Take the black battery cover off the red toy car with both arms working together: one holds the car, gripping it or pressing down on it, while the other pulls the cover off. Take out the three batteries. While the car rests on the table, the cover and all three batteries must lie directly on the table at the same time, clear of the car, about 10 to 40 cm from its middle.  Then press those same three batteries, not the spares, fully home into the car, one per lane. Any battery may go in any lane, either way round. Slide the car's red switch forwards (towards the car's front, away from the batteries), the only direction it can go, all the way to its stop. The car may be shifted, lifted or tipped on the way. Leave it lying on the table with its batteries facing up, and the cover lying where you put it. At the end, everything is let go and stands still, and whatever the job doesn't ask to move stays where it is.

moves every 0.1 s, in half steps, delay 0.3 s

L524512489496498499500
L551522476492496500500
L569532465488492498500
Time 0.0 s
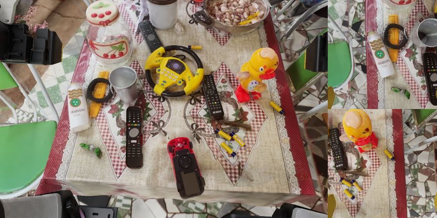C560 R578588324503588548600501492094 L430587335503589546600500495095

L547518470492490500500
L539518468492484500500
L542524465489480501500
L559534458485482502500
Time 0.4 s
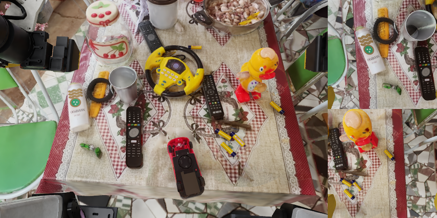C560 R578588324503588548600501492094 L439591332505591542600498492095

L540524466489484501500
L533524466489480501500
L536528463487478500500
L556534454485482502500
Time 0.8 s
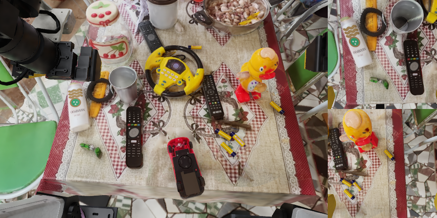C560 R578588324503588548600501492094 L449594328504593538600498494095

L536524463489484501500
L533526466489480503500
L537530468486478504500
L554538460482482505500
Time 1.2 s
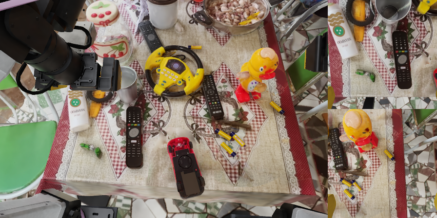C560 R578588324503588548600501492094 L459598323504594533600497497095

L537534469484484505500
L532536470486482506500
L538534466486480506500
L552538460484482505500
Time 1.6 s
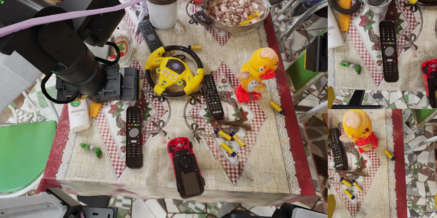C560 R578588324503588548600501492094 L468601318504596528600495501095

L535532469486486506500
L534534473486482506500
L539534468486482504500
L556542461484484505500
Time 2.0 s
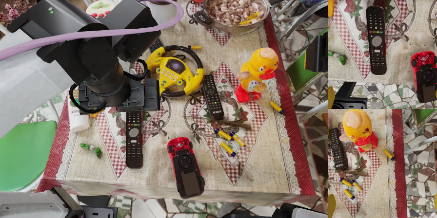C560 R578588324503588548600501492094 L477606314503597522600496505095

L541532469486488504500
L540538473485486502500
L544542472485484502500
L554554467482484503500
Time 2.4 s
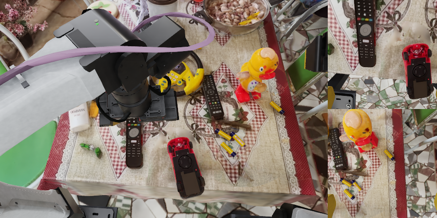C560 R578588324503588548600501492094 L486611309501599516599498510095

L540544471484488504500
L535550473487488502500
L533556475487488502500
L538566472486490504500
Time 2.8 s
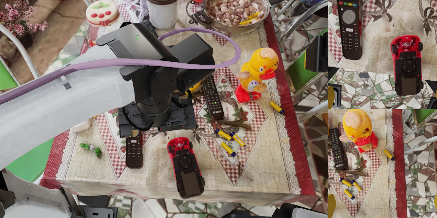C560 R578588324503588548600501492094 L494617306501599511599497514095

L532558476488492505500
L525552480489492503500
L517544486491492501500
L510544486491492503500
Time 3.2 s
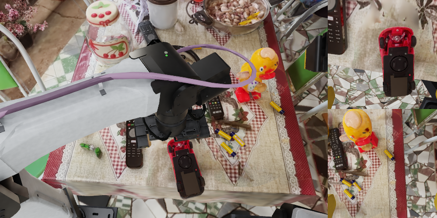C560 R578588324503588548600501492094 L501624303501600506598498518095

L509542484492494506500
L507538485492496506500
L502532486494496506500
L500530487494496506500
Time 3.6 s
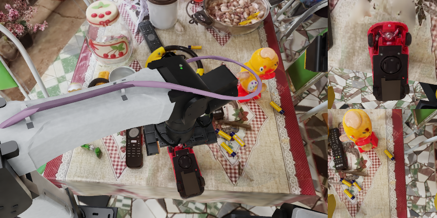C560 R578588324503588548600501492094 L505630302503600503598497521095

L498528487493496508500
L498528487491496508500
L496528486491496508500
L491524487493498508500
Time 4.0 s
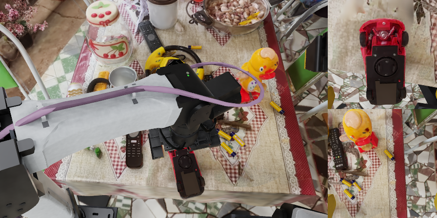C560 R578588324503588548600501492094 L507634301504600503598496522095

L489518488493498508500
L487514488493498508500
L486514490495498509500
L485514489495498509500
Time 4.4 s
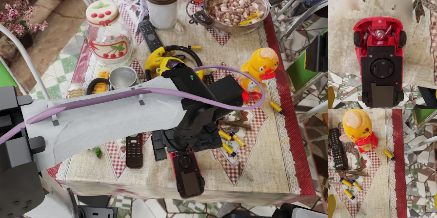C560 R578588324503588548600501492094 L508636301504600502597496522095

L485514489495498509500
L486512491495500509500
L490508493496500507500
L491502495
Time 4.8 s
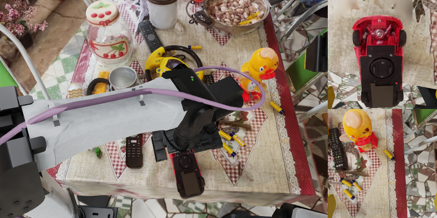C560 R578588324503588548600501492094 L508636301504600501597496523095

L493500496
L495498496
hold
hold
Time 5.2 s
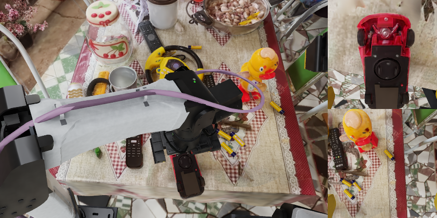C560 R578588324503588548600501492094 L507638300501600499597500523095

hold
hold
L505526497
L508548494501496498500
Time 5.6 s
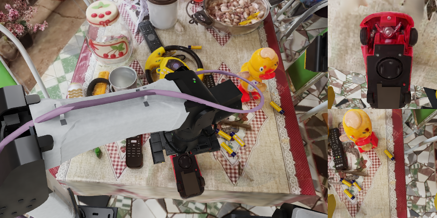C560 R578588324503588548600501492094 L507638300500600499597500523095

L512546495
L518546503502496494500
L522542509504498493500
L518542510504498493500
L516530509504498495500
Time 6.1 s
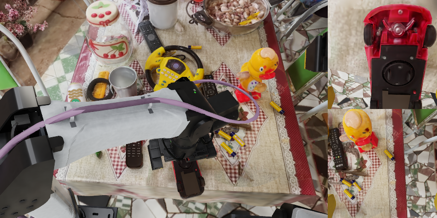C560 R578588324503588548600501492094 L505644298498600497597503524095

L516524509504500495500
L516522509504500495500
L510526507
L508526507
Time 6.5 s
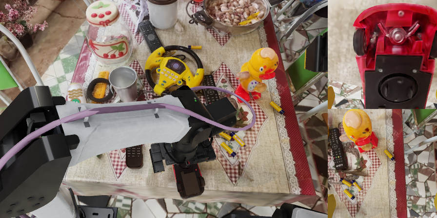C560 R578588324503588548600501492094 L506649298498600498597502524095

L510524507
L512522508
L510520507
L508514507
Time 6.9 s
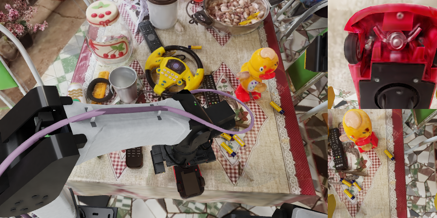C560 R578588324503588548600501492094 L506652298499600498597502524095

L508510507
L508506507503500497464
L509506505503500499464
L507506504501500498480
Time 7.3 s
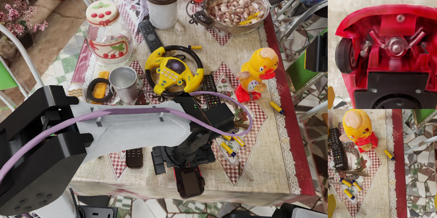C560 R578588324503588548600501492094 L507654298499600498597501524095

L505506504500500500491
L505506504500500500491
L505506504500500500491
L505506504
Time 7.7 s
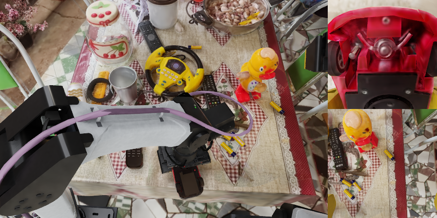C560 R578588324503588548600501492094 L507654298500600499597500524068

L505506504
L503506503
L503506503
L503506503
L505506504
L503506503
L503506503
L503506503
L505506504
L503506503
L503506503
L503506503
R476516489502496501460 L503496503
R453530477504492501460 L502488501
R435540467506488500470 L500478500
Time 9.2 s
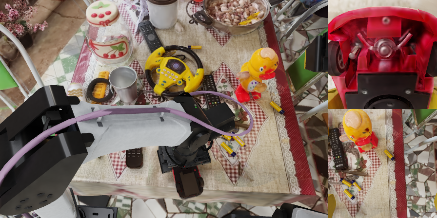C560 R578588324503588548600501492094 L507654298500600499597500524068

R451516476511492499490 L500478500
R455512482515494498495 L496474513501498498490
R452520485515496498500 L493470529
R438536477511492497500 L492468539501496498490
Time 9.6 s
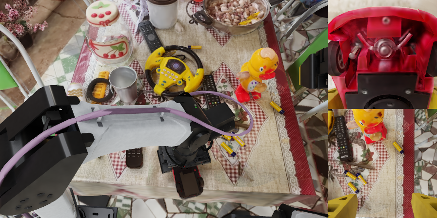C560 R571594320499589546600502498049 L507654298500600499597500524068

R457522485511496499500 L495468538
R460518488513498500500 L492474539503498497490
R454522488515498500500 L487478542503498499490
R440532477513494500500 L484480552503496499490
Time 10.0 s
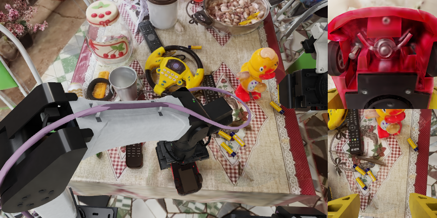C560 R561600315495587548600502505047 L506653301499600498596501527068

R457520485513498500500 L490480545
R462518488513502500500 L490478545503496497490
R455522488515502500500 L490478545503496497490
R441534480513498500500 L487478555503494497490
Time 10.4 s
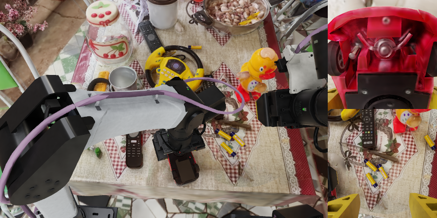C560 R551606311491586550599502513047 L504653307499600498595502530068

R462520488512502502500 L488478545503496497490
R464518493514506502500 L488478545503498497490
R458522493516506503500 L488478546503498497490
R440534484516498503500 L487478555503496497490
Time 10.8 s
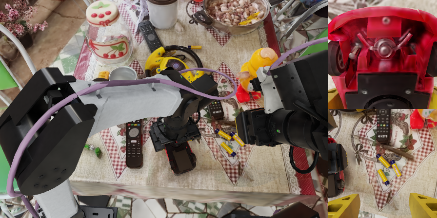C560 R542612306488585551598501520047 L502654314499600498594502535068

R458522493514502502500 L490478545503496497490
R461522505515506505500 L493482536
R453524509517504505500 L493488529503500497490
R439540502516498503500 L492492531
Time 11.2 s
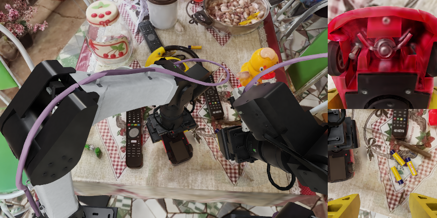C560 R533618302486584553597500526047 L499654320499600498592501538068

R452528506513500504500 L493492529
R452528514513504504500 L496500528
R445528521515504507500 L497506524
R438540518515500505500 L497512524
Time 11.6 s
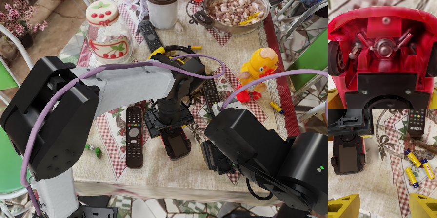C560 R526625299484582554595499530047 L498654323500600497592501539068

R450532518513500506500 L497514524
R455522524514502509500 L495514522
R458512527514502509500 L495514522
R461516524513500506500 L495514522
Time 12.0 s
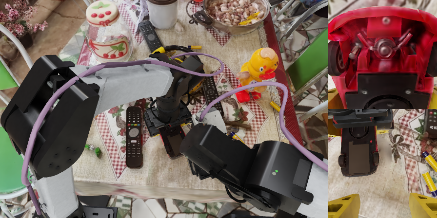C560 R518633300483581556595498532047 L498654324501600497592500538068

R469516520511500504500 L495514522
R474510517511500504500 L495514522
R479506514510500503500 L495514522
R481506513510500503500 L495514522
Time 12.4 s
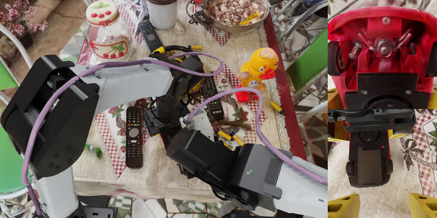C560 R512637302481580557595499533047 L498654324501600497592500538068

R486506512508500500500 L495514522
R486508512508498500500 L495514522
R486508512508498500500 L495514522
R491506510507498498500 L495514522
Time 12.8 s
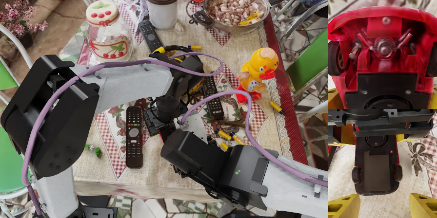C560 R509639303479578558594500533047 L498654324501600497592500538068

R494502506507500498500 L495514522
R496498505507500498500 L495514522
R498496506507500498500 L495514522
R500496506507500498500 L495514522
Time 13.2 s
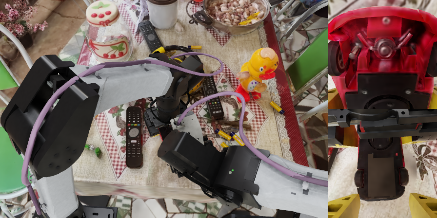C560 R507641304478578559594501534047 L498654324501600497592500538068

R502498507507500498500 L495514522
R501498504 L495514522
L495514522
L495514522
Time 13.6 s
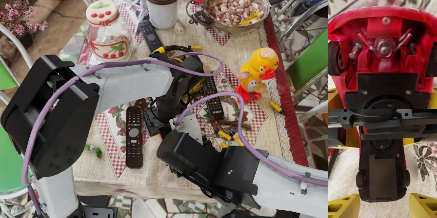C560 R507641304478577560594500534047 L498654324501600497592500538068

L495514522
L495514522
L495514522
L495514522
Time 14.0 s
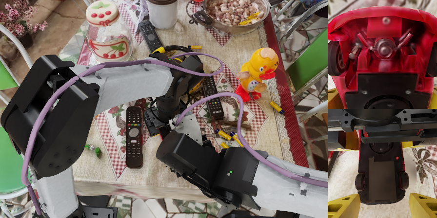C560 R507641305479576561594499534047 L498654324501600497592500538068

L495514522
R497516503 L496514520
R492528504497500501500 L497514518
R492532506 L497514516
R492526506 L496516513
R489518507 L496516511
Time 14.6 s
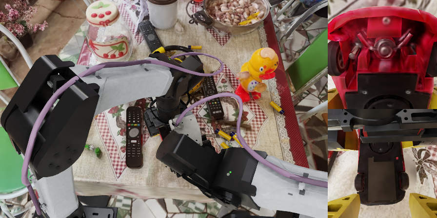C560 R507642305479576561594498534047 L498654324501600497592500538068

R488514505 L497516510
R491514503 L498516508
R493514502 L498516508
R495516503 L498516506
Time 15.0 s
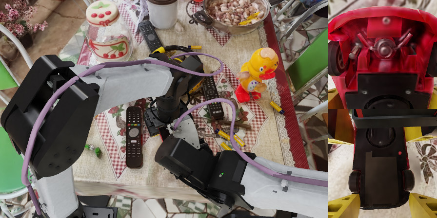C560 R506647305480577561594497534047 L498654324501600497592500538068

R495514503 L498516506
R496510501 L498516506
R498510499 L496516507
R503508499 L496516507
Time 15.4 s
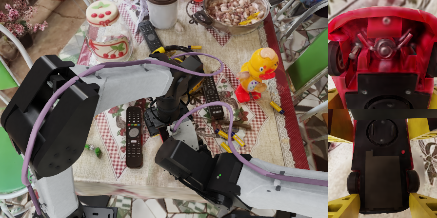C560 R506649306479576561594498534047 L498654324501600497592500538068

R503508497 L496516507
R503508497 L496516507
R503508497 L496516507
R503508497 L496516507
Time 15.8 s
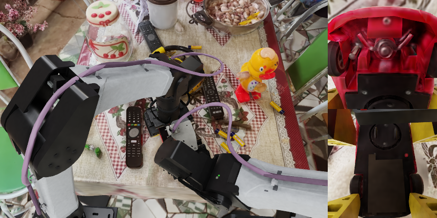C560 R505650306478575562594499534047 L498654324501600497592500538068

R503508497 L496516507
R503506497 L496516507
R503506497 L496516507
R503506497 L496516507
R504506495 L496516507
R504506495 L496516507
R505506497497498497483 L496518507
R505506497497498497483 L498518508
R502506494497498497490 L498520508
R502506494497498497494 L498520508
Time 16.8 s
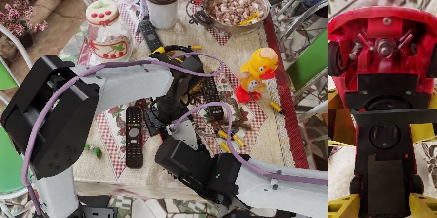C560 R505650306478575562594500534043 L498654324501600497592500538068

R502506494497498497495 L496520507
R502506494497498497495 L496520507
R502492494497498497505 L496520507
R502480494 L496520507
R499470496 L496520507
R501470498 L496520507
R500464500 L496520507
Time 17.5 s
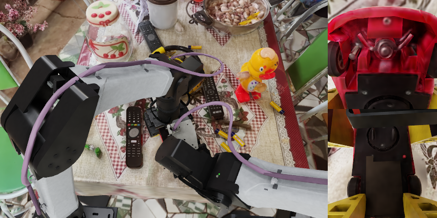C560 R505650307478576562594500534035 L498654324501600497592500538068

R498460499 L495520509
R497454501 L495520509
R497452501505500504500 L495520509
R497452503505500504500 L495520509
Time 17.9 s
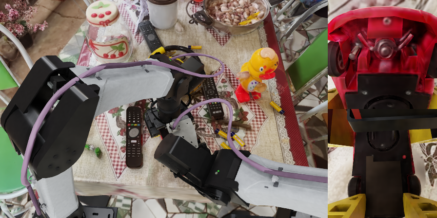C560 R506649306480578560594499534035 L499654323501600497592500539068

R493454508508500507500 L495520509
R488454511510502507500 L495520509
R485456514512502510500 L495520509
R481454519515502511500 L495520509
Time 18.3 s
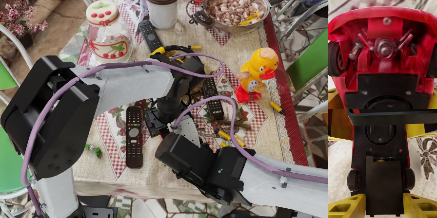C560 R507648304481580556594497535035 L499654323501600497592500539068

R474450523516502515500 L495520509
R473448525518502516500 L495520509
R476450524516502515500 L495520509
R481460521515504511500 L495520509
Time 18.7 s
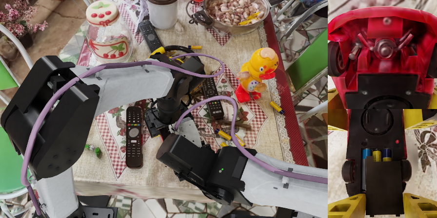C560 R509648303483582554593496536035 L499654323501600497592500539068

R489476515510504507500 L495520509
R496492507506502502500 L495520509
L495520509
L495520509
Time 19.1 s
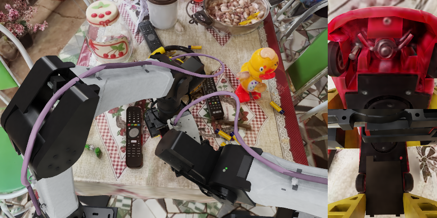C560 R506643305478578559594499535035 L499654323501600497592500539068

L495520509
L495520509
L495520509
L495520509
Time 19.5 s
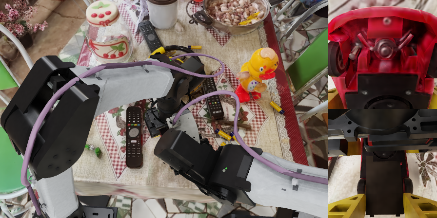C560 R505642306478577561594499535035 L499654323501600497592500539068

L495520509
R501504498 L495520509
L495520509
L495520509
R530496492 L496516507
R559488487 L499510504
R582484479 L500506500
R595498492497502497500 L499504502504498501528
R597516505494502492500 L497502503504498501528
R595530512491500489500 L498498506504498501519
R588530514491496489500 L497492503
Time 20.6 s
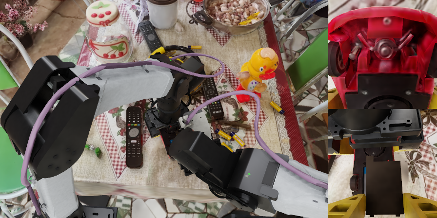C560 R512637305476574563594502534035 L499654323501600497592500539072

R581526515492494493500 L497492503
R575524515491492495500 L497492503
R571524515493490496500 L497464503
R566522516492488498500 L497436503
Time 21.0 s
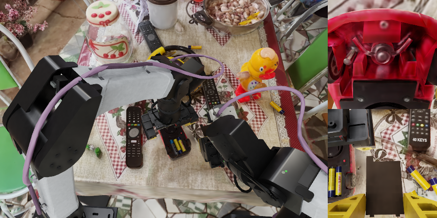C560 R528638310482574565596500526035 L499655324502600497592500539094

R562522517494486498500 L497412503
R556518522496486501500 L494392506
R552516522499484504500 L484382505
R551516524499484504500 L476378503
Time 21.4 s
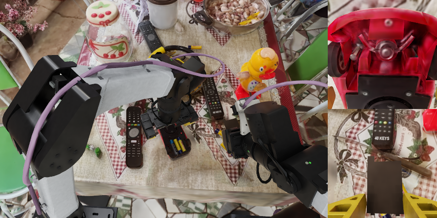C560 R543640315488576564598499520032 L499653324500600497592501539094

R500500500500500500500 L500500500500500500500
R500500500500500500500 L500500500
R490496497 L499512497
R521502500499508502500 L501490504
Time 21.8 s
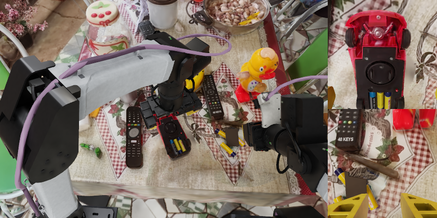C560 R556642318491578562599498517030 L500640325502600499592499540094

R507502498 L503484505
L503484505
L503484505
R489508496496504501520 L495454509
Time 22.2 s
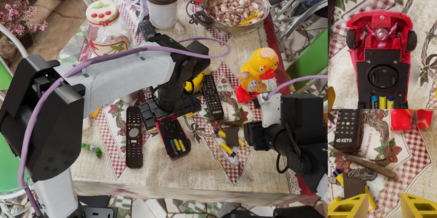C560 R556642319492577563599497517030 L499643325500600497592501540094

R478514495492506498520 L489426509
R470520495491510495511 L483404507
R482516497493512496500 L479422502
R485512500495518496500 L459426496504504501500
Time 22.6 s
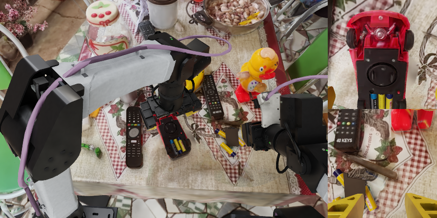C560 R555642318491577563598497517044 L500641325500600497592501540094

R485510500495520494500 L443424495506508502500
R477514501495520494500 L433414500510510501500
R486506504497518495500 L447426502511510499500
R489502507499520496500 L440434505514514502500
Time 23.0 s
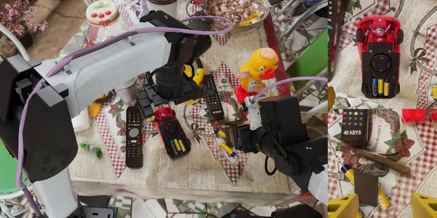C560 R550645317495581559599495516049 L498631327501600498592500540094

R485500508499522496500 L432444504516518503500
R477504506497520495500 L416444508520520504500
R484504505497518495500 L429454505518516503500
R499500504499516496500 L429458501517518507500
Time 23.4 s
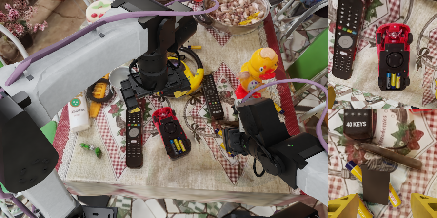C560 R546648316501583556599492511049 L490621328501600503593498537094

R507496504501512498500 L428464503515520507500
R508494502501508498500 L415462505517520507500
R506496502501506498500 L430466503515518507500
R506496502 L432462502517520505500
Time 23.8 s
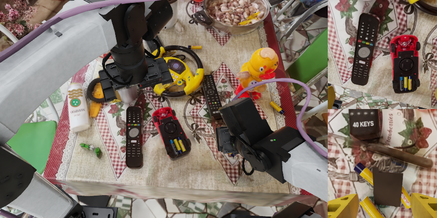C560 R543650316505584554599490506049 L480613329501599512595495531094

R504496501 L430462502517522505500
L417460506519522506500
L436466505517518507500
L438464504517522507500
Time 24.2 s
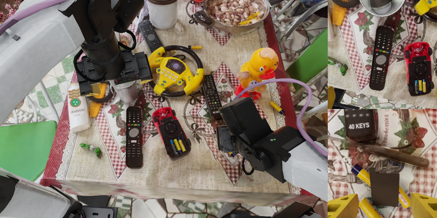C560 R543649316507584555599490503049 L469608330501598518597495525094

L436464505517524507500
L424458508519524506500
L442462505518520503500
L450458506520524502500
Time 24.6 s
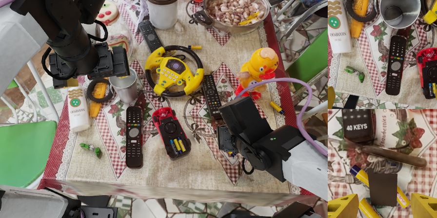C560 R544649316508584554599489502049 L458602331499597525598496519094

L447454509521526500500
L437448514523524499500
L452448514523522499500
L467450513525526499500
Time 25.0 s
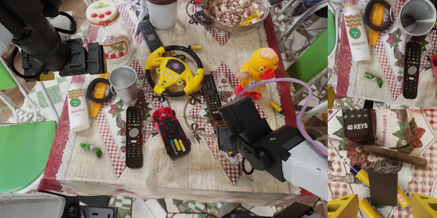C560 R544649316508584554599489502049 L447598331498595531599498513094

L476456511523526501500
L473458513521522500500
L479458514521518500500
L485462514521518500500
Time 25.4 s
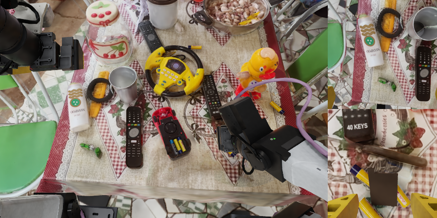C560 R544649316508584554599489502049 L437594332499593536600498507094

L490468512517516499500
L490470512517514499500
L490468512517512499500
L492470512517512499500
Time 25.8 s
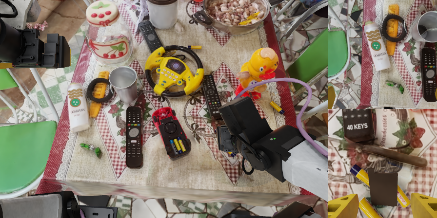C560 R544649316508584554599489502049 L432591333500592540600499502094

L492472512517512499500
L496476511515510498500
L501478511513508498500
L505478512513508498500
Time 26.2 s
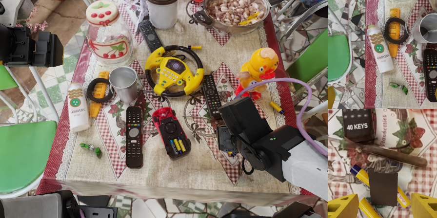C560 R544649316508584554599489502049 L430589333501591542600499499094

L505478512513506498500
L503480511513506500500
L503482509511506499500
L503482509511504499500
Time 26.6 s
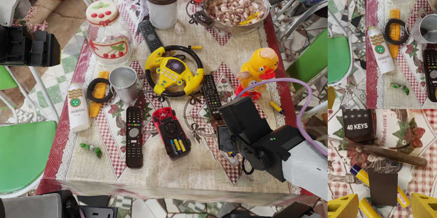C560 R544649316508584554599489502049 L429588333502590543600499498094

L501486509511502499500
L500490506508502500500
L499494504
L500498500
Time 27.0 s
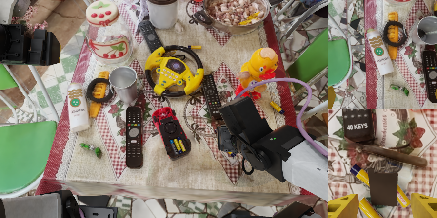C560 R544649316508584554599489502049 L429587334504589545600498496094

hold
hold
hold
hold
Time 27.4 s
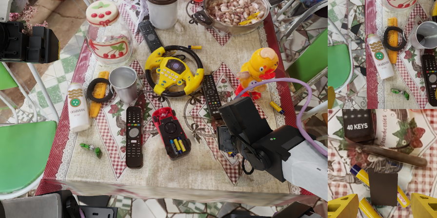C560 R544649316508584554599489502049 L429585334504587548600498495094

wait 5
R499512510499500497500
R499522518497502497500
R498524520497502495500
R499518523
R501508525
R503506524
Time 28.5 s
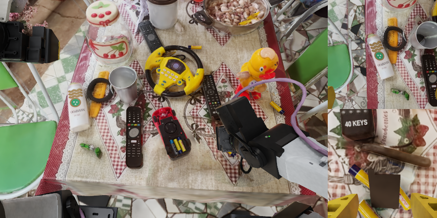C560 R543652317509585552599488503049 L429585334504587548600498495094

R505504518
R507508513
R507512511
R510518509
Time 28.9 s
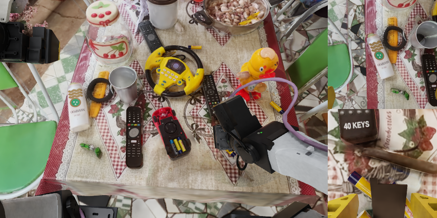C560 R543654319509585552599487503049 L429586334504588548600498495094

R510520507
R510516503
R509514497
R510512495
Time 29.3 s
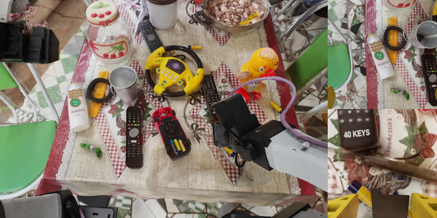C560 R542655321509584554599488502049 L429586334504588548600498495094

R511512493
R511514491
R510514488
R509512490
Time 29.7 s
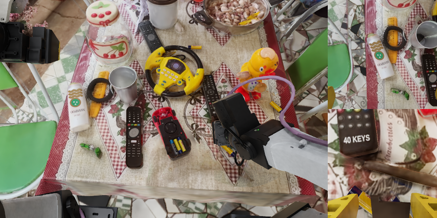C560 R542655323509583555599488502049 L429586334504588548600498495094

R504506495
hold
hold
hold
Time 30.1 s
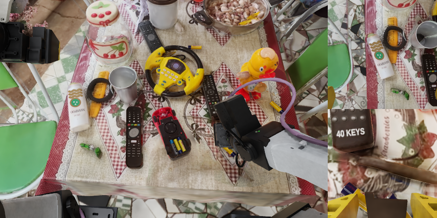C560 R544657322510584553599487502049 L429586334504588548600498495094

R501500498498500499479
R500500500498500499479
R500502500498500499488
R500500500498500499493
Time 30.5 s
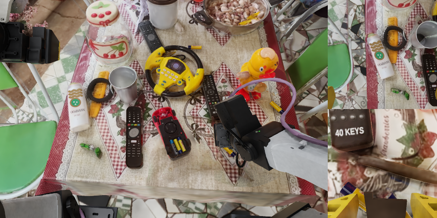C560 R544657322510584553599487502045 L429586334504588548600498495094

R500500500498500499493
R500502500498500499494
R500484500498500499504
R501466498
R501450498500500500490
R499434502503500503504
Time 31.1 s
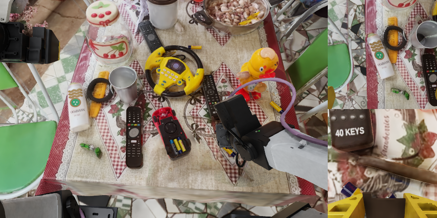C560 R544657322510584553599487502035 L429586334504588548600498495094

R499446504
R501466503
R501484498
R501488498
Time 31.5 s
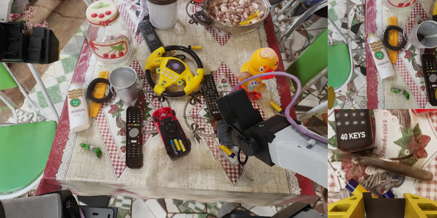C560 R544652321510585552599487502035 L429586334504588548600498495094

R499486504
R496484505
R496484505506500502500
R496486505
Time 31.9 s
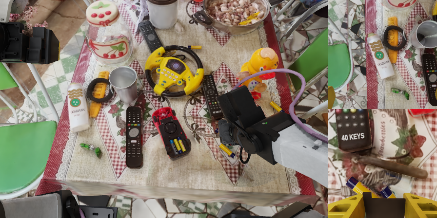C560 R544650321510586550599487503035 L429586334504588548600498495094

R498490506
R501496504
hold
hold
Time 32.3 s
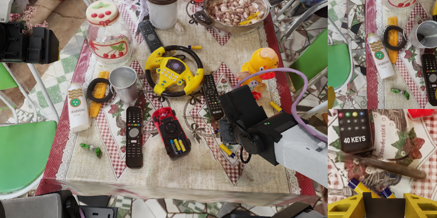C560 R544649321509585552599487502035 L429586334504588548600498495094

hold
R485502472486504504500
R473502446470506508500
R476504449470506508500
R473512431462508509500
R473522412451512510500
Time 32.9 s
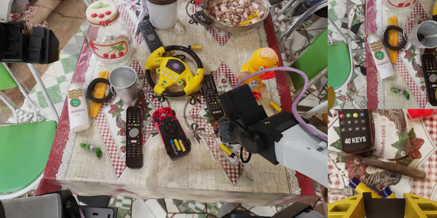C560 R543648320509586550599488502035 L429586334504588548600498495094

R477524424458510508500
R478526422453510509500
R477530418449512509500
R476542421456510507500
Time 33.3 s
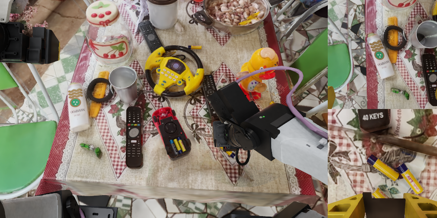C560 R538647313505592538600494502035 L429586334504588548600498495094

R479552431467508505500
R490548445479506502500
R499554456484506499500
R501552469488504498500
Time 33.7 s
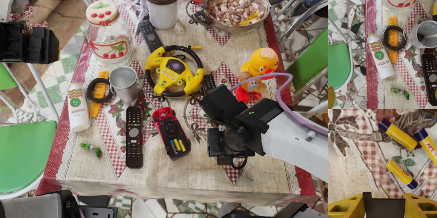C560 R533649305502598521600499499035 L429586334504588548600498495094

R501550475490504499500
R501544477492502500500
R502534480492502498500
R503534482492502498500
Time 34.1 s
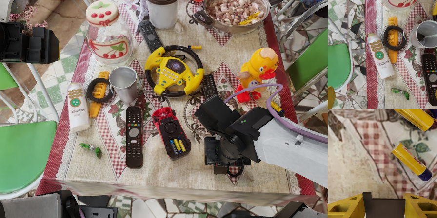C560 R532655300501599516600499497035 L429586334504588548600498495094

R504536480492502498500
R506540479492502498500
R509540478490500497500
R508532481490500497500
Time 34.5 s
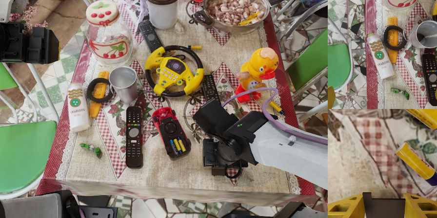C560 R531657300500599517600500497035 L429586334504588548600498495094

R508526481492500498500
R508522480493500496500
R509520478491500495500
R511520478491500495500
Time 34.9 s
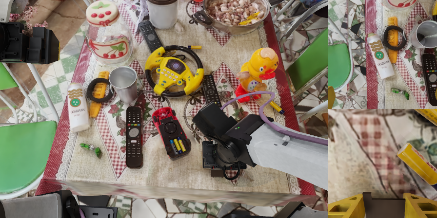C560 R531660300500599517600500497035 L429586334504588548600498495094

R511520478491500495500
R510518480491500495500
R507512485494500498500
R504508489
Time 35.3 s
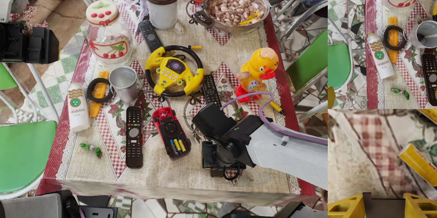C560 R531661300500599516600500497035 L429586334504588548600498495094

R504508489
R504508489
R505508491
R505508491
R505508491
R505508491
R505508491
R505508491
R505508491
R503504497496502499514
R501500503496502499513
R502502501495500496508
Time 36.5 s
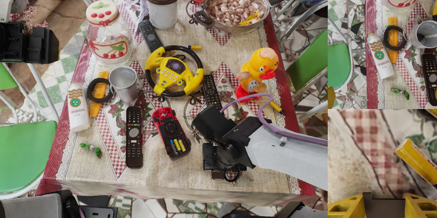C560 R532661299501599515600499497035 L429586334504588548600498495094

R508502502497500495500
R508466502
R508430500
R505412504
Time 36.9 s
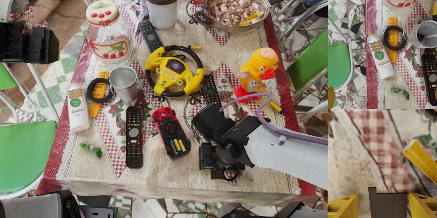C560 R531661299499599515600501497047 L429586334504588548600498495094

R499404510
R482406509503496499500
R466408502497490495500
R440430511494478494500
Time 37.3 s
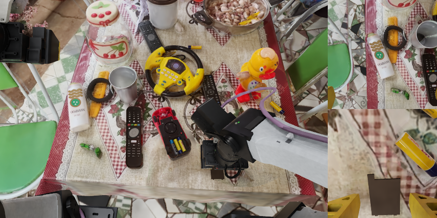C560 R531655299501599513600499497047 L429586334504588548600498495094

R430458518490468491500
R457484512490476491500
R452490512490470491500
R444484518492466493500
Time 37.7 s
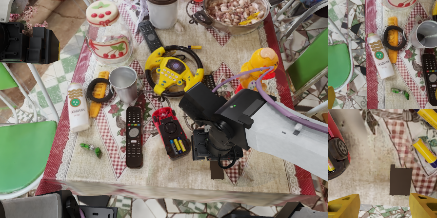C560 R523643301500599512600499504047 L429586334504588548600498495094

R444480520495468496500
R444486520496470499500
R456490514496474499500
R454492515496474499500
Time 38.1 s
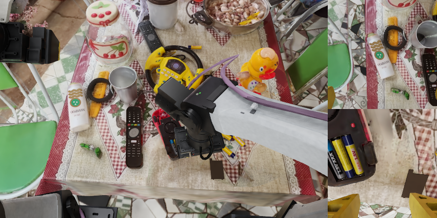C560 R514644303505600506598494519047 L429586334504588548600498495094

R462490513496480499500
R469492511498486499500
R474492511500492500500
R476496509502494501500
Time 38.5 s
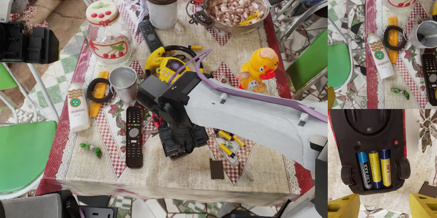C560 R507645305505600503595494530047 L429586334504588548600498495094

R479496508
R478494510
R474492515
R472492516505498506500
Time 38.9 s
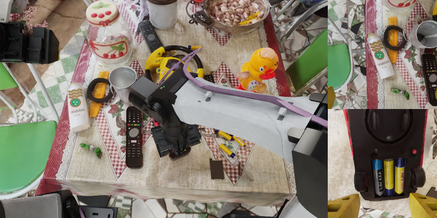C560 R504647305507600502594493534047 L429586334504588548600498495094

R474492517505498506500
R479490514505500506500
R483486514505500504500
R483484514505500504500
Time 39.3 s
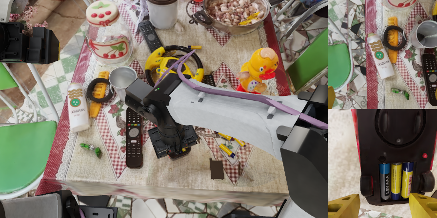C560 R502648305507600502593493535047 L429586334504588548600498495094

R486484512
R488486513
R493488510
R498494506
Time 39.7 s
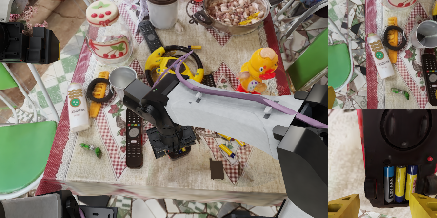C560 R501648306507600502593493536047 L429586334504588548600498495094

R501498503
R504500499
R504500501
hold
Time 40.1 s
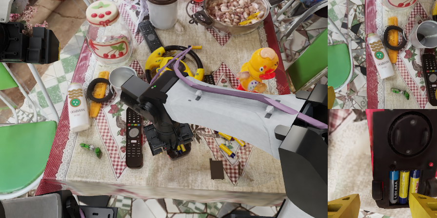C560 R499647307504600504593495536047 L429586334504588548600498495094

hold
hold
hold
hold
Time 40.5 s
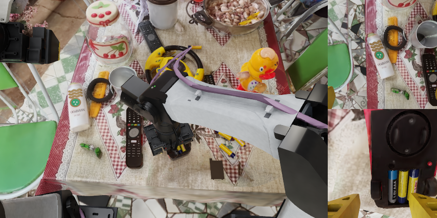C560 R499647307505600504593494536047 L429586334504588548600498495094

R506506495
R511512491498502499500
R511512491
R509510490
R506514494
R504520495
R504524495
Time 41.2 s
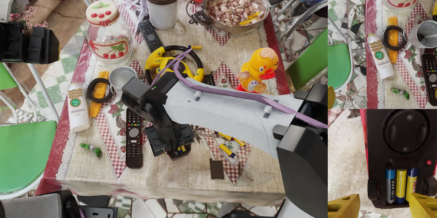C560 R500648307506600503593493535047 L429586334504588548600498495094

R503524497
R501526496
R503528497
R503526497
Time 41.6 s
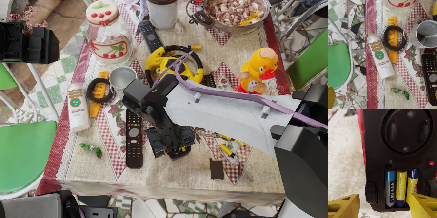C560 R501649306506600503593493535047 L429586334504588548600498495094

R503520497
R504516495
R506514495
R506514494
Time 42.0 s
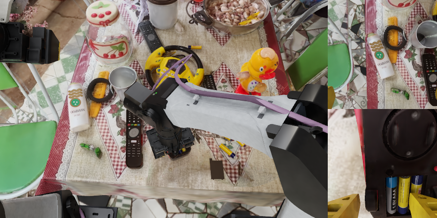C560 R500651307506600504593493535047 L429586334504588548600498495094

R506514494
R506514494
R507512492
R507512492
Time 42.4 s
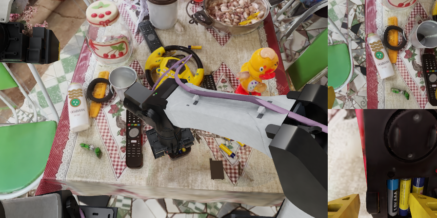C560 R500652307506600504593493535047 L429586334504588548600498495094

R507512492
R507512492
R507510492
R507510492
R507510492
R507510492496502499484
R507510492496502499484
R505510491496502501491
R503510490496502501493
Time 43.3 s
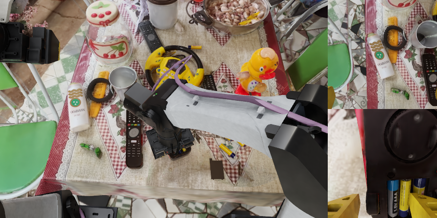C560 R501652307506600505593493535043 L429586334504588548600498495094

R503510490496500501493
R503512490496502501493
R501504496
R502496501
R502494501497500495490
R499492502500500492490
R499490502502500488490
R501488503505502485504
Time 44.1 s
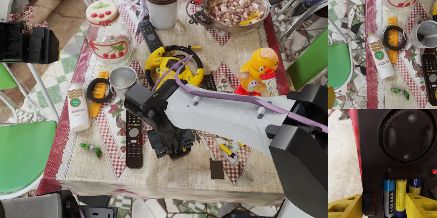C560 R501652307507600505593492535038 L429586334504588548600498495094

R501490503504500487500
R501490503503500490500
R503490503
R503490503
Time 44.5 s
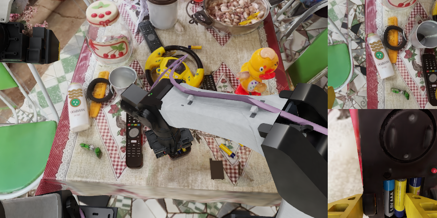C560 R501652307512599505593487535038 L429586334504588548600498495094

R503492503
R503492503
R503492503
R501492503
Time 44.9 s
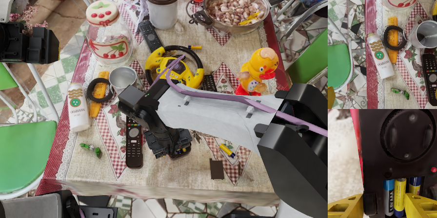C560 R501652307513599506593486535037 L429586334504588548600498495094

R499492502
R497492503
R495494503
R495496503
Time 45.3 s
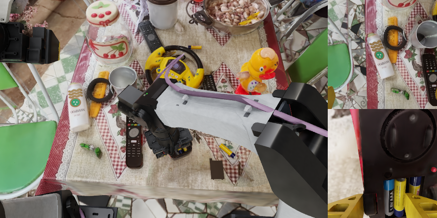C560 R502651307516599505592483535037 L429586334504588548600498495094

R495496503
R495496503
R495496503
R496498501
R496498501
R496498501
R496498501
R497498501
R497498501
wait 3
R500498500499500502514
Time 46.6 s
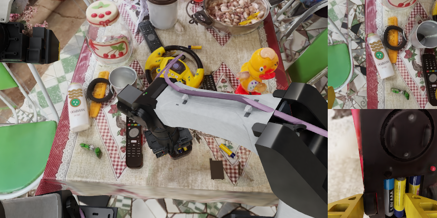C560 R502651307516599506592483534037 L429586334504588548600498495094

hold
R501498498499500502505
hold
R501486496
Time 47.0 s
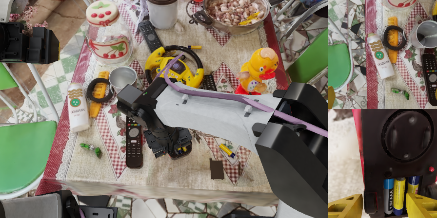C560 R501651307515599506592483534045 L429586334504588548600498495094

R503474497
R503468497
R503466497
R512478495493500508500
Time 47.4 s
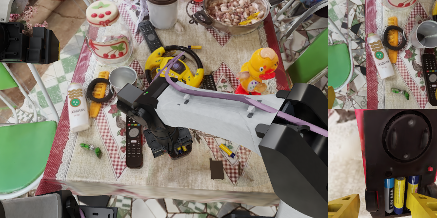C560 R501650308514599507593484534047 L429586334504588548600498495094

R521490494486500517500
R523496493484500526500
R525504495482500530500
R510508495484498524500
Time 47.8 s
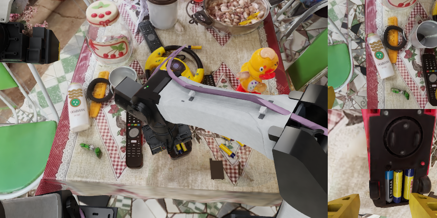C560 R500645308511599508593487534047 L429586334504588548600498495094

R504510493486494525500
R504510495485494529500
R505510491487494523500
R502506494491496516470
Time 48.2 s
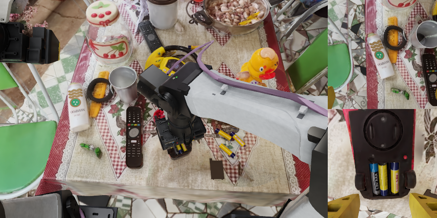C560 R505643309499600502595501532047 L429586334504588548600498495094

R494508494493494510470
R495510490494496506484
R499512491492496504500
R501512490493498502500
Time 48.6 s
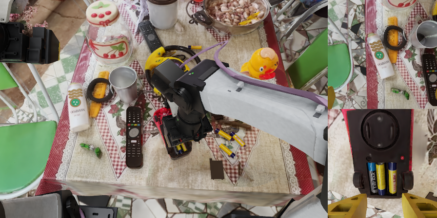C560 R506643309489599498594511532025 L429586334504588548600498495094

R500508492
R501508496
R501506498
R502504501
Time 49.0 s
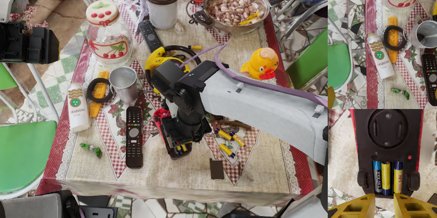C560 R505644308487599496593514534017 L429586334504588548600498495094

R502504501
R502504501
R502504501
R502504501
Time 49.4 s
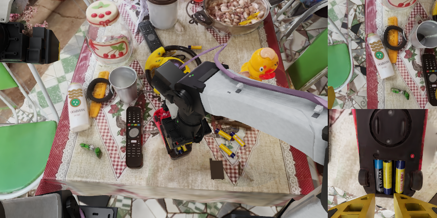C560 R505644308486599495593515534017 L429586334504588548600498495094

R502504501
R502504501
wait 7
R499508502
R497518503503502499500
R495526503
R496530501
R495520503
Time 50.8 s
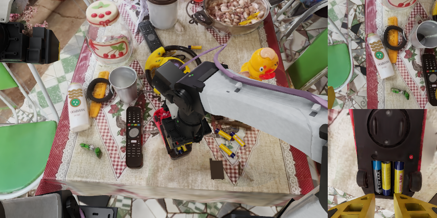C560 R505645308487599495593514534017 L429586334504588548600498495094

R494516505
R492514506
R492516504
R493514502
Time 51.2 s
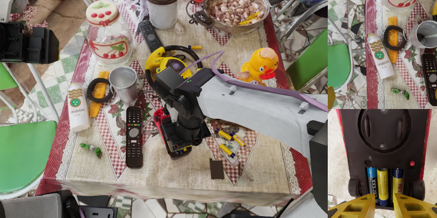C560 R506649307487599494593514534017 L429586334504588548600498495094

R492516500
R490522499
R492520498
R497518497
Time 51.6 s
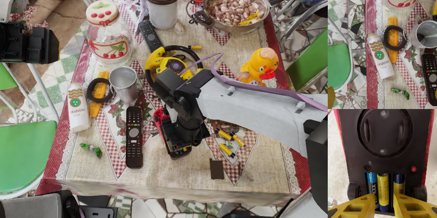C560 R505650308486599495593515533017 L429586334504588548600498495094

R499516496
R499516496
R499516496
R499516496
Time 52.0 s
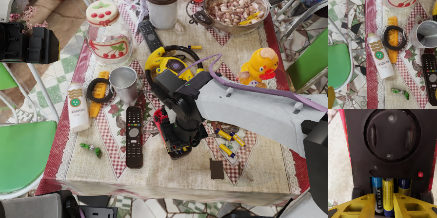C560 R504651308485599496593515533017 L429586334504588548600498495094

R499516497
R499516496
R499516496
R499516496
R499516496
R499514496
R499516496
R499516496499500497491
R499516496499500497491
R499516496499500497493
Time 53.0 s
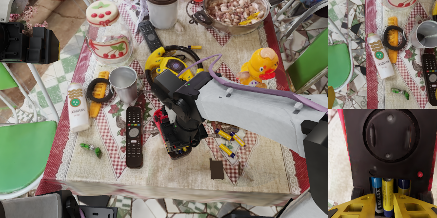C560 R504651308485599496593515533017 L429586334504588548600498495094

R499514496
R499514496499498497491
R499514496499498497491
R499504496
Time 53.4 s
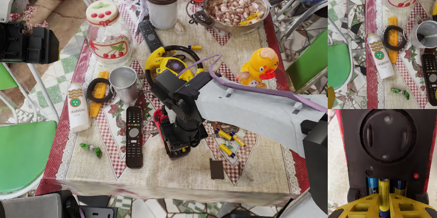C560 R504651308485599496593515533009 L429586334504588548600498495094

R499494496
R499486496
R499476496499500497506
R497466497
R496456499
R496458501
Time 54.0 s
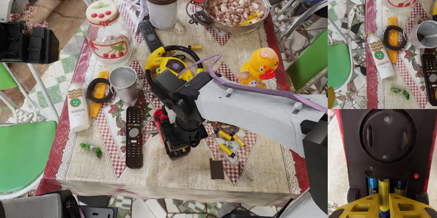C560 R504651308486599496593515533009 L429586334504588548600498495094

R494462505
R492468504
R492472504
R492474504
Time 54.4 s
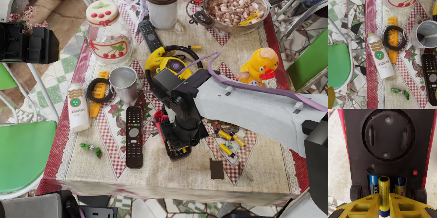C560 R505650308488599495594513533009 L429586334504588548600498495094

R495480503
R497486501
R499488502
R497492501
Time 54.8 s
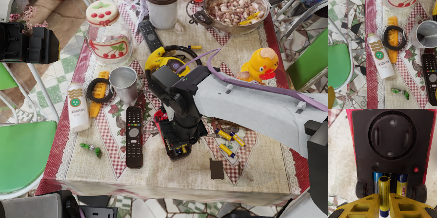C560 R504648308488599495594513533009 L429586334504588548600498495094

R497496501
hold
hold
hold
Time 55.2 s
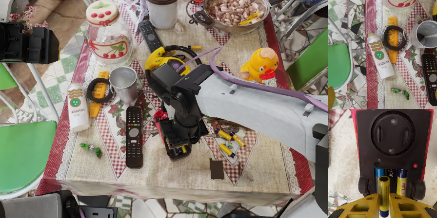C560 R504646308487599496593514533009 L429586334504588548600498495094

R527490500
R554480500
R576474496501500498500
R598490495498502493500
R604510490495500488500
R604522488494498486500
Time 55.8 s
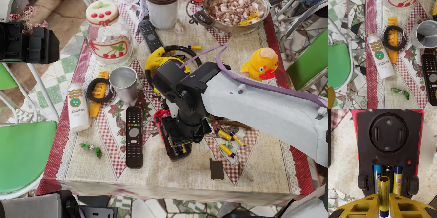C560 R507643309485599499593515532009 L429586334504588548600498495094

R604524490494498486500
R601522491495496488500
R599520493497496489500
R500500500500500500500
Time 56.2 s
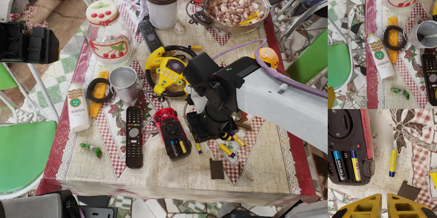C560 R521641309487599500595513528005 L429586334504588548600498495094

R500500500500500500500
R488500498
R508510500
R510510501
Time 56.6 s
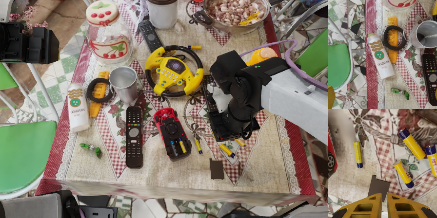C560 R531641310490600502596509527005 L429586334504588548600498495094

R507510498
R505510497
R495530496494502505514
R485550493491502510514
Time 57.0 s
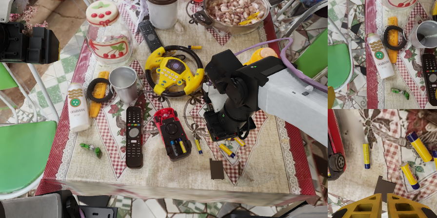C560 R530640311489599502596510527005 L429586334504588548600498495094

R486548491489502509508
R479552494488502511500
R476550497490502514500
R476552495490502514500
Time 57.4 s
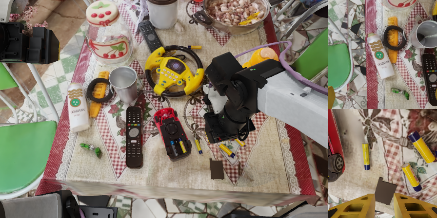C560 R530643310488599501596511527017 L429586334504588548600498495094

R483542493491502510500
R485534495493502510500
R485532495493502508500
R485534493491502508500
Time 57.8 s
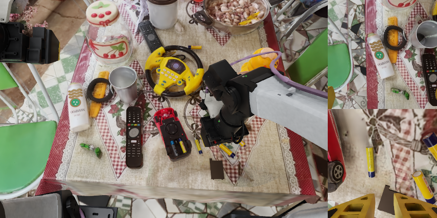C560 R527649310483599498595517526018 L429586334504588548600498495094

R488536490489502507500
R488534490489502507500
R489532488492502506500
R489532488492502506500
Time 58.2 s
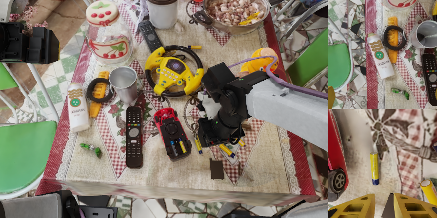C560 R525652310480598497595520525018 L429586334504588548600498495094

R493526489492502504500
R495522490492500504500
R497518491493500502500
R497518489491500501500
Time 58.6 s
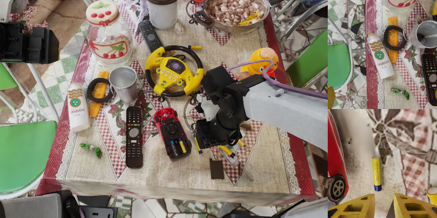C560 R524654310478597496594523524018 L429586334504588548600498495094

R500518487491500501500
R500518487491500501500
R500514487494500500500
R500508492
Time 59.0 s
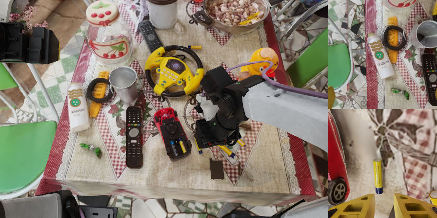C560 R523655310477597496594524524018 L429586334504588548600498495094

R499504497
hold
hold
hold
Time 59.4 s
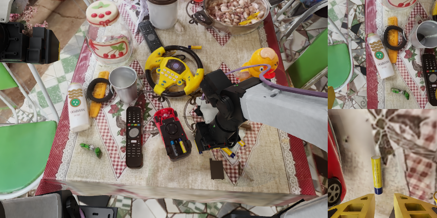C560 R523657309476597493594525524018 L429586334504588548600498495094

hold
R493508502500496500500
R486516506
R483518507502494501500
R483518507504494501500
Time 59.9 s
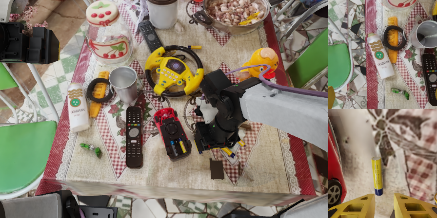C560 R523657309476597493594525523018 L429586334504588548600498495094

R483512507506496502500
R488514505
R489516501
R491518501
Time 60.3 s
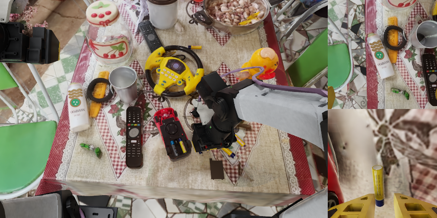C560 R522660309477597492594525525018 L429586334504588548600498495094

R491520501
R491520501
R491520501
R491520501
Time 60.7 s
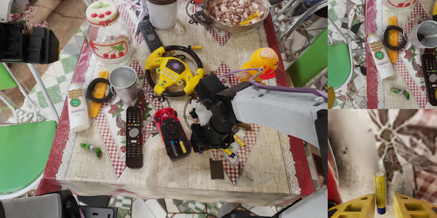C560 R521661309476597493594525524018 L429586334504588548600498495094

R491520501
R491520501
R491520501
R491520501
R491520501
R491520501
R491520501
R491520501
R491520501
R491520501
R491520501
R494518500502494501489
R497516501502494501489
R498516499500494500495
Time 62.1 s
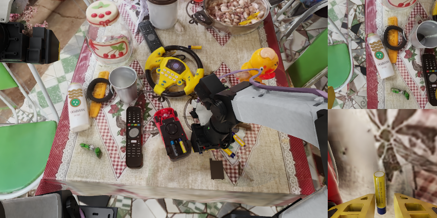C560 R521661309476597493594525524018 L429586334504588548600498495094

R499514497
R499516497
R499516497
R503502499
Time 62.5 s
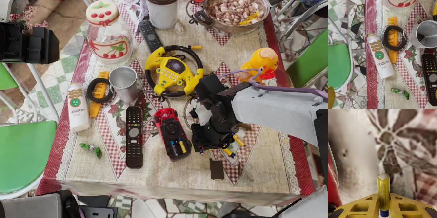C560 R521661310476597494594525524009 L429586334504588548600498495094

R507490498
R511476499
R511464499
R510464503
R502466507506496502500
R497470510508496502500
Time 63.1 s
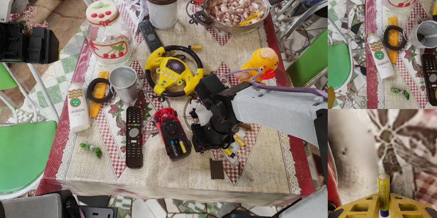C560 R521661309476597492594525525009 L429586334504588548600498495094

R496474511508498502500
R496476511508498502500
R496476513508498502500
R496480513508498502500
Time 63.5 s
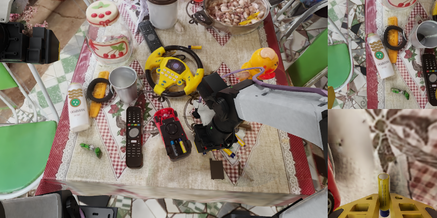C560 R523660308477597491594524525009 L429586334504588548600498495094

R497486510
R501496503
hold
hold
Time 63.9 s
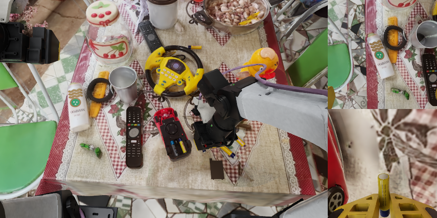C560 R522657310476597493593525526009 L429586334504588548600498495094

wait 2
R523500486502502492500
R546498474505502483500
R567498460505504476500
R578502451503506470500
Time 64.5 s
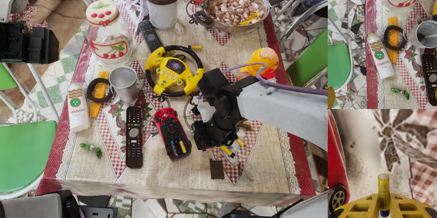C560 R522657310476597494593525526009 L429586334504588548600498495094

R582506450502508467500
R584508453502508465500
R588508464501508471500
R594510474499508475500
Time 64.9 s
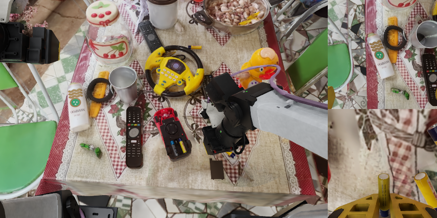C560 R530654306485599500595515526009 L429586334504588548600498495094

R595512492497504482500
R589514498495498488500
R584514507494494492500
R579514508495492494500
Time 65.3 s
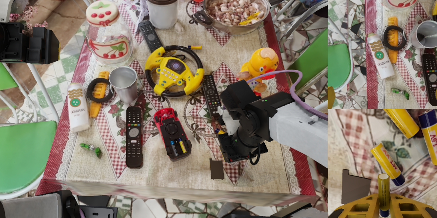C560 R542654302496600503598504521009 L429586334504588548600498495094

R577516509495490496500
R570516511495490496500
R548516508494488498500
R538516514496488499500
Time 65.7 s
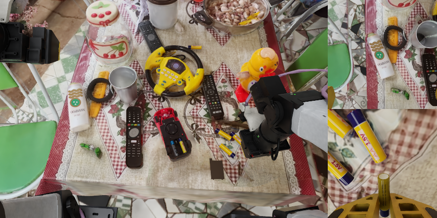C560 R556654305499600503598500518009 L429586334504588548600498495094

R535514517498490499500
R534514519498494499500
R529512515
R517518512
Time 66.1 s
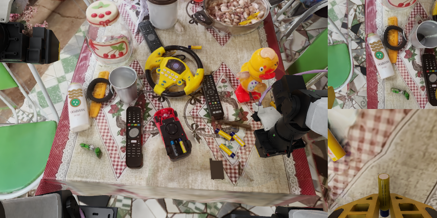C560 R565655305500600501598500520009 L429586334504588548600498495094

R510522509
R506526506
R503528503
R503532499
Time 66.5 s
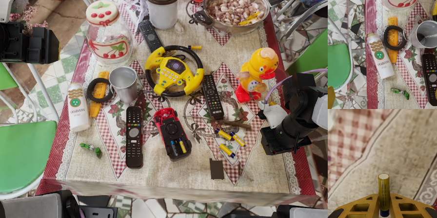C560 R569656307500600502598499522009 L429586334504588548600498495094

R500534494
R499534489
R499528489
R500522492
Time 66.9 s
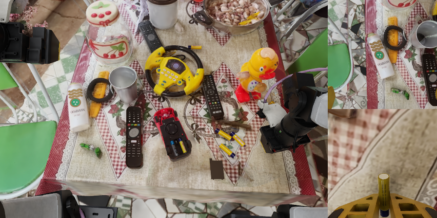C560 R570658309501600503597499523009 L429586334504588548600498495094

R499520489
R500520487
R500518487494500500500
R500518485494500500500
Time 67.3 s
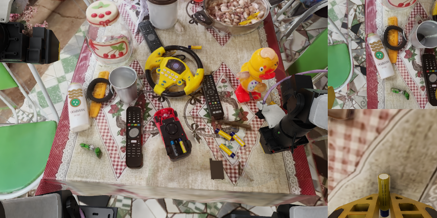C560 R570660310501600504597499523009 L429586334504588548600498495094

R500516487
R500510494
R500508494
R500508494
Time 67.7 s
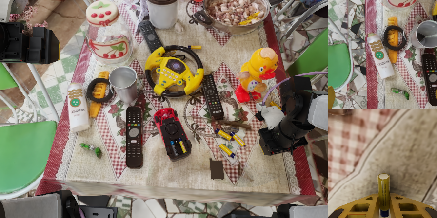C560 R570661309501600502597499523009 L429586334504588548600498495094

R499508491
R499506491
R499506491
R499506491
R499506491
R499506491
R499506491
R499504491
R498502493
R500502494496500501510
R500502494497500501510
R499502496497500501507
hold
R503470499
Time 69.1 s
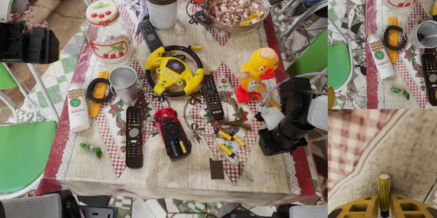C560 R570661308500600501597500523014 L429586334504588548600498495094

R503442499
R502426501
R501416509
R469410511506498500500
R438408506504496501500
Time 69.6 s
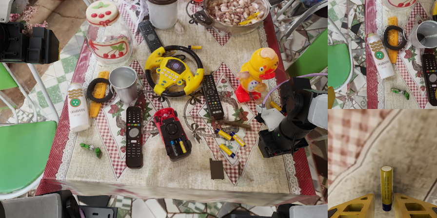C560 R570660307500600498597501523018 L429586334504588548600498495094

R414424501501492504500
R409444497500494508500
R413462492498496512522
R410468493498496514522
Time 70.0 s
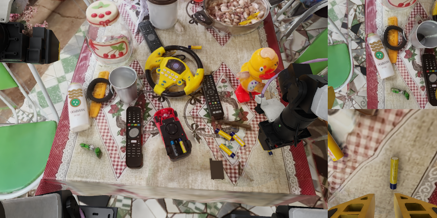C560 R565649309500600499596500527018 L429586334504588548600498495094

R408470501500494515512
R405472504500494515500
R403474503499494516500
R403472503499494516500
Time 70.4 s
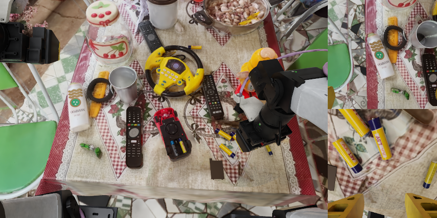C560 R552646307498600497594503534039 L429586334504588548600498495094

R403472503499494516500
R400472505499492516500
R401474503499492516500
R400472505499492518500
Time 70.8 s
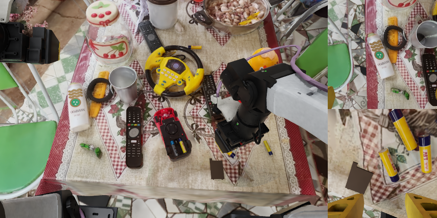C560 R538646307494600494591508542039 L429586334504588548600498495094

R398472504499492518500
R396472506499492518500
R423474506501494517500
R429478505502496515500
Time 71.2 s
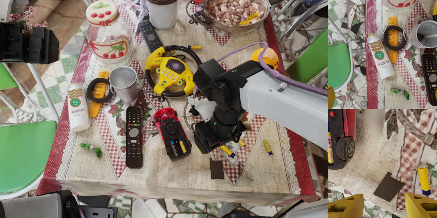C560 R524645306490599491587513548039 L429586334504588548600498495094

R435482507500498515500
R428484509500496513500
R441482507502498513500
R450484507503500511500
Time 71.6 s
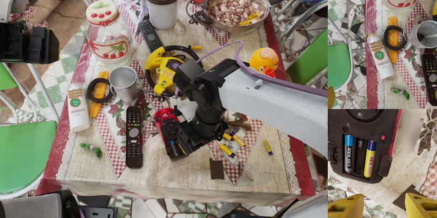C560 R515645306487598488584517552039 L429586334504588548600498495094

R456484507503502511500
R455488509503502509500
R455488509503502509500
R457486510503502509500
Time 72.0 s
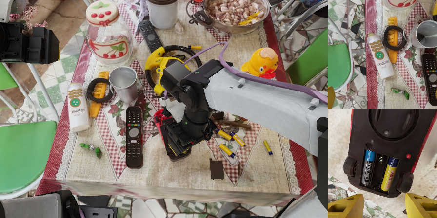C560 R509647306486598487582519554039 L429586334504588548600498495094

R459486510505502510500
R459486510503502509500
R462486509503502509500
R466482508503502509500
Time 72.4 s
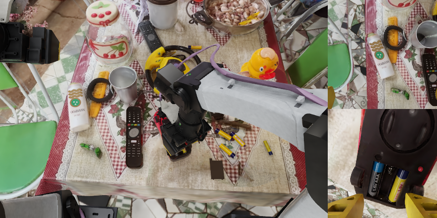C560 R506648307486598487582519553039 L429586334504588548600498495094

R470480508503502509500
R474478509503502509500
R475478507503500509500
R475478507503500509500
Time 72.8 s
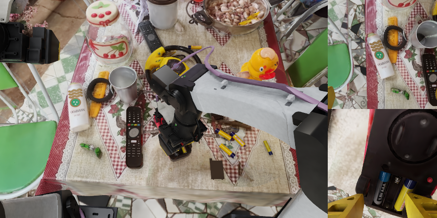C560 R504650307486598487583519553039 L429586334504588548600498495094

R475478507503500509500
R480480504503500509500
R487486502
R494492500
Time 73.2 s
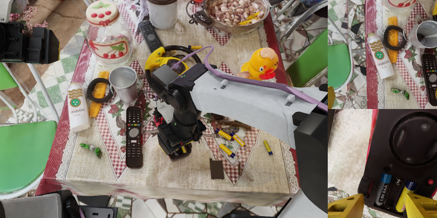C560 R502649308485598488582520553039 L429586334504588548600498495094

R498492499
R497492501
R499492502
R499494502
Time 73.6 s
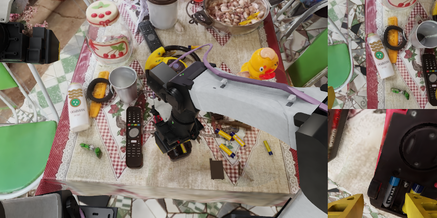C560 R501648308482598488582522553039 L429586334504588548600498495094

R499494502
R499494502
R500494500
hold
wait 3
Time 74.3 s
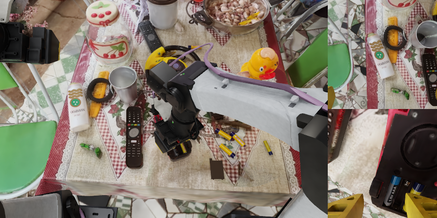C560 R500647308481598489582522553039 L429586334504588548600498495094

hold
R500506494499504497500
R500510487499506497500
R500510487499506497500
R505510491
R508520494
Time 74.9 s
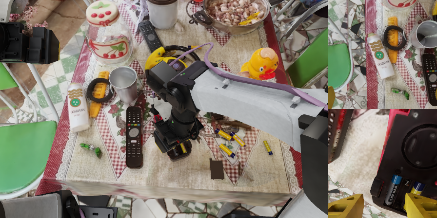C560 R500647308481598489582522553039 L429586334504588548600498495094

R509528497
R510532495
R509526497
R509528497
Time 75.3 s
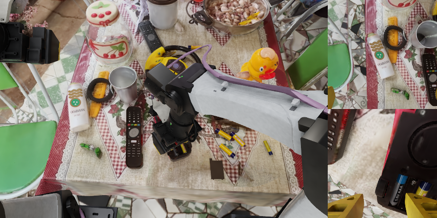C560 R499647307481598489583522552039 L429586334504588548600498495094

R509532497
R510536495497500495500
R510538495497500495500
R510534495496500492500
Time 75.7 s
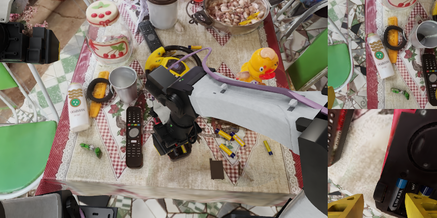C560 R499649307480597490583522552039 L429586334504588548600498495094

R510530495496502492500
R512528495496502492500
R513528493496500492500
R513528493494500492500
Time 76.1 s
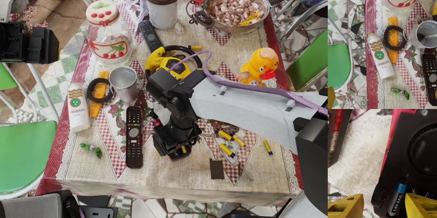C560 R499650307479597491583522552039 L429586334504588548600498495094

R513528491494500492500
R513526493494500492500
R510518495496500492500
R512518495498500493500
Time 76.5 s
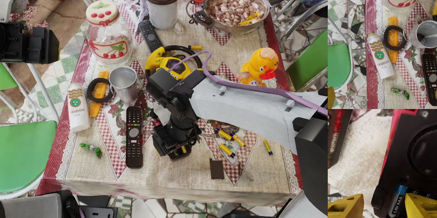C560 R499651307479597491583522552039 L429586334504588548600498495094

R510516495497500495500
R510516495497500495500
R510516495495500494500
R510516495495500494500
R510516495497500495500
R510516495497500495500
R510516495495500494500
R510516495495500494500
R510516495495500494500
R510502495497500495500
R510488495497500495500
R508484494
R507480498
R507480498
R504482499
R500476500
R500472500
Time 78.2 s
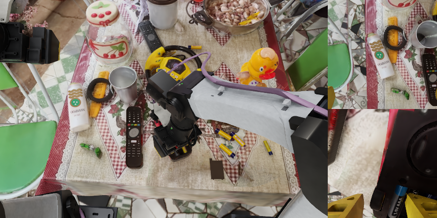C560 R500651306481598489583522551039 L429586334504588548600498495094

R500482500
R497488503
R497494503
R497494503
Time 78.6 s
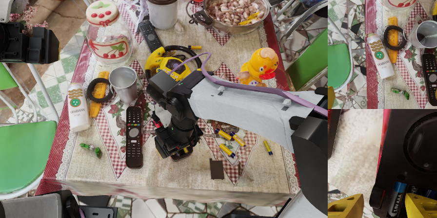C560 R501651305483598488583521551039 L429586334504588548600498495094

R497500503
R497506503
R499512502
R499516502
R499516502
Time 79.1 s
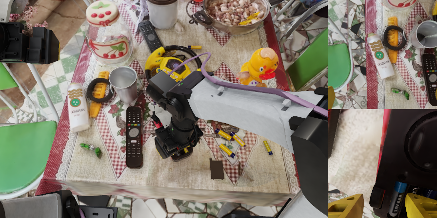C560 R501652305483598488583521551039 L429586334504588548600498495094

R499514502
R499514502
R499514502
R499514502
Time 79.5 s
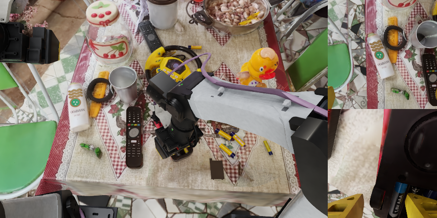C560 R501652305482598488584521551039 L429586334504588548600498495094

R499514502
R499514502
R499514502
R499514502
R499514502
R499514502
R499514502
R499514502
R499516502500500500480
R499516502500500500480
R496514499499500502488
R498516499499500502490
R498516499499500502490
R498516499499500502490
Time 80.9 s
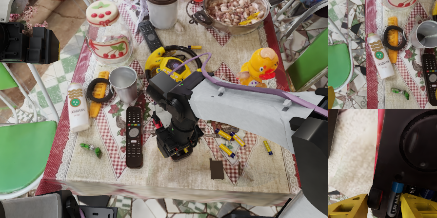C560 R501652305483598489584520550030 L429586334504588548600498495094

R500508500500498500490
R503500499501498496490
R504498499503498490490
R506496500505498485490
R505494504508498481490
R507492504507500477490
R507492504505500483490
R509492505504502487490
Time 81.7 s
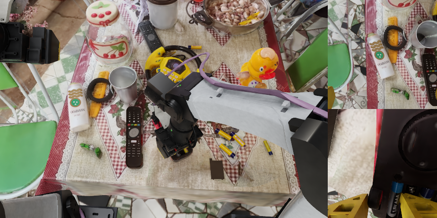C560 R501652305486599490584517551030 L429586334504588548600498495094

R509492505504502493490
R507494504502502494490
R507494504502500494490
R507494504504500495490
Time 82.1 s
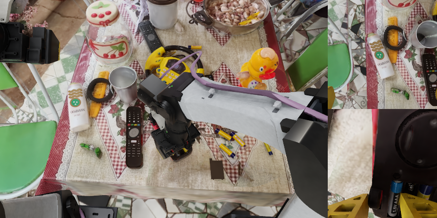C560 R501651305492599492585511552029 L429586334504588548600498495094

R507494504
R505494504
R505496504
R501496503
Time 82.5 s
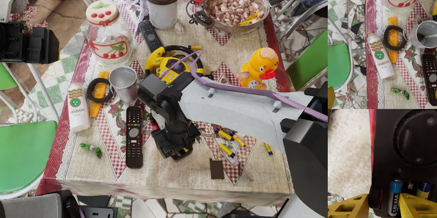C560 R501651305493599492585510552028 L429586334504588548600498495094

R497496501
R497496501
R496496501
R496496501
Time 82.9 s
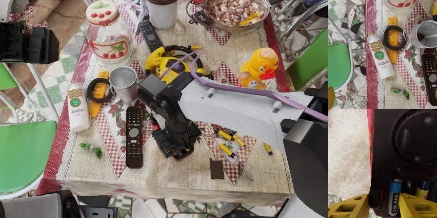C560 R502651306495600493585507552028 L429586334504588548600498495094

R496496501
R496496501
R496496501
R496492501
R496488501
R496490501
R495490503
R492492504
R492492504
R492492504
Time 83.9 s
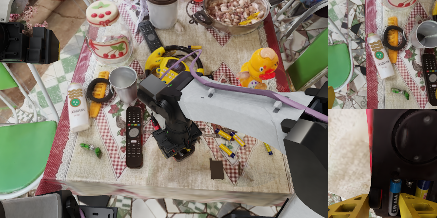C560 R503651305496600493585507552028 L429586334504588548600498495094

R492492504
R492494504501500504508
R494494505
R495496503501500503514
hold
R498500499500500500506
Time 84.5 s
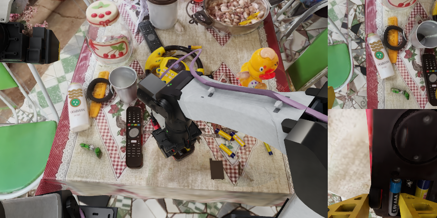C560 R502650306496600493585507552028 L429586334504588548600498495094

hold
hold
hold
R501488498
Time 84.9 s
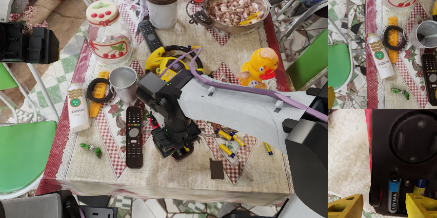C560 R502650306495600494585507552040 L429586334504588548600498495094

R501474498
R501466498
R503466497
R509478499495510509500
R515488500492518520500
R516496503487524527500
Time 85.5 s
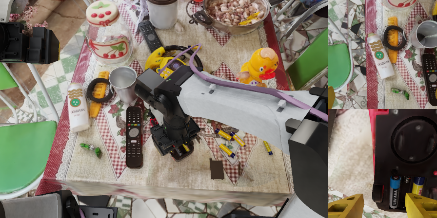C560 R501647307495600494585507552039 L429586334504588548600498495094

R516504503486528531500
R503506499490518526500
R496506499491518529500
R495504503491520531500
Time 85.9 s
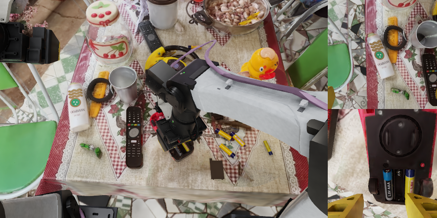C560 R504645308486599492589516544039 L429586334504588548600498495094

R496504501492516527500
R494502500494510519478
R489500495498504512478
R490500491498500508488
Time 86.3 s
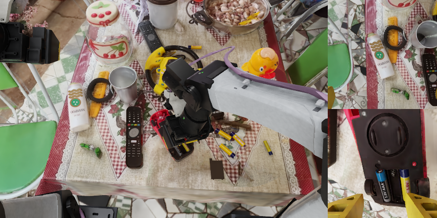C560 R505646309474596490590528532039 L429586334504588548600498495094

R495502490
R497502491
R499502491
R500502494
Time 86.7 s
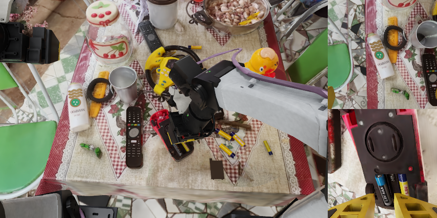C560 R505646310469594490590533528018 L429586334504588548600498495094

hold
hold
hold
hold
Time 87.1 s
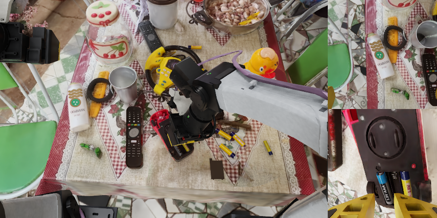C560 R505646309467594489590535528018 L429586334504588548600498495094

R500502500500488500500
R498504499502476501500
R498506499502466501500
R497508501500460500500
R497508501498468499500
R500510500498478499500
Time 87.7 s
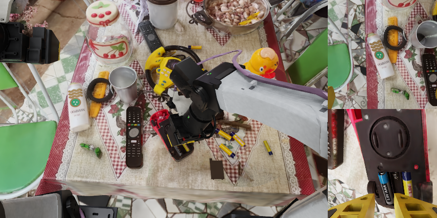C560 R504646309467594489588535533018 L429586334504588548600498495094

R499518497497488497500
R497524497497494497500
R497526497495496496500
R497530495495496496500
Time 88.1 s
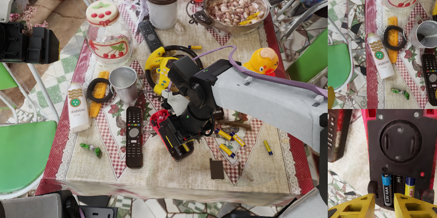C560 R504646309467593486582536545018 L429586334504588548600498495094

R497534495495498496500
R496536492495498496500
R497532495495498496500
R495532496495500496500
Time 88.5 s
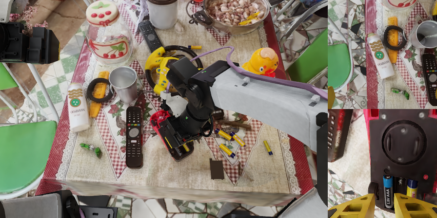C560 R503647309467593486581536547018 L429586334504588548600498495094

R495532496495500496500
R497530495493500496500
R500526494493500496500
R501522496493502496500
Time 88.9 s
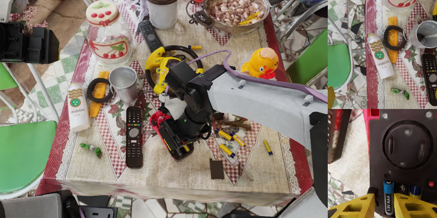C560 R502649308467593486580536548018 L429586334504588548600498495094

R501520496493502496500
R501520496493502496500
R502520494493500496500
R504518495495500496500
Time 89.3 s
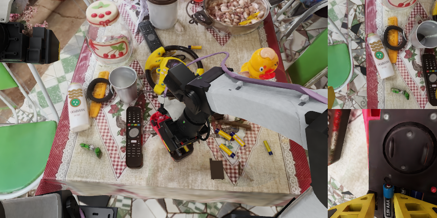C560 R502650308467593485580536548018 L429586334504588548600498495094

R504514495495500494500
R504510495
R506510495
R506510495
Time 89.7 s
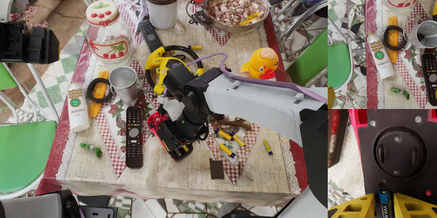C560 R501651309467593485580536547018 L429586334504588548600498495094

R506510495
R506510495
R506510495
R506510495
R506510495
R506510495
R506510495
R506510495497500497490
R506510495497500497490
R506510495497500495495
R509510499500500494500
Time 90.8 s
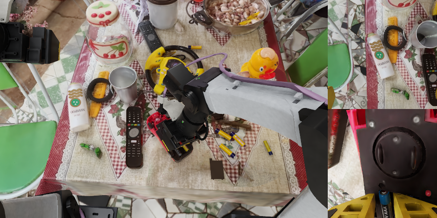C560 R501652308467593485581537547015 L429586334504588548600498495094

R509510499500500494491
R511512499500500494491
R511502499500500494500
R511492499500500492505
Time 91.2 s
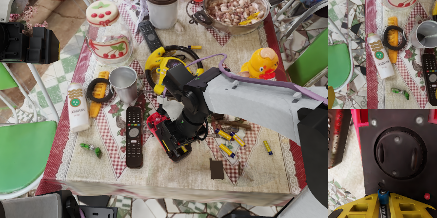C560 R500652308466592484580538546010 L429586334504588548600498495094

R511482499500500492500
R511472499500500494500
R509464499
R505456504
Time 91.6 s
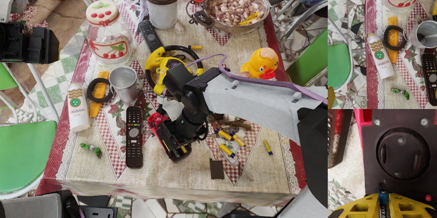C560 R500651308466593483580538546009 L429586334504588548600498495094

R502460507
R499464510508500500500
R499470510510500501500
R498472512510500503500
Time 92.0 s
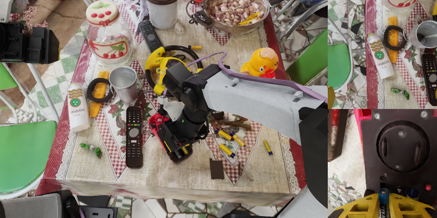C560 R502650306469593480581537545009 L429586334504588548600498495094

R498472514510500503500
R498472514510500503500
R498472514510500503500
R498476512509500505500
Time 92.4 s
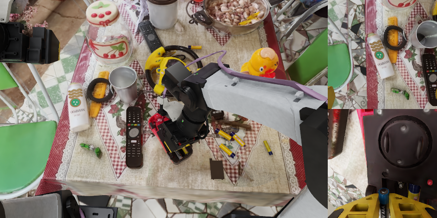C560 R502649306470593479582536545009 L429586334504588548600498495094

R500484508507500504500
R501492504
hold
hold
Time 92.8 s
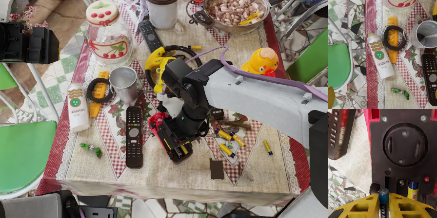C560 R502646307469593483581536546009 L429586334504588548600498495094

hold
R508494502
R518484503
R538482505502504494500
R552482508507510492500
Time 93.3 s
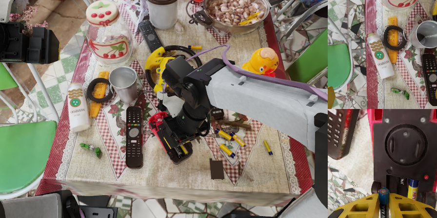C560 R502645307468593484581536547009 L429586334504588548600498495094

R563488505509514486500
R573500502509516484500
R581514496506518479500
R581520494505520478500
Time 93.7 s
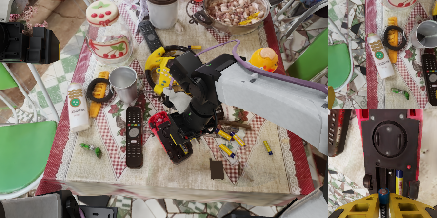C560 R506642309469594487583533545009 L429586334504588548600498495094

R576530490505522476500
R571536486506522473500
R565548480505522470500
R560552483505522470500
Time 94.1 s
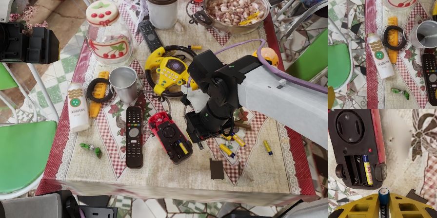C560 R518642310476597495589524540009 L429586334504588548600498495094

R559552485505524470500
R559550485507526471500
R567538485506520479500
R576530484507514485500
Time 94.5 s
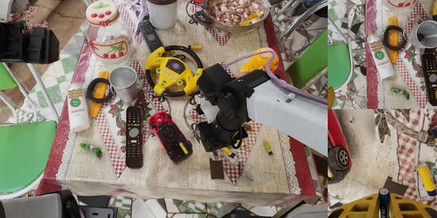C560 R528648306490599498594511532009 L429586334504588548600498495094

R582520492504508493500
R583516496502504494500
R577516507
R574516512499494496500
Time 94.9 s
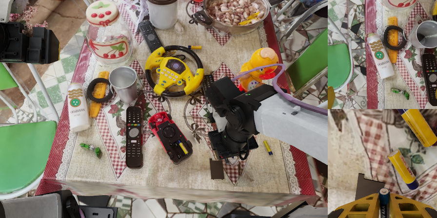C560 R537653303498600501597502523009 L429586334504588548600498495094

R570516517499492497500
R566518516499490497500
R545518510497490497500
R536522507494490498500
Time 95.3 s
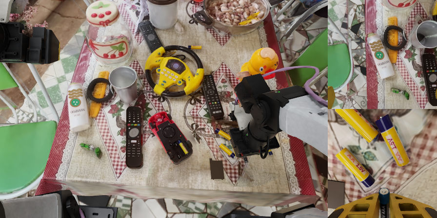C560 R550653305499600502598500519009 L429586334504588548600498495094

R532526506494492498500
R531524508496494499500
R523520507
R511524504496494499500
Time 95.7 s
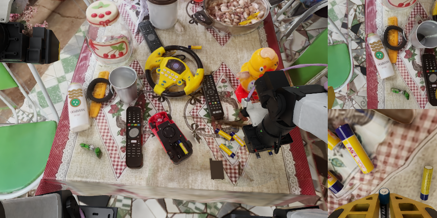C560 R558654308500600503598499521009 L429586334504588548600498495094

R506528500496496501500
R505532497
R504534493
R501536490494500500500
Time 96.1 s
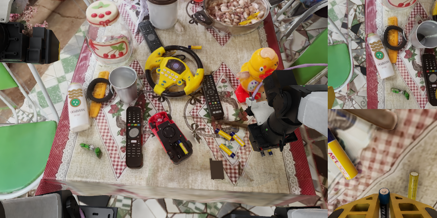C560 R561656310500600504597499523009 L429586334504588548600498495094

R502538488494500500500
R502532488494502500500
R502526488494502500500
R501520490494502500500
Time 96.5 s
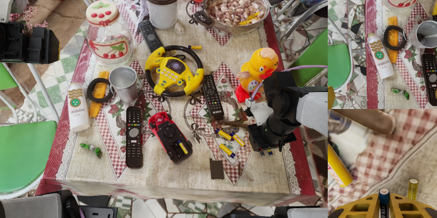C560 R562658311500600504597499523009 L429586334504588548600498495094

R502520488492502500500
R500520485492502500500
R500516485494502500500
R500508492
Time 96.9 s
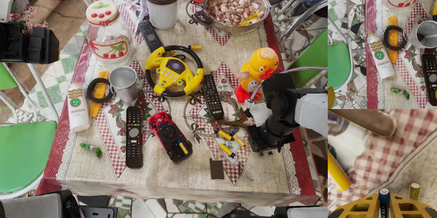C560 R562659311500600504597499523009 L429586334504588548600498495094

R501508490
R501508490
R501508490
R501508490
R501508490
R501506490
R501506490
R501506490
R501506490
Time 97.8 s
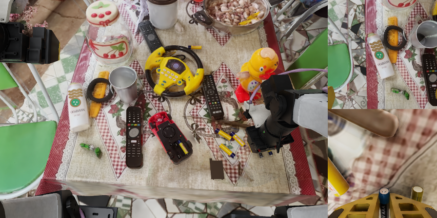C560 R562661311500600504597499523009 L429586334504588548600498495094

R500506492
R500506492
R500506492
R500506492
R500506492
R500506492
R500506492
R500506492
R500506492
R499502496
R497498501
R497498501496500499514
R497498501496500499507
hold
R499494504
R499466504
R499436504
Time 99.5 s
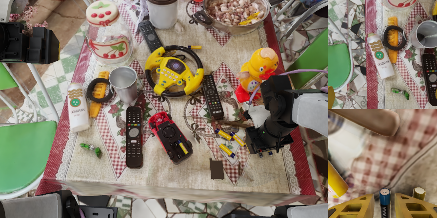C560 R562662310500600502597499523018 L429586334504588548600498495094

R500422506
R500420508
R470416503
R439412500503500499500
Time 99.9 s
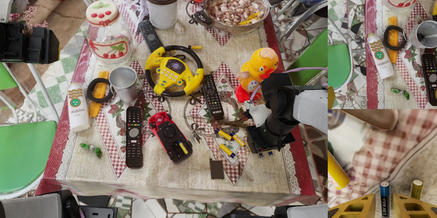C560 R562658310501600500597499523017 L429586334504588548600498495094

R415426499504498493500
R411446498505500489500
R421466490506504487500
R426474494507508485524
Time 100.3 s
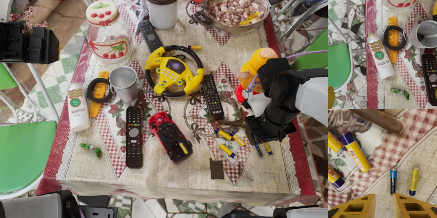C560 R556647312501600501597499525017 L429586334504588548600498495094

R424478502507508483524
R425480506509508484513
R424480508509506484500
R423480506511506485500
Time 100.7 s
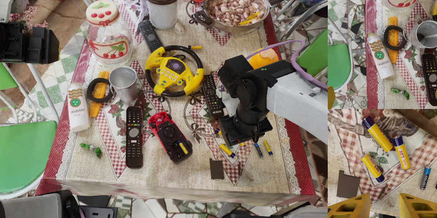C560 R541643310507600502595493529033 L429586334504588548600498495094

R425480506510506486500
R429486505510506488500
R441490507510506488500
R450494506507506490500
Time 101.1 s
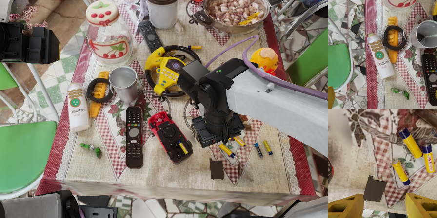C560 R527642310515599504594485531039 L429586334504588548600498495094

R458494506507504492500
R469496507506504494500
R477498507508504496500
R481500507507502498500
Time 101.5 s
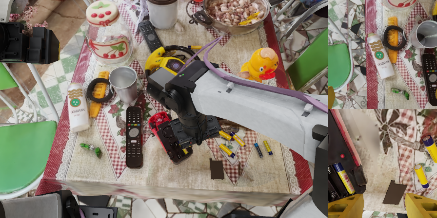C560 R517643310520598506593480530040 L429586334504588548600498495094

R483500507
R480500511
R477502512506500502500
R473502513508498502500
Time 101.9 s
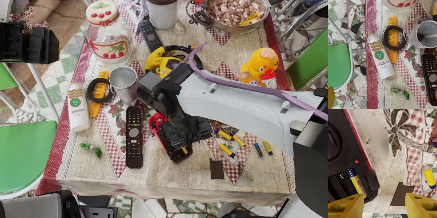C560 R514644309522597505593477528040 L429586334504588548600498495094

R477498512508498502500
R479494512508498502500
R484490512508498502500
R486488512508498502500
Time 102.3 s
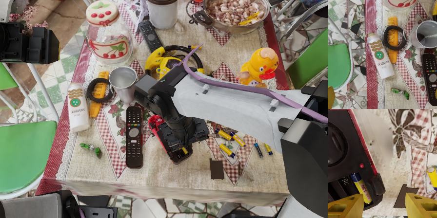C560 R513646309523597505593476528040 L429586334504588548600498495094

R488490511508498502500
R488490511508498502500
R491490510506500502500
R494494506
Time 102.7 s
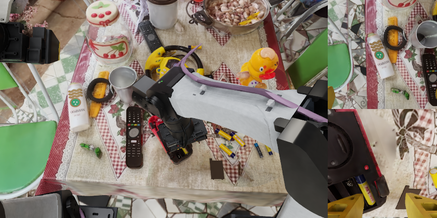C560 R512647309523597505593476528040 L429586334504588548600498495094

R497496503
hold
hold
hold
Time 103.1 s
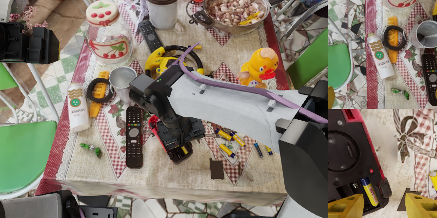C560 R510645311522597508593477528040 L429586334504588548600498495094

hold
R501506490
R500514481
R501514482
R505512485
R507516492
R506520495
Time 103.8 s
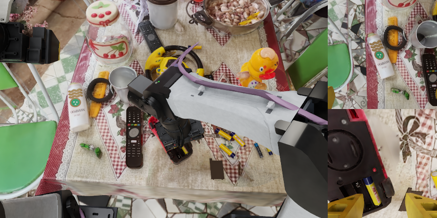C560 R509646310522597509593476528040 L429586334504588548600498495094

R508526494
R508522494
R506522494
R506524495
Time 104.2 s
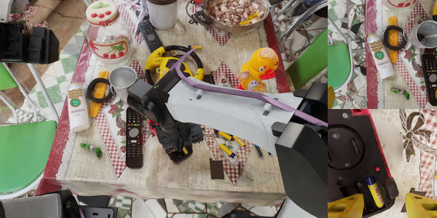C560 R509647309522597509593477528040 L429586334504588548600498495094

R508528494
R508530494
R508524494
R508518494
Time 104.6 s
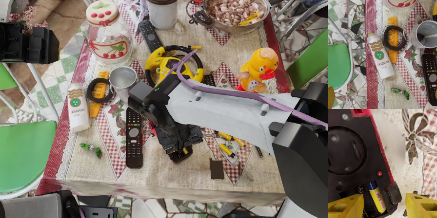C560 R509649309521597509593477527040 L429586334504588548600498495094

R508514494
R508514494
R508514494
R508516494
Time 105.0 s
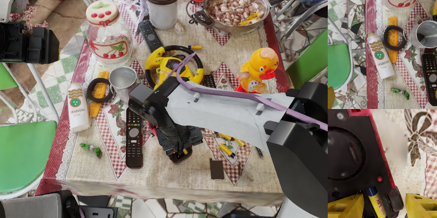C560 R509651309522597509593477527040 L429586334504588548600498495094

R506512495
R506512495
R506510495
R506510495
R506510495
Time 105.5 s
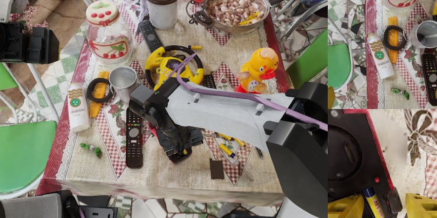C560 R510651309522597509593477528040 L429586334504588548600498495094

R506510495
R506510495
R506510495
R506510495
R506510495
R506512495496500499480
R506512495496500499480
R508510496496500499485
R508512496497500497486
R508512496497500497487
R508512496497500497487
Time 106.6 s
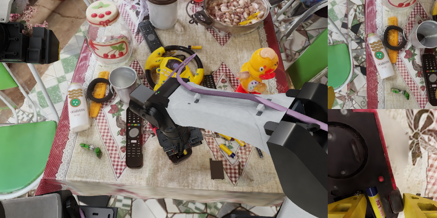C560 R509651309521597508593477528034 L429586334504588548600498495094

R504504499496502499490
R500496500495502503490
R497494501493500508490
R494492500490500514490
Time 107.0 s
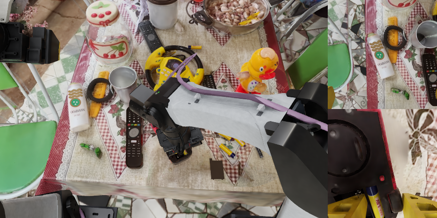C560 R510651308521597508593477528033 L429586334504588548600498495094

R492492500488500519491
R490490499489500524491
R487490500492500520491
R488488498495500515490
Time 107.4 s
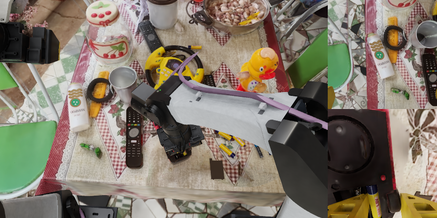C560 R510651308520598505594480529029 L429586334504588548600498495094

R487488500498498512490
R489488501499498510490
R489488501499498510490
R489488501499498510490
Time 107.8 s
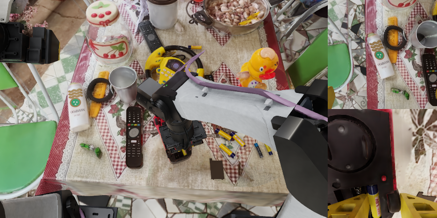C560 R510651308515599501595485528028 L429586334504588548600498495094

R489488501500500508490
R492488500501500509490
R493490502502500507490
R497490501
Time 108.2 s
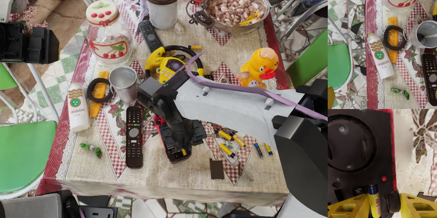C560 R510651308514599500595487529028 L429586334504588548600498495094

R502492501
R504494501
R506496502
R506496502
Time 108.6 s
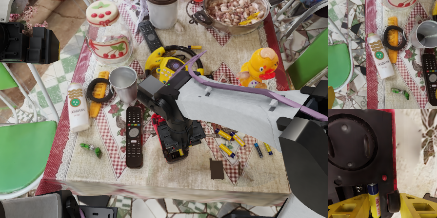C560 R508651308509600500595491529028 L429586334504588548600498495094

R506498502
R504498499
R504498501
hold
R502498501501500498508
hold
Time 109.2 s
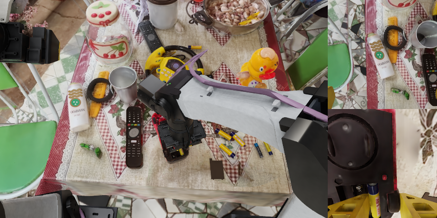C560 R508650308509600500595491529028 L429586334504588548600498495094

R499500502501500498514
hold
R497500501500500500507
hold
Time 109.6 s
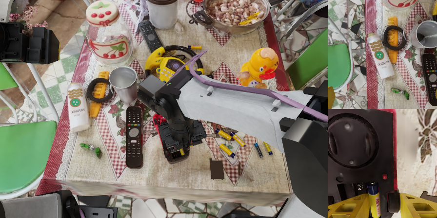C560 R509650308510600500595491529030 L429586334504588548600498495094

hold
R498502499
R498488499
R498474499
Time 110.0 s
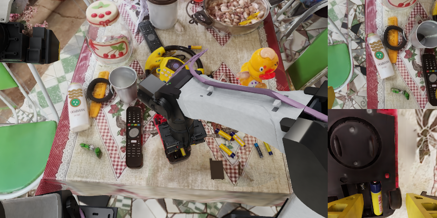C560 R509650308510599500595490529040 L429586334504588548600498495094

R500470500
R501470496
R500482492504490489500
R497492491508482480500
R495500490513474471500
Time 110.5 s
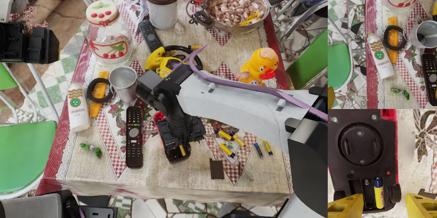C560 R508646309509600501595491528040 L429586334504588548600498495094

R493510489515470465500
R498518493516470461500
R501522498515472459500
R506518500510480468477
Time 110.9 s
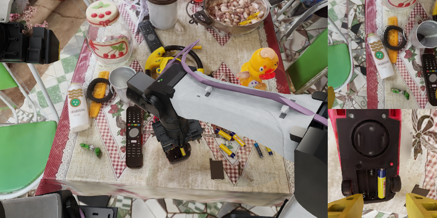C560 R506642308515599508592483535040 L429586334504588548600498495094

R509514505506488479477
R513512504502494486487
R512514502500496487500
R509514499499498489500
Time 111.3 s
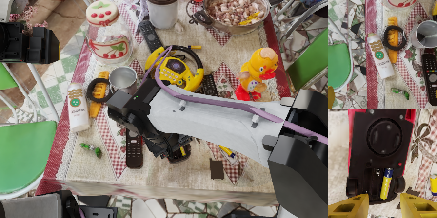C560 R504643307527595518583468545024 L429586334504588548600498495094

R509516499499498491500
R505514497498498493500
R503512497
R503508497
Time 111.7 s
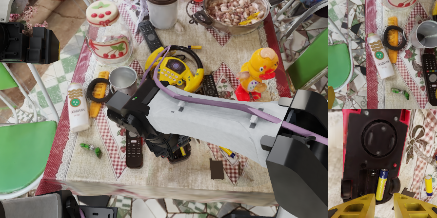C560 R505643308529594520582465545017 L429586334504588548600498495094

R503506497
R501504496
R501504496
R503504497
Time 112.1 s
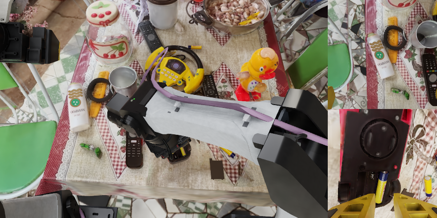C560 R505644308531593520581463546017 L429586334504588548600498495094

R503504499
hold
hold
hold
R499504502500514500500
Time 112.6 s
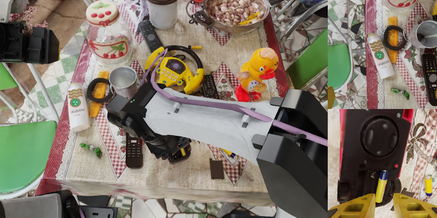C560 R505645308532593519580463547017 L429586334504588548600498495094

R499506502500526500500
R497508501500538500500
R493502502501544503500
R493496502503536505500
R498492499501526504500
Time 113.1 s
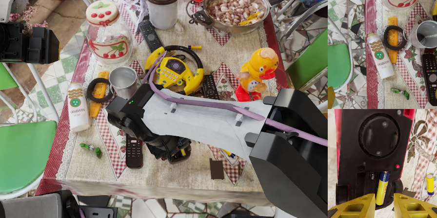C560 R506646307534592518582461543017 L429586334504588548600498495094

R503500499499516504500
R504508501499512504500
R504508501499510504500
R504514501499508504500
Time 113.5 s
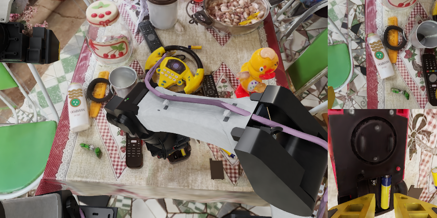C560 R505647307537592515586461532017 L429586334504588548600498495094

R504516501499506504500
R503518503499506504500
R503516503499506504500
R503514505498506506500
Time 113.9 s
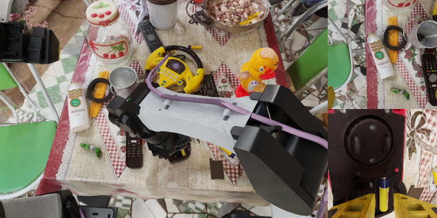C560 R506649307537592514587460530017 L429586334504588548600498495094

R503516505498504506500
R503516503499504504500
R501516503499504504500
R501514503499504504500
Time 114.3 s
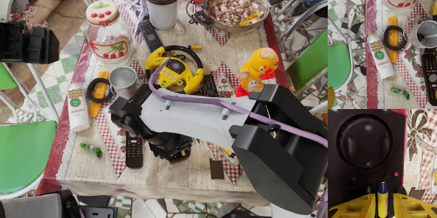C560 R507650308537592514587460529017 L429586334504588548600498495094

R501514503499504504500
R501514503499504504500
R501514503499504504500
R501514503499504504500
R501514503499504504500
R501514503499504504500
R501514503499504504500
R501514503499504504500
R501514503499504504500
R501514503499504504500
R501514503499504504491
R501516503499504504491
R499512504499504504500
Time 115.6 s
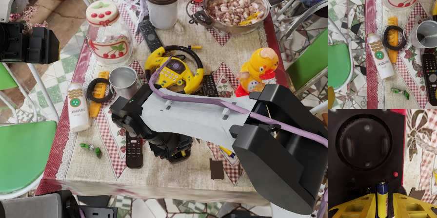C560 R507650308537592514587461529016 L429586334504588548600498495094

R497514501498504506500
R497514501498504506491
R497514501498504506491
R497504501498504506500
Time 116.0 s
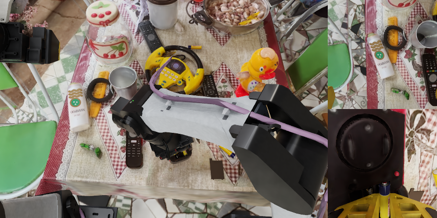C560 R508650308538592514587460529009 L429586334504588548600498495094

R496494501498504506505
R496484501498504506500
R497476501498504506500
R496466501498504506500
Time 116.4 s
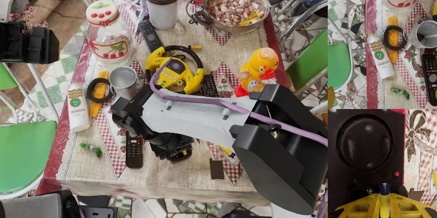C560 R508650308538592514587460529009 L429586334504588548600498495094

R496456501498504506500
R496458501498504506500
R497462501
R500468500
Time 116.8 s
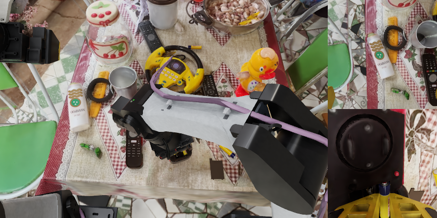C560 R508650308537592513587460529009 L429586334504588548600498495094

R498470499
R497470501
R496470501
R495472503
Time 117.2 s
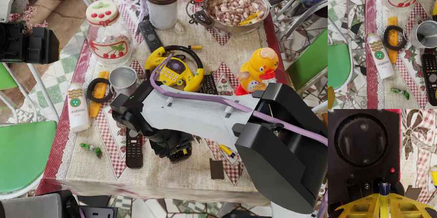C560 R508649308538592512587460529009 L429586334504588548600498495094

R497478501
R500488500
hold
hold
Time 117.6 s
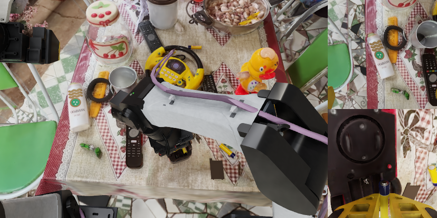C560 R507646308536593512588462528009 L429586334504588548600498495094

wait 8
R510494503
R517482505
R539484508497502510500
R558486508494504521500
R569494507491506529500
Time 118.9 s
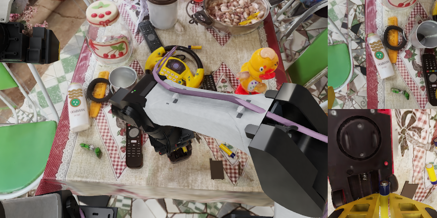C560 R508645308535593512589463527009 L429586334504588548600498495094

R562500511493506536500
R546516512493502537500
R539526510492500539500
R522546511493496536500
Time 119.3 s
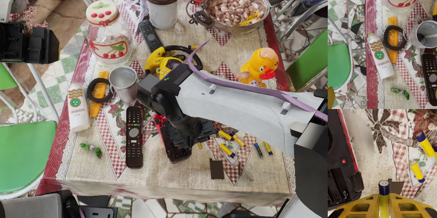C560 R519642309528596507593471523009 L429586334504588548600498495094

R505558510496492532500
R491548510501490525500
R482544511504490522500
R479538514505494518500
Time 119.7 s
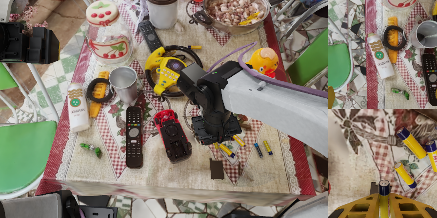C560 R530647310513599501597487518009 L429586334504588548600498495094

R484538512504496516500
R486528510503496511500
R489528509501496509500
R489528507501498504500
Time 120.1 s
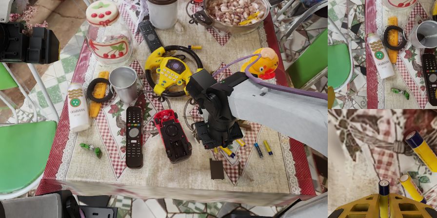C560 R530654310505600500598495521009 L429586334504588548600498495094

R492532504
R494534500
R494534500
R496534501
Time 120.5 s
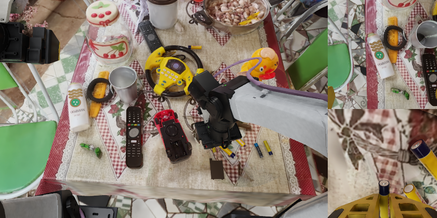C560 R529656311502600502598498522009 L429586334504588548600498495094

R494530500
R494524500
R496518501
R496516499
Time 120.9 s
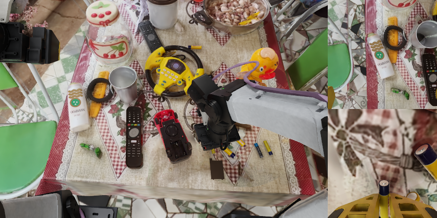C560 R529659311502600502598498522009 L429586334504588548600498495094

R497516497
R497516497
R497512497
R499512496
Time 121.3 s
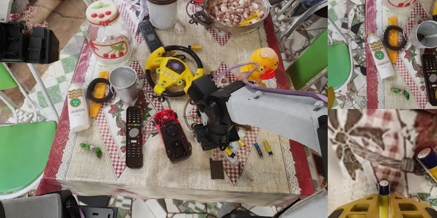C560 R529660312502600503598498522009 L429586334504588548600498495094

R500512494
R500512494
R500512494
R500512494
R500512494
R500512494
R500512494
R500512494
R499504497
R500498500
R500498500496498501514
R497498501497498501507
R497498503
R497496503
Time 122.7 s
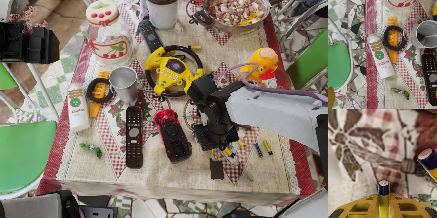C560 R529660312502600502598498522011 L429586334504588548600498495094

R496478505
R498462506
R496452505
R496450505
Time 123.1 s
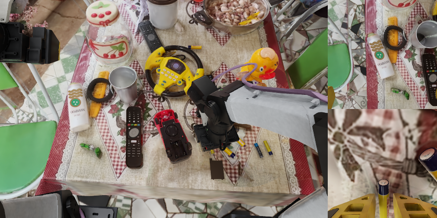C560 R529661311501600501598498522017 L429586334504588548600498495094

R501460496515500505500
R503470490525500508500
R504478487533500508500
R501486490535500509500
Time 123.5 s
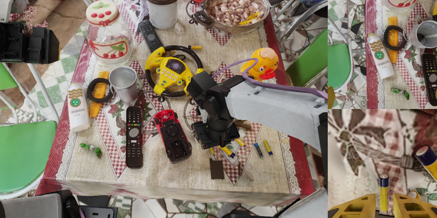C560 R529657312502600500597498522017 L429586334504588548600498495094

R496488499539502508500
R496488505541504509500
R494486513536504507500
R494484519527504506500
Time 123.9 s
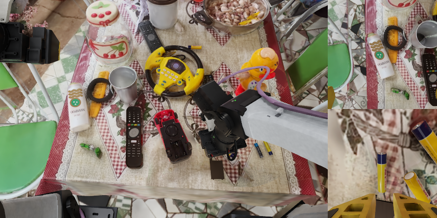C560 R530656307498599510597499524017 L429586334504588548600498495094

R493484523520504504500
R494486519514504502500
R495488515512504502500
R496488511510504503500
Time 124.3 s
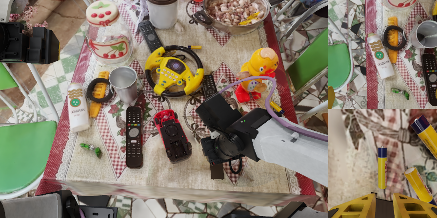C560 R530656306496598522597499524016 L429586334504588548600498495094

R497488510510502503500
R498492506506502502500
hold
hold
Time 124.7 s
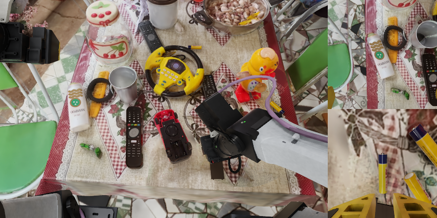C560 R530655307495597525597499523016 L429586334504588548600498495094

hold
hold
R530498497
R559494493
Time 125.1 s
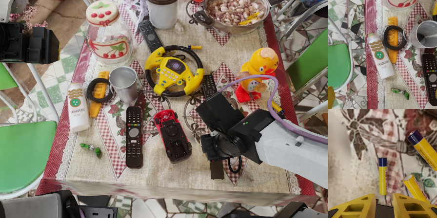C560 R530654308495596528598499522016 L429586334504588548600498495094

R566492491
R571490488
R572496483496490501500
R565502480494490500500
R563506480494488500500
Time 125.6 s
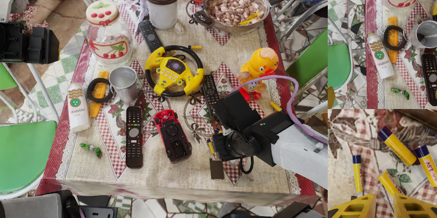C560 R538653308496595530598498518016 L429586334504588548600498495094

R554508481493484502500
R552508480493486502500
R530504484495486503500
R519504487495484503500
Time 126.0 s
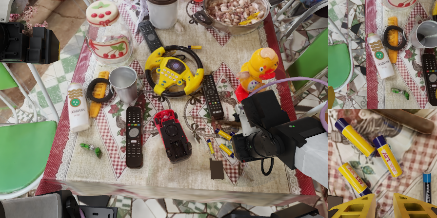C560 R550653307498595530599497516016 L429586334504588548600498495094

R514506488494486505500
R521508488494490505500
R517508486496490505500
R512506487496490505500
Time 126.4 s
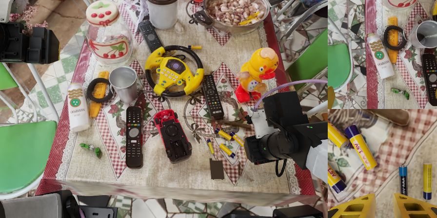C560 R557653306498596529598497518016 L429586334504588548600498495094

R507504490498490506500
R507502492498492506500
R507504492498492506500
R506504494498494506500
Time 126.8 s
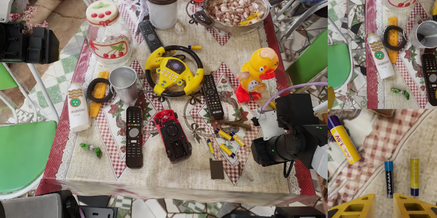C560 R562654305498596528598496519016 L429586334504588548600498495094

R499502496498494506500
R495500496498494508500
R490500497498494508500
R490500497498494508500
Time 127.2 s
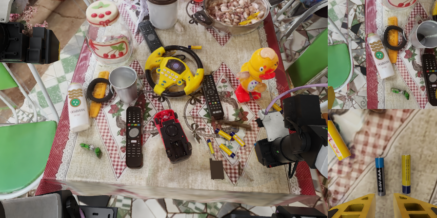C560 R564655304498596528598496520016 L429586334504588548600498495094

R490500497498496506500
R492500498498496506500
R493500496498496506500
R495500496
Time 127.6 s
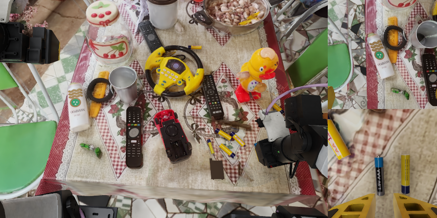C560 R564655305497596528598497521016 L429586334504588548600498495094

hold
hold
hold
hold
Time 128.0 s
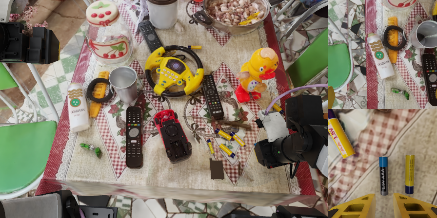C560 R563655304495596527597499522016 L429586334504588548600498495094

hold
R501510509
R500518515
R500524519503502499500
R500522521504502499500
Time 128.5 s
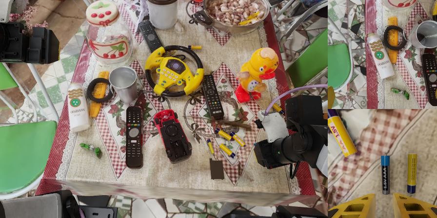C560 R563655304494596526597500523016 L429586334504588548600498495094

R501514517507504498500
R500514513507502498500
R500516508
R501522504
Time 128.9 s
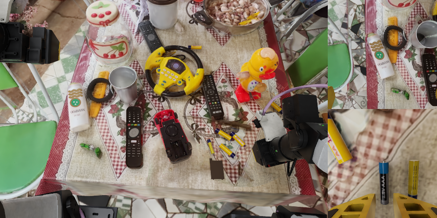C560 R563658305494597525597500523016 L429586334504588548600498495094

R499524502
R501518504
R500510506
R500506506
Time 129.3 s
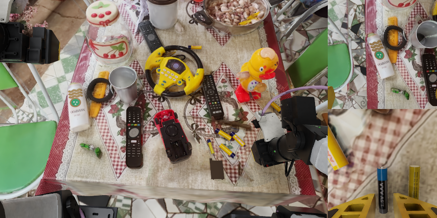C560 R563660306494596527597500523016 L429586334504588548600498495094

R499506502
R500508500
R501508498
R499506497
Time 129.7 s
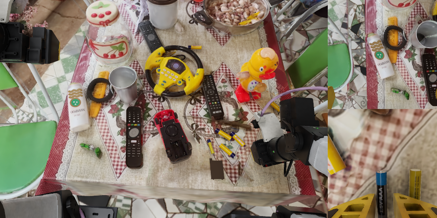C560 R563661307494596528597500523016 L429586334504588548600498495094

R499506496
R500506494
R500506494
R500506494
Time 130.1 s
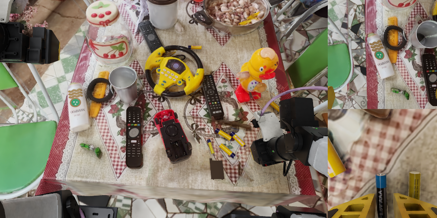C560 R563661307494596529597499522016 L429586334504588548600498495094

R500506494
R500506494
R500506492
R500506492496500501490
R502508492496500501490
R501508490
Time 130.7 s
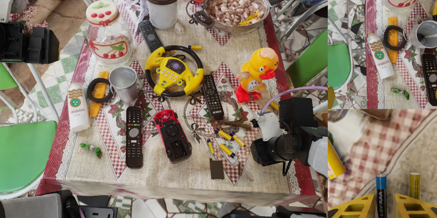C560 R563661308495595529598499522016 L429586334504588548600498495094

R501508490
R500508492
R501508490
R502494492
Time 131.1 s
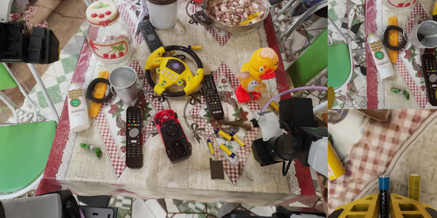C560 R563661308495595530598499522010 L429586334504588548600498495094

R502480494
R501468496
R501454503
R501456509
R502462513
R503472511506500500500
R503476511506500500500
R504476516507500498500
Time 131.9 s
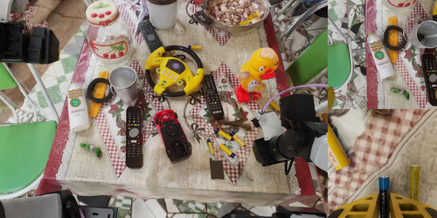C560 R563659306494597525598500522009 L429586334504588548600498495094

R504476516507500498500
R504478516506500500500
R502484513506500500500
R503492505
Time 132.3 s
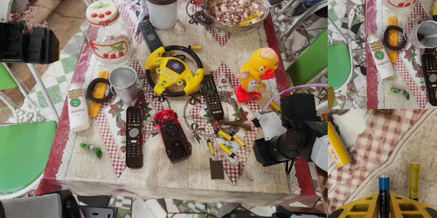C560 R563658306494597525598500522009 L429586334504588548600498495094

hold
R473498492497500501500
R446498485
R424496481494500505500
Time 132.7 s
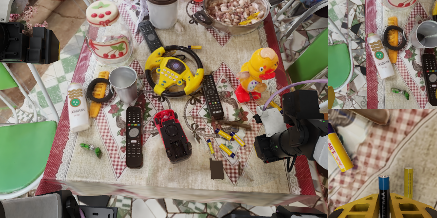C560 R563656308494596527598499522009 L429586334504588548600498495094

R421498478494506505500
R426500483492512504500
R425498492495514503500
R427490505497516501500
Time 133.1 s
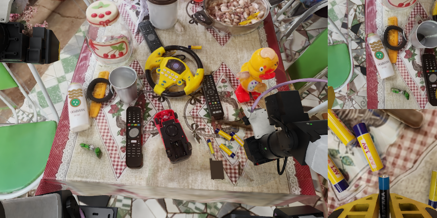C560 R554655306492596526596501527009 L429586334504588548600498495094

R429488512498516499500
R438478518495516503500
R447470521490514505500
R456462522486512506500
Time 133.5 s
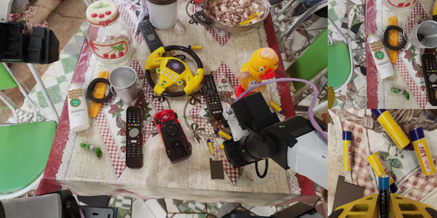C560 R540654304490597524596503528009 L429586334504588548600498495094

R455460516483508507500
R449468501478504510500
R442476491474502511500
R437492474471500514500
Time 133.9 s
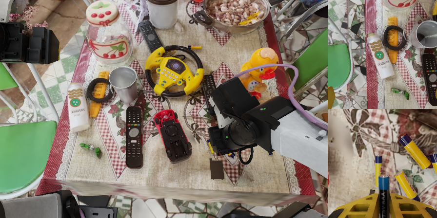C560 R531647310488597523597506524009 L429586334504588548600498495094

R431504466468500515500
R429512459467500517500
R430512462467500517500
R446510471477502514500
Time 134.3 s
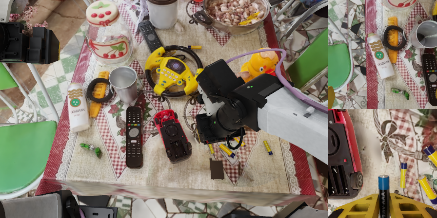C560 R522641311482597515596515523009 L429586334504588548600498495094

R453510475479502512500
R456512478482502511500
R455512482482502509500
R459512485487500509500
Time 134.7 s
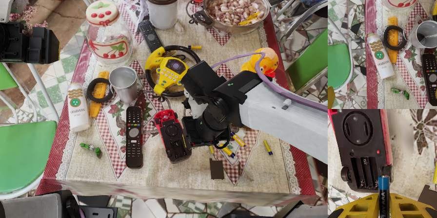C560 R513642307475597503595524522009 L429586334504588548600498495094

R466512489489502507500
R471514493494502506500
R473518494495502503500
R472520496
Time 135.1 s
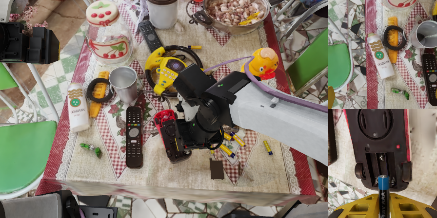C560 R508643304471596497594529520009 L429586334504588548600498495094

R475522494
R480518496
R486514498
R490512499
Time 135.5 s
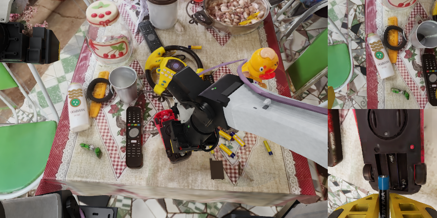C560 R505644303470595496593530519009 L429586334504588548600498495094

R490512497
R492512498
R492512498
R496508499
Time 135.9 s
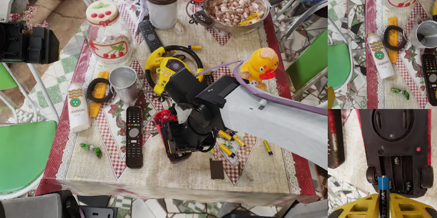C560 R504645303470595496593530519009 L429586334504588548600498495094

R497504497
hold
hold
hold
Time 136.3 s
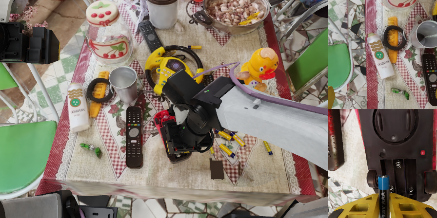C560 R503646303470595495593530518009 L429586334504588548600498495094

R503502499
R503502499
R503502499
R503502499
R503502499
R503502499
R505506497500496500500
R505512497497494501500
R505518497497494501500
R502520501
R501518503
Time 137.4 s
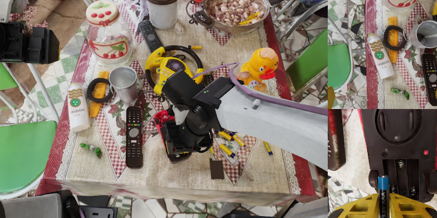C560 R503646303470595495593531519009 L429586334504588548600498495094

R501516504
R501516504
R500516506
R500512506
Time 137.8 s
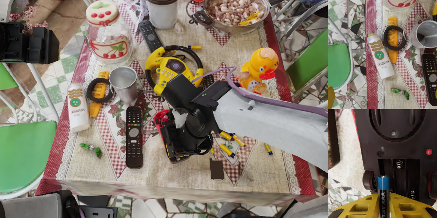C560 R503649302470595492593531520009 L429586334504588548600498495094

R500506506
R501502504
R503502505
R503502503
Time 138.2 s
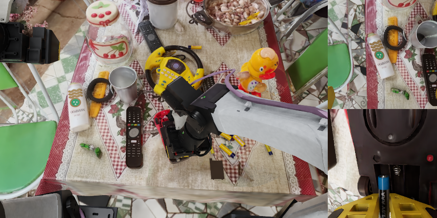C560 R503651302470595492593531520009 L429586334504588548600498495094

R503502503
R503502503
R503502503
R503502503
R503502503
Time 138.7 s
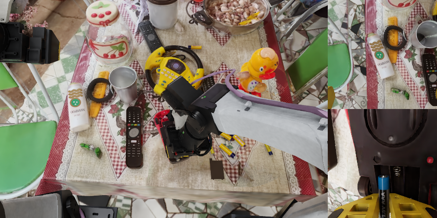C560 R503651302469595492592532520009 L429586334504588548600498495094

R503502503
R503502503
hold
R500500506
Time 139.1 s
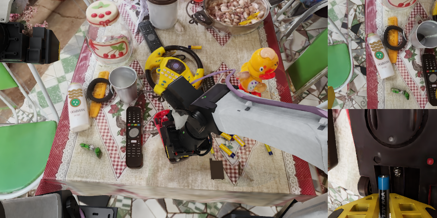C560 R502651302468594492592533521009 L429586334504588548600498495094

R498500512
R497500518
R495498524
R494498521
R495498515
R497498510
R497498510
R497498510
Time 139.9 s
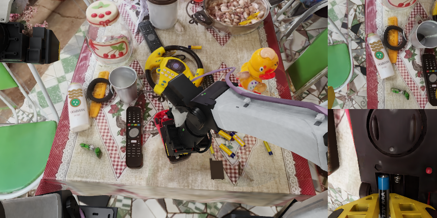C560 R502651304468594492592533521009 L429586334504588548600498495094

R497498510
R498498508
hold
hold
hold
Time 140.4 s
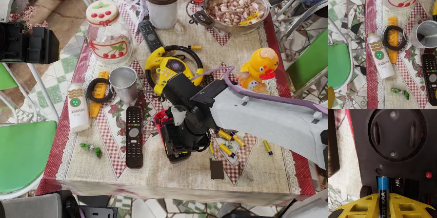C560 R502651305468594492592533521009 L429586334504588548600498495094

hold
R504498501503500499509
R508498502503500499509
R508498500502500501507
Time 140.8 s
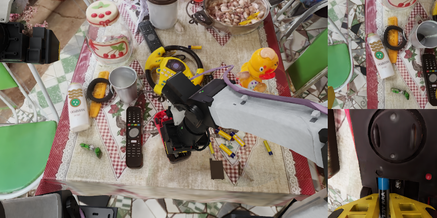C560 R502651305469595492592532521009 L429586334504588548600498495094

R503496497
R505484497
R508474496
R509466497
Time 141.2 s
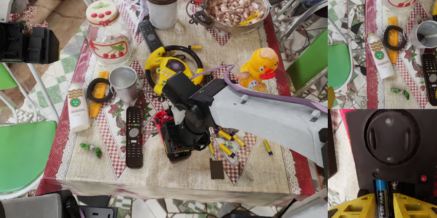C560 R502651305470595493593531521017 L429586334504588548600498495094

R505462497
R499464491506494494500
R494470486512490483500
R491474482516488474500
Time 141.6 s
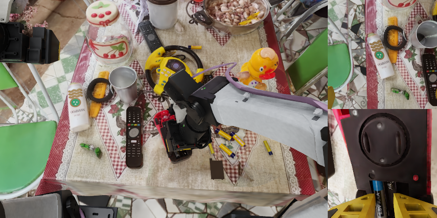C560 R504651306471596493593529520017 L429586334504588548600498495094

R492480479516488467500
R500488481515492465500
R505496483516494461500
R509500484509498471500
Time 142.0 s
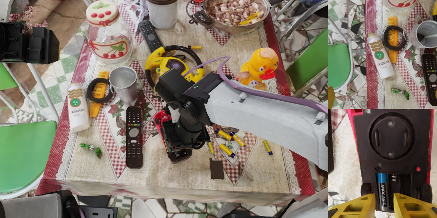C560 R503647306480598499594519527017 L429586334504588548600498495094

R510498488505502483500
R511496493500504492500
R506494494
R502494492
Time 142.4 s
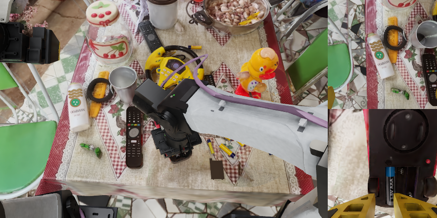C560 R502647304496600506594502534017 L429586334504588548600498495094

R498494493
R498496493
R497496495
R497498495
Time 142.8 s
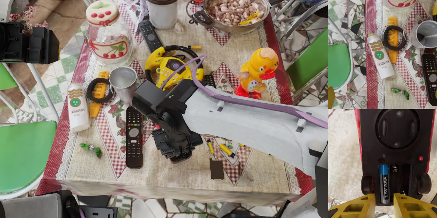C560 R503647304499600506594499533017 L429586334504588548600498495094

R497498495
R497498497
R497498497
R497498497
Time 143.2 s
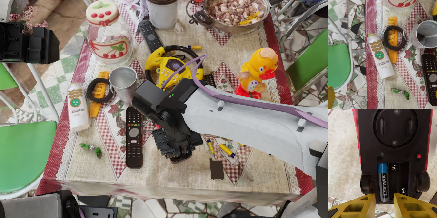C560 R503646304500600506595498532017 L429586334504588548600498495094

R497498497
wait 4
R502500501502500501489
R503500499504500501489
hold
hold
R505514497
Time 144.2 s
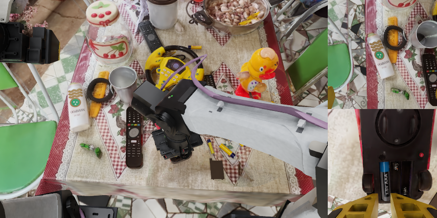C560 R503646303500600506595499532008 L429586334504588548600498495094

R507524498
R504528499
R501520503
R499520504
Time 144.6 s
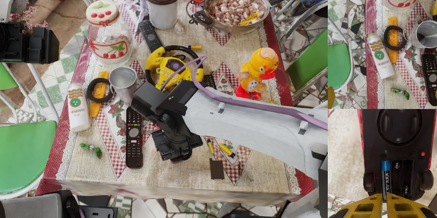C560 R503647303499600506595499532003 L429586334504588548600498495094

R501524503
R504528499
R504530499
R504532499
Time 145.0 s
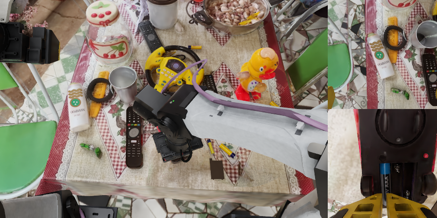C560 R503649303498600507595500532003 L429586334504588548600498495094

R507530498499500497496
R507528498
R505528497
R504522499
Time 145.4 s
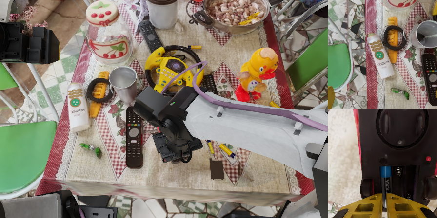C560 R503650303498600507595500532002 L429586334504588548600498495094

R504520499
R504520499
R504520499
R504520499
R504520499
R504520499
R504520499
R504520499
R504520499
R504520499
R504520501
R504520501
R504520499
R504490499
R504460499
R504450499
R502444501
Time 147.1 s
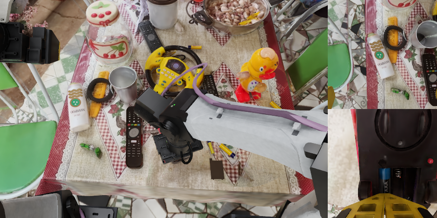C560 R503651303497600507595500532000 L429586334504588548600498495094

R532450506503502499518
R564454511506504500518
R569460513508504502514
R586478514514508502500
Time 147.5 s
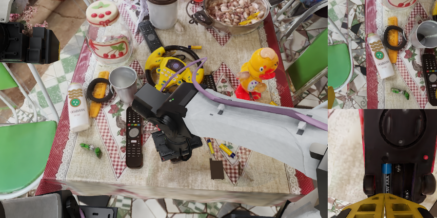C560 R503647303498600507595500532002 L429586334504588548600498495094

R586494514522508503500
R568500510521506500500
R562500523528508504500
R551502532532508506500
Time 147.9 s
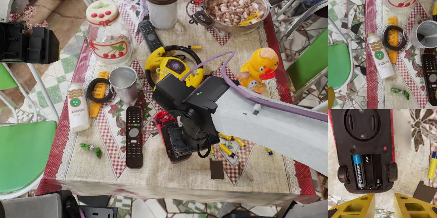C560 R513643304496599510596501527017 L429586334504588548600498495094

R548506527530508505500
R535512528522506503500
R519514527518502503500
R513518525512500502500
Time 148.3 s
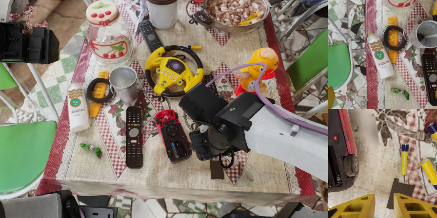C560 R524646304496598519598500522017 L429586334504588548600498495094

R509510519510498501500
R504506520510498501500
R503506518508498500500
R504510514506500500500
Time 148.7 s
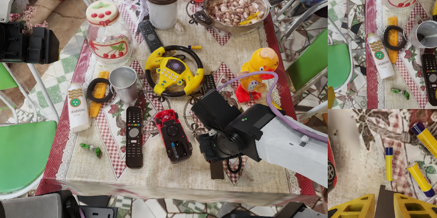C560 R528650305496597524598500520017 L429586334504588548600498495094

R505512512
R507514513
R507516511
R505512512
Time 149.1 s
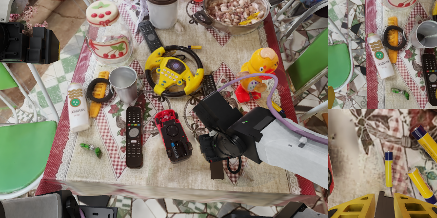C560 R528652306494596526598500520018 L429586334504588548600498495094

R503506511
R503500511
R503500509
R506500508
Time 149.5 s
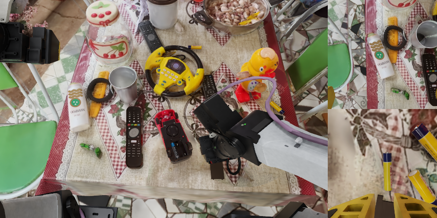C560 R529654306494596526598500520018 L429586334504588548600498495094

R506500506
R505500504
hold
hold
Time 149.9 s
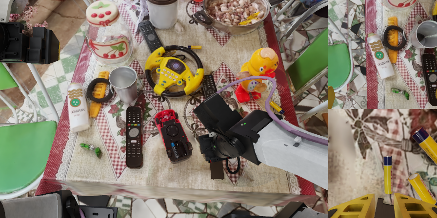C560 R529654307494596527598500520018 L429586334504588548600498495094

hold
R500512506500498500500
R499522510
R500528513500496500500
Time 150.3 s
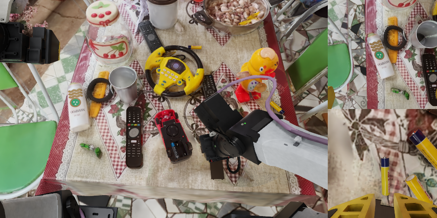C560 R529654308495596528598499520018 L429586334504588548600498495094

R496524513
R494512513
R491510510
R492510506
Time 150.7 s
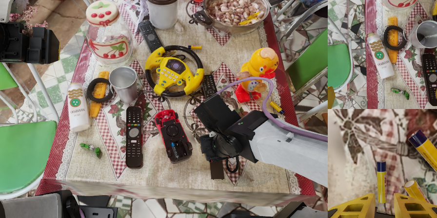C560 R530658309496596527598498521018 L429586334504588548600498495094

R495516503
R496518501
R496514501
R495508503
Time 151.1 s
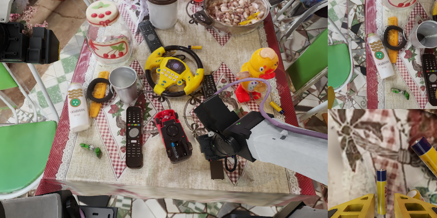C560 R530660310496596528598498522018 L429586334504588548600498495094

R496506501
R497506497
R499506497
R499506496
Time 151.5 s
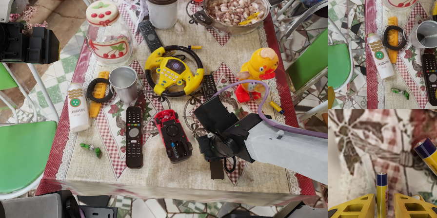C560 R529661310495596529598498522018 L429586334504588548600498495094

R499506496
R499506496
R500506494
R500506494
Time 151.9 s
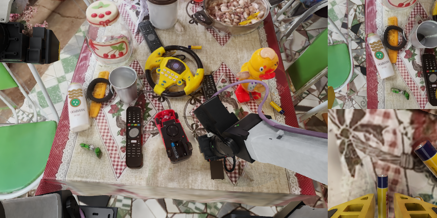C560 R529661311495595529598499522018 L429586334504588548600498495094

R499504496
R502504494
R501504496
R502504494
R502506494496498499489
R502506494496498499489
R502506494496498499495
R502506494
R502506492
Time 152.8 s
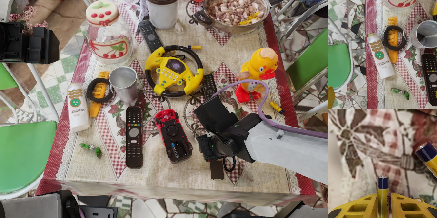C560 R529661311494595530597499522011 L429586334504588548600498495094

R502506492
R502492494
R502480494
R501468496
R501454498
R499456502
R493458508
R492464512505500504500
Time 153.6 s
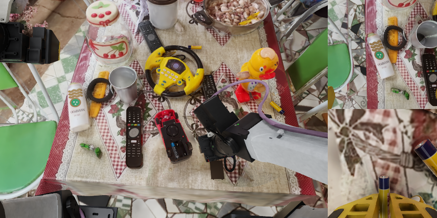C560 R530661310495596527597498523009 L429586334504588548600498495094

R490466514507500504500
R489466515508500507500
R489468515508500507500
R489470515508500507500
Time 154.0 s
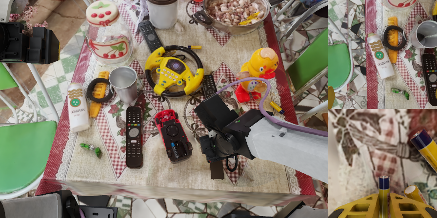C560 R530660309497597524597497523009 L429586334504588548600498495094

R493482510
R497494503
hold
R496480499497498491500
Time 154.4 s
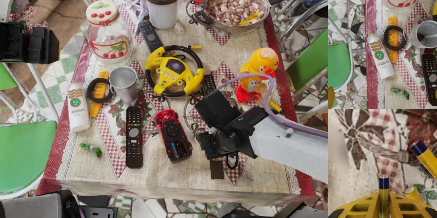C560 R529656310494596527597499523009 L429586334504588548600498495094

R490456499495494484500
R485440500493492477500
R488442492488492471500
R489464476483492461500
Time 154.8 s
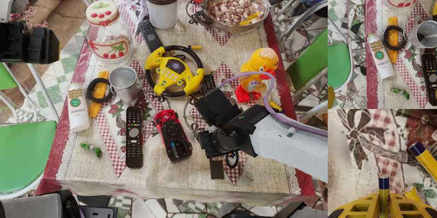C560 R528654311495596527597499523009 L429586334504588548600498495094

R484480464479492452500
R474498456480492450500
R475508459482494450500
R494512467487500460500
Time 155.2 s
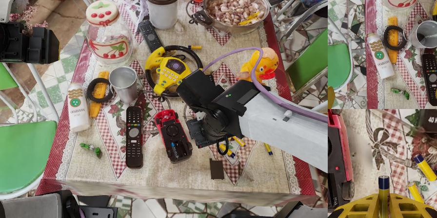C560 R522642313501597525595491530009 L429586334504588548600498495094

R499512475492502466500
R500512479494502471500
R493512483496500474500
R493514483495500475500
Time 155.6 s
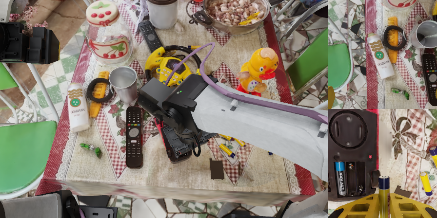C560 R513641308516597518590478538009 L429586334504588548600498495094

R500516487496502478500
R503518490499502483500
R503518490500502485500
R500520492500502487500
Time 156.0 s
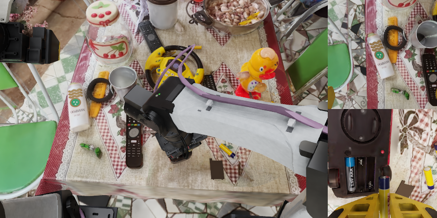C560 R510642306523596516587472540009 L429586334504588548600498495094

R498520493500502487500
R500518494502502488500
R504514495501502490500
R508512496501500490500
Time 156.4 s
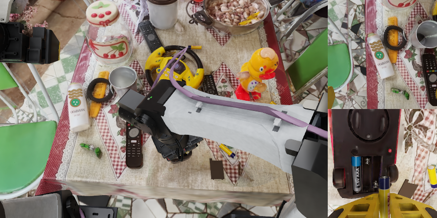C560 R509643305525596515587471540009 L429586334504588548600498495094

R509512499501500490500
R509512499501500490500
R509512499501500490500
R509510499501500490500
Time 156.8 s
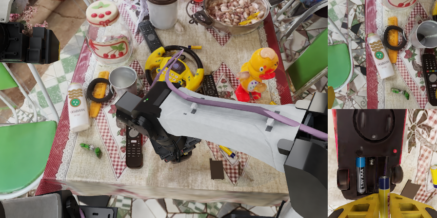C560 R508644305526595515587470539009 L429586334504588548600498495094

R507506498500500492500
R507502498
R504500499
hold
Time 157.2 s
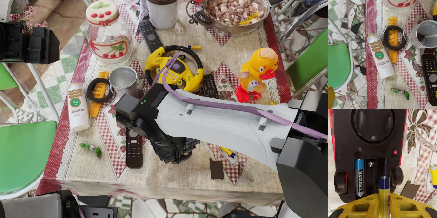C560 R508645305529595515586468539009 L429586334504588548600498495094

hold
hold
hold
R500506500499504502500
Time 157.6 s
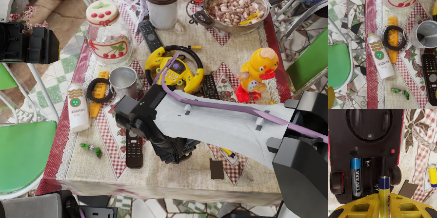C560 R509645305531594515585466539009 L429586334504588548600498495094

R502510501499508502500
R502516501499506502500
R500522500
R500524500
R502526501
R503528499
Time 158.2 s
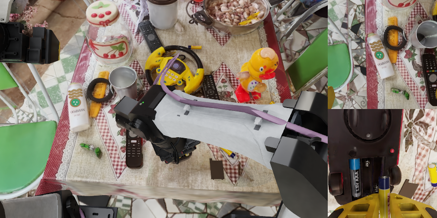C560 R509646305531594515586465538009 L429586334504588548600498495094

R502528501
R503522499
R500516500
R500512500
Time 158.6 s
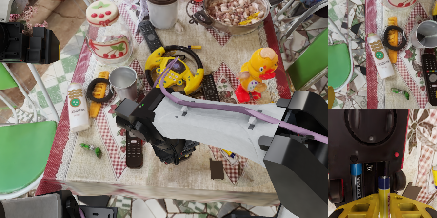C560 R509648305531594515586465537009 L429586334504588548600498495094

R502510501
R503510499
R503510499
R503508497
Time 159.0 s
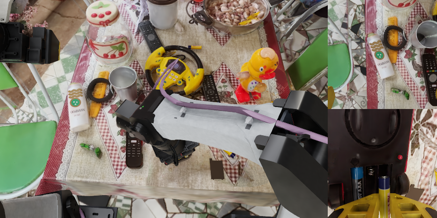C560 R509649305531594515586466537009 L429586334504588548600498495094

R501506498
hold
hold
R499500504
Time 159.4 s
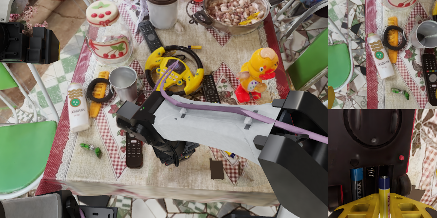C560 R509650304531594515586466537009 L429586334504588548600498495094

R498500508
R496498513
R495498517
R493498517
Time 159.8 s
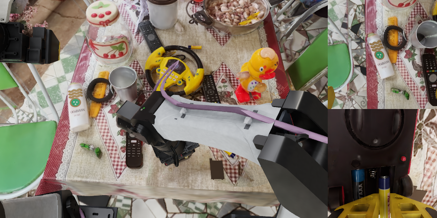C560 R509650305530594515587466537009 L429586334504588548600498495094

R492496512
R493496508
R494496506
R494496506
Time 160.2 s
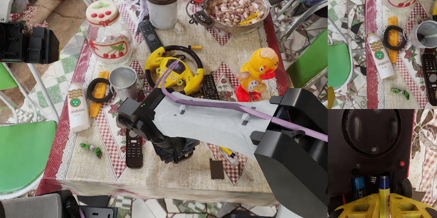C560 R509651306531594514587466536009 L429586334504588548600498495094

R494496506
R494496506
R496496505
R499498502
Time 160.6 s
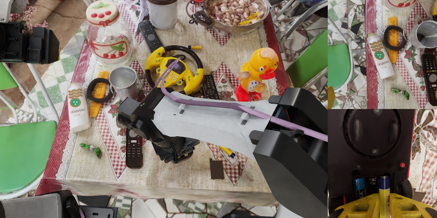C560 R509651306531594514587466536009 L429586334504588548600498495094

R500498500
R500498500
hold
R498496499500500500509
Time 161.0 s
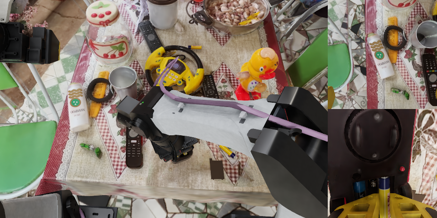C560 R508651307531594514587466537009 L429586334504588548600498495094

R497496497500500500509
R497496497500500500507
R499498497
R497486495
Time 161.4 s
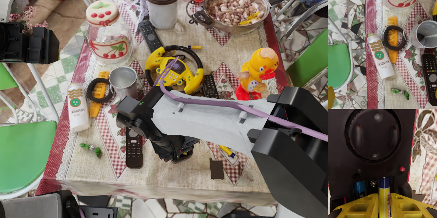C560 R508650307530594514587466537014 L429586334504588548600498495094

R495474494
R495470494
R497472491
R504482487496504511500
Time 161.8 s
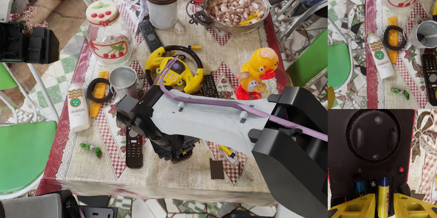C560 R508650307530594514587467537017 L429586334504588548600498495094

R507488485493508523500
R509490484491510537500
R506488487493512544500
R499490491493510548500
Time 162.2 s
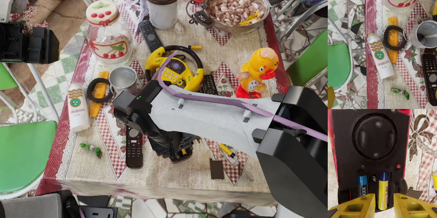C560 R507647307529595513587468537017 L429586334504588548600498495094

R490494491493508550500
R485498493495504538500
R485498495498500527500
R482496497501498517500
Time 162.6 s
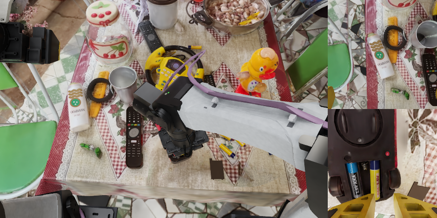C560 R510646305513599508594486531017 L429586334504588548600498495094

R487496494501498511500
R491494495501498509500
R493494496502498507500
R495494496502498507500
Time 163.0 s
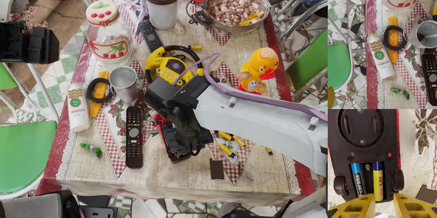C560 R510647305502600505596496529017 L429586334504588548600498495094

R497496497
hold
hold
hold
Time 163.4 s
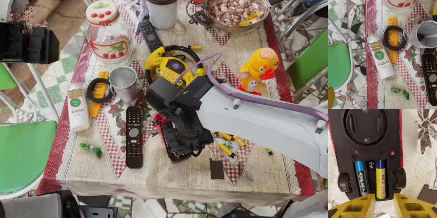C560 R509646305500600506596498529017 L429586334504588548600498495094

hold
R498506499499496497489
R496508501499494497489
R496508501499494497495
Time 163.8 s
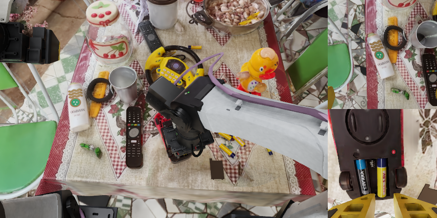C560 R509646305499600506596499529017 L429586334504588548600498495094

R497508503
R499520502
R499528502
R499534502
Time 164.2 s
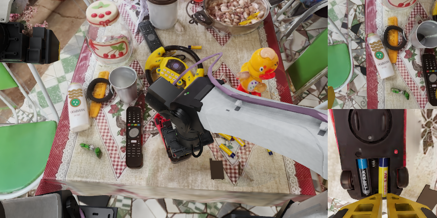C560 R509646305499600506595499532004 L429586334504588548600498495094

R499530502
R499528502
R501530503
R504532501
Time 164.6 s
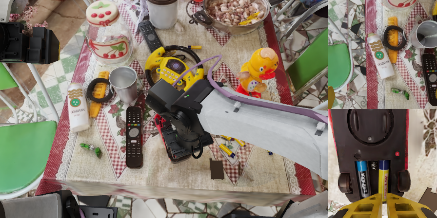C560 R509648305498600507595499532004 L429586334504588548600498495094

R504534501
R504534501497500495500
R506532500497502495496
R504530499495502494500
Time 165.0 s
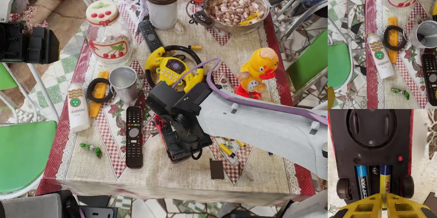C560 R508649305497600507595500533004 L429586334504588548600498495094

R504528499495502494500
R504528501495502494500
R504528501495502494500
R504526501495502494500
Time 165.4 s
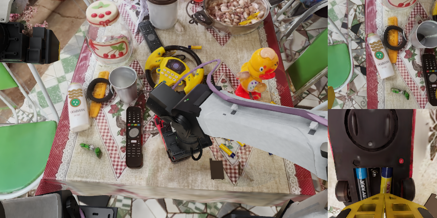C560 R508650305497600507594500533000 L429586334504588548600498495094

R504522501
R504520501
R504520501
R504520501
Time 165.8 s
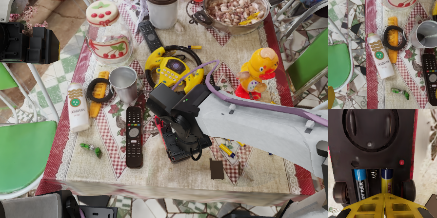C560 R508651305498600506594500533000 L429586334504588548600498495094

R504520501
R504520501
R504520501
R503520503
R504520501
R504520501
R504520501
R503492503
R503462503
R503454503
R503446503
R535454500499502497519
R567460500499502497519
R589458502499502497514
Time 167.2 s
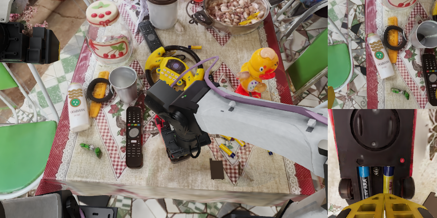C560 R508648305498600506594500533000 L429586334504588548600498495094

R574464498
R573476495498500499500
R578490493496500499500
R593494491494502498500
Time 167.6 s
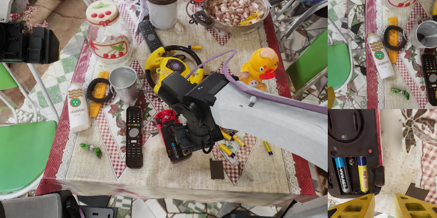C560 R516645306499600505595499530018 L429586334504588548600498495094

R571488495
R566488495498498499500
R571490495498496499500
R588494494496500499500
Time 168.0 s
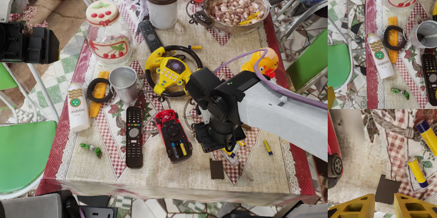C560 R529645306501600503596498527018 L429586334504588548600498495094

R569492494
R567492493496496501500
R571494493496496501500
R586496493496500499500
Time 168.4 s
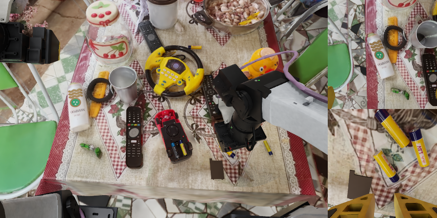C560 R541647306502600501597498524018 L429586334504588548600498495094

R566492491
R559496493498494499500
R558500495498492499500
R562504496
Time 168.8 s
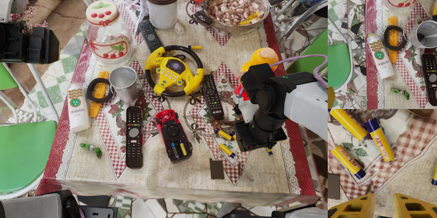C560 R553648306502600498598499520018 L429586334504588548600498495094

R553504498498496499500
R540506500501494498500
R531508501501494498500
R525510499
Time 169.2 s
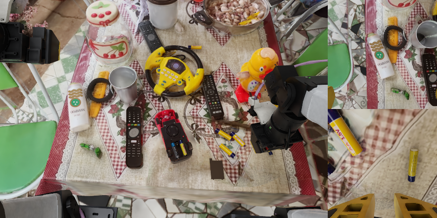C560 R562650306501600496598500520018 L429586334504588548600498495094

R523508501
R521506500
R519504500
R519504500
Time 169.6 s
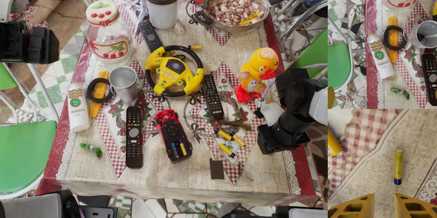C560 R566652306501600497598500522018 L429586334504588548600498495094

R519504500
R515500498
R509496497
R505494497
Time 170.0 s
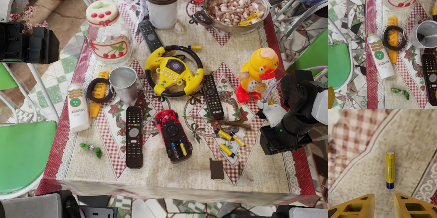C560 R569654306501600497597500522018 L429586334504588548600498495094

R506494495
R506494495
R504494495
R504494495
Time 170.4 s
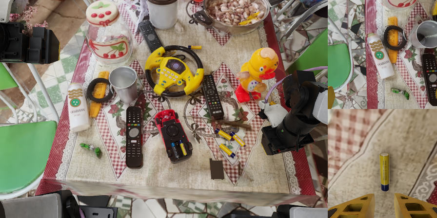C560 R570655306502600497597499523018 L429586334504588548600498495094

R502494494
R501494496
R501494498
R501494503
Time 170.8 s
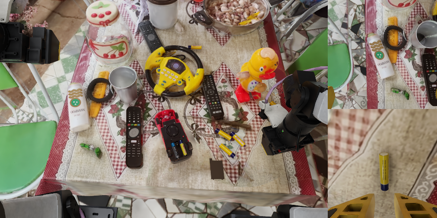C560 R570655306502600497597499523018 L429586334504588548600498495094

R501494504
R500496506
R500496506
R499504518
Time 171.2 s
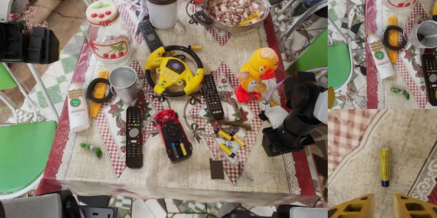C560 R570655305502600495597499523018 L429586334504588548600498495094

R498512527504502501500
R497518529
R496526526
R498528520
R498526520502504501500
R497522516
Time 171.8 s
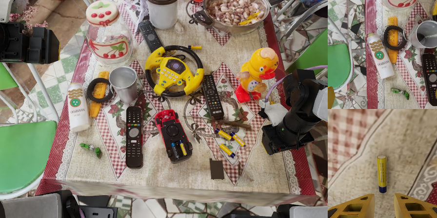C560 R571655307502600496597499523018 L429586334504588548600498495094

R496524511
R496526507
R494530505
R494528498
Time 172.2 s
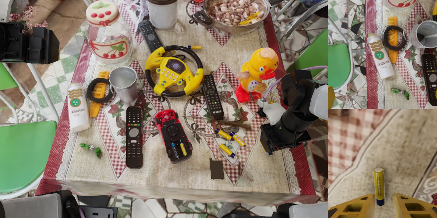C560 R571658309502600497598499522018 L429586334504588548600498495094

R494524494
R494522492
R494522492
R494522492
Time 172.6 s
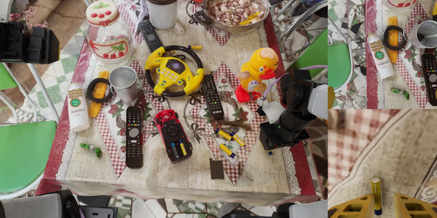C560 R571659311502600499598498522018 L429586334504588548600498495094

R493522489
R493520487
R493520487
R495520488
R495520488
R495520488
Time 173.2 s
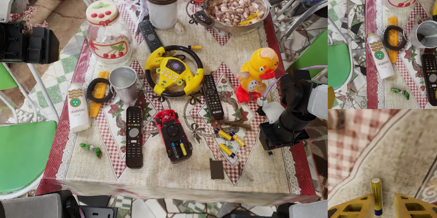C560 R571659311502600499598498521018 L429586334504588548600498495094

R495520488
R495520488
R495520488
R499502496
R501484503
R501484498
R497484495
R495488488
R494490486
R493490487
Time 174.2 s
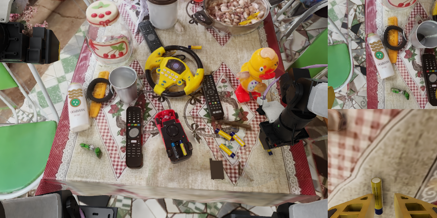C560 R571659311502600497598499521018 L429586334504588548600498495094

R495490490
R496498492
R495504494
R497508495
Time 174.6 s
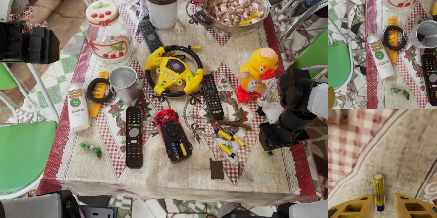C560 R570658310502600497598499521018 L429586334504588548600498495094

R496510499
R497514503
R497516503
R497512501
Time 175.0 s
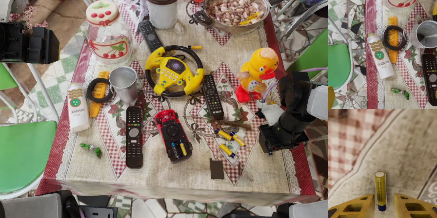C560 R570660309501600496598499521018 L429586334504588548600498495094

R497508501
R497504501
hold
R496502499
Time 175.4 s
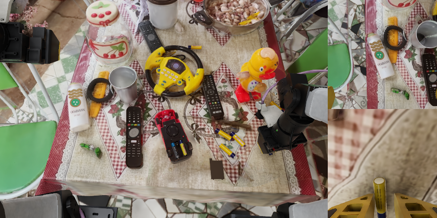C560 R570661309502600497598499521018 L429586334504588548600498495094

R497502497
R497502497
R497502497
R497502497
R497502497
R497502497
hold
R497502497
R497502497500500500488
R497502497500500500488
R499502497500500500495
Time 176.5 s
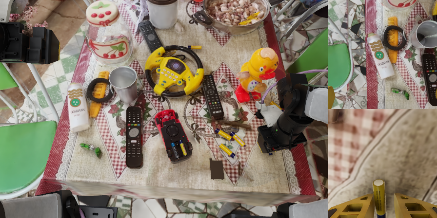C560 R570661310502600497598499521018 L429586334504588548600498495094

hold
hold
R501504498
R501490498
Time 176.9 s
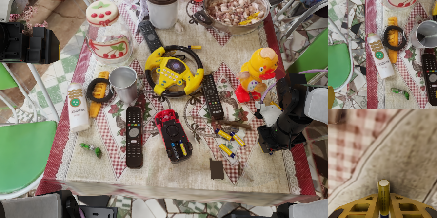C560 R570661310502600497598499521009 L429586334504588548600498495094

R503476499
R504462501
R504450501
R505452510
R505460512
R506472508
R504476508
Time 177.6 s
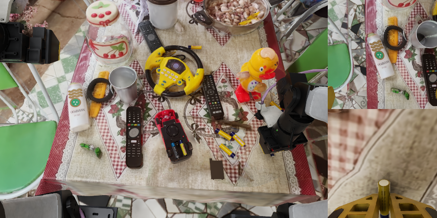C560 R570659309502600495598499521009 L429586334504588548600498495094

R505476510
R505478512
R505480512
R503488509
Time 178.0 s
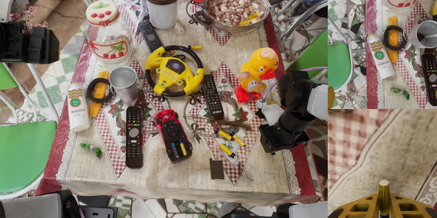C560 R570658308501600495598500521009 L429586334504588548600498495094

R501494503
hold
R475498492
R448498486502498501500
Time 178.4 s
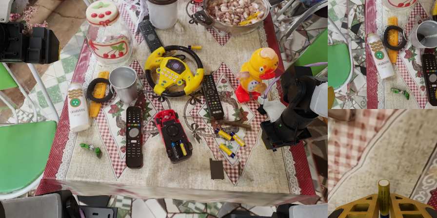C560 R570655310502600497598499521009 L429586334504588548600498495094

R427498480
R417502470501502503500
R418506466499508502500
R418506468499510502500
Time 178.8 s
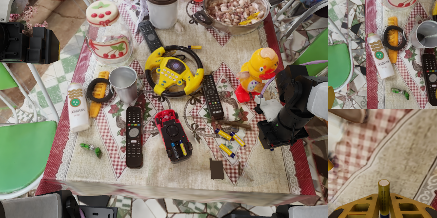C560 R566654310502600499597498524009 L429586334504588548600498495094

R417506477497512501500
R418506481497512503500
R419502490495514503500
R418498500497514501500
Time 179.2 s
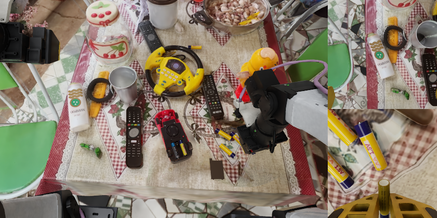C560 R552653307502600502596498527009 L429586334504588548600498495094

R425486512499512502500
R433478515503510503500
R446468519506508502500
R452464519506504502500
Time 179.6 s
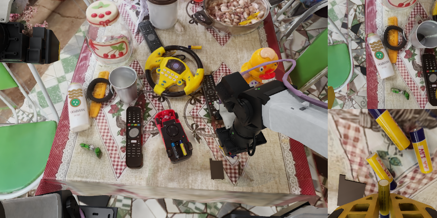C560 R539651306501600502596498527009 L429586334504588548600498495094

R451468516504502499500
R447474515504500499500
R439488506508498500500
R437500501513498500500
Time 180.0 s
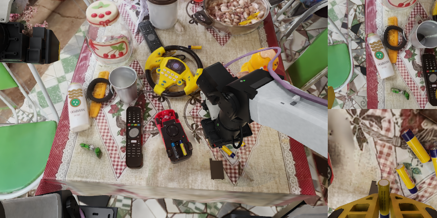C560 R530644310498600507596500526009 L429586334504588548600498495094

R434508498516498501500
R432512502518500501500
R448512511516502503500
R454514515516504503500
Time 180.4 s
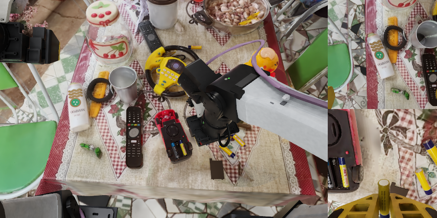C560 R521640309496599511595501531009 L429586334504588548600498495094

R458514514514504502500
R457516512514502502500
R459516510512502502500
R467518513510504501500
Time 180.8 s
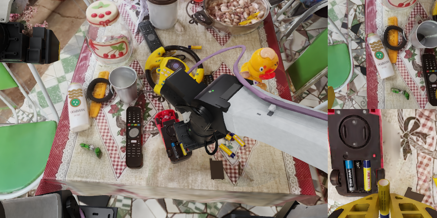C560 R513641308494598517594500533009 L429586334504588548600498495094

R471520512508504500500
R473520513508504500500
R474520511506504500500
R474520509506504500500
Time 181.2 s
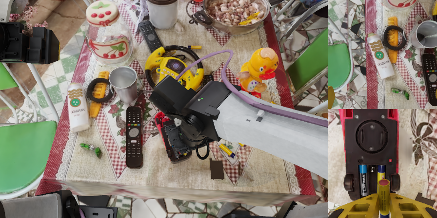C560 R509642308493598520594499534009 L429586334504588548600498495094

R478518510506504500500
R482514511506504502500
R484512512506504502500
R486512510
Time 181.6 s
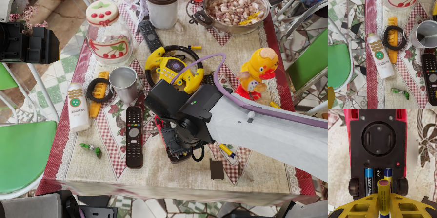C560 R507644307494598520594499534009 L429586334504588548600498495094

R488512511
R489512509
R491510508
R494506505
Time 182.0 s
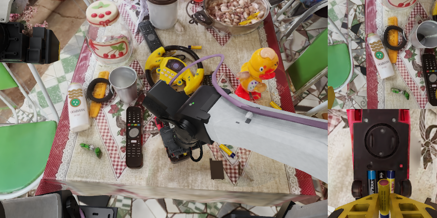C560 R506644308493597521594499533009 L429586334504588548600498495094

R497502503
hold
hold
hold
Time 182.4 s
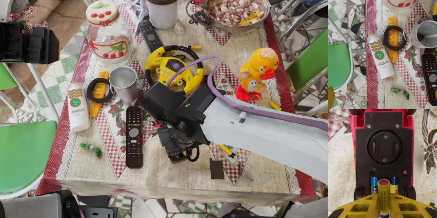C560 R504645309493597523595499532009 L429586334504588548600498495094

hold
R504510495496500499500
R505516491495502496500
R505516489
R505518491
R507520492
R506522494
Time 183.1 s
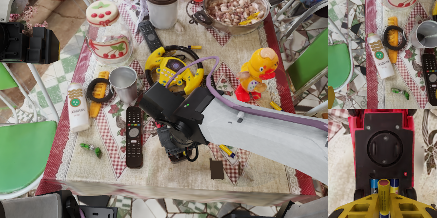C560 R504646309494597523595498532009 L429586334504588548600498495094

R506526494
R506526495
R504524495
R504518495
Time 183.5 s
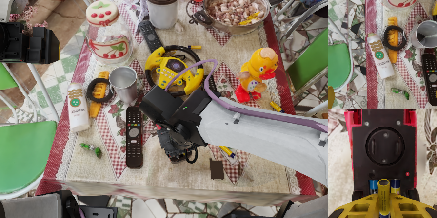C560 R504648308495597522595498531009 L429586334504588548600498495094

R504510495
R504508495
R506508494
R506506495
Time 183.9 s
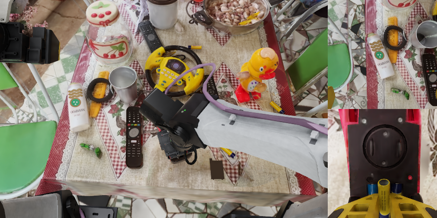C560 R504650308495597522595498531009 L429586334504588548600498495094

R503502497
R503502497
R503502497
R503502497
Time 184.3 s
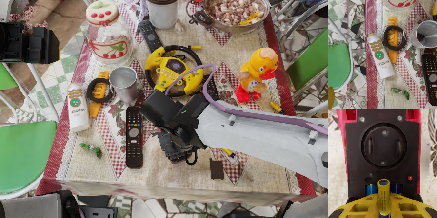C560 R505651308495597522595498531009 L429586334504588548600498495094

R503502497
R503502497
R501502496
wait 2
R503502497
R504500493
R506500487
R507500483
R506498481
R505498483
R507498485
R505498489
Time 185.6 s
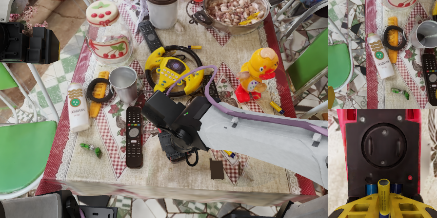C560 R505651308494597523595499531009 L429586334504588548600498495094

R505498489
R505498489
R505498489
R505498491
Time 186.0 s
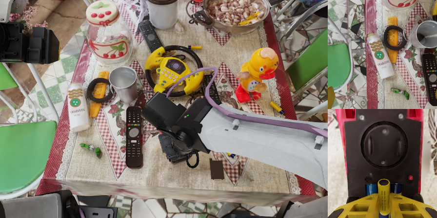C560 R505651307494597524595499531009 L429586334504588548600498495094

R504498493
R503498497
hold
hold
hold
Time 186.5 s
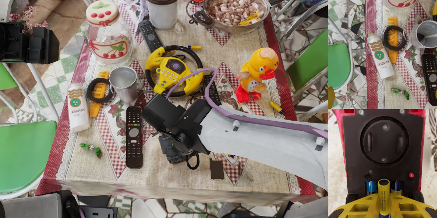C560 R505651306495597522595498531009 L429586334504588548600498495094

R499498504
R497498503
R497498503
R497496503
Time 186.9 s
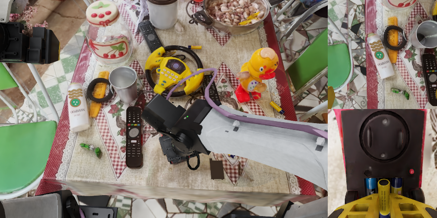C560 R506651305495598521595498531009 L429586334504588548600498495094

R499498504
R497498503
R500496500501500503509
R503496499501500503509
R503496499501500503507
hold
R498488499
R498476499
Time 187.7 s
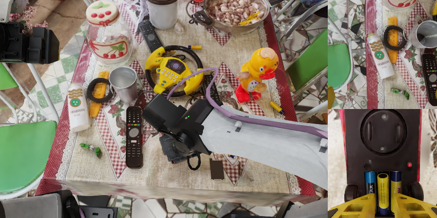C560 R506650305495598521595498531017 L429586334504588548600498495094

R498470499
R491464501505500506500
R481468513497500503500
R476476522487500500500
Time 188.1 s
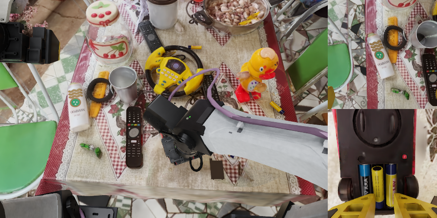C560 R508650304497598519595497531017 L429586334504588548600498495094

R475484526484500499500
R485500522476500495500
R493506517473498492500
R491504516473498494500
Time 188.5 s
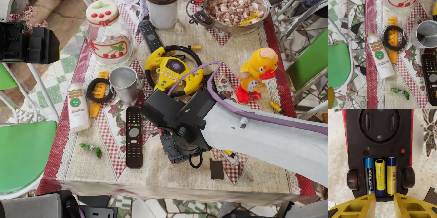C560 R506646304497599517595498531017 L429586334504588548600498495094

R490502512482496497500
R494502505490496499500
R496502501494496500500
R492502506
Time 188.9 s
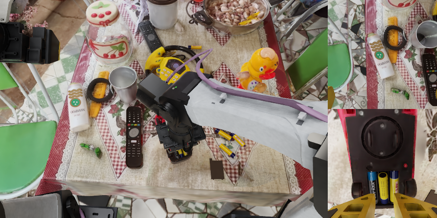C560 R505646307501600505596498529017 L429586334504588548600498495094

R491502510
R490502514
R490502512
R493502508
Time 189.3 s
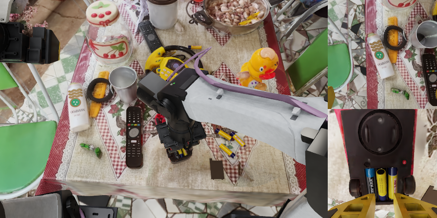C560 R506646306503600501595497530017 L429586334504588548600498495094

R496502505
R496500505
R496500505
R497500503
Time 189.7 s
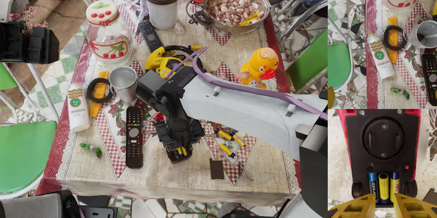C560 R505646307502600500595498531017 L429586334504588548600498495094

hold
hold
hold
hold
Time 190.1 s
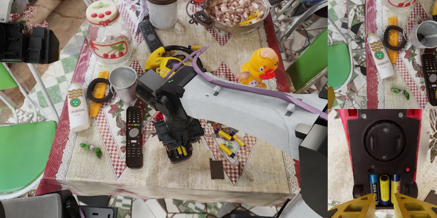C560 R505646308502600501595498531017 L429586334504588548600498495094

R503504499502502501489
R503506497502502501489
R503506497
R506506494
R509518492
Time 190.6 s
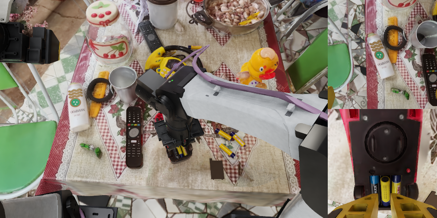C560 R504646308501600501595499531007 L429586334504588548600498495094

R509526490
R509530490
R509524492
R506524494
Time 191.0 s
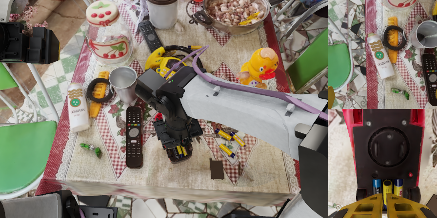C560 R504647309500600502595499531003 L429586334504588548600498495094

R506526494
R509530492
R512534489
R512534489
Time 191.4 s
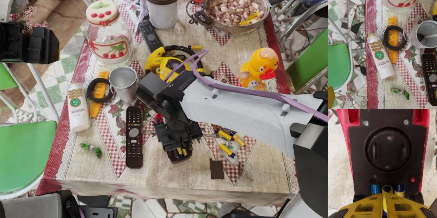C560 R504649309499600503595500531003 L429586334504588548600498495094

R512532489497502495496
R512528487495502494500
R512524487495502496500
R512524487495502494500
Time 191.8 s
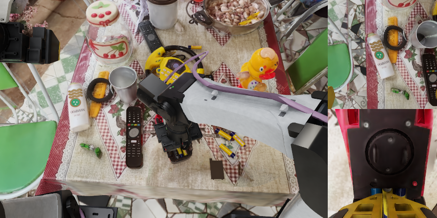C560 R504650309499600503595500531002 L429586334504588548600498495094

R512524487495502494500
R512524487495502494500
R512524487495502496500
R512522487495502496500
R512524487495502494500
R512522487495502494500
R512522487495502494500
R512524487495502494500
R512524487495502494500
R512524487495502494500
R512524487495502494500
R512522487495502494500
R512522487495502494500
R512494487495502494500
R512466487495502494500
R512458489495502496500
R509452492
R512464502504502501500
R519474508508502502500
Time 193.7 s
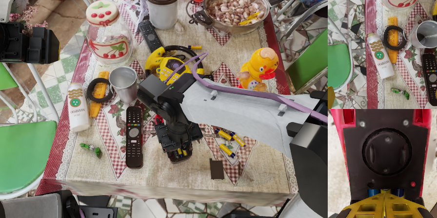C560 R504650309500600503595499531000 L429586334504588548600498495094

R521478513511502504500
R516480509511500504500
R514482510513498504500
R515484513513498504500
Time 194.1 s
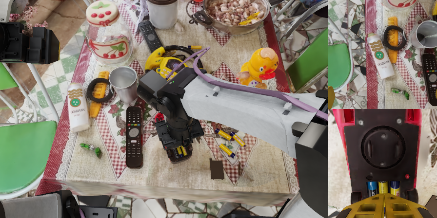C560 R505648309501600502595499530000 L429586334504588548600498495094

R518484516515498505500
R519484520515498505500
R514484517515498505500
R509482513514498502500
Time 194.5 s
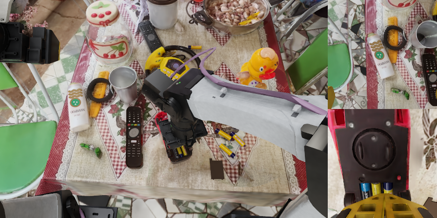C560 R507648310499600504596499529000 L429586334504588548600498495094

R505482510512498502500
R504480508510498501500
R505480504508498502500
R505482504508498502500
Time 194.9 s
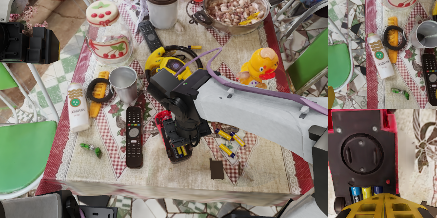C560 R509648311499600507596499529000 L429586334504588548600498495094

R506484502506498502500
R506492502
R504498501
R503502499
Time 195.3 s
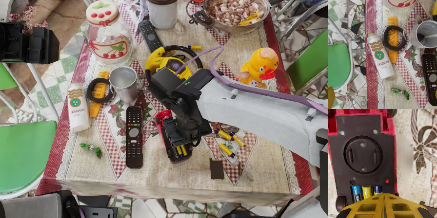C560 R509647312497599510595500530000 L429586334504588548600498495094

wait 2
R501514503499502497500
R501524504
R500528506
R498532506
R496534505
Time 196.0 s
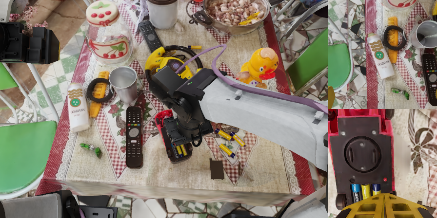C560 R509646312497599511595499531000 L429586334504588548600498495094

R497532503
R497526503
R497520503
R497516503
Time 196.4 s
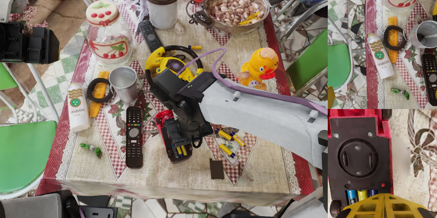C560 R510649313497599512595499530000 L429586334504588548600498495094

R497516501
R496516505
R495516511
R493512515
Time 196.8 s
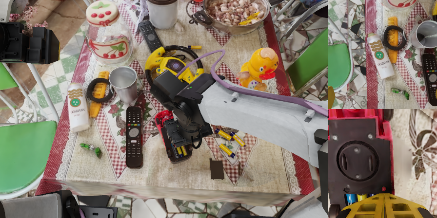C560 R509649313497599512595499530000 L429586334504588548600498495094

R492508520
R490508518
R491508514
R492508512
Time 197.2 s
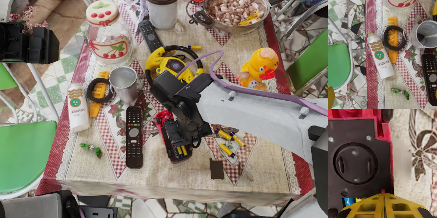C560 R509650313498599511595499530000 L429586334504588548600498495094

R490508512
R491508510
R491508510
R494508506
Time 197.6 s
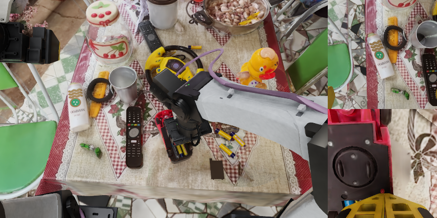C560 R509650314498599511595498530000 L429586334504588548600498495094

R494508506
R494508506
R494508505
R494508505
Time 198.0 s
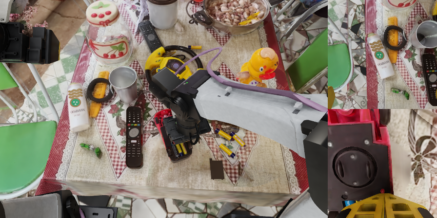C560 R509650315499599510595498530000 L429586334504588548600498495094

R494508505
R494508505
R494508505
R494508505
R494508505
R494508505
R494490505
R494472506
R496466507
R497460503
R500470481494502498500
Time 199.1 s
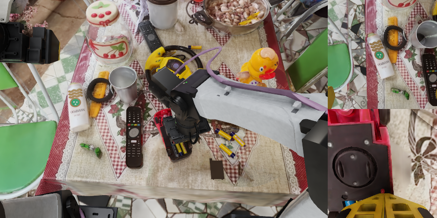C560 R509650315499599510595498530000 L429586334504588548600498495094

R499482462489500496500
R500488452485502495500
R498488458487500496500
R496488459489502496500
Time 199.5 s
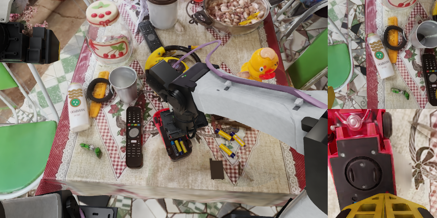C560 R507647317497599512596499529000 L429586334504588548600498495094

R495488463488502498500
R493488462488502498500
R493488462488502498500
R493488462488502498500
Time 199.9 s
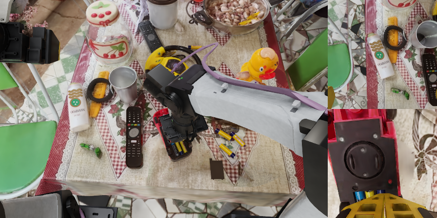C560 R507648314500600508595498530000 L429586334504588548600498495094

R495488461490502499500
R495488467490502499500
R498488472492502500500
R501488477492502500500
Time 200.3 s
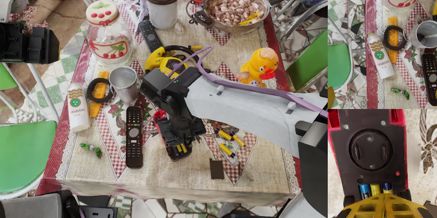C560 R506648311501600505595498530000 L429586334504588548600498495094

R500486479494502500500
R502486480494500498500
R502486480
R501488484
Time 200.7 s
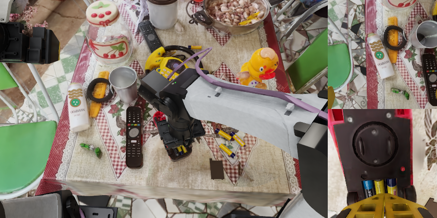C560 R505648310501600504596498529000 L429586334504588548600498495094

R499488489
R500490494
R501492498
R499492502
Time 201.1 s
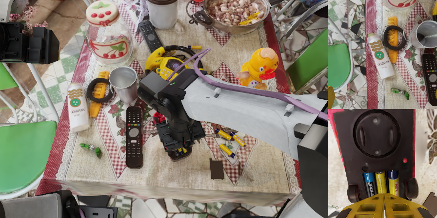C560 R506648308502600501596497529000 L429586334504588548600498495094

R499494502
R497494501
R497494501
R499496502
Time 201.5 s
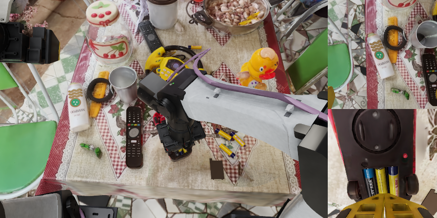C560 R506647307503600500596497529000 L429586334504588548600498495094

hold
hold
hold
R498510508501494503500
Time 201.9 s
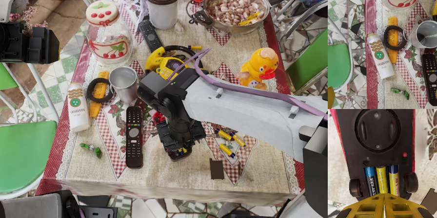C560 R506647307502600501596498529000 L429586334504588548600498495094

R494518513501488503500
R495518511501488503500
R498526508500492500500
R503532503
R506538502
R509542499495498496500
R507544498495498496500
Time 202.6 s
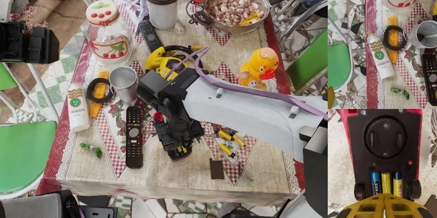C560 R504647309499600504594500533000 L429586334504588548600498495094

R508546496495498494500
R508544496494498494500
R509540497494498494500
R511536497494498494500
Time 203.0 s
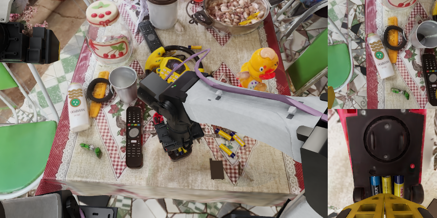C560 R504648309498600504594500534000 L429586334504588548600498495094

R512532495494498494500
R510532495494498494500
R510530495494498494500
R511530493494498494500
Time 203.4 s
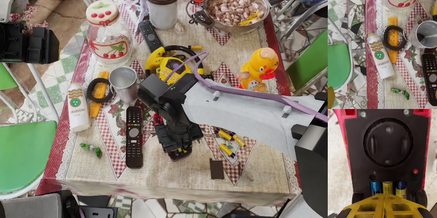C560 R504650309498600504594500534000 L429586334504588548600498495094

R510526495494500494500
R510524495494500494500
R510524495494500494500
R510522495495500494500
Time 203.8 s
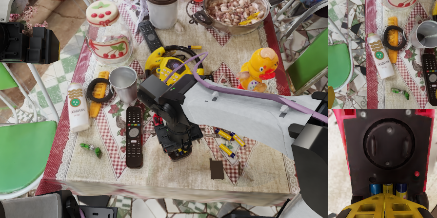C560 R504651309498600504594500534000 L429586334504588548600498495094

R510522495495500494500
R510524495495500494500
R510524495495500494500
R510524495495500494500
R510522495495500494500
R510524495495500494500
R510524495495500494500
R510490495495500494500
R510456495495500494500
R509446497495500494500
R504438499
R505424497502502501540
R509408492506502502540
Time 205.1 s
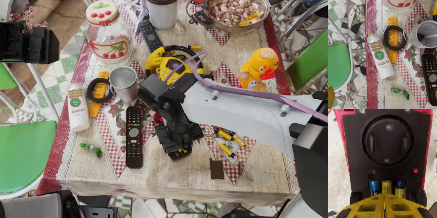C560 R504649308499600502594500535000 L429586334504588548600498495094

R507404492519502508536
R505402489532502512512
R505428491528502511506
R506456494517502505500
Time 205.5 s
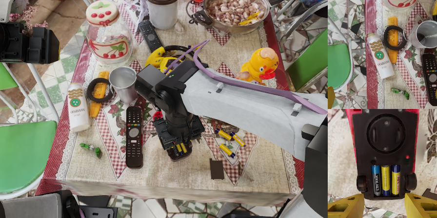C560 R504642308500600502594499535041 L429586334504588548600498495094

R508482502509504499500
R510492503505504497500
R508492502505504497500
R508492502505504497500
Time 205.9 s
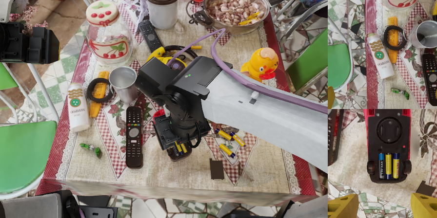C560 R504632307494599512593501536050 L429586334504588548600498495094

R506492502
R504492499
R500492500
R498492499
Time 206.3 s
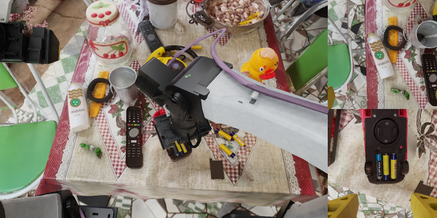C560 R505632307496599513594500535050 L429586334504588548600498495094

R498492499
R498494499
R498494499
hold
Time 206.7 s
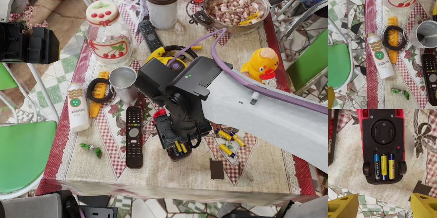C560 R505632307496599514594499534050 L429586334504588548600498495094

hold
hold
hold
hold
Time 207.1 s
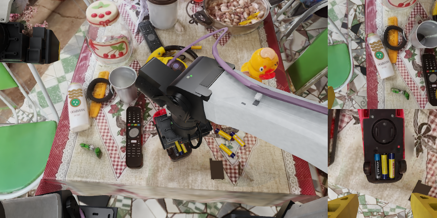C560 R505631307496599514594499534050 L429586334504588548600498495094

hold
hold
hold
hold
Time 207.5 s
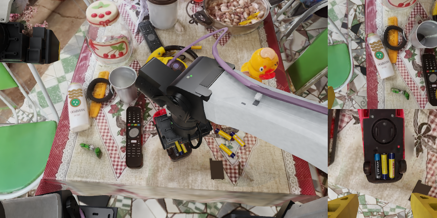C560 R505631307496599514594499534050 L429586334504588548600498495094

hold
hold
hold
hold
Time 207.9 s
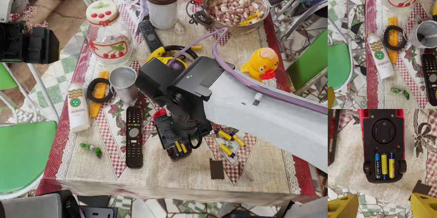C560 R505631307496599514594499534050 L429586334504588548600498495094

hold
hold
hold
hold
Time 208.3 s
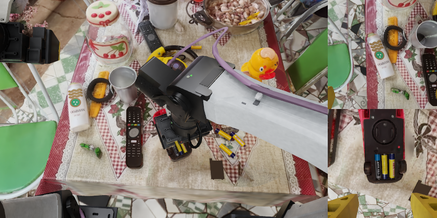C560 R505631307496599514594499534050 L429586334504588548600498495094

done
